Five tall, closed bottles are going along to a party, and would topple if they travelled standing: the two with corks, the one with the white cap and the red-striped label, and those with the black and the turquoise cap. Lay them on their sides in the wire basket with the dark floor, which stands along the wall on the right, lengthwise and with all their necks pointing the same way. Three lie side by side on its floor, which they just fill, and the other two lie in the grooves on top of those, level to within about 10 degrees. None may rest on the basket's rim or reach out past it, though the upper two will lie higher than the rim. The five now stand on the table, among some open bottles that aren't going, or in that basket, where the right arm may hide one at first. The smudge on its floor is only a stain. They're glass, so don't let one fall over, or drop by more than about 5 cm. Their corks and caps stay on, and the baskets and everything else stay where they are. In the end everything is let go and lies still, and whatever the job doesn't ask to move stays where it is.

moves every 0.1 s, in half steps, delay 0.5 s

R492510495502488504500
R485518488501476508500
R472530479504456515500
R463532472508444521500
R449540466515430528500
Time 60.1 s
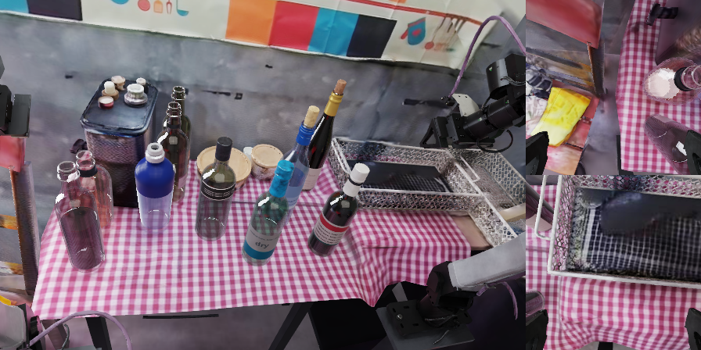C541 R627601414487587547597501525090 L412601366488587548597500525089

R438544463518418534500
R430548460524412539500
R426546458530410541500
R424544456536414544500
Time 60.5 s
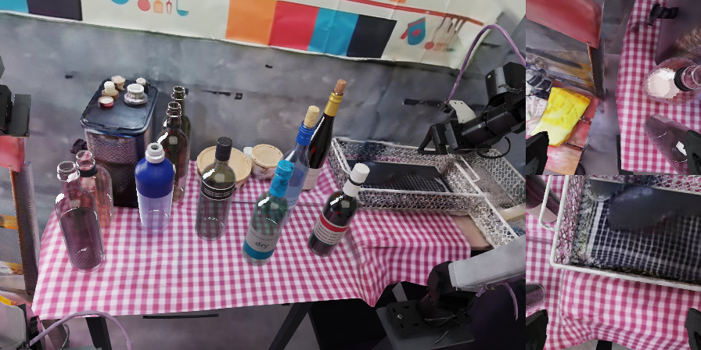C541 R626606412478587544593505536090 L412601366488587548597500525089

R425540452539416548500
R425536450543422551500
R425536450545428553500
R427536448544436555500
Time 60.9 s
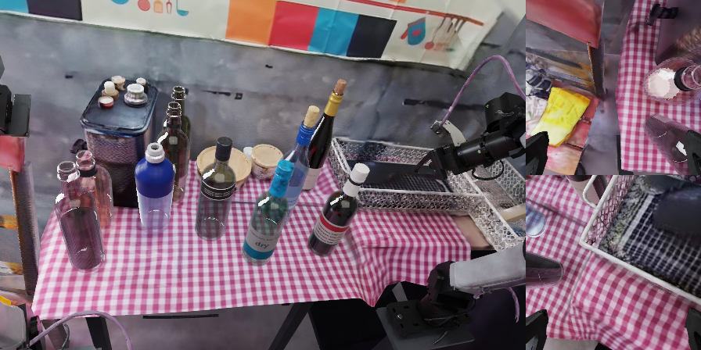C541 R621616406454581536577516562090 L412601366488587548597500525089

R429534446544442555500
R431526450543450553500
R431522452541458549500
R439506467534472540500
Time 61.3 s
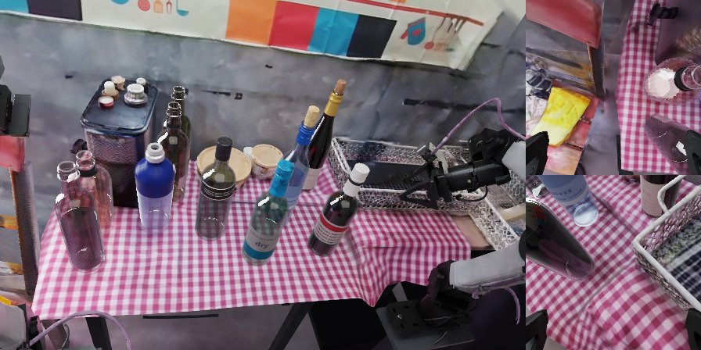C541 R612627399428566522544518588090 L412601366488587548597500525089

R452494481523484531500
R470482497514496522500
R482480500506500517500
R490480497501502514500
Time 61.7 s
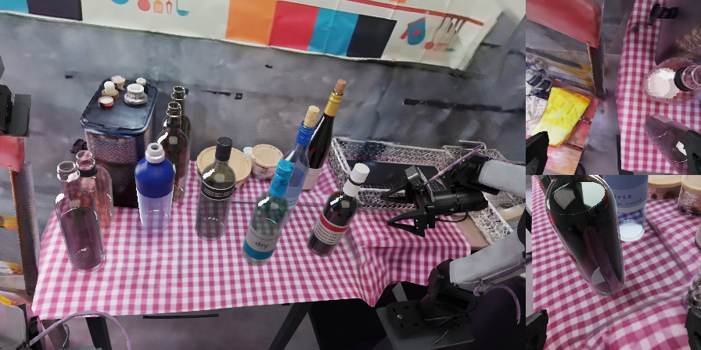C541 R603638390412546507513510599090 L412601366488587548597500525089

R491482493495502513500
R491482491491502513500
R491484489491502513500
R493486489491500511500
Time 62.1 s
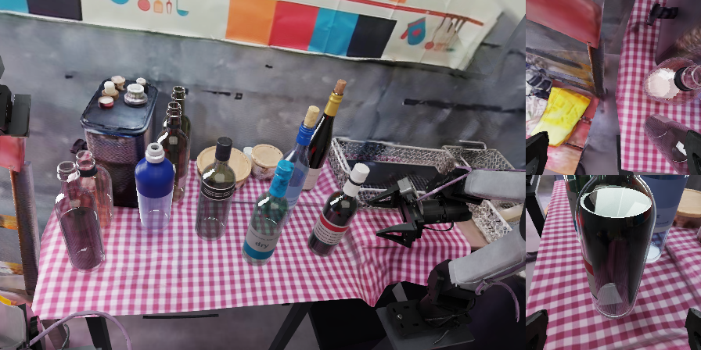C541 R597641387407537503502497600090 L412601366488587548597500525089

R495490489491500507500
R497494492492500503500
R498498496
hold
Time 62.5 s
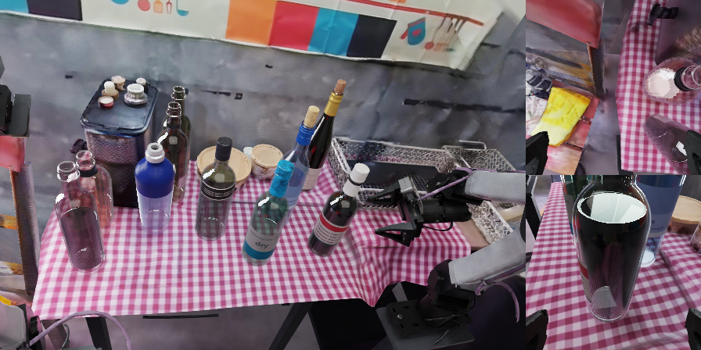C541 R597640388406535504502494600090 L412601366488587548597500525089

hold
hold
hold
R494506515500504498500
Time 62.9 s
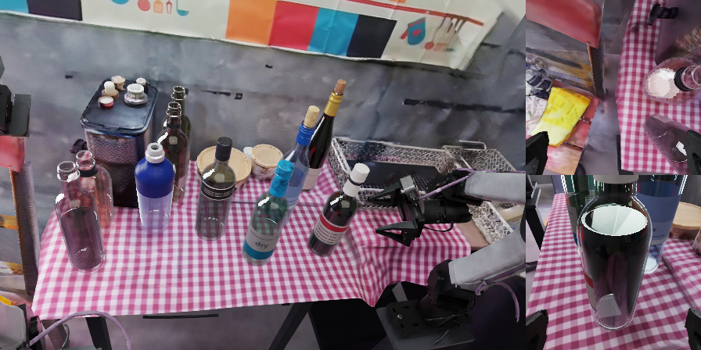C541 R596638387405531503503498600090 L412601366488587548597500525089

R487510529500508498500
R478512534502510496500
R474510535506510497500
R470504535508510499500
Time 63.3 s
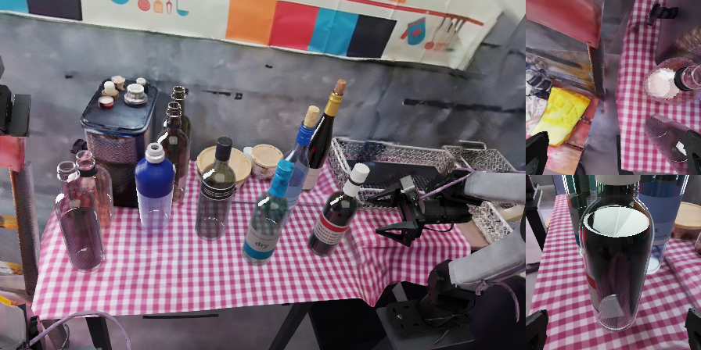C541 R596638386405531503503499600090 L412601366488587548597500525089

R468502535510510499500
R466502535510510499500
R466502537512512499500
R464502536514512499500
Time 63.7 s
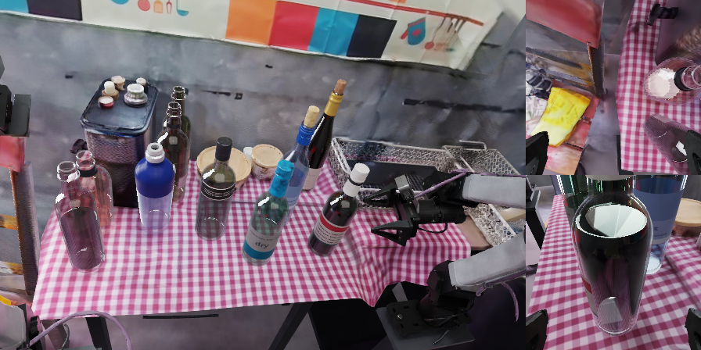C541 R593639387405532503504501600090 L412601366488587548597500525089

R462500534516512500500
R462498532516510500500
R464498532516510500500
R469500529516510500500
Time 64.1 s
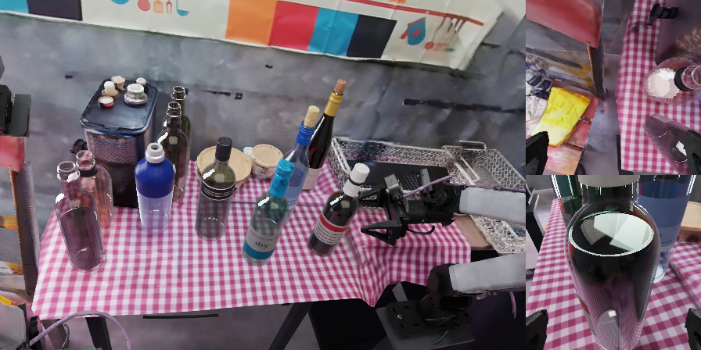C541 R587640387405531503504502600090 L412601366488587548597500525089

R473504525514510499500
R480506520512508499500
R484506516510506499500
R490502515510504499500
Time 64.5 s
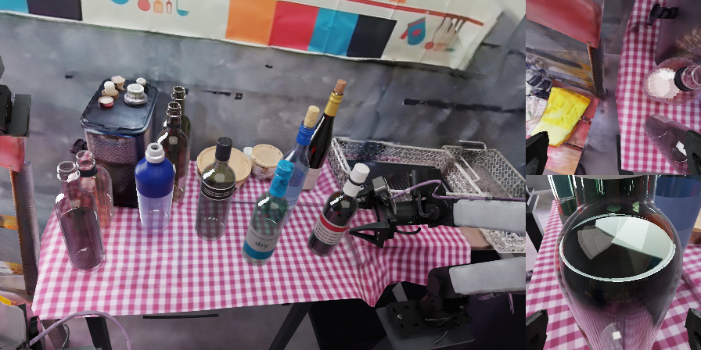C541 R581643387405530502503503600090 L412601366488587548597500525089

R495498512512502501500
R497496514512504501494
R497496514512504501494
R497494514512502501500
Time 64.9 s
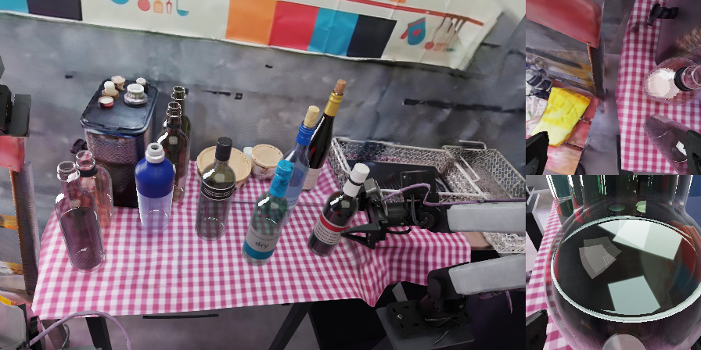C541 R577644386405531501502504600090 L412601366488587548597500525089

R497494510512502501500
R497494510512502501500
R497494510510502501500
R499496510508502501460
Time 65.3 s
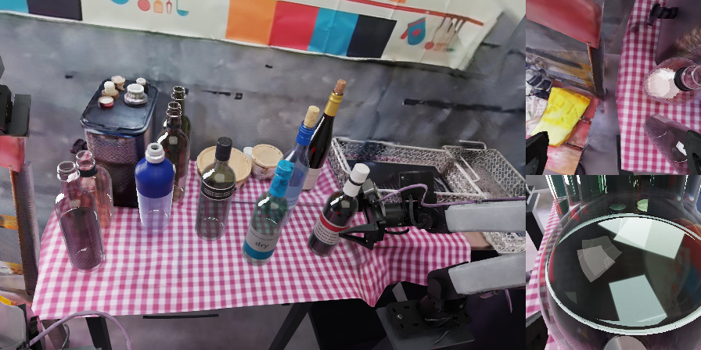C541 R576645386405531501502504600086 L412601366488587548597500525089

R501496510506502501460
R500496504502500502460
R500498502502500502460
R502498502502500502460
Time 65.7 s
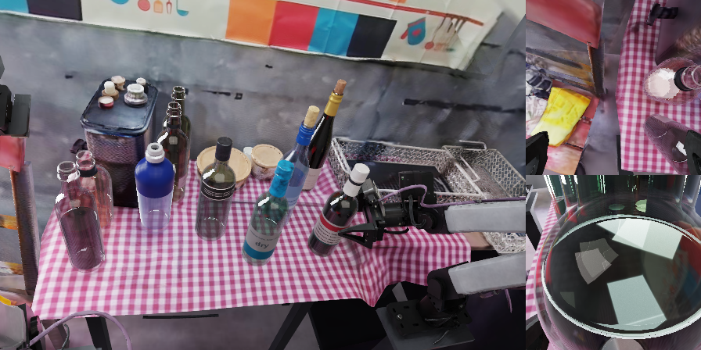C541 R576645386405531501502503600085 L412601366488587548597500525089

R502476502
R502454502
R504420504506500499490
R503386512510502497490
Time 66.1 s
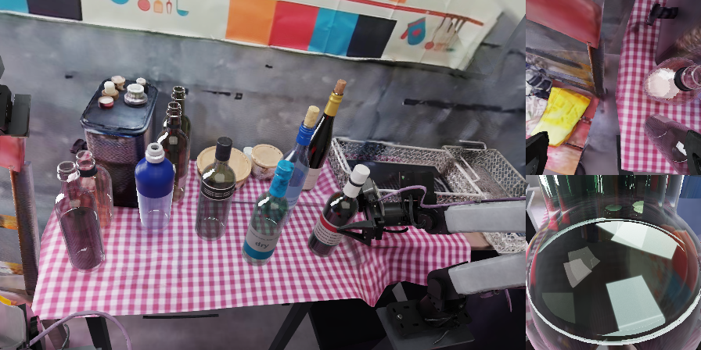C541 R575645387405531503503501600073 L412601366488587548597500525089

R503342528525506495490
R502304542541506494490
R514282558556510486490
R527280563563514479490
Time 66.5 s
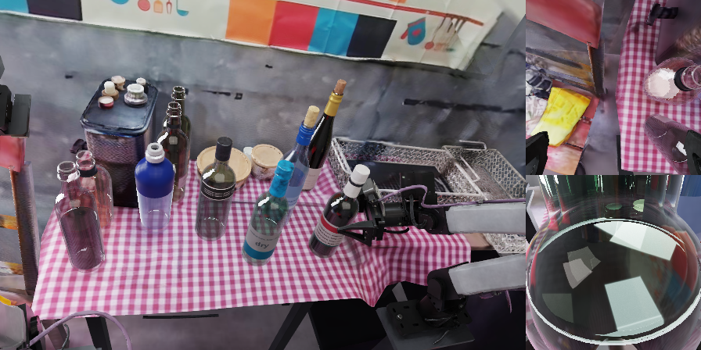C541 R576645386406533503504503600073 L412601366488587548597500525089

R552318578562520464490
R570356594561524454490
R588416614552522443490
R599456629547522435490
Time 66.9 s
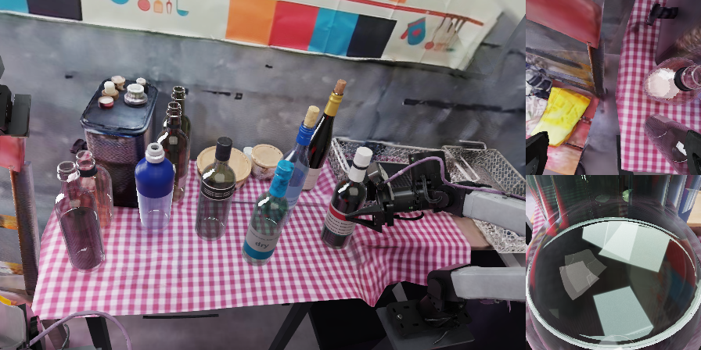C541 R578632390411545509512502599073 L412601366488587548597500525089

R606482634544516430490
R608486636544510430490
R614496637540506428490
R618500639536506429490
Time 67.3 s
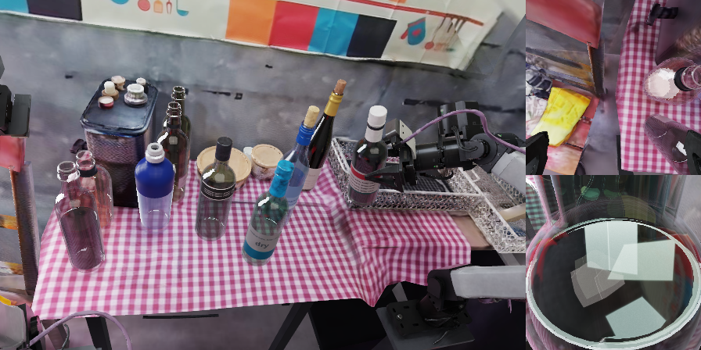C541 R586612402425559529520478596073 L412601366488587548597500525089

R622500638534504429490
R621490644535500431490
R625478652539498432490
R628472660541498432490
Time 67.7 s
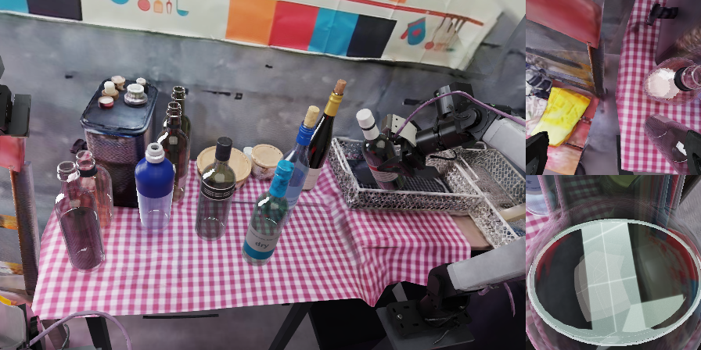C541 R602619420453580538517466593073 L412601366488587548597500525089

R630470661541498434490
R632468655539500434490
R626462636538500444490
R620456621538500450490
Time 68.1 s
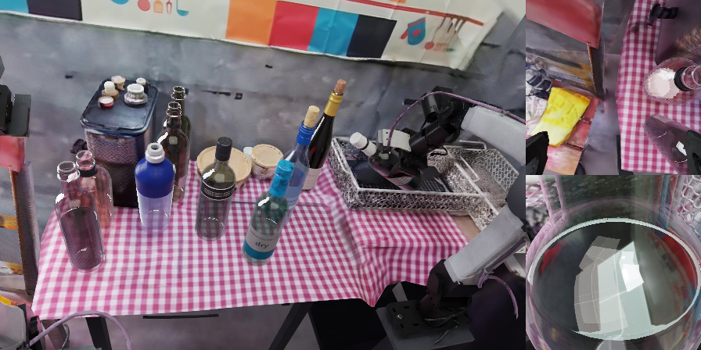C541 R620635434483593533506468595073 L412601366488587548597500525089

R604444600538502462490
R590442584535502470490
R563434569533502477490
R544428561530502481490
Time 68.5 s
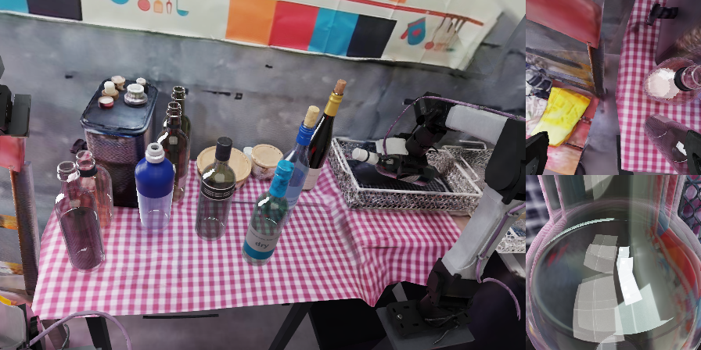C541 R636647449506594532494468595073 L412601366488587548597500525089

R530424554530502485490
R525420553530504487490
R525420553530504487490
R525420551530504487490
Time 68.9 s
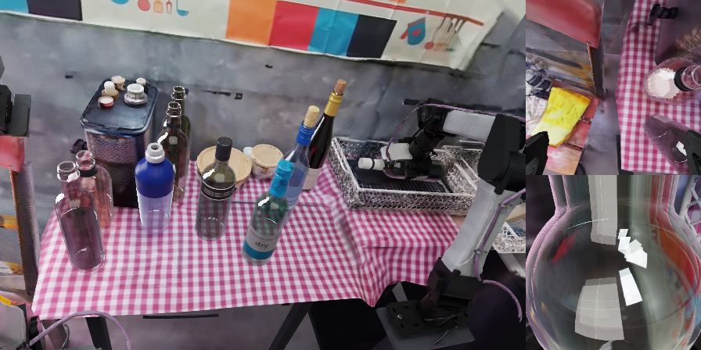C541 R648653457517592535488466593073 L412601366488587548597500525089

R525422551530504487490
R523430545528504487490
R521444532521504490490
R514460518515504494490
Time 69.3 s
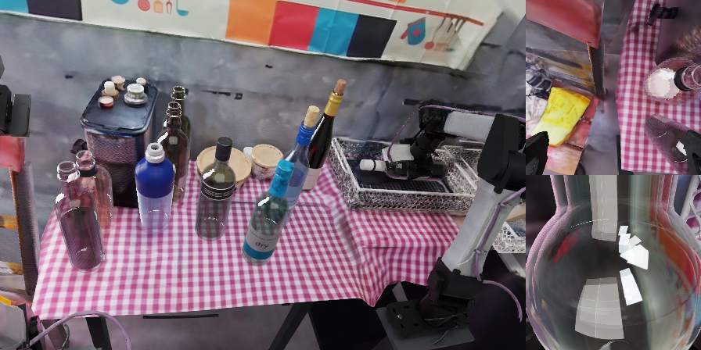C541 R650653457518592536487466593073 L412601366488587548597500525089

R506472505508502497490
R500480500
R498480498
R496482500
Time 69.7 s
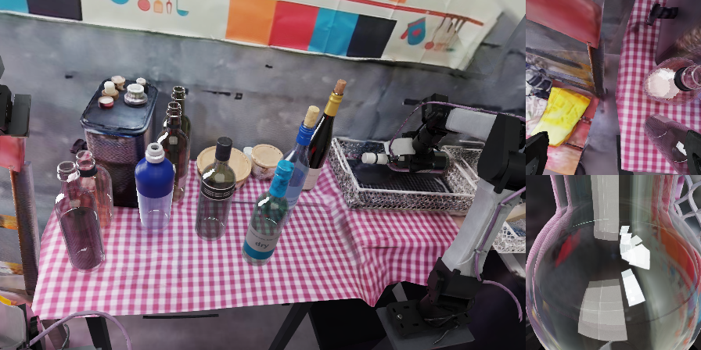C541 R651648463521588543486459590073 L412601366488587548597500525089

R496488500
R496496500
R498506498
R498508498
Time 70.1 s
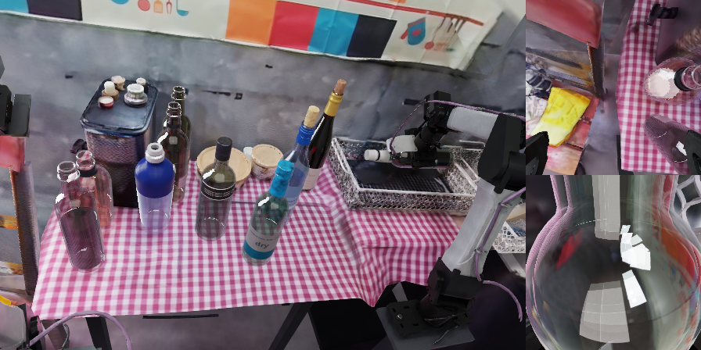C541 R653646464524586545487457589073 L412601366488587548597500525089

R498508498
R498508500
R498508498
R498508498
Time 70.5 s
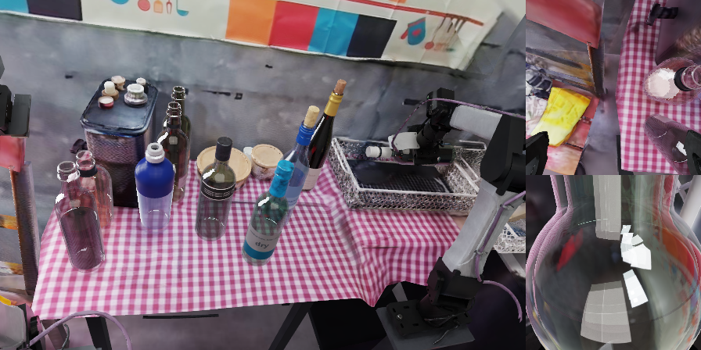C541 R653643464524585547487455588073 L412601366488587548597500525089

R498508498
R498508498
R498508498
R508528505498498504490
R515550510497496506490
R519562514497496508490
R520570516495496506490
R514570516493496505490
R507566513493494505490
R499552510493494505490
R495542508496494504490
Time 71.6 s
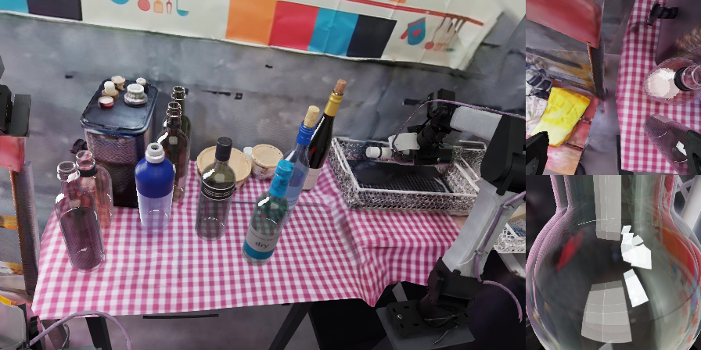C541 R654644465523584548487454588073 L412601366488587548597500525089

R495534506496496504514
R495534506496496504505
R496534504496498504500
R491546489487496507500
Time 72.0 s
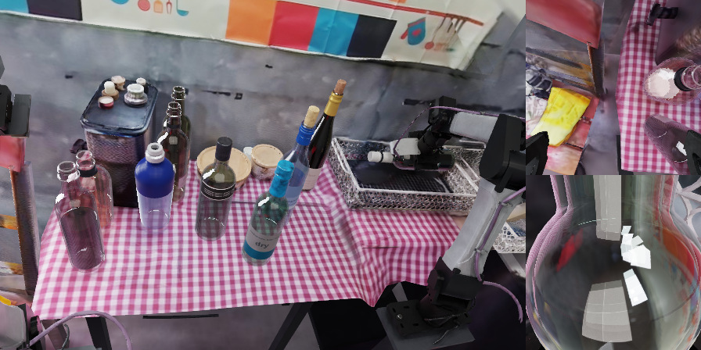C541 R657649466523585548487454588073 L412601366488587548597500525089

R489562473479496508500
R489562473479498508500
R489560473479498508500
R489550469479498508500
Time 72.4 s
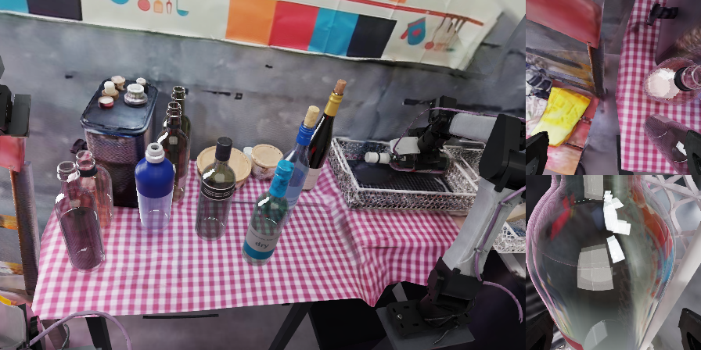C541 R658647469524581553486449585080 L412601366488587548597500525089

R490536465481498508500
R483502454483500506505
R478474443487500507505
R452452426491502513511
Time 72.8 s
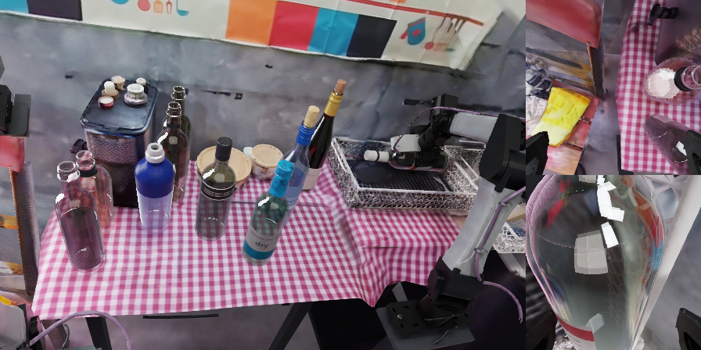C541 R658647470524580554485448584078 L412601366488587548597500525089

R429430416498504520508
R394430402503506532500
R366442395502508542500
R355460386498510552500
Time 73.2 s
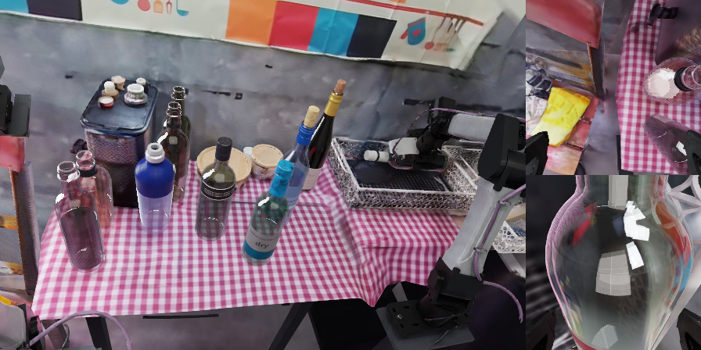C541 R657650468521584551485451586081 L412601366488587548597500525089

R356468384498512556500
R358470382498512560500
R360468382497512562500
R360470382497510564500
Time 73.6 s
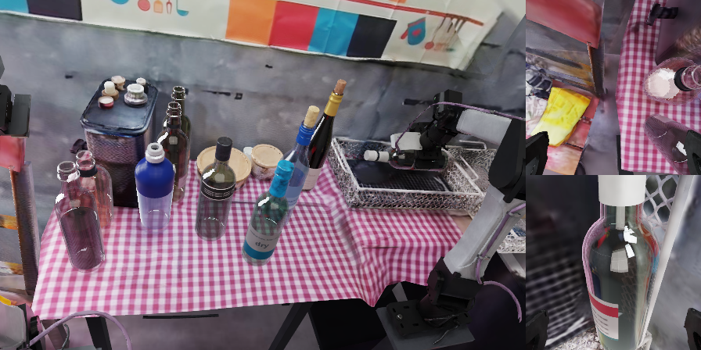C541 R647639459514583553490448585089 L412601366488587548597500525089

R362476381495510564500
R366488379491508565500
R370494382491506565500
R374502382489504567500
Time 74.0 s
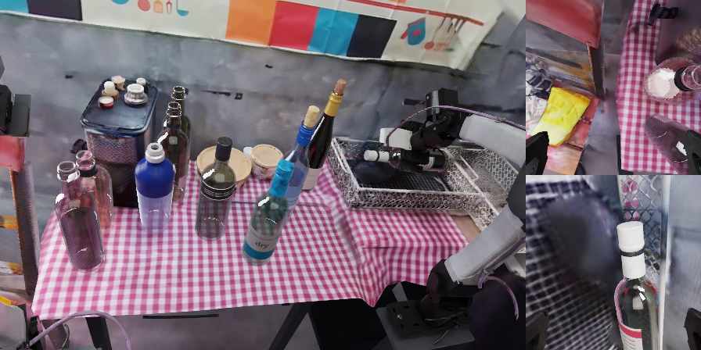C541 R625632444494582557504443582089 L412601366488587548597500525089

R376504380487502567500
R380506381483500569500
R384504383482498571500
R390502382478496572500
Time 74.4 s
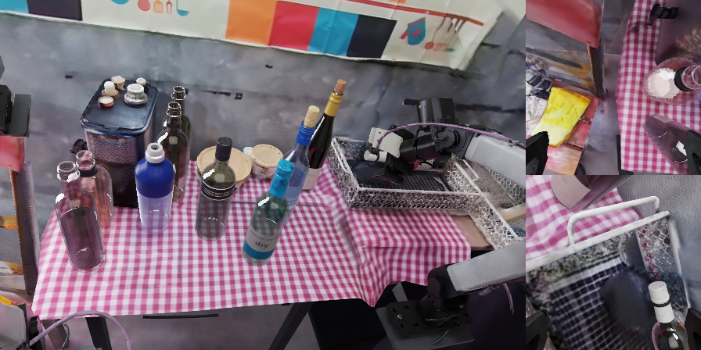C541 R603628426470576557520446582089 L412601366488587548597500525089

R392498380476494572500
R400488381474494572500
R406482385472494571500
R425476408473498565500
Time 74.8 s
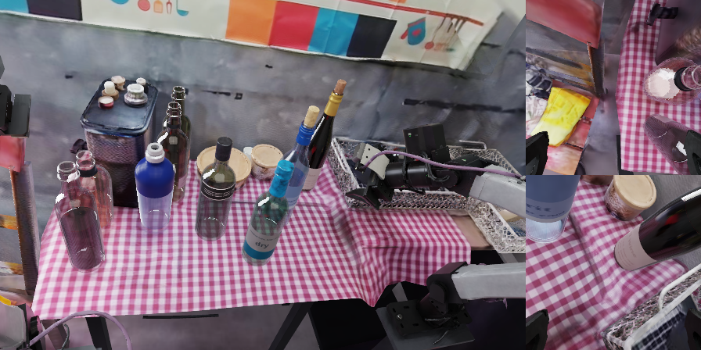C541 R583631405446567551529458586089 L412601366488587548597500525089

R437470429476500558500
R450468462481506546500
R458472483486508535500
R474476499491510525500
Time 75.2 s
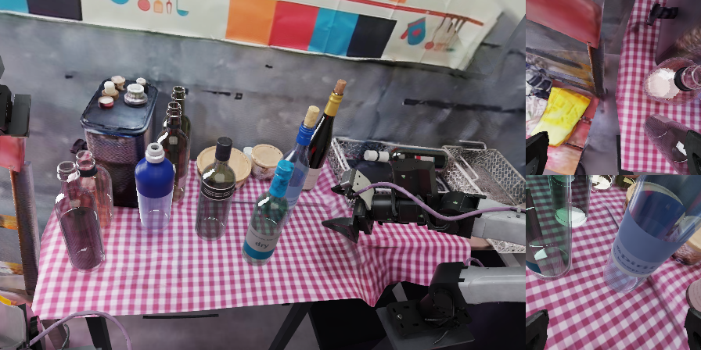C541 R566636383423553536528478593089 L412601366488587548597500525089

R487478505496508518500
R497482506497508514500
R502490504497506508500
R504498502498506504500
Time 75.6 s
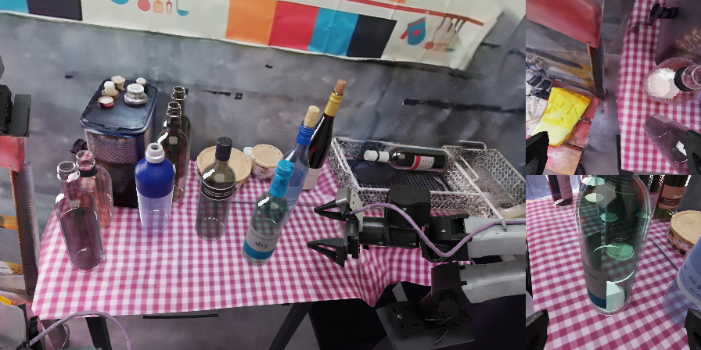C541 R555636369411538525525495597089 L412601366488587548597500525089

R506502501498506502500
R504502500
hold
R502494502
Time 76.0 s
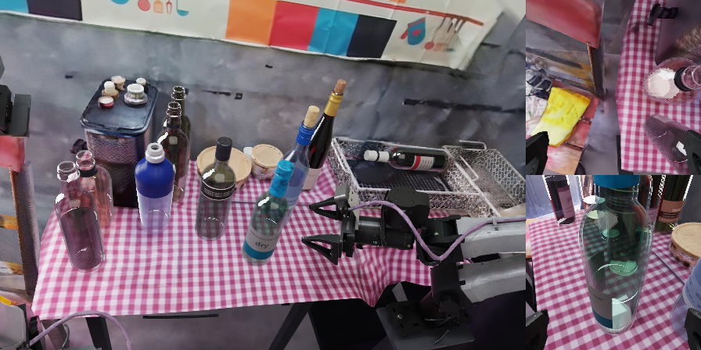C541 R552633369409531526527499596089 L412601366488587548597500525089

R502494500
hold
hold
R500504498
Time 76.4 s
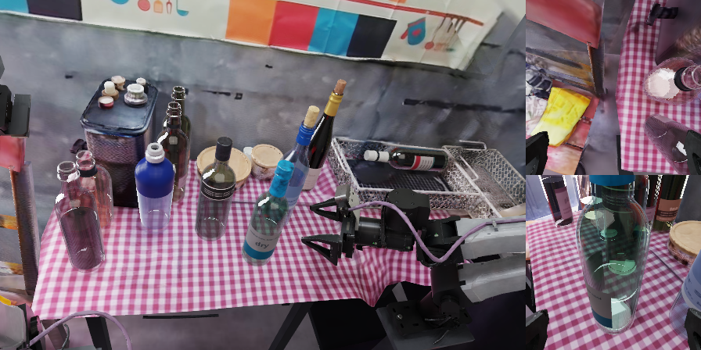C541 R553634370409531528529500596089 L412601366488587548597500525089

R500504498
R475492507503500508500
R448480515506500517500
R423492522504500515500
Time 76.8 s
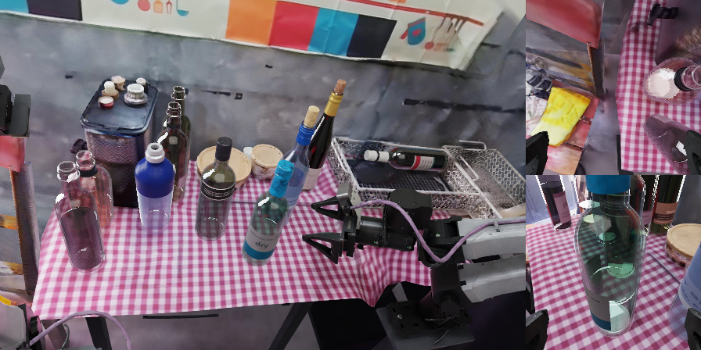C541 R553633370409530529530500595089 L412601366488587548597500525089

R411498525503500512500
R411492525503500512500
R413482523504500515500
R430488519503500510500
R446500516502500504500
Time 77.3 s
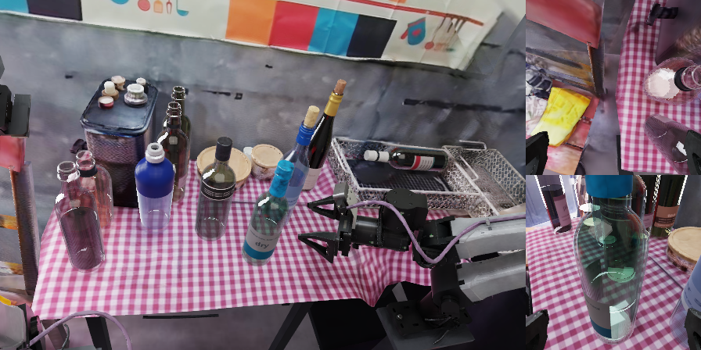C541 R550635371409530528530500595089 L412601366488587548597500525089

R465494510
R477488508
R485484504501500506494
R485484504501500506494
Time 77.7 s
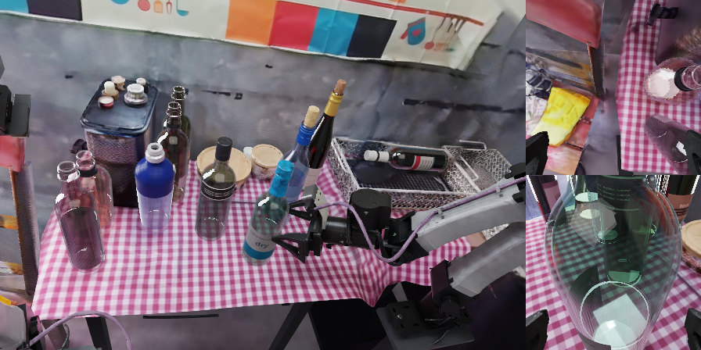C541 R537642374409532528529500596089 L412601366488587548597500525089

R487486505
R490488503
R494494501
hold
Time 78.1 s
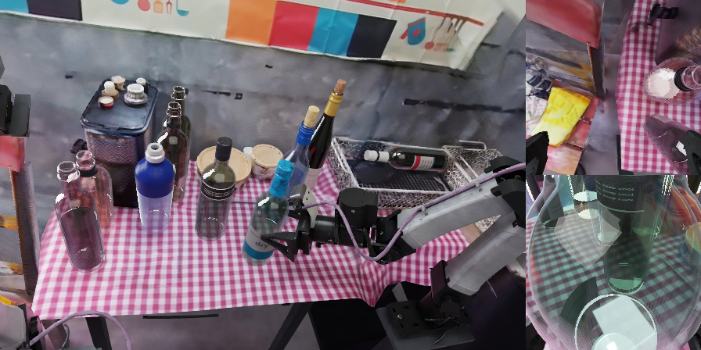C541 R534643375410533528530500596088 L412601366488587548597500525089

R498502500500500498460
R500502500500500498460
R500500500500500498460
R500500500500500498460
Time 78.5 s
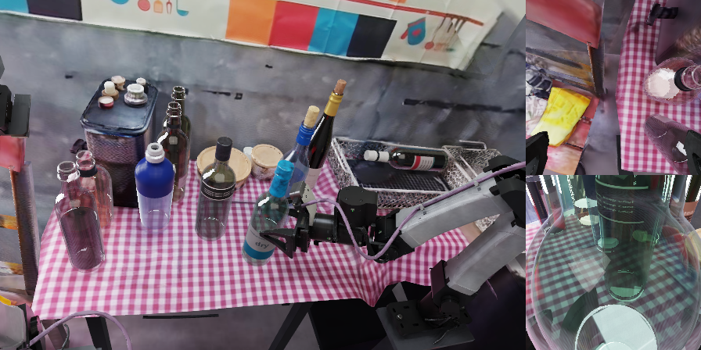C541 R533641375409530528530500596084 L412601366488587548597500525089

R500500500500500498460
R500474500502500502490
R498448500501500506490
R508430497504498500490
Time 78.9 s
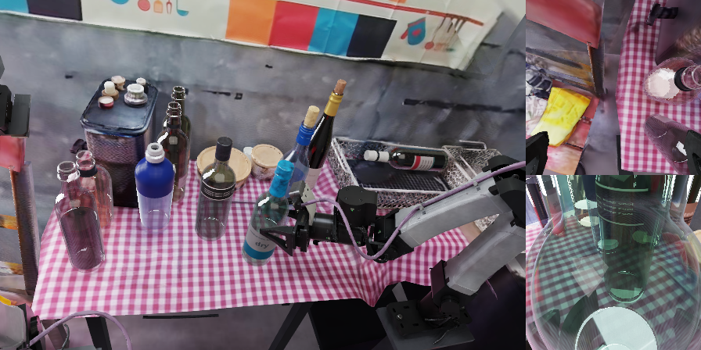C541 R532641375409530528530500596074 L412601366488587548597500525089

R519412496504498496490
R531410495507494489490
R535408496511492487490
R542410500516490484490
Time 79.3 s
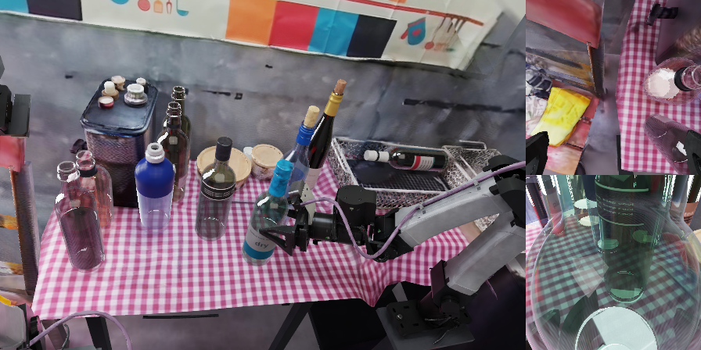C541 R532641375409531528530500596074 L412601366488587548597500525089

R548412501518488484490
R555410512518488482490
R560404519520488482490
R565398533520488480490
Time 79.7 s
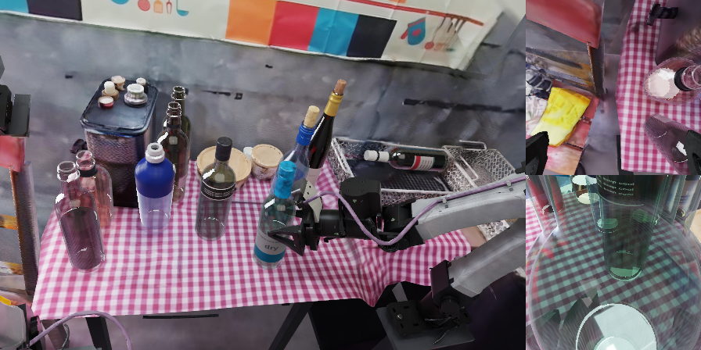C541 R538641374415546526529499596074 L412601366488587548597500525089

R568392541522488480490
R570376556524488482490
R573368566526486483490
R586372576525486474490
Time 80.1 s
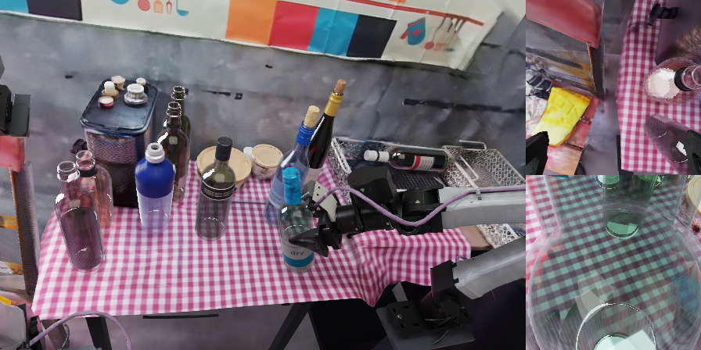C541 R550641372429566523523492597074 L412601366488587548597500525089

R604386580522484466490
R620406581517482454490
R632428582510480443490
R638442587505478438490
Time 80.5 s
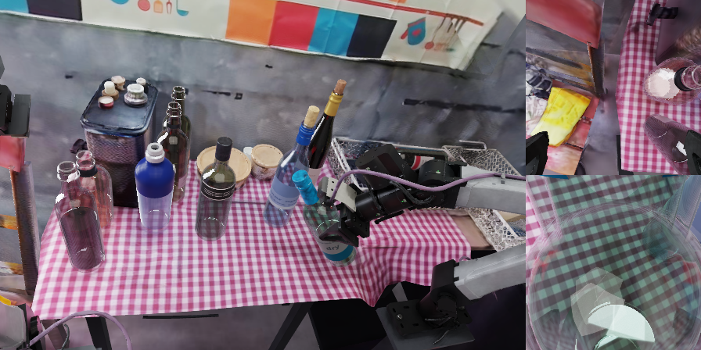C541 R567638378451584521518486597074 L412601366488587548597500525089

R641450592501478438490
R642460600496476441490
R642468604494474443490
R642482604490472447490
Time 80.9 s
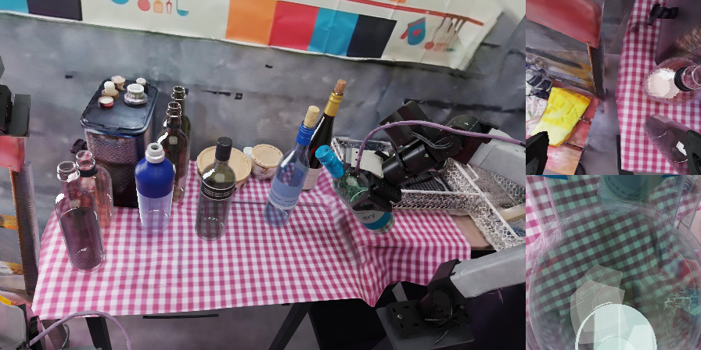C541 R584626391470592524513480597074 L412601366488587548597500525089

R642492602487470450490
R645508594483470454490
R646518586478472457490
R644532568474476461490
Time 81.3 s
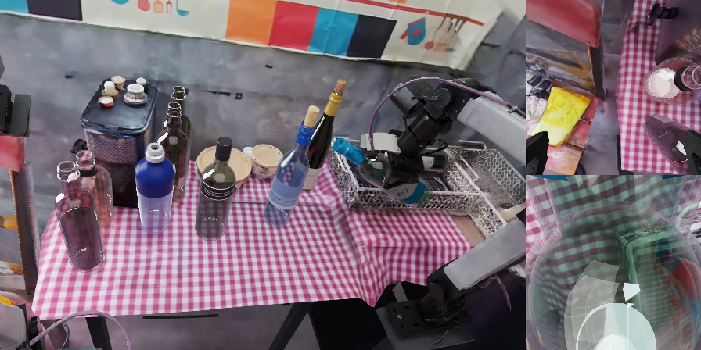C541 R604622408498599517504483599074 L412601366488587548597500525089

R641538553472480465490
R628536528473484471490
R618528511474486475490
R599508495480488478490
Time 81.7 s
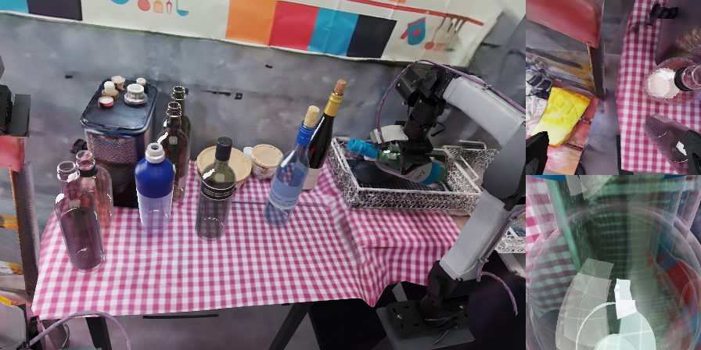C541 R622628428515599508494493600074 L412601366488587548597500525089

R584492487484488480490
R562472483490490481490
R546458481494490481490
R537454478496492481490
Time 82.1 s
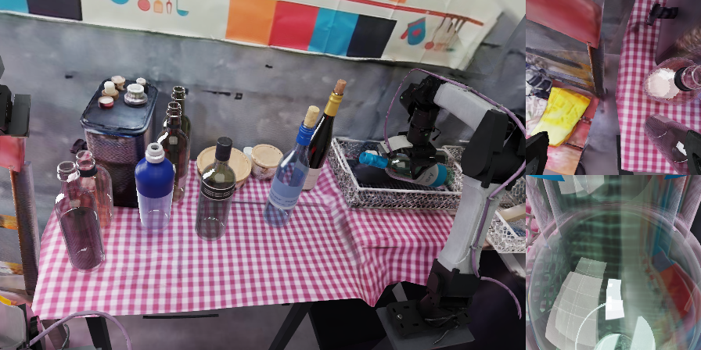C541 R640642439523597494489509599074 L412601366488587548597500525089

R533452475496494481490
R533454475494496481490
R533452473494496481490
R531454473494496483490
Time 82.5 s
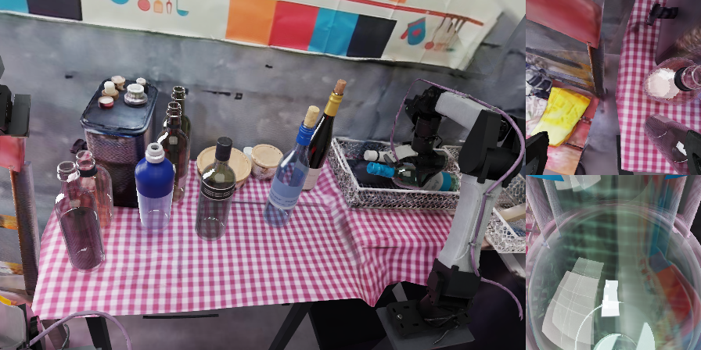C541 R648649441525596488487515598074 L412601366488587548597500525089

R525458474496496485490
R518462480497498490490
R514468485499500492490
R509476491
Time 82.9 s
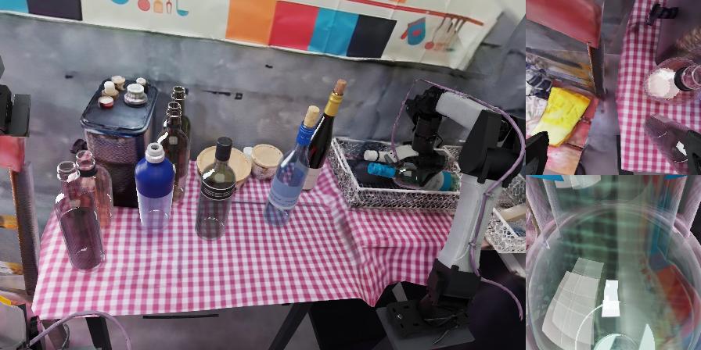C541 R649649441526596489486515598074 L412601366488587548597500525089

R505488494
hold
R500506500
R500508502
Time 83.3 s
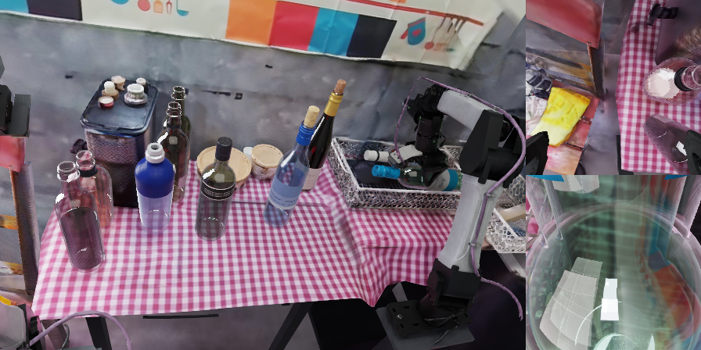C541 R651645439531594487484519597074 L412601366488587548597500525089

R500508502
R500508502
R500508502
R500508502
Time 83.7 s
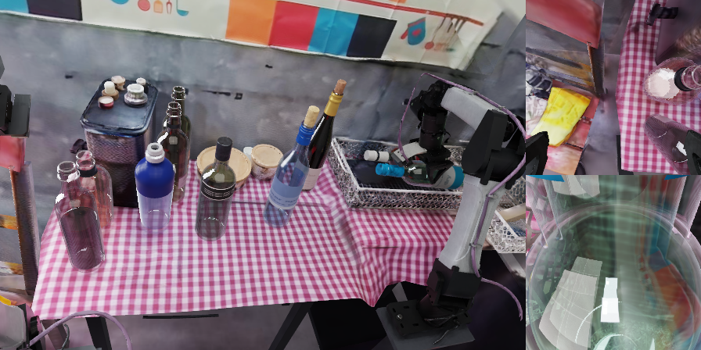C541 R652642438533593487484519597074 L412601366488587548597500525089

R498508502
R498506502
R498506502
R498506502
R498506500
R498506500
R498506500
R498506500
R498506498
R509528493492498495490
R519550488487498489490
R526560485483498488490
R532560487481496488490
R531550493485496488490
R529540495487496491490
R521526494489496493490
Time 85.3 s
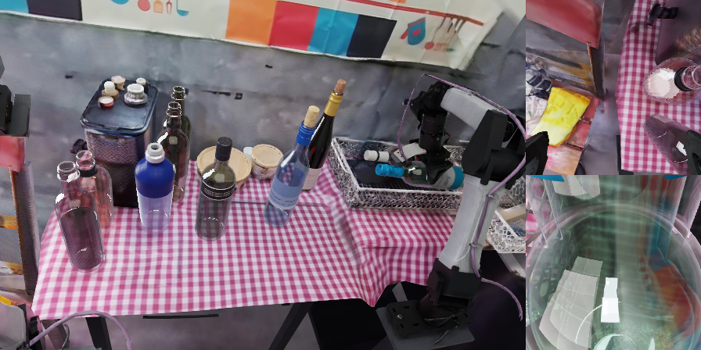C541 R652644438533593487485519597074 L412601366488587548597500525089

R515514494489496493490
R513510493489494493514
R511510491488494495505
R509510491488494495500
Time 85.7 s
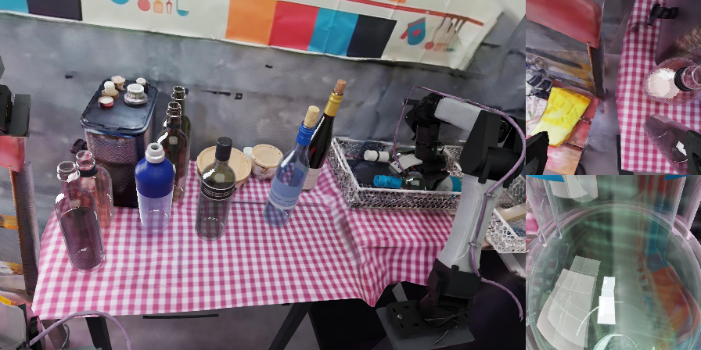C541 R655652436536591481486525596074 L412601366488587548597500525089

R493520489489498505500
R487524489489498509500
R487524489489498509500
R487524489489498509500
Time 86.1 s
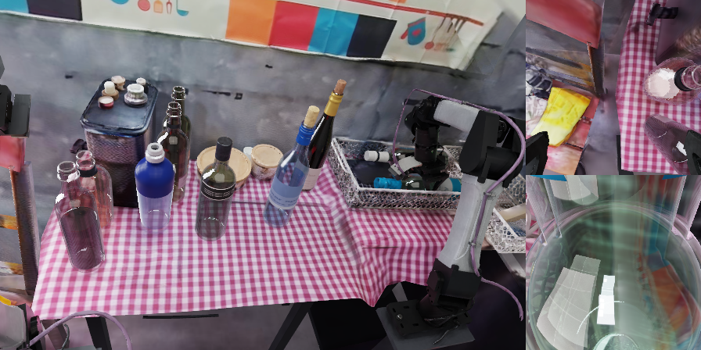C541 R657652436539590481487526596078 L412601366488587548597500525089

R485512492491500509500
R484500496493500509500
R472472499501502510510
R462448502509504513510
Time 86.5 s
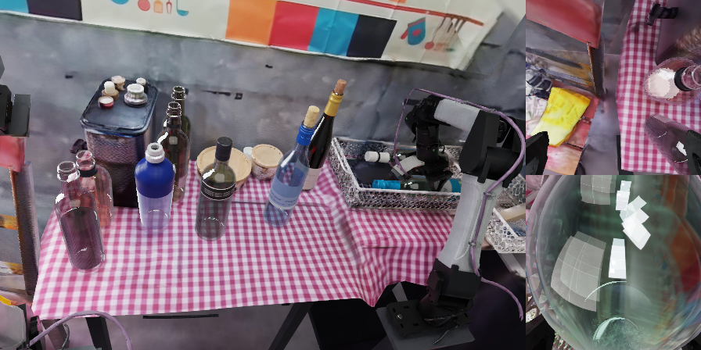C541 R659651437543588482487526596079 L412601366488587548597500525089

R431432489526512523507
R398420479541520531500
R362422453554532544500
R342432437557542554500
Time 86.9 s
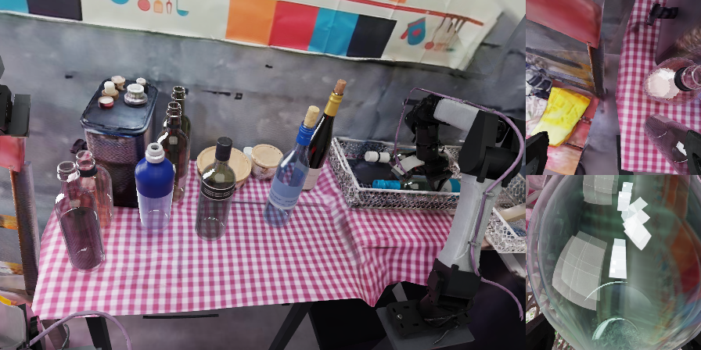C541 R658651437542588480486528595081 L412601366488587548597500525089

R330454438559548565500
R324468453561550571500
R320478469560550577500
R319476479560548581500
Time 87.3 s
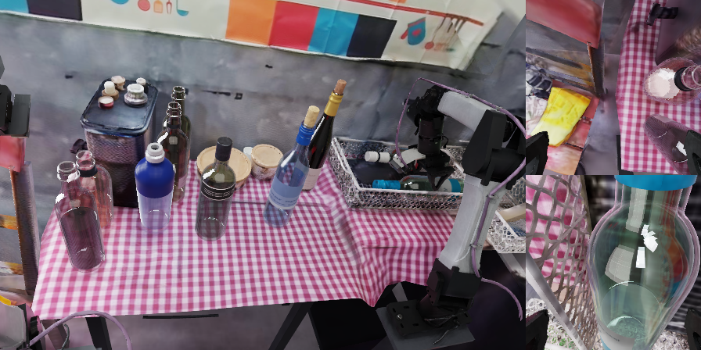C541 R650642432534593485487521597089 L412601366488587548597500525089

R323472485557546589500
R322464487555544592500
R328454490550542600500
R330444492545538603500
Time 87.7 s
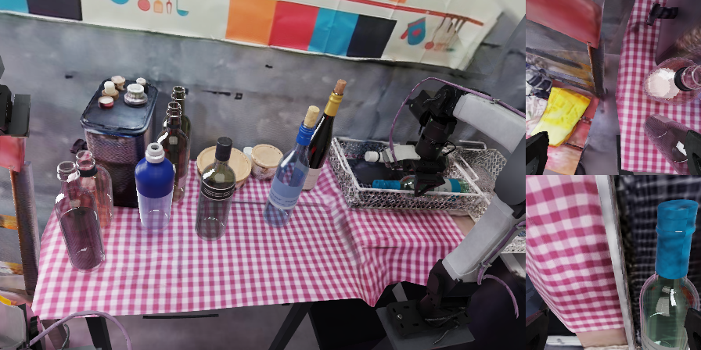C541 R627635416509600503501497600089 L412601366488587548597500525089

R340434493539534609500
R344422493534530612500
R354412492530526614500
R362402491526522615500
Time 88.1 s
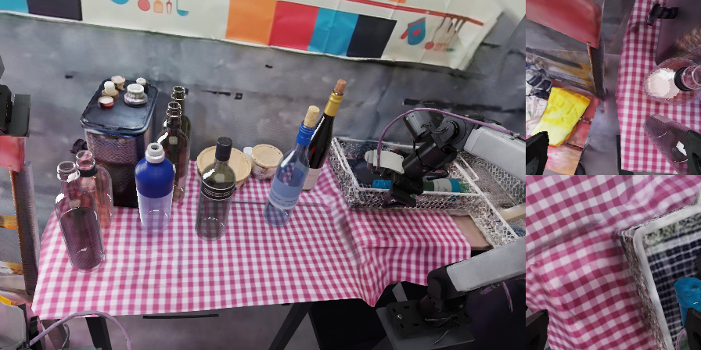C541 R602636403476593527524479595089 L412601366488587548597500525089

R381396499523520605500
R399392503520518599500
R416394515519516583500
R429400521516514572500
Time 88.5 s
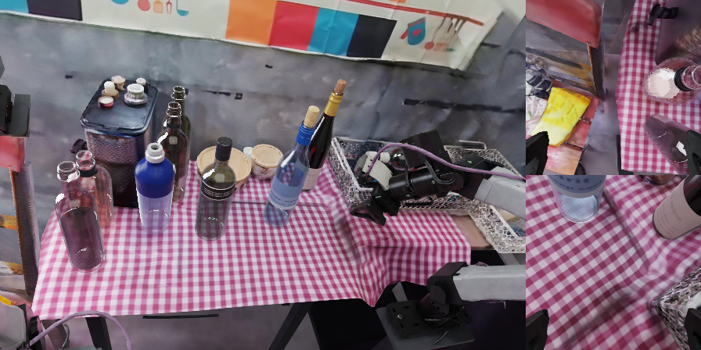C541 R585636395450577540540480589089 L412601366488587548597500525089

R447408525516510556500
R464418520513508546500
R474426513512504537500
R479432510513502534500
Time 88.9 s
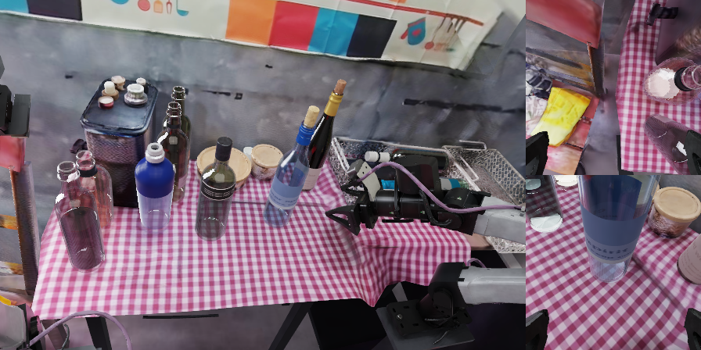C541 R571635390430555546550491586089 L412601366488587548597500525089

R479438506511500531500
R481442506511500529500
R481446504509500525500
R485450504510500523500
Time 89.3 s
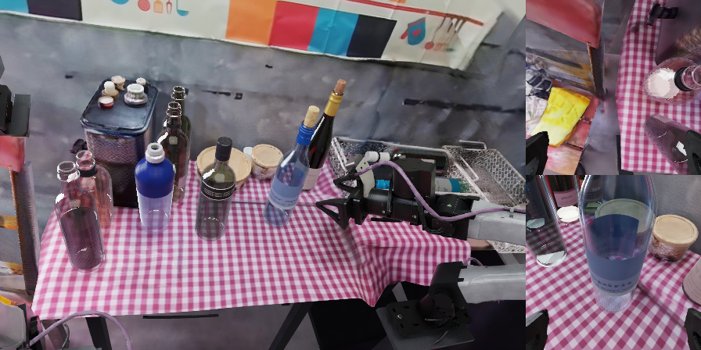C541 R566631392426544551555497583089 L412601366488587548597500525089

R487456505510500519500
R491464505508500515500
R494476503507500509500
R496486502
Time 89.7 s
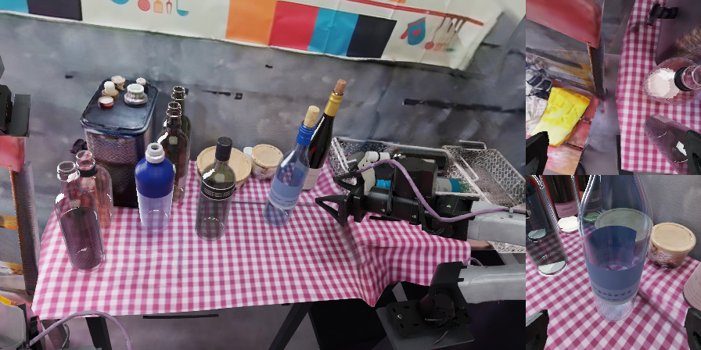C541 R565629393424540552556499583089 L412601366488587548597500525089

R498494500
hold
hold
hold
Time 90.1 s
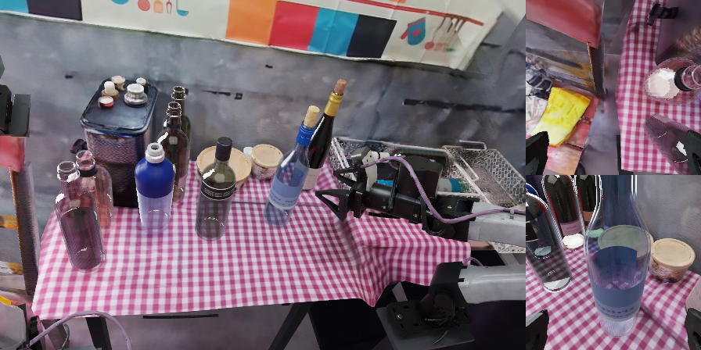C541 R563624393422532553556501583089 L412601366488587548597500525089

R478492518506500505500
R454482533509498513500
R432496549509498511500
R424504556507498509500
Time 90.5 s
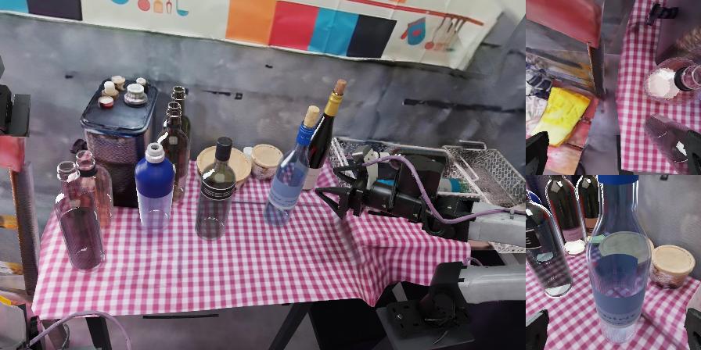C541 R563622393421530553556501583089 L412601366488587548597500525089

R428500555505498507500
R436486550507498509500
R449486541505498507500
R460500532502498502500
R478500522
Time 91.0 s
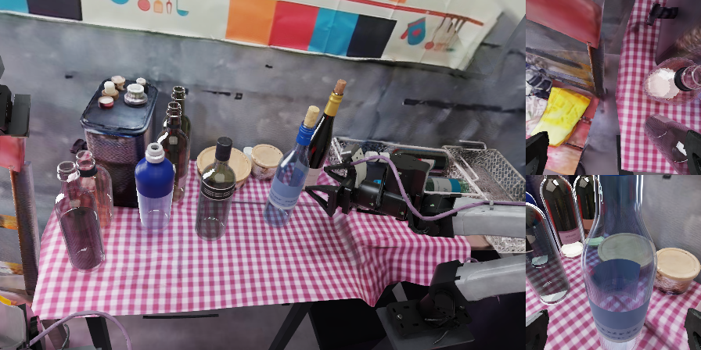C541 R557627397421531553556501583089 L412601366488587548597500525089

R486496515
R493490511502500502495
R493488511502500502495
R493490511
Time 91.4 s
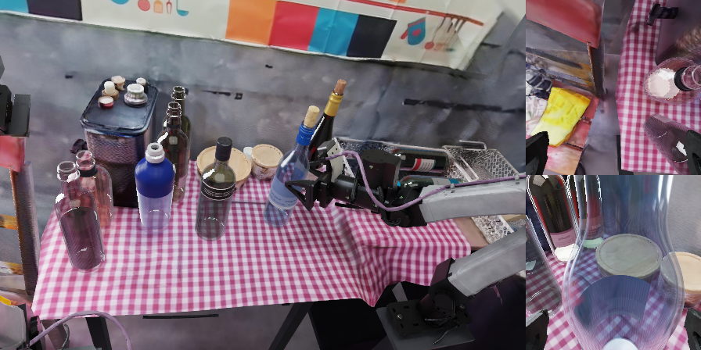C541 R548631403421531553556501583089 L412601366488587548597500525089

R493490511
R495494510
R497498506
R498500500500498498460
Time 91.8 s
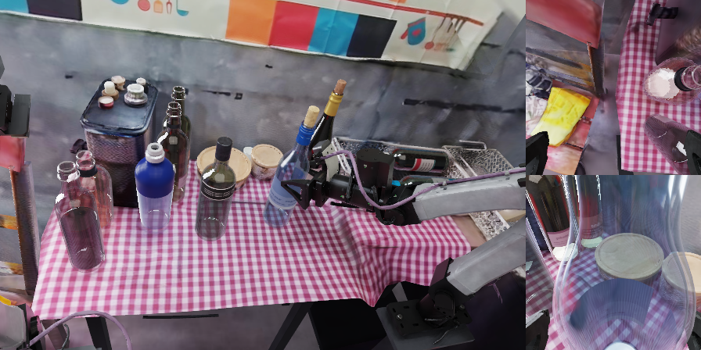C541 R546632404421531553556501583086 L412601366488587548597500525089

R498500498500498498460
R498500498500498500460
R498500498500498500460
R498500498500498500460
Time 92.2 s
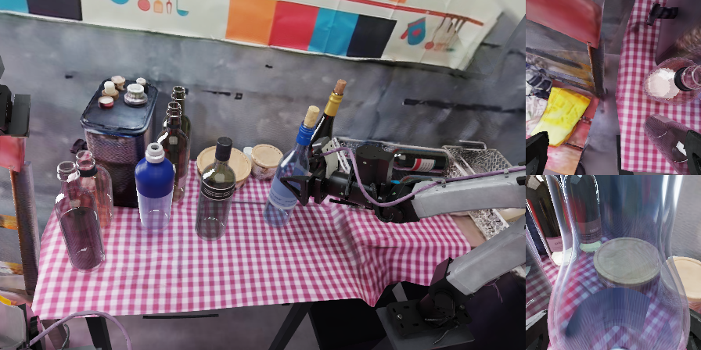C541 R546630406421530554557501582085 L412601366488587548597500525089

R500472498
R502442496500498498490
R513416495501498490490
R523390494503498488490
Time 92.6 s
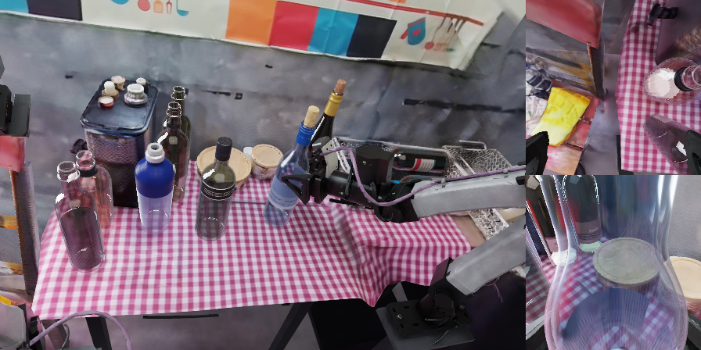C541 R546630406421530554557501582074 L412601366488587548597500525089

R532368497509498487490
R538346500515496488490
R544326503521494490490
R546310501525492491490
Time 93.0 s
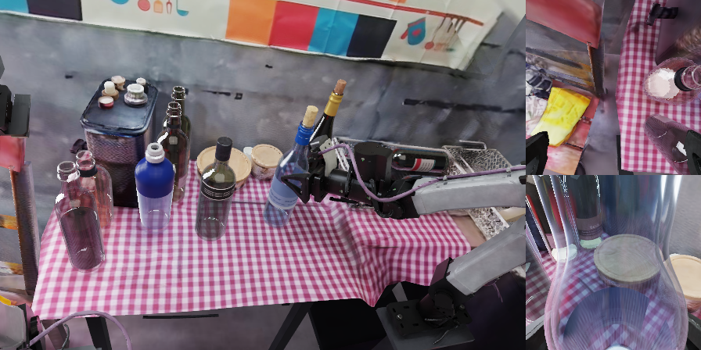C541 R545630406422536552556500583074 L412601366488587548597500525089

R553302498529490491490
R559306496529490489490
R574326500528488481490
R588346505527488473490
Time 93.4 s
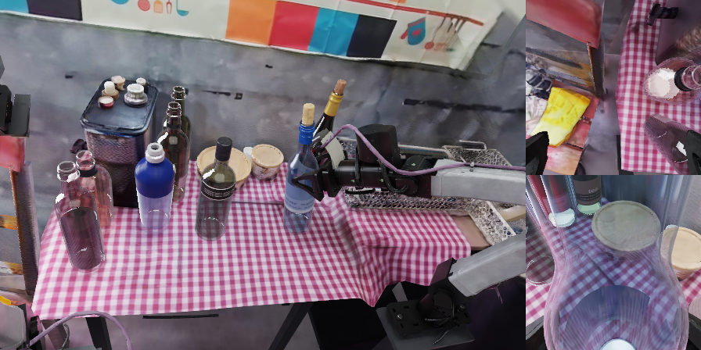C541 R552628403432557546553495585074 L412601366488587548597500525089

R608384526525486456490
R620424543520484442490
R632472562512480429490
R643504570506476422490
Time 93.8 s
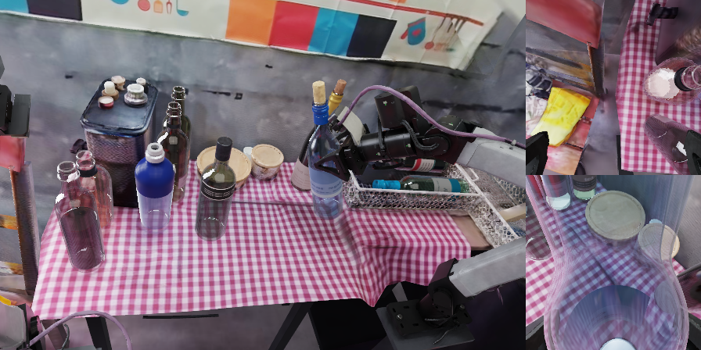C541 R561611403440568543547486587074 L412601366488587548597500525089

R649522574501472420490
R653528577497470419490
R652528583492468423490
R652530587490466425490
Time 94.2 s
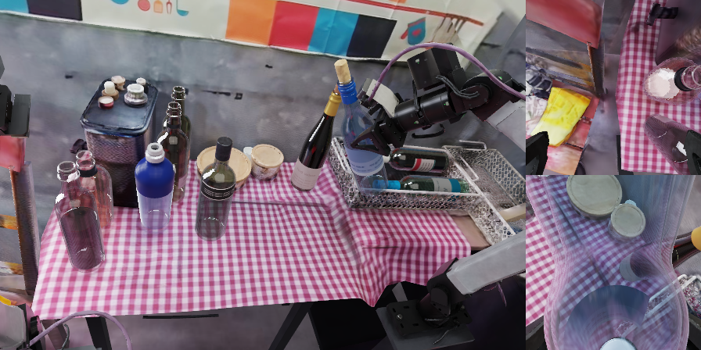C541 R577597408455579542537473589074 L412601366488587548597500525089

R654536587486468426490
R654540587484470426490
R650546580482472428490
R647546576482476428490
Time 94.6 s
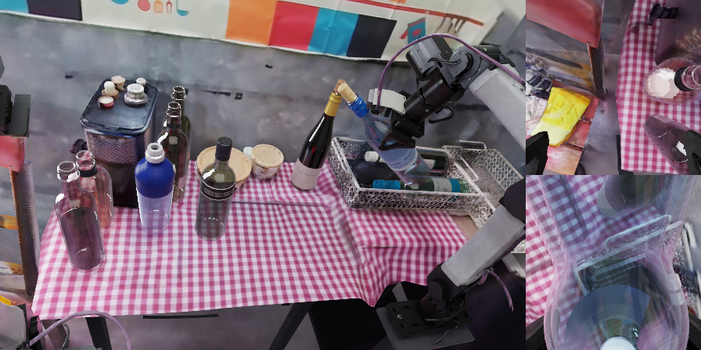C541 R598606422484594530518473595074 L412601366488587548597500525089

R631544556484480438490
R616540543488484444490
R592524522493488455490
R578514506496492461490
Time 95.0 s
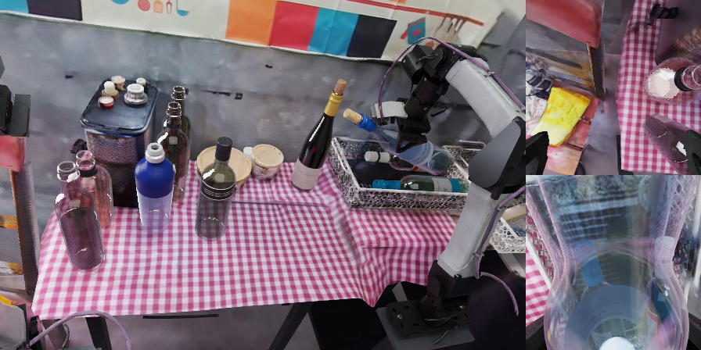C541 R618618438508598516499484599074 L412601366488587548597500525089

R561494494498494466490
R551480489499496470490
R543468493503498472490
R539466492503498472490
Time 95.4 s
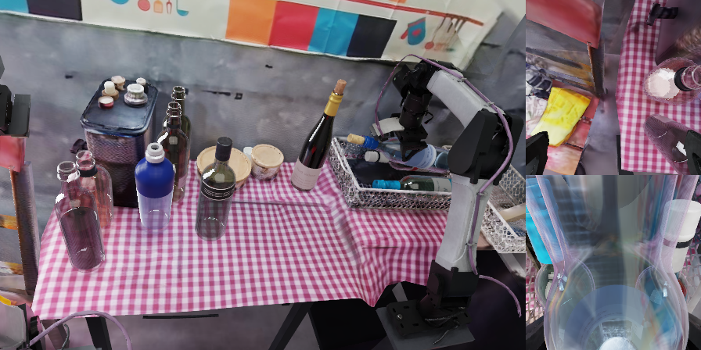C541 R632634450524597507488496599074 L412601366488587548597500525089

R539466492503498472490
R539466492503498472490
R539466492503498474490
R537468492503500476490
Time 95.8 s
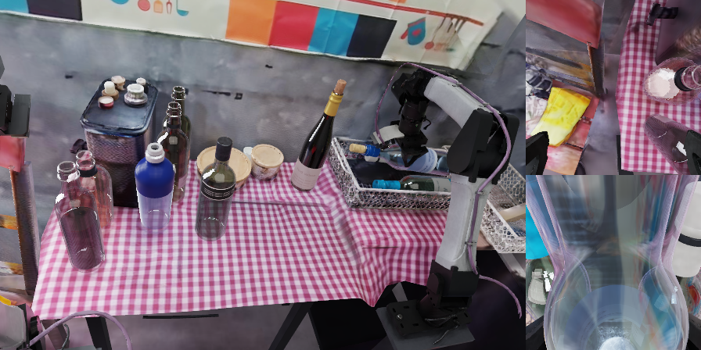C541 R636639450528596504486500599074 L412601366488587548597500525089

R533470491504500478490
R527472491504502480490
R523474492504502484490
R517472496505502488490
R513476495505502492490
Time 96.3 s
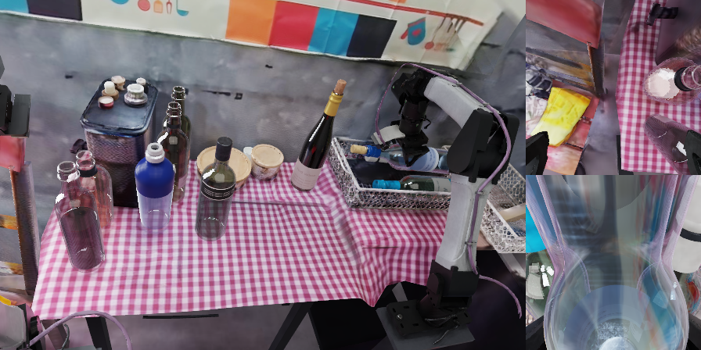C541 R637638451530595505484500599074 L412601366488587548597500525089

R506482497
R504492498
hold
R498504504
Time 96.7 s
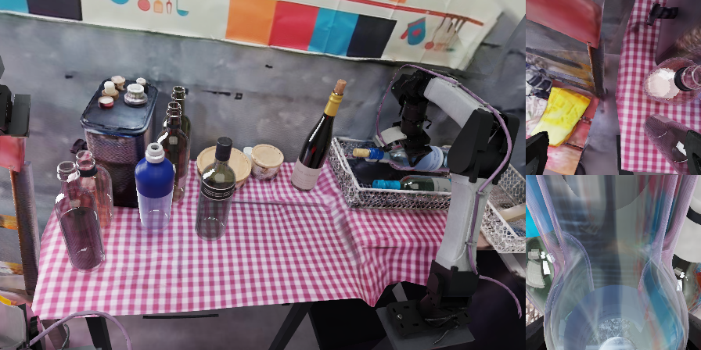C541 R640637450536593505484501599074 L412601366488587548597500525089

R498506504
R498504504
R498504504
R498504504
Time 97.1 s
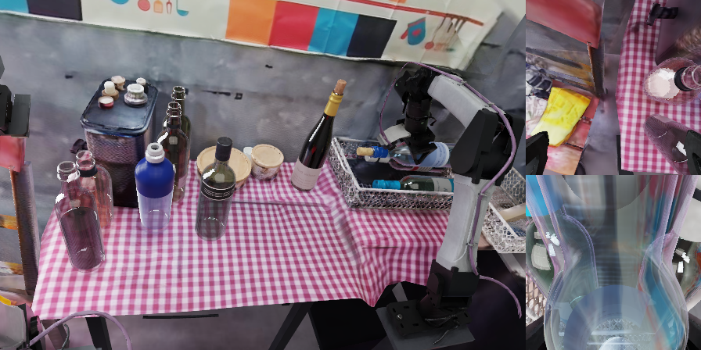C541 R641634449539592506484500599074 L412601366488587548597500525089

R498504504
R498504504
R498504504
R494526503500500504490
R492550503499500506490
R488574501499500508490
R484588496497500510490
R482576498499500510490
R482562502503500510490
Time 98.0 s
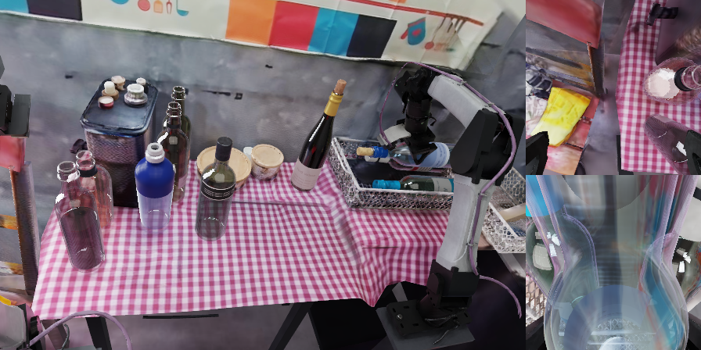C541 R641634449539592506485500599074 L412601366488587548597500525089

R483554494501500510490
R481552490497498510490
R479546488495496512490
R479546488493496511490
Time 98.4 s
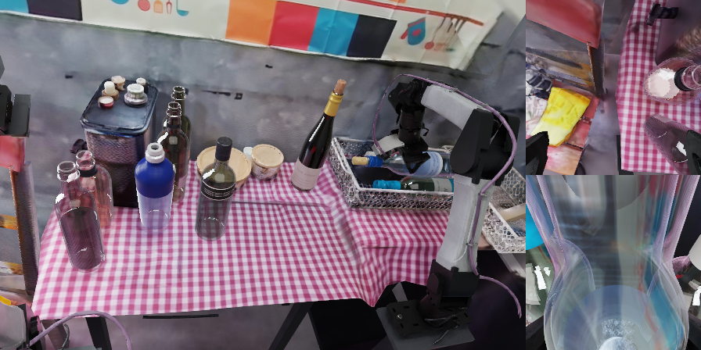C541 R641644449539592505485501599074 L412601366488587548597500525089

R479542488493496511490
R477536488493496513490
R479532488493494513490
R477532488493494513490
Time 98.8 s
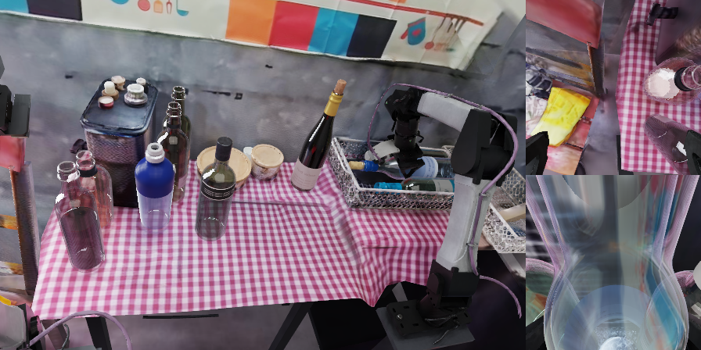C541 R641649450540591508487498599074 L412601366488587548597500525089

R477532488493494513514
R479530488493494511505
R479526488493494511500
R480532482487496513500
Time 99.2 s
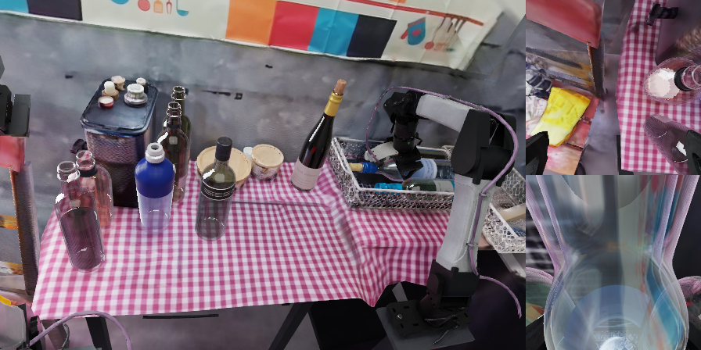C541 R641651450540591508487497599074 L412601366488587548597500525089

R479536486487498513500
R479532488489498511500
R483530488489500509500
R487516489489500507500
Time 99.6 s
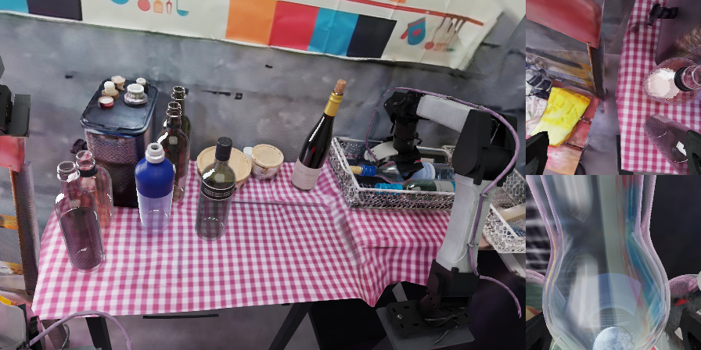C541 R641650451540591510486495599081 L412601366488587548597500525089

R493500491492500503500
R487468489496502502509
R481438490500504502509
R456416483515514508508
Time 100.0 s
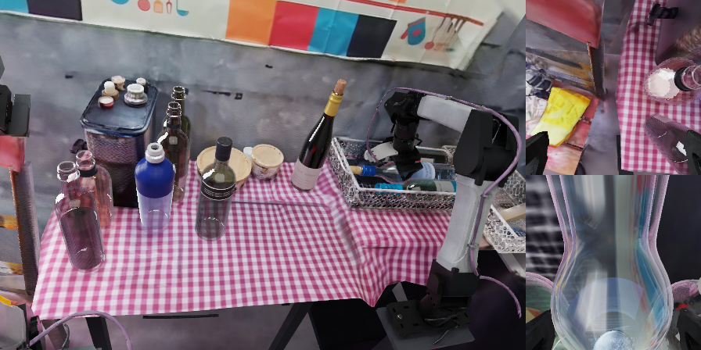C541 R640651450537592510485496599079 L412601366488587548597500525089

R434404475531524515500
R416402461548534525500
R406402456561542533500
R406412460568546541500
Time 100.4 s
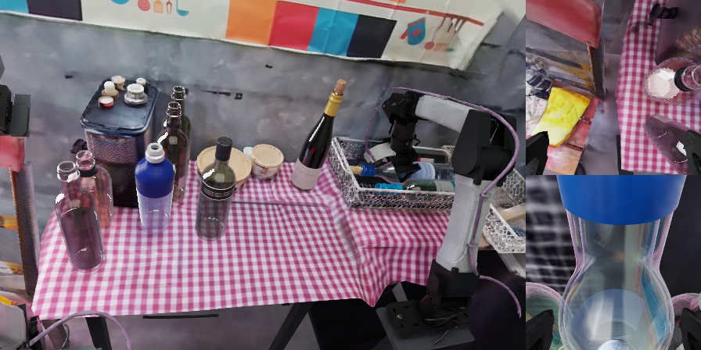C541 R637651449534594508484498599084 L412601366488587548597500525089

R404420476574550546500
R403428486575550552500
R402430492577550554500
R402434496578550559500
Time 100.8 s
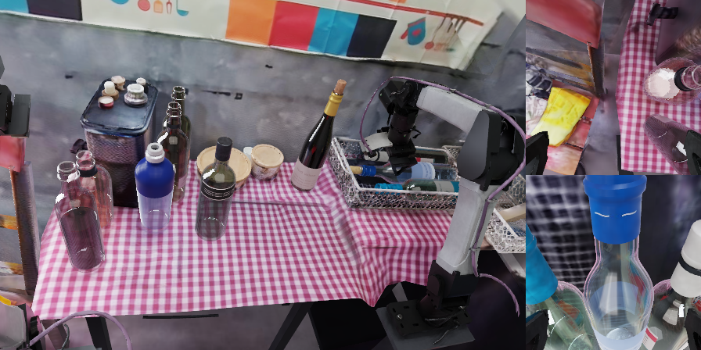C541 R626640445529594517491485598089 L412601366488587548597500525089

R405436500580552561500
R407446506580552565500
R408454510579554569500
R410466515579556575500
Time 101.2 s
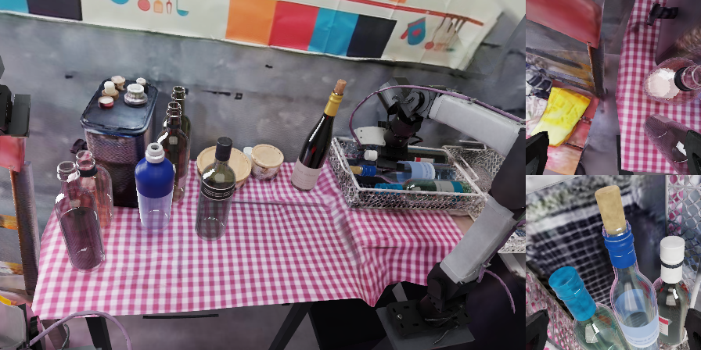C541 R611631434516590540511458590089 L412601366488587548597500525089

R410472517578556579500
R416476517578558583500
R419480520577558585500
R428488518573556584500
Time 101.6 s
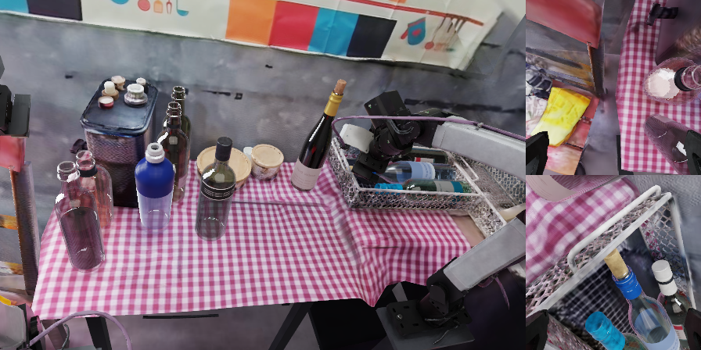C541 R594630428505578563535440572089 L412601366488587548597500525089

R438492516571554586500
R448486513569552588500
R457484509567552592500
R467484505565550591500
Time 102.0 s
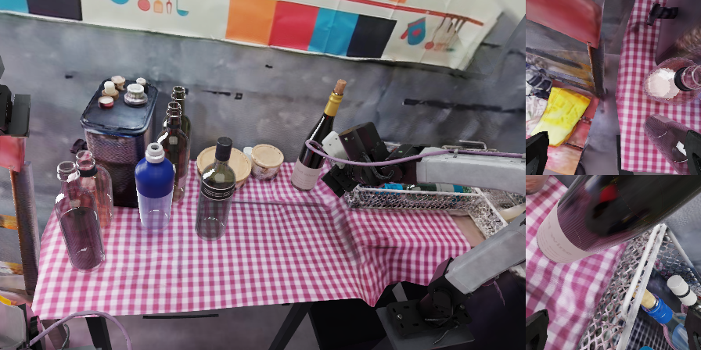C541 R580636424500558581561436546089 L412601366488587548597500525089

R476488497561548591500
R490490497555544586500
R498488498550540582500
R507478509541534569500
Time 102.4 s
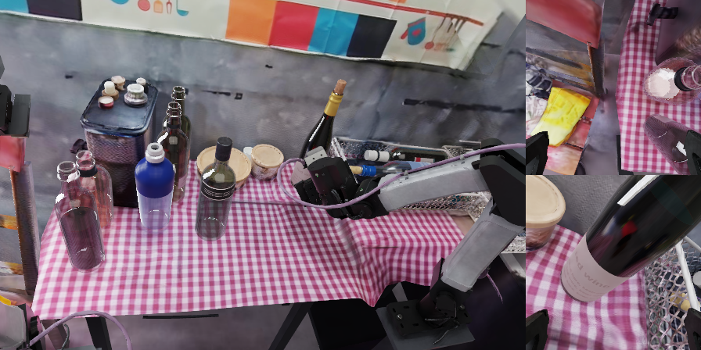C541 R569645423503536593582446519089 L412601366488587548597500525089

R510472517532528558500
R508464517525520547500
R504464515520516538500
R505470511515512530500
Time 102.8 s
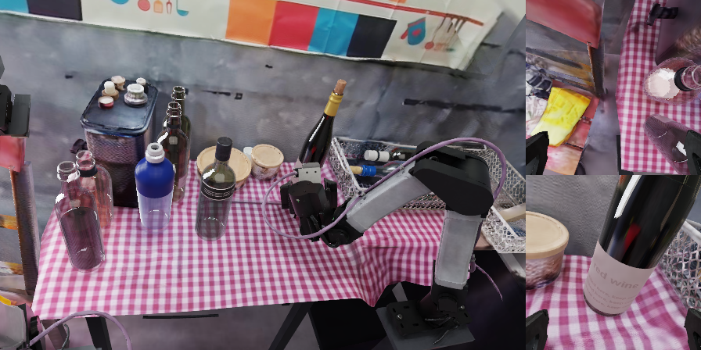C541 R563652421510517598595470495089 L412601366488587548597500525089

R505476511512512523500
R507478509510510519500
R507480509508510517500
R507484509506508515500
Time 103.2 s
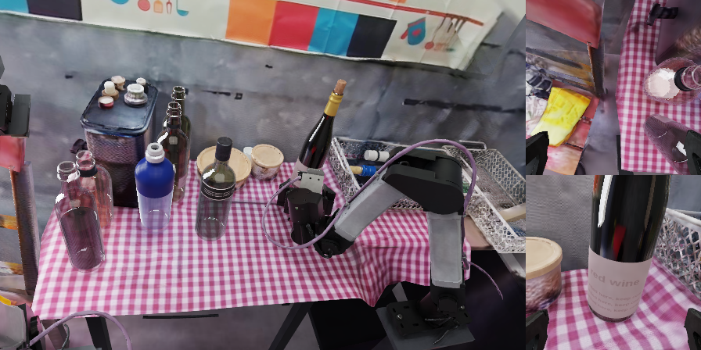C541 R563652422516509598598488485089 L412601366488587548597500525089

R505490507505506511500
R502496502503504506500
hold
hold
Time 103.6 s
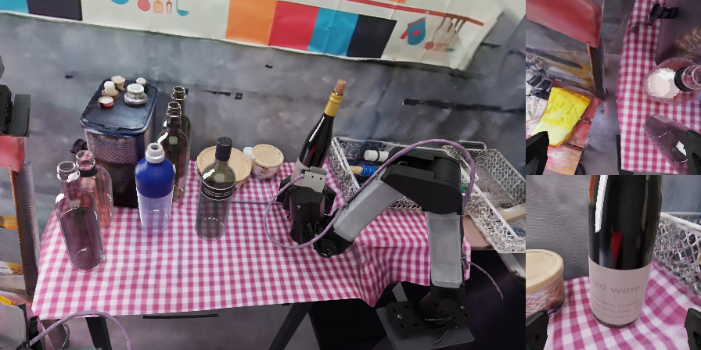C541 R563650422517507598598495483089 L412601366488587548597500525089

hold
hold
R491500529498490498500
R483500561500482498500
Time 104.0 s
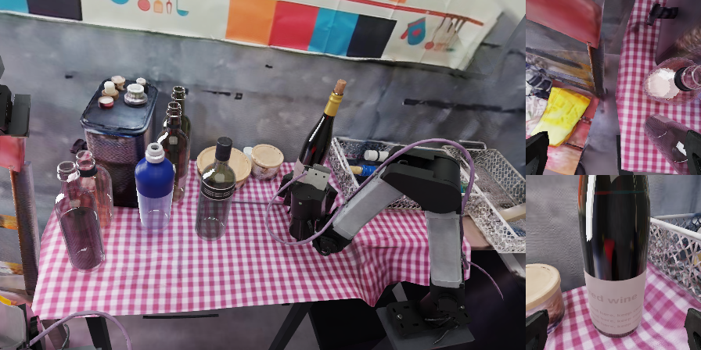C541 R564648423520505598598501480089 L412601366488587548597500525089

R493504588498484498500
R504506599498488496500
R507506587499490494500
R504506575499492494500
R502506555499494494500
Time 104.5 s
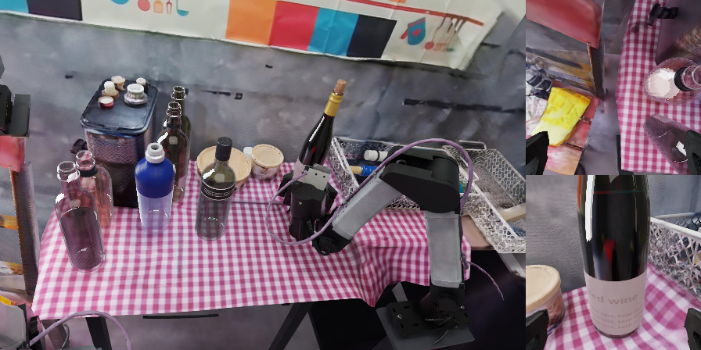C541 R564649425520505598598502480089 L412601366488587548597500525089

R502504540500496496500
R502502522
R501500510500498496500
R498500504498498496494
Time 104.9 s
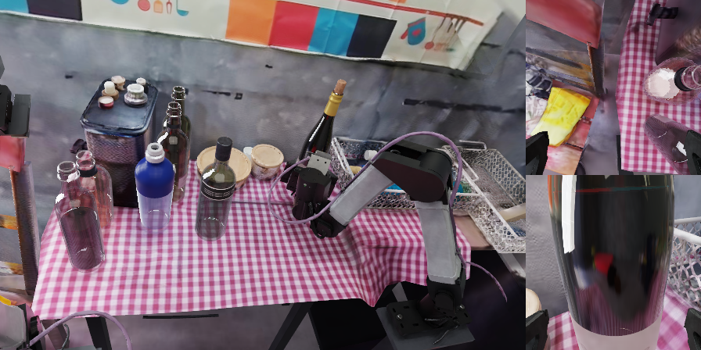C541 R568650440521505598598502479089 L412601366488587548597500525089

R496500502498498496494
R494500501
R494500501
R496500502
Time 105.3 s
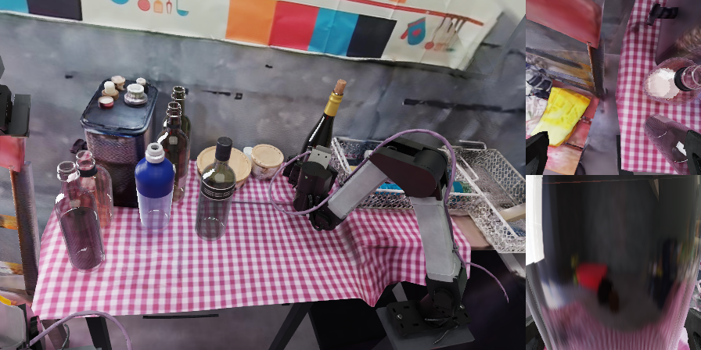C541 R570651446522505597598502478089 L412601366488587548597500525089

R496500502
R496500502498496498460
R498500502500498498460
R500500500500500498460
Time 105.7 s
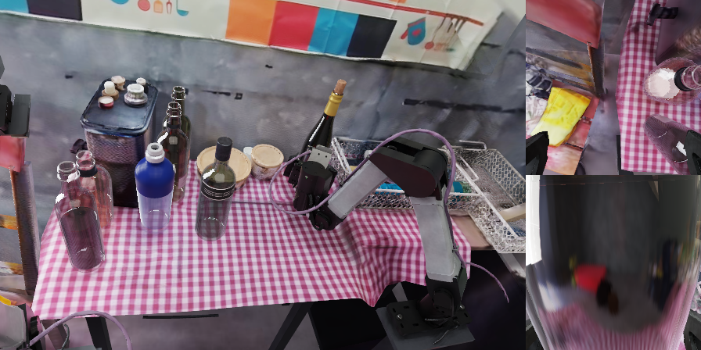C541 R570651446522505597598502478084 L412601366488587548597500525089

R500500500500500498460
R500500500500500498460
R500468496
R499436494498498498490
R482398480494486485490
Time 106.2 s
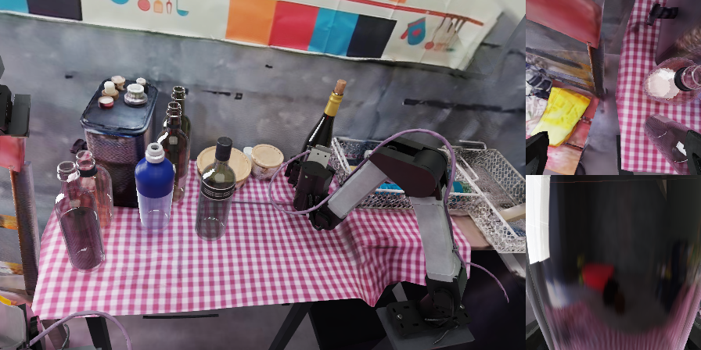C541 R569651446521505598598501479075 L412601366488587548597500525089

R465362468492476479490
R452332459493466475490
R434306457498458482490
R439292469501456488490
R451288485503458490490
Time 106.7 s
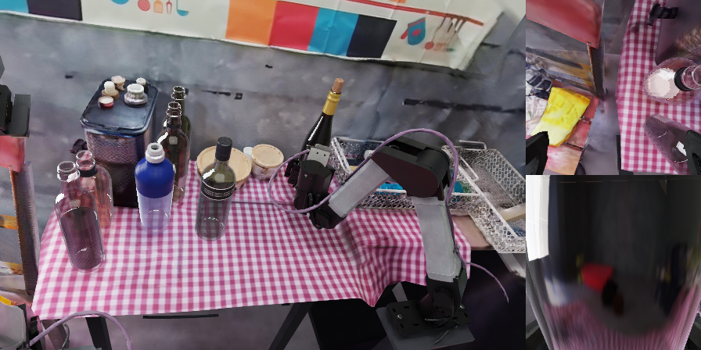C541 R569650446519508598598496481075 L412601366488587548597500525089

R476286514503462492490
R493280531503464494490
R527278547503468494490
R552276556505470492490
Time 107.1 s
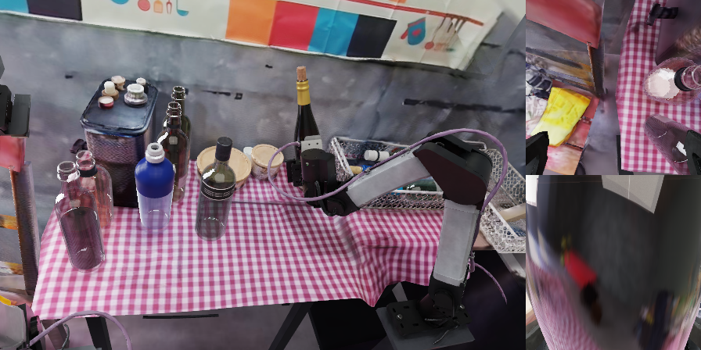C541 R563644439504524597593464505075 L412601366488587548597500525089

R577290552505468488490
R589304548506466485490
R598326541502464482490
R621350539501466472490
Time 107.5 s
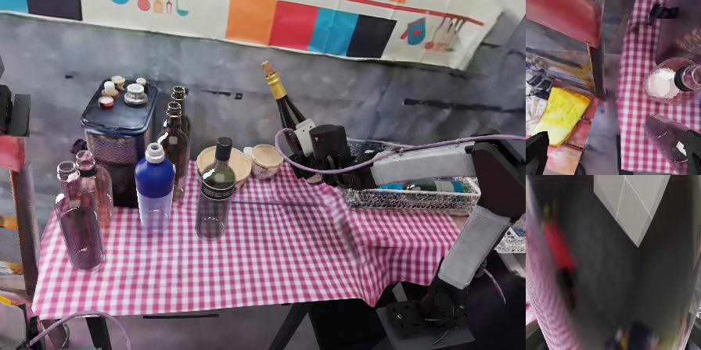C541 R560635438488544589576447537075 L412601366488587548597500525089

R648380542498470466490
R658402543492468463490
R640410547493462469490
R619418557495456475490
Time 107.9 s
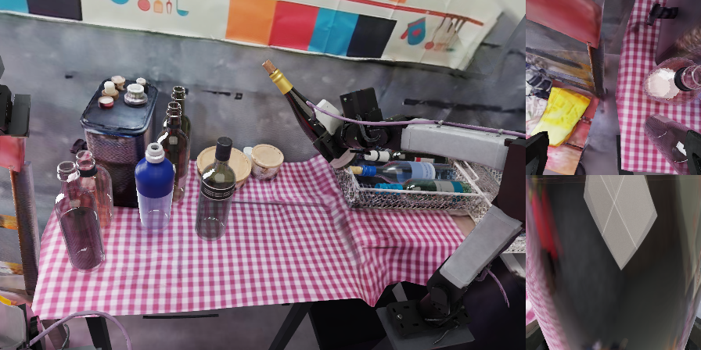C541 R573626444482564574557445561075 L412601366488587548597500525089

R614430558496454481490
R615442553494454481490
R620452547494454483490
R628458544492458481490
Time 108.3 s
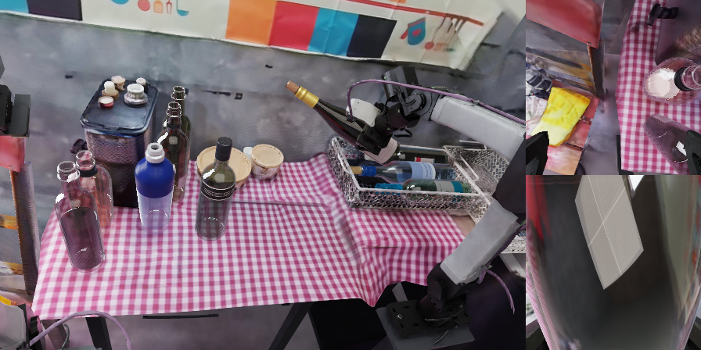C541 R602624448493583555535451580075 L412601366488587548597500525089

R625466535492460483490
R620470529494460485490
R599474517493464489490
R582476507495470491490
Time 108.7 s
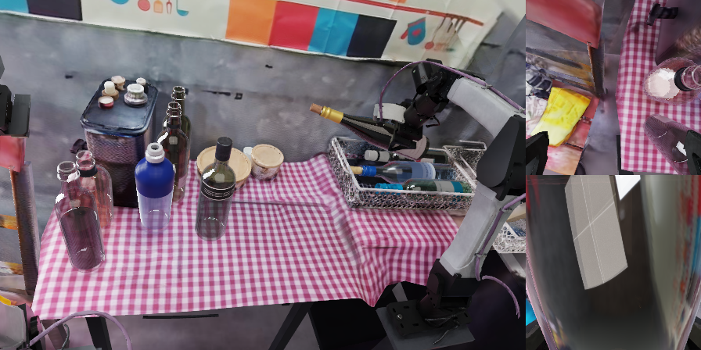C541 R625627454497594535514465593075 L412601366488587548597500525089

R554472502499478494490
R535466496500484496490
R508452497506490499490
R496444496508494501490
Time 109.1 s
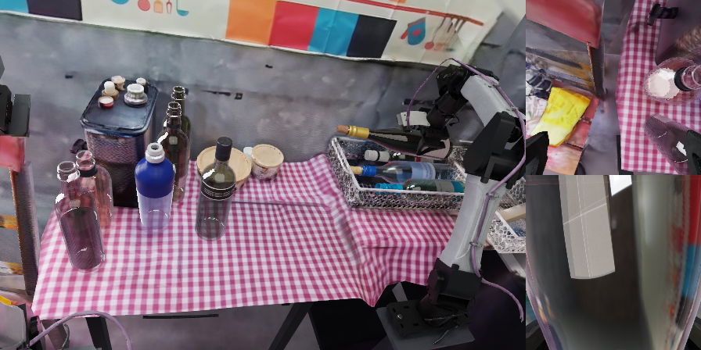C541 R649633461501598521497479598075 L412601366488587548597500525089

R491444493510498501490
R490444495512500501490
R490444495512502501490
R490444495512502501490
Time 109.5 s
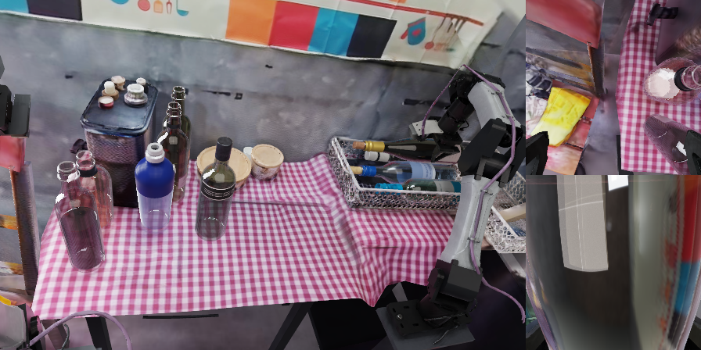C541 R661638463503599514487487598075 L412601366488587548597500525089

R490446495512502501490
R492448497512502501490
R494450501514502501490
R496454502514502501490
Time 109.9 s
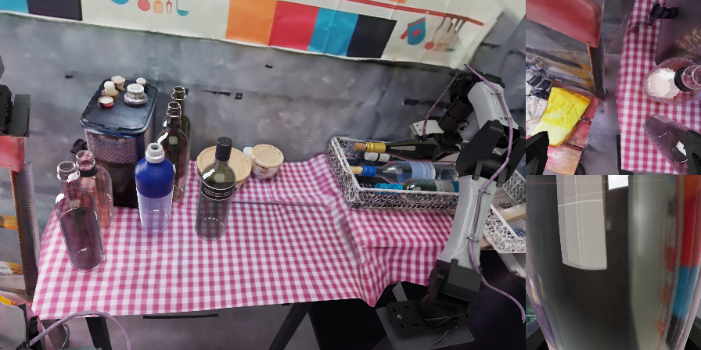C541 R661638463503599513484488598075 L412601366488587548597500525089

R498464504512502501490
R498480504506502501490
R500502504
R501516506
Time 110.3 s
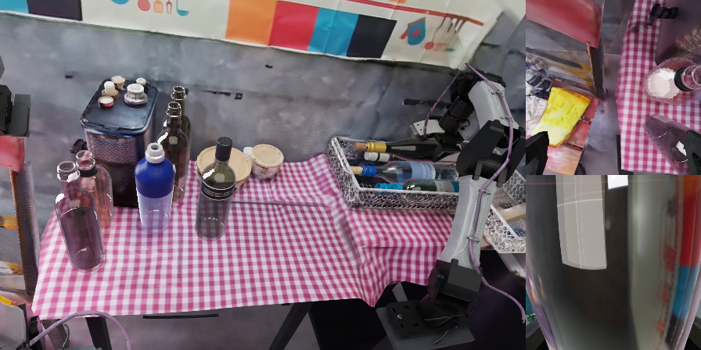C541 R661637462502599512484488598075 L412601366488587548597500525089

R503524506
R501524506
R501524506
R501524506
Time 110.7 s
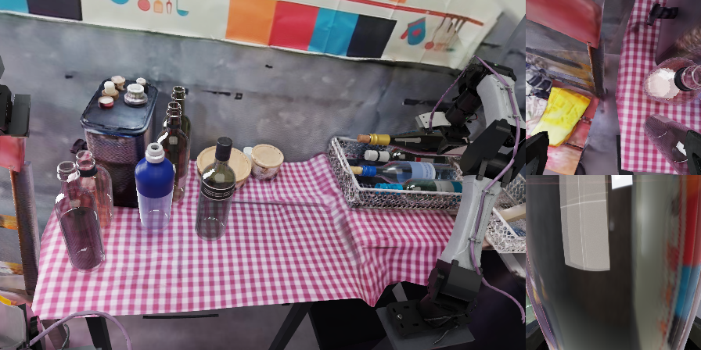C541 R660629461502598519485482597075 L412601366488587548597500525089

R503522506
R502516504
R502508504
hold
R502494502
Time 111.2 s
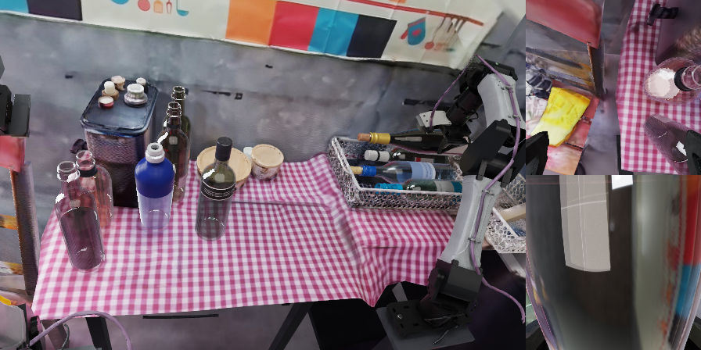C541 R660628461502598519485482597075 L412601366488587548597500525089

R502494500
R500496500
hold
hold
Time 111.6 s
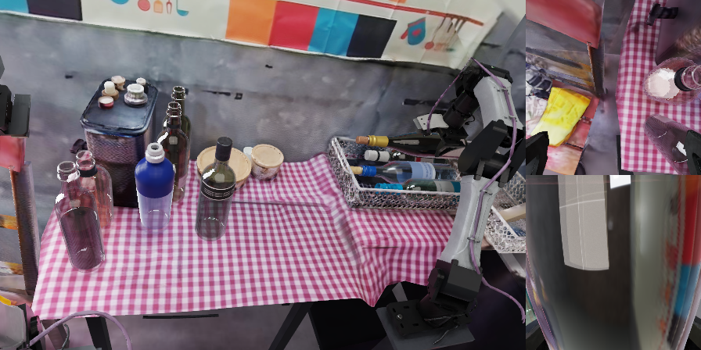C541 R660632462502599516485484598075 L412601366488587548597500525089

hold
R500498496
R500498496
R500512498
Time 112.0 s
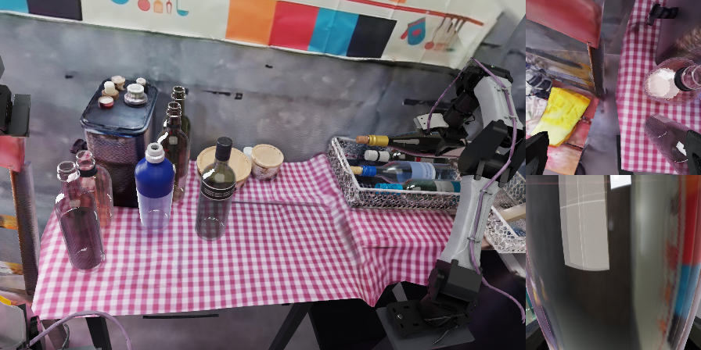C541 R660631462502599517485484598075 L412601366488587548597500525089

R500526500
R500532500
R500516500
R502502500506500497490
R500506496
R502506496
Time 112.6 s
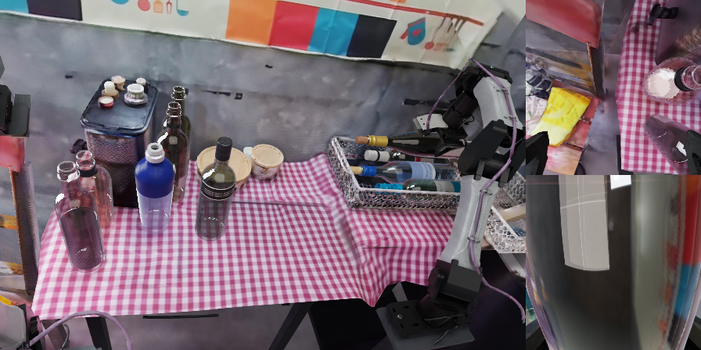C541 R661634462502599516485485598075 L412601366488587548597500525089

R502506496
R502506496498500498514
R502506496498500498505
R502506496
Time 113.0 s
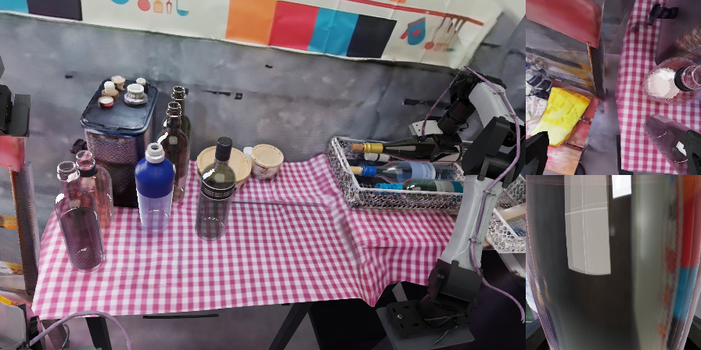C541 R660638463501599517485483597075 L412601366488587548597500525089

R501522490492500501500
R501536494490500501500
R501540494490500501500
R501536494490500501500
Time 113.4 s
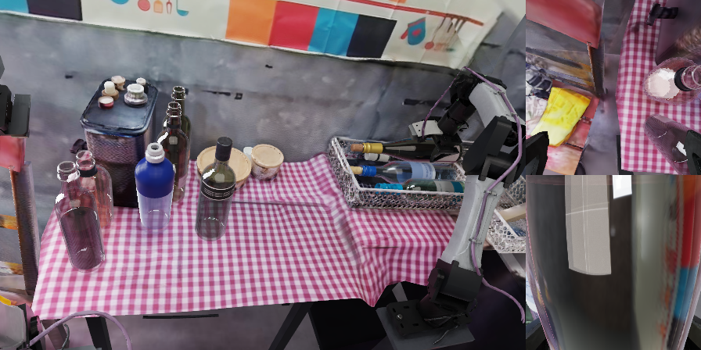C541 R660637463502598519485481597080 L412601366488587548597500525089

R499516492492500501500
R499498490492500501500
R486472484496500504508
R474450479500502504508
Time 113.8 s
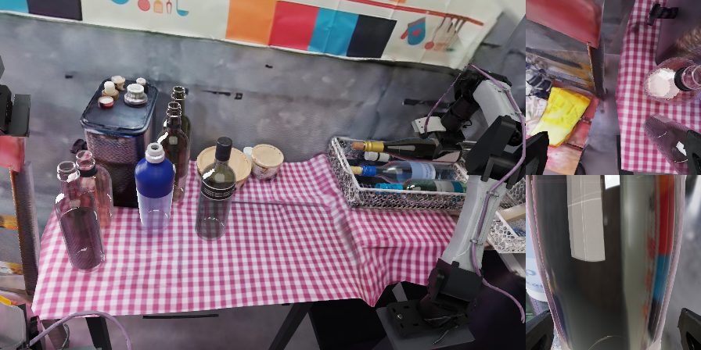C541 R660634463503598522485479597080 L412601366488587548597500525089

R435442467503504512507
R396436455506506519500
R354436440509510529500
R332440438512512536500
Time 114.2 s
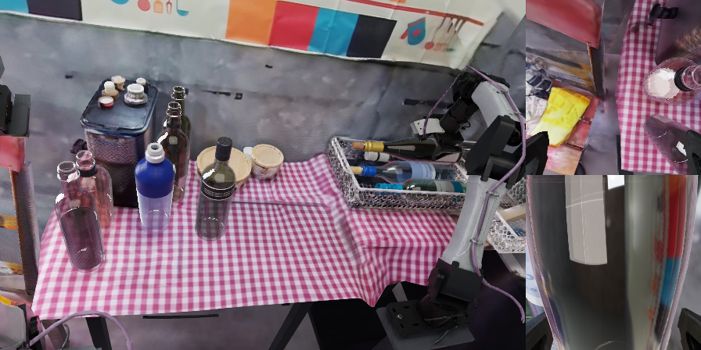C541 R660635463503598521485479597082 L412601366488587548597500525089

R326462437512516541500
R329480442509520543500
R331496442509522547500
R333498444511522549500
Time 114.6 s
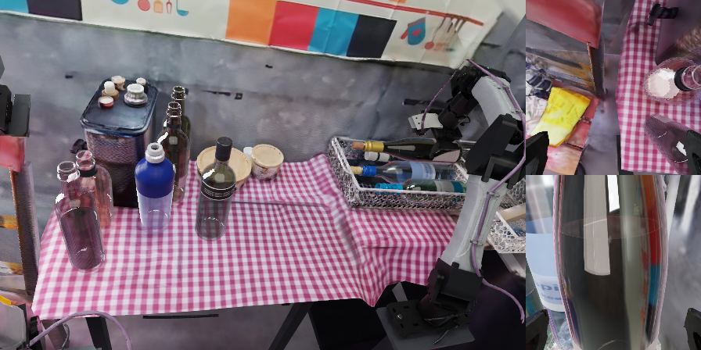C541 R652630459499598522487478597089 L412601366488587548597500525089

R333496442513520552500
R333492444514520554500
R335492442512518556500
R335494440512518558500
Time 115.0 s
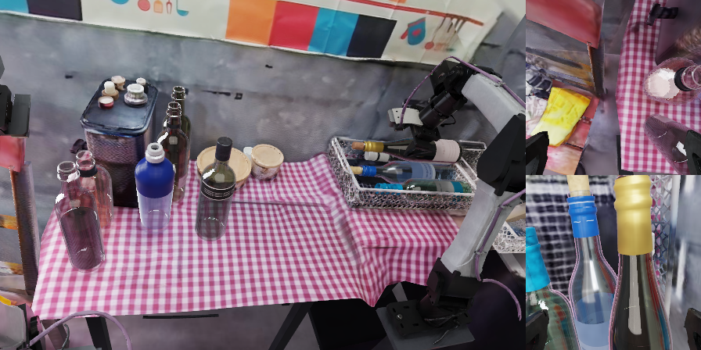C541 R625626447484595525495474596089 L412601366488587548597500525089

R338494438510516561500
R338490436509516563500
R342484437507514567500
R344478435507512569500
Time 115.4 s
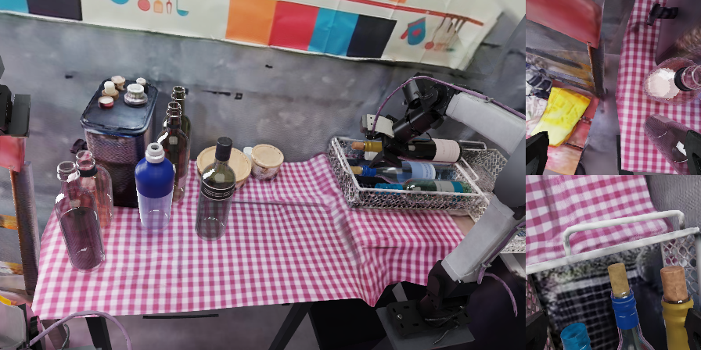C541 R596630432464588530508471595089 L412601366488587548597500525089

R352474436504512571500
R356468434504512571500
R368460438504512571500
R376452440503512571500
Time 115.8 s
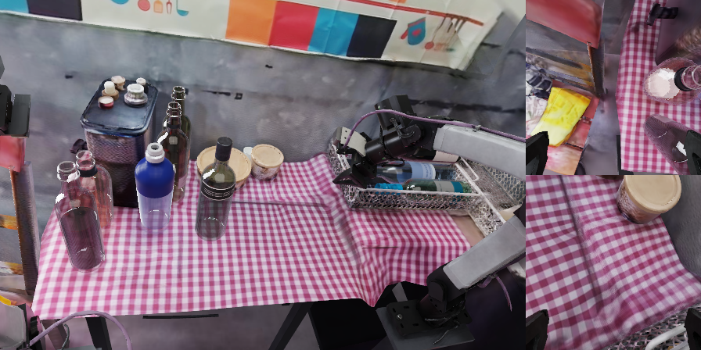C541 R575635419447579531516473595089 L412601366488587548597500525089

R385450443501512570500
R394454442499512568500
R407456448497512562500
R418452455496512560500
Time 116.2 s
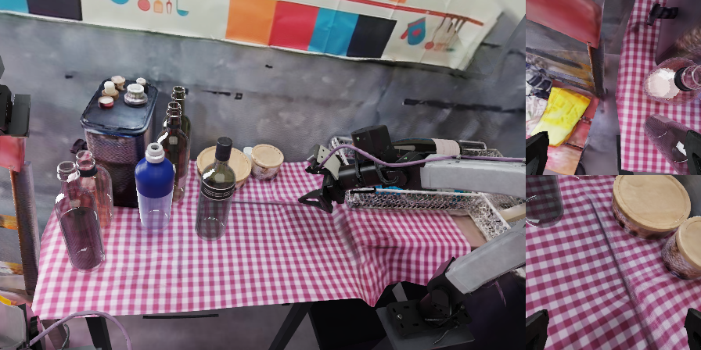C541 R553640403429564529522481596089 L412601366488587548597500525089

R428448476496514552500
R437452487497512544500
R460458502500512534500
R475456509501510526500
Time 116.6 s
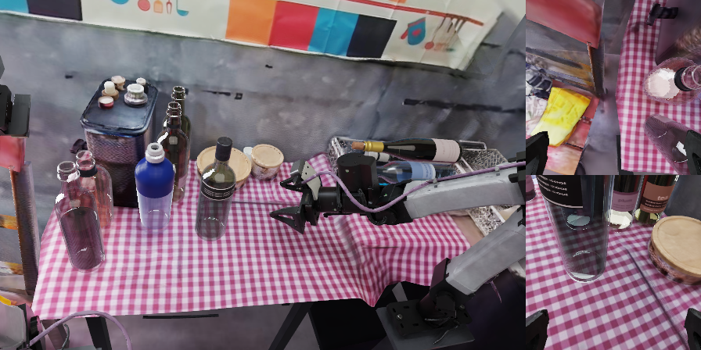C541 R537641389415544527526490596089 L412601366488587548597500525089

R483454512504508521500
R487458509504506517500
R487466507503504512500
R489468507503504512500
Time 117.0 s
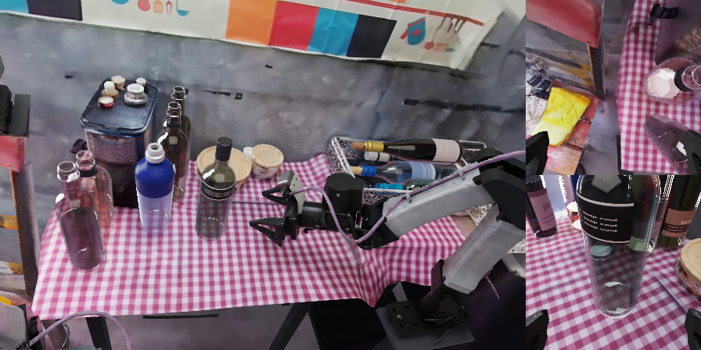C541 R526641381409530528528498596089 L412601366488587548597500525089

R489474505503504510500
R494482503501502506500
R496492502
hold
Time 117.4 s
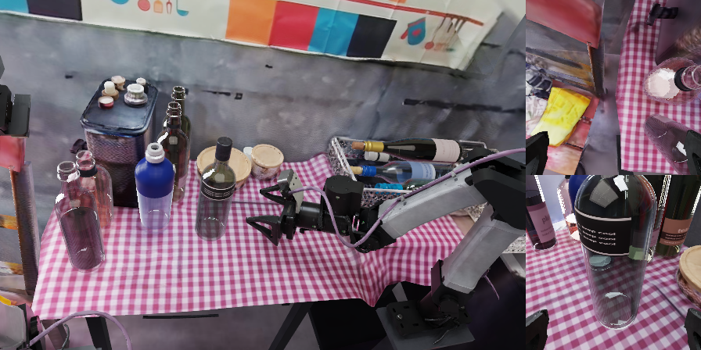C541 R525639382408525530531500595089 L412601366488587548597500525089

R500504500
R502506500
R502506500
R502506500
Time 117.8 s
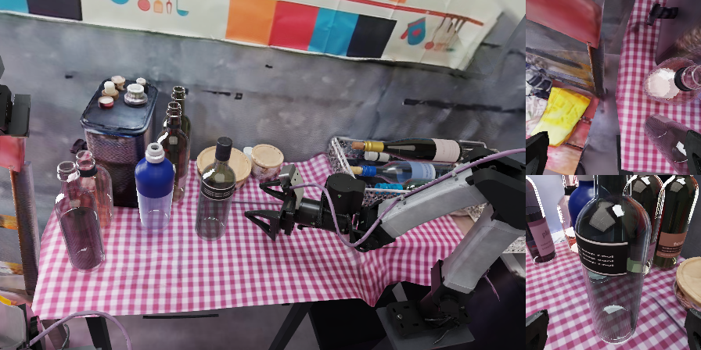C541 R524635383407520532532500595089 L412601366488587548597500525089

R502506500
R502506500
R502506500
R502506500
R502506500
R475512509
R450516517
R425522524
R419522528
R427516524
R436514519
R450506515
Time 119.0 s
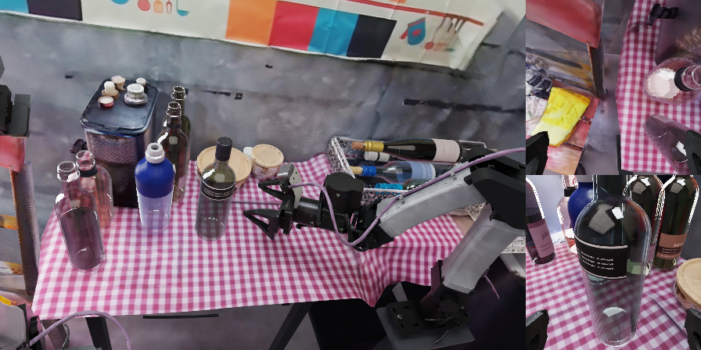C541 R522636383407521532532500595089 L412601366488587548597500525089

R461502510
R477502504
R488504501
R494504497500500500494
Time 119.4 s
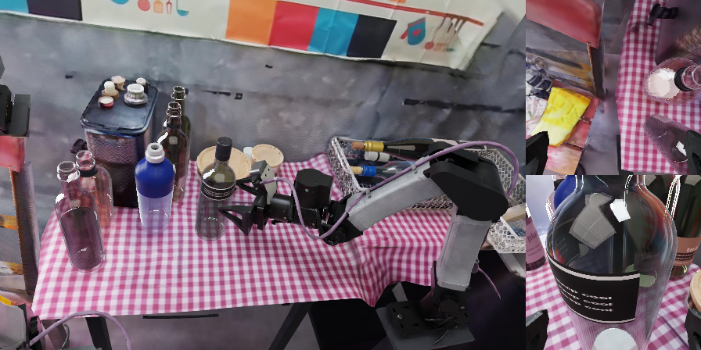C541 R509640388408522532532500595089 L412601366488587548597500525089

R496506498500500500494
R496504498
R496502498
R496500498
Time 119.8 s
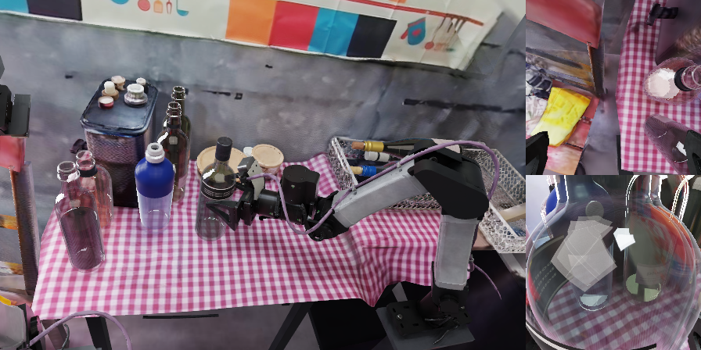C541 R503640390407520532532500595089 L412601366488587548597500525089

R496496498
R498494498502500502460
R498494500500500502460
R500496502500500502460
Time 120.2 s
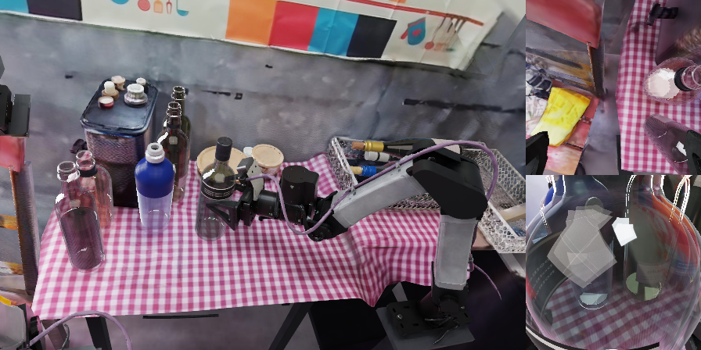C541 R503641390407521532532500595084 L412601366488587548597500525089

R500496500500500502460
R500496500500500502460
R504464502502500500490
R510432503
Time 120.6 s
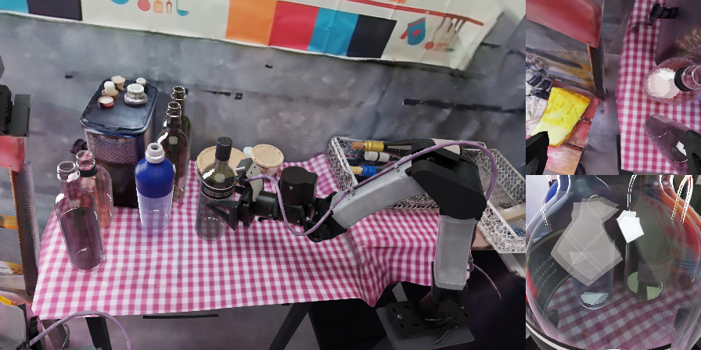C541 R503641389407521532532500595076 L412601366488587548597500525089

R533406516507502489490
R553382528512502481490
R576366540521502476490
R588352558527502475490
R598340561533500477490
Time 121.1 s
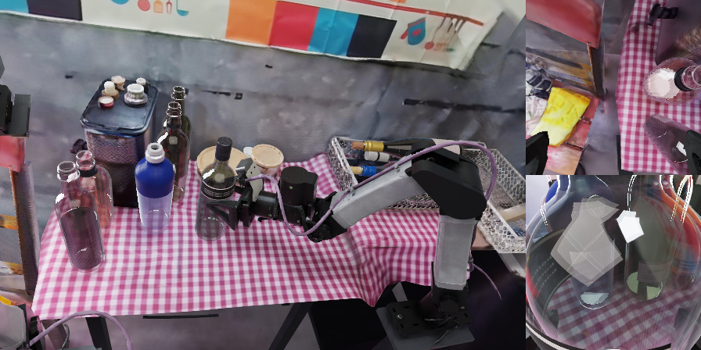C541 R503641389408522532532500595076 L412601366488587548597500525089

R603336553535496478490
R610342542535492474490
R617352537533490469490
R629362536532490465490
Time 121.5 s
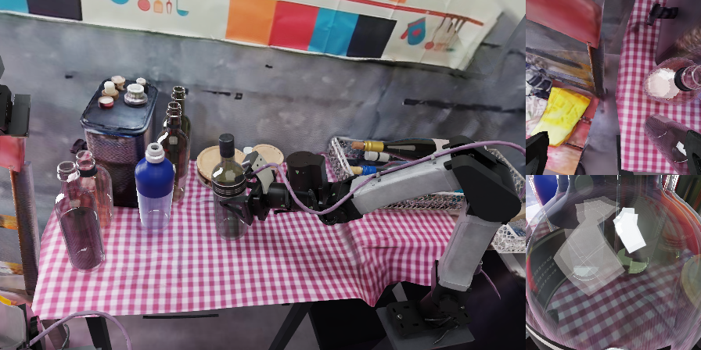C541 R512639392415541532533494594076 L412601366488587548597500525089

R641368537532492461490
R655382537531492457490
R665392536529492455490
R675416535523492450490
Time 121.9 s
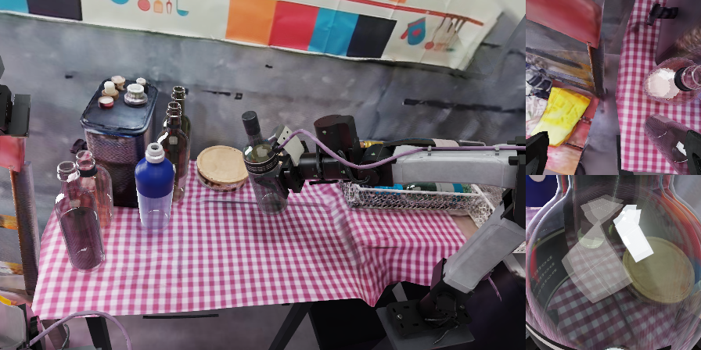C541 R530625401426555539532479592076 L412601366488587548597500525089

R679434535520492448490
R679460533512490445490
R677478533506490444490
R672496532502488446490
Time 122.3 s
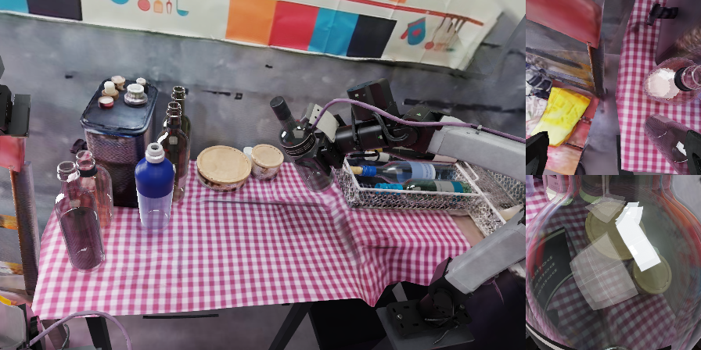C541 R551614410441569543525464590076 L412601366488587548597500525089

R665512536496488447490
R661524539492486447490
R659526539487484448490
R661522539487482450490
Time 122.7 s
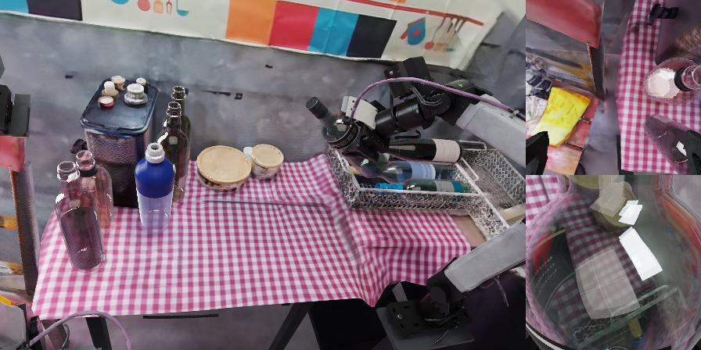C541 R579610418463581545516457589076 L412601366488587548597500525089

R661520539487482452490
R659520539489482457490
R653522536486480458490
R636518531490480465490
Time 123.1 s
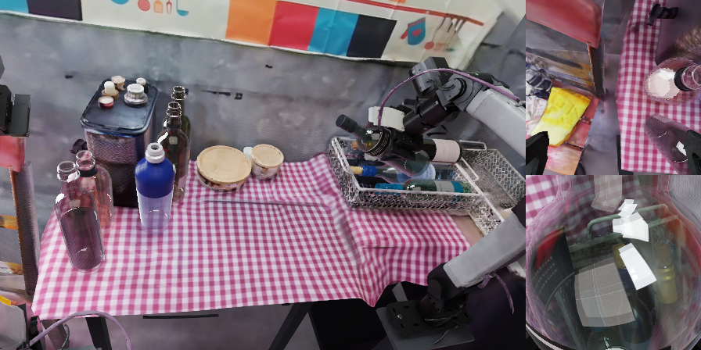C541 R605616426486591538506462592076 L412601366488587548597500525089

R620514527491482469490
R590506520499484476490
R573500516502486482490
R545488509505488487490
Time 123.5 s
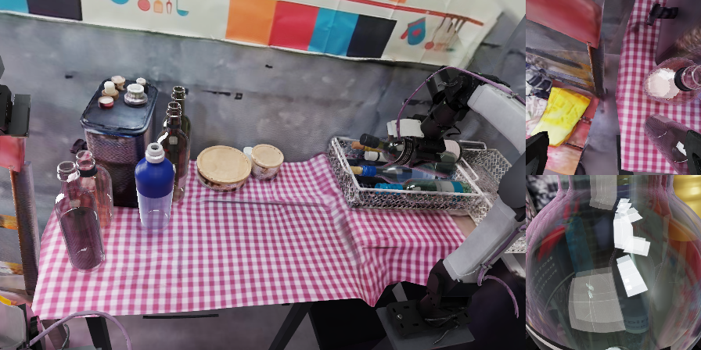C541 R630624434505596528498473596076 L412601366488587548597500525089

R528484501503490490490
R517482496501492492490
R513484491501494492490
R511482491501496494490
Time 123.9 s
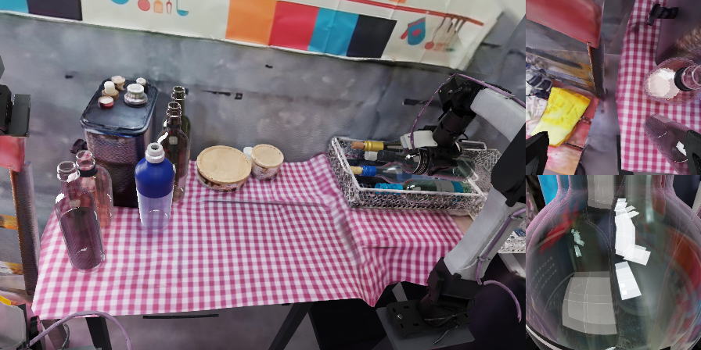C541 R647632439514597521491481598076 L412601366488587548597500525089

R511480491503496494490
R511480491503498494490
R511482491
R509482491
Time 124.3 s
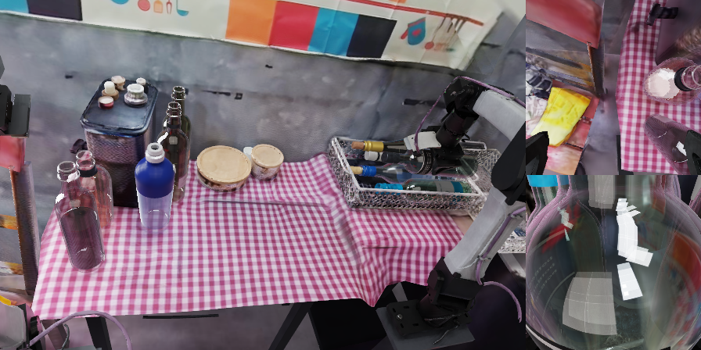C541 R651632440516596522487480597076 L412601366488587548597500525089

R505482492
R501484494
R498492496
hold
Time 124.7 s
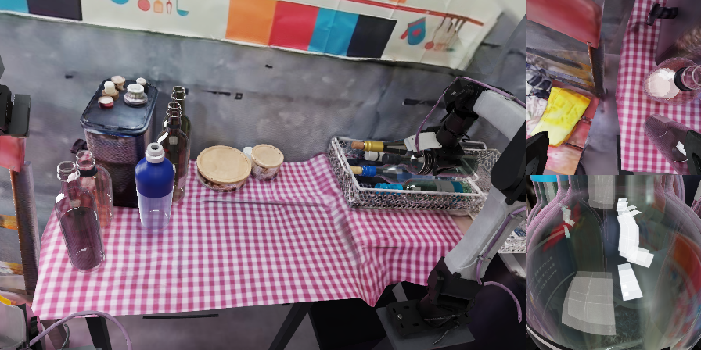C541 R651632440517596522485480597076 L412601366488587548597500525089

hold
hold
hold
hold
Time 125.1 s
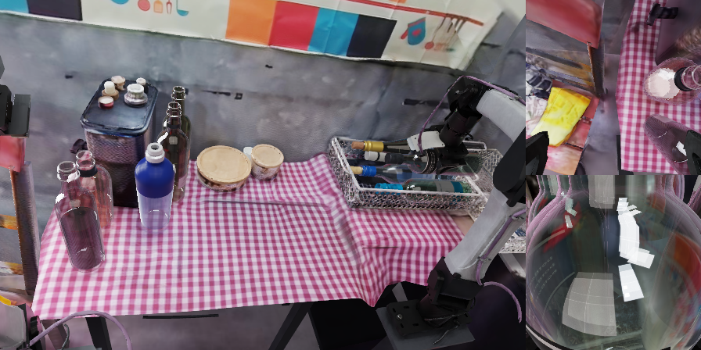C541 R652630439518595524485479597076 L412601366488587548597500525089

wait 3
R498518502
R498532504
R497540506
R499538508
R501528512
R501524514
R501516512
R499512510
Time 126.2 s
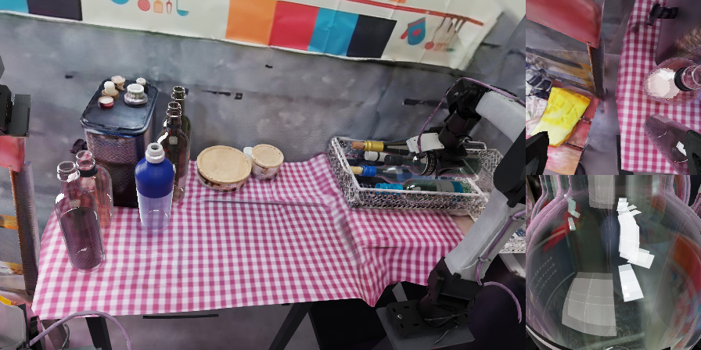C541 R652632439518596522485480597076 L412601366488587548597500525089

R499510508502500500514
R500510504500500500505
R500510504
R494516495494500503500
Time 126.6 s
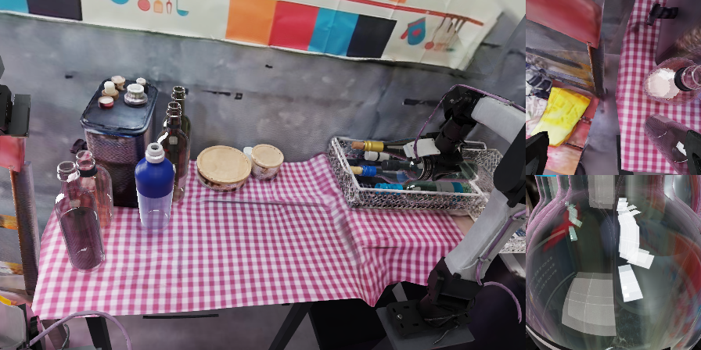C541 R652636439518596523485480597076 L412601366488587548597500525089

R493522491491500505500
R493522489491500505500
R493520489491500505500
R493510487492500503500
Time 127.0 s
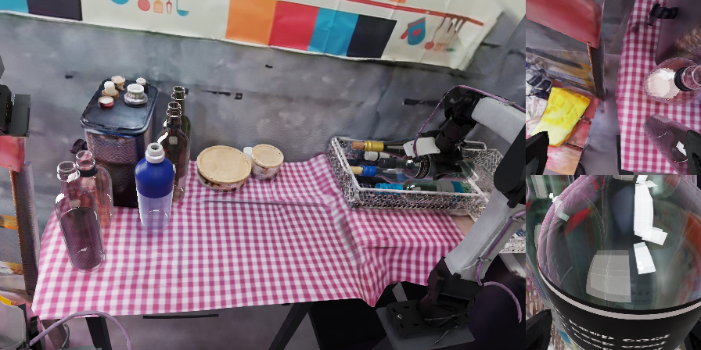C541 R653635441520594527485476596081 L412601366488587548597500525089

R493498487492500503500
R488472483494500503507
R484446480496500504507
R477412467505508507507
R474390457515514508500
R474378445525522511500
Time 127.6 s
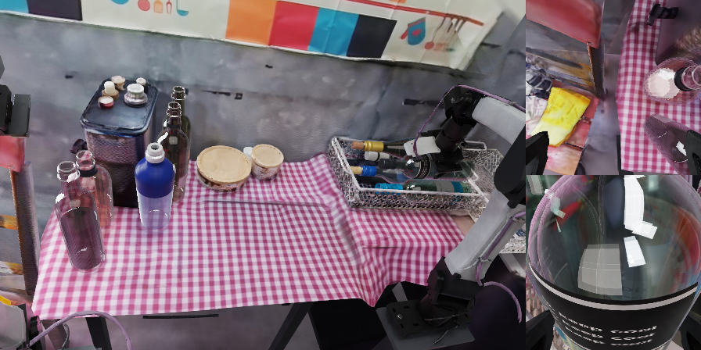C541 R653635441520594526485476596081 L412601366488587548597500525089

R476372443533526512500
R479392450533524512500
R482416460527522511500
R486452476517514510500
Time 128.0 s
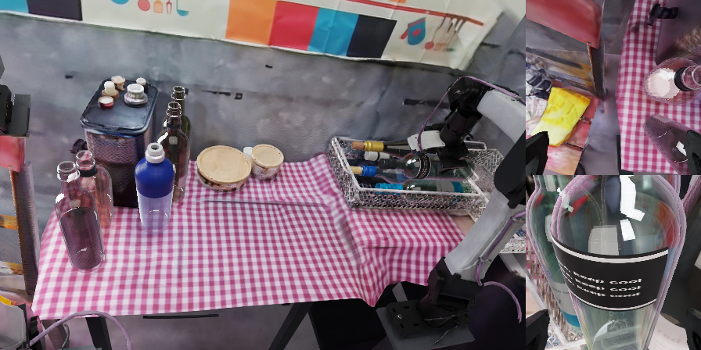C541 R652628439520595526487476596088 L412601366488587548597500525089

R491474491509508507500
R492486499506504505500
R492488501506502505500
R492488503506502503500
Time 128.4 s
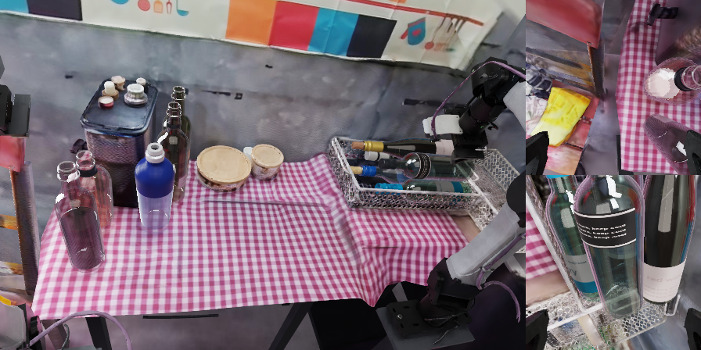C541 R650610431520590538498461592089 L412601366488587548597500525089

R492488503506500503500
R494488503
R496488502
R498490502
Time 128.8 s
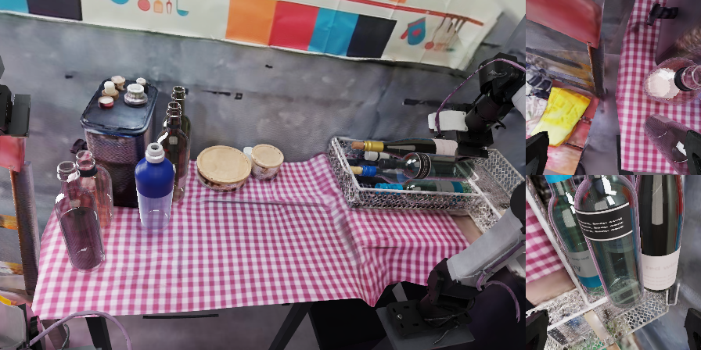C541 R649606428520589540503458591089 L412601366488587548597500525089

R498492500
R500496500
hold
hold
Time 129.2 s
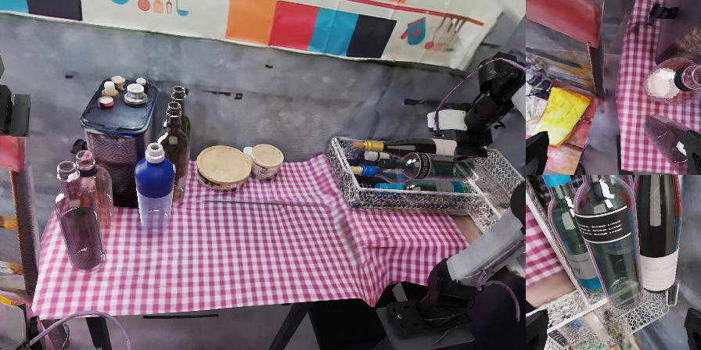C541 R648606429520589541504457590089 L412601366488587548597500525089

hold
hold
hold
hold
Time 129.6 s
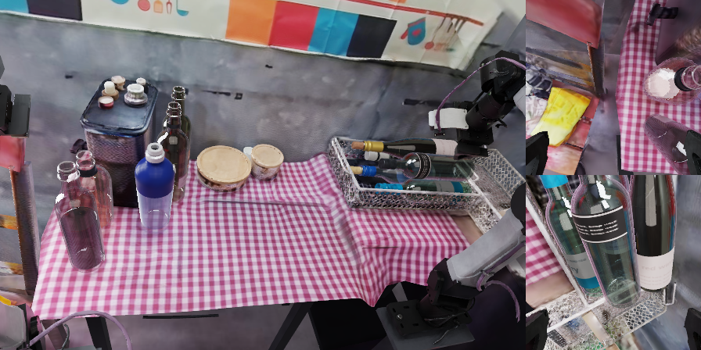C541 R648605429519589542504456590089 L412601366488587548597500525089

hold
hold
hold
hold
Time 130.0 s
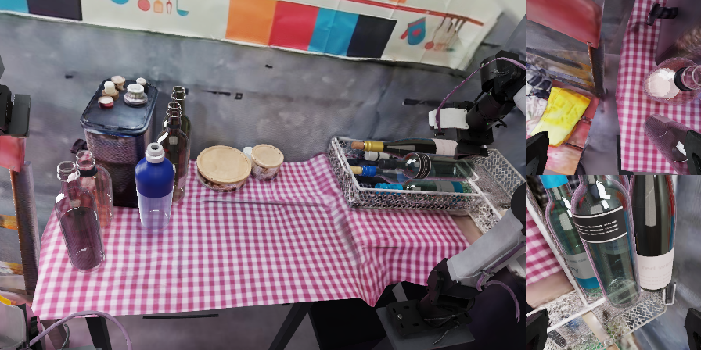C541 R648605429519589542504456590089 L412601366488587548597500525089

hold
hold
hold
hold
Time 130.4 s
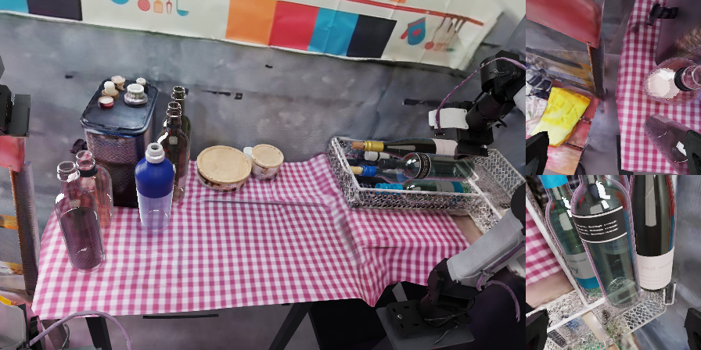C541 R648605429519589542504456590089 L412601366488587548597500525089

done
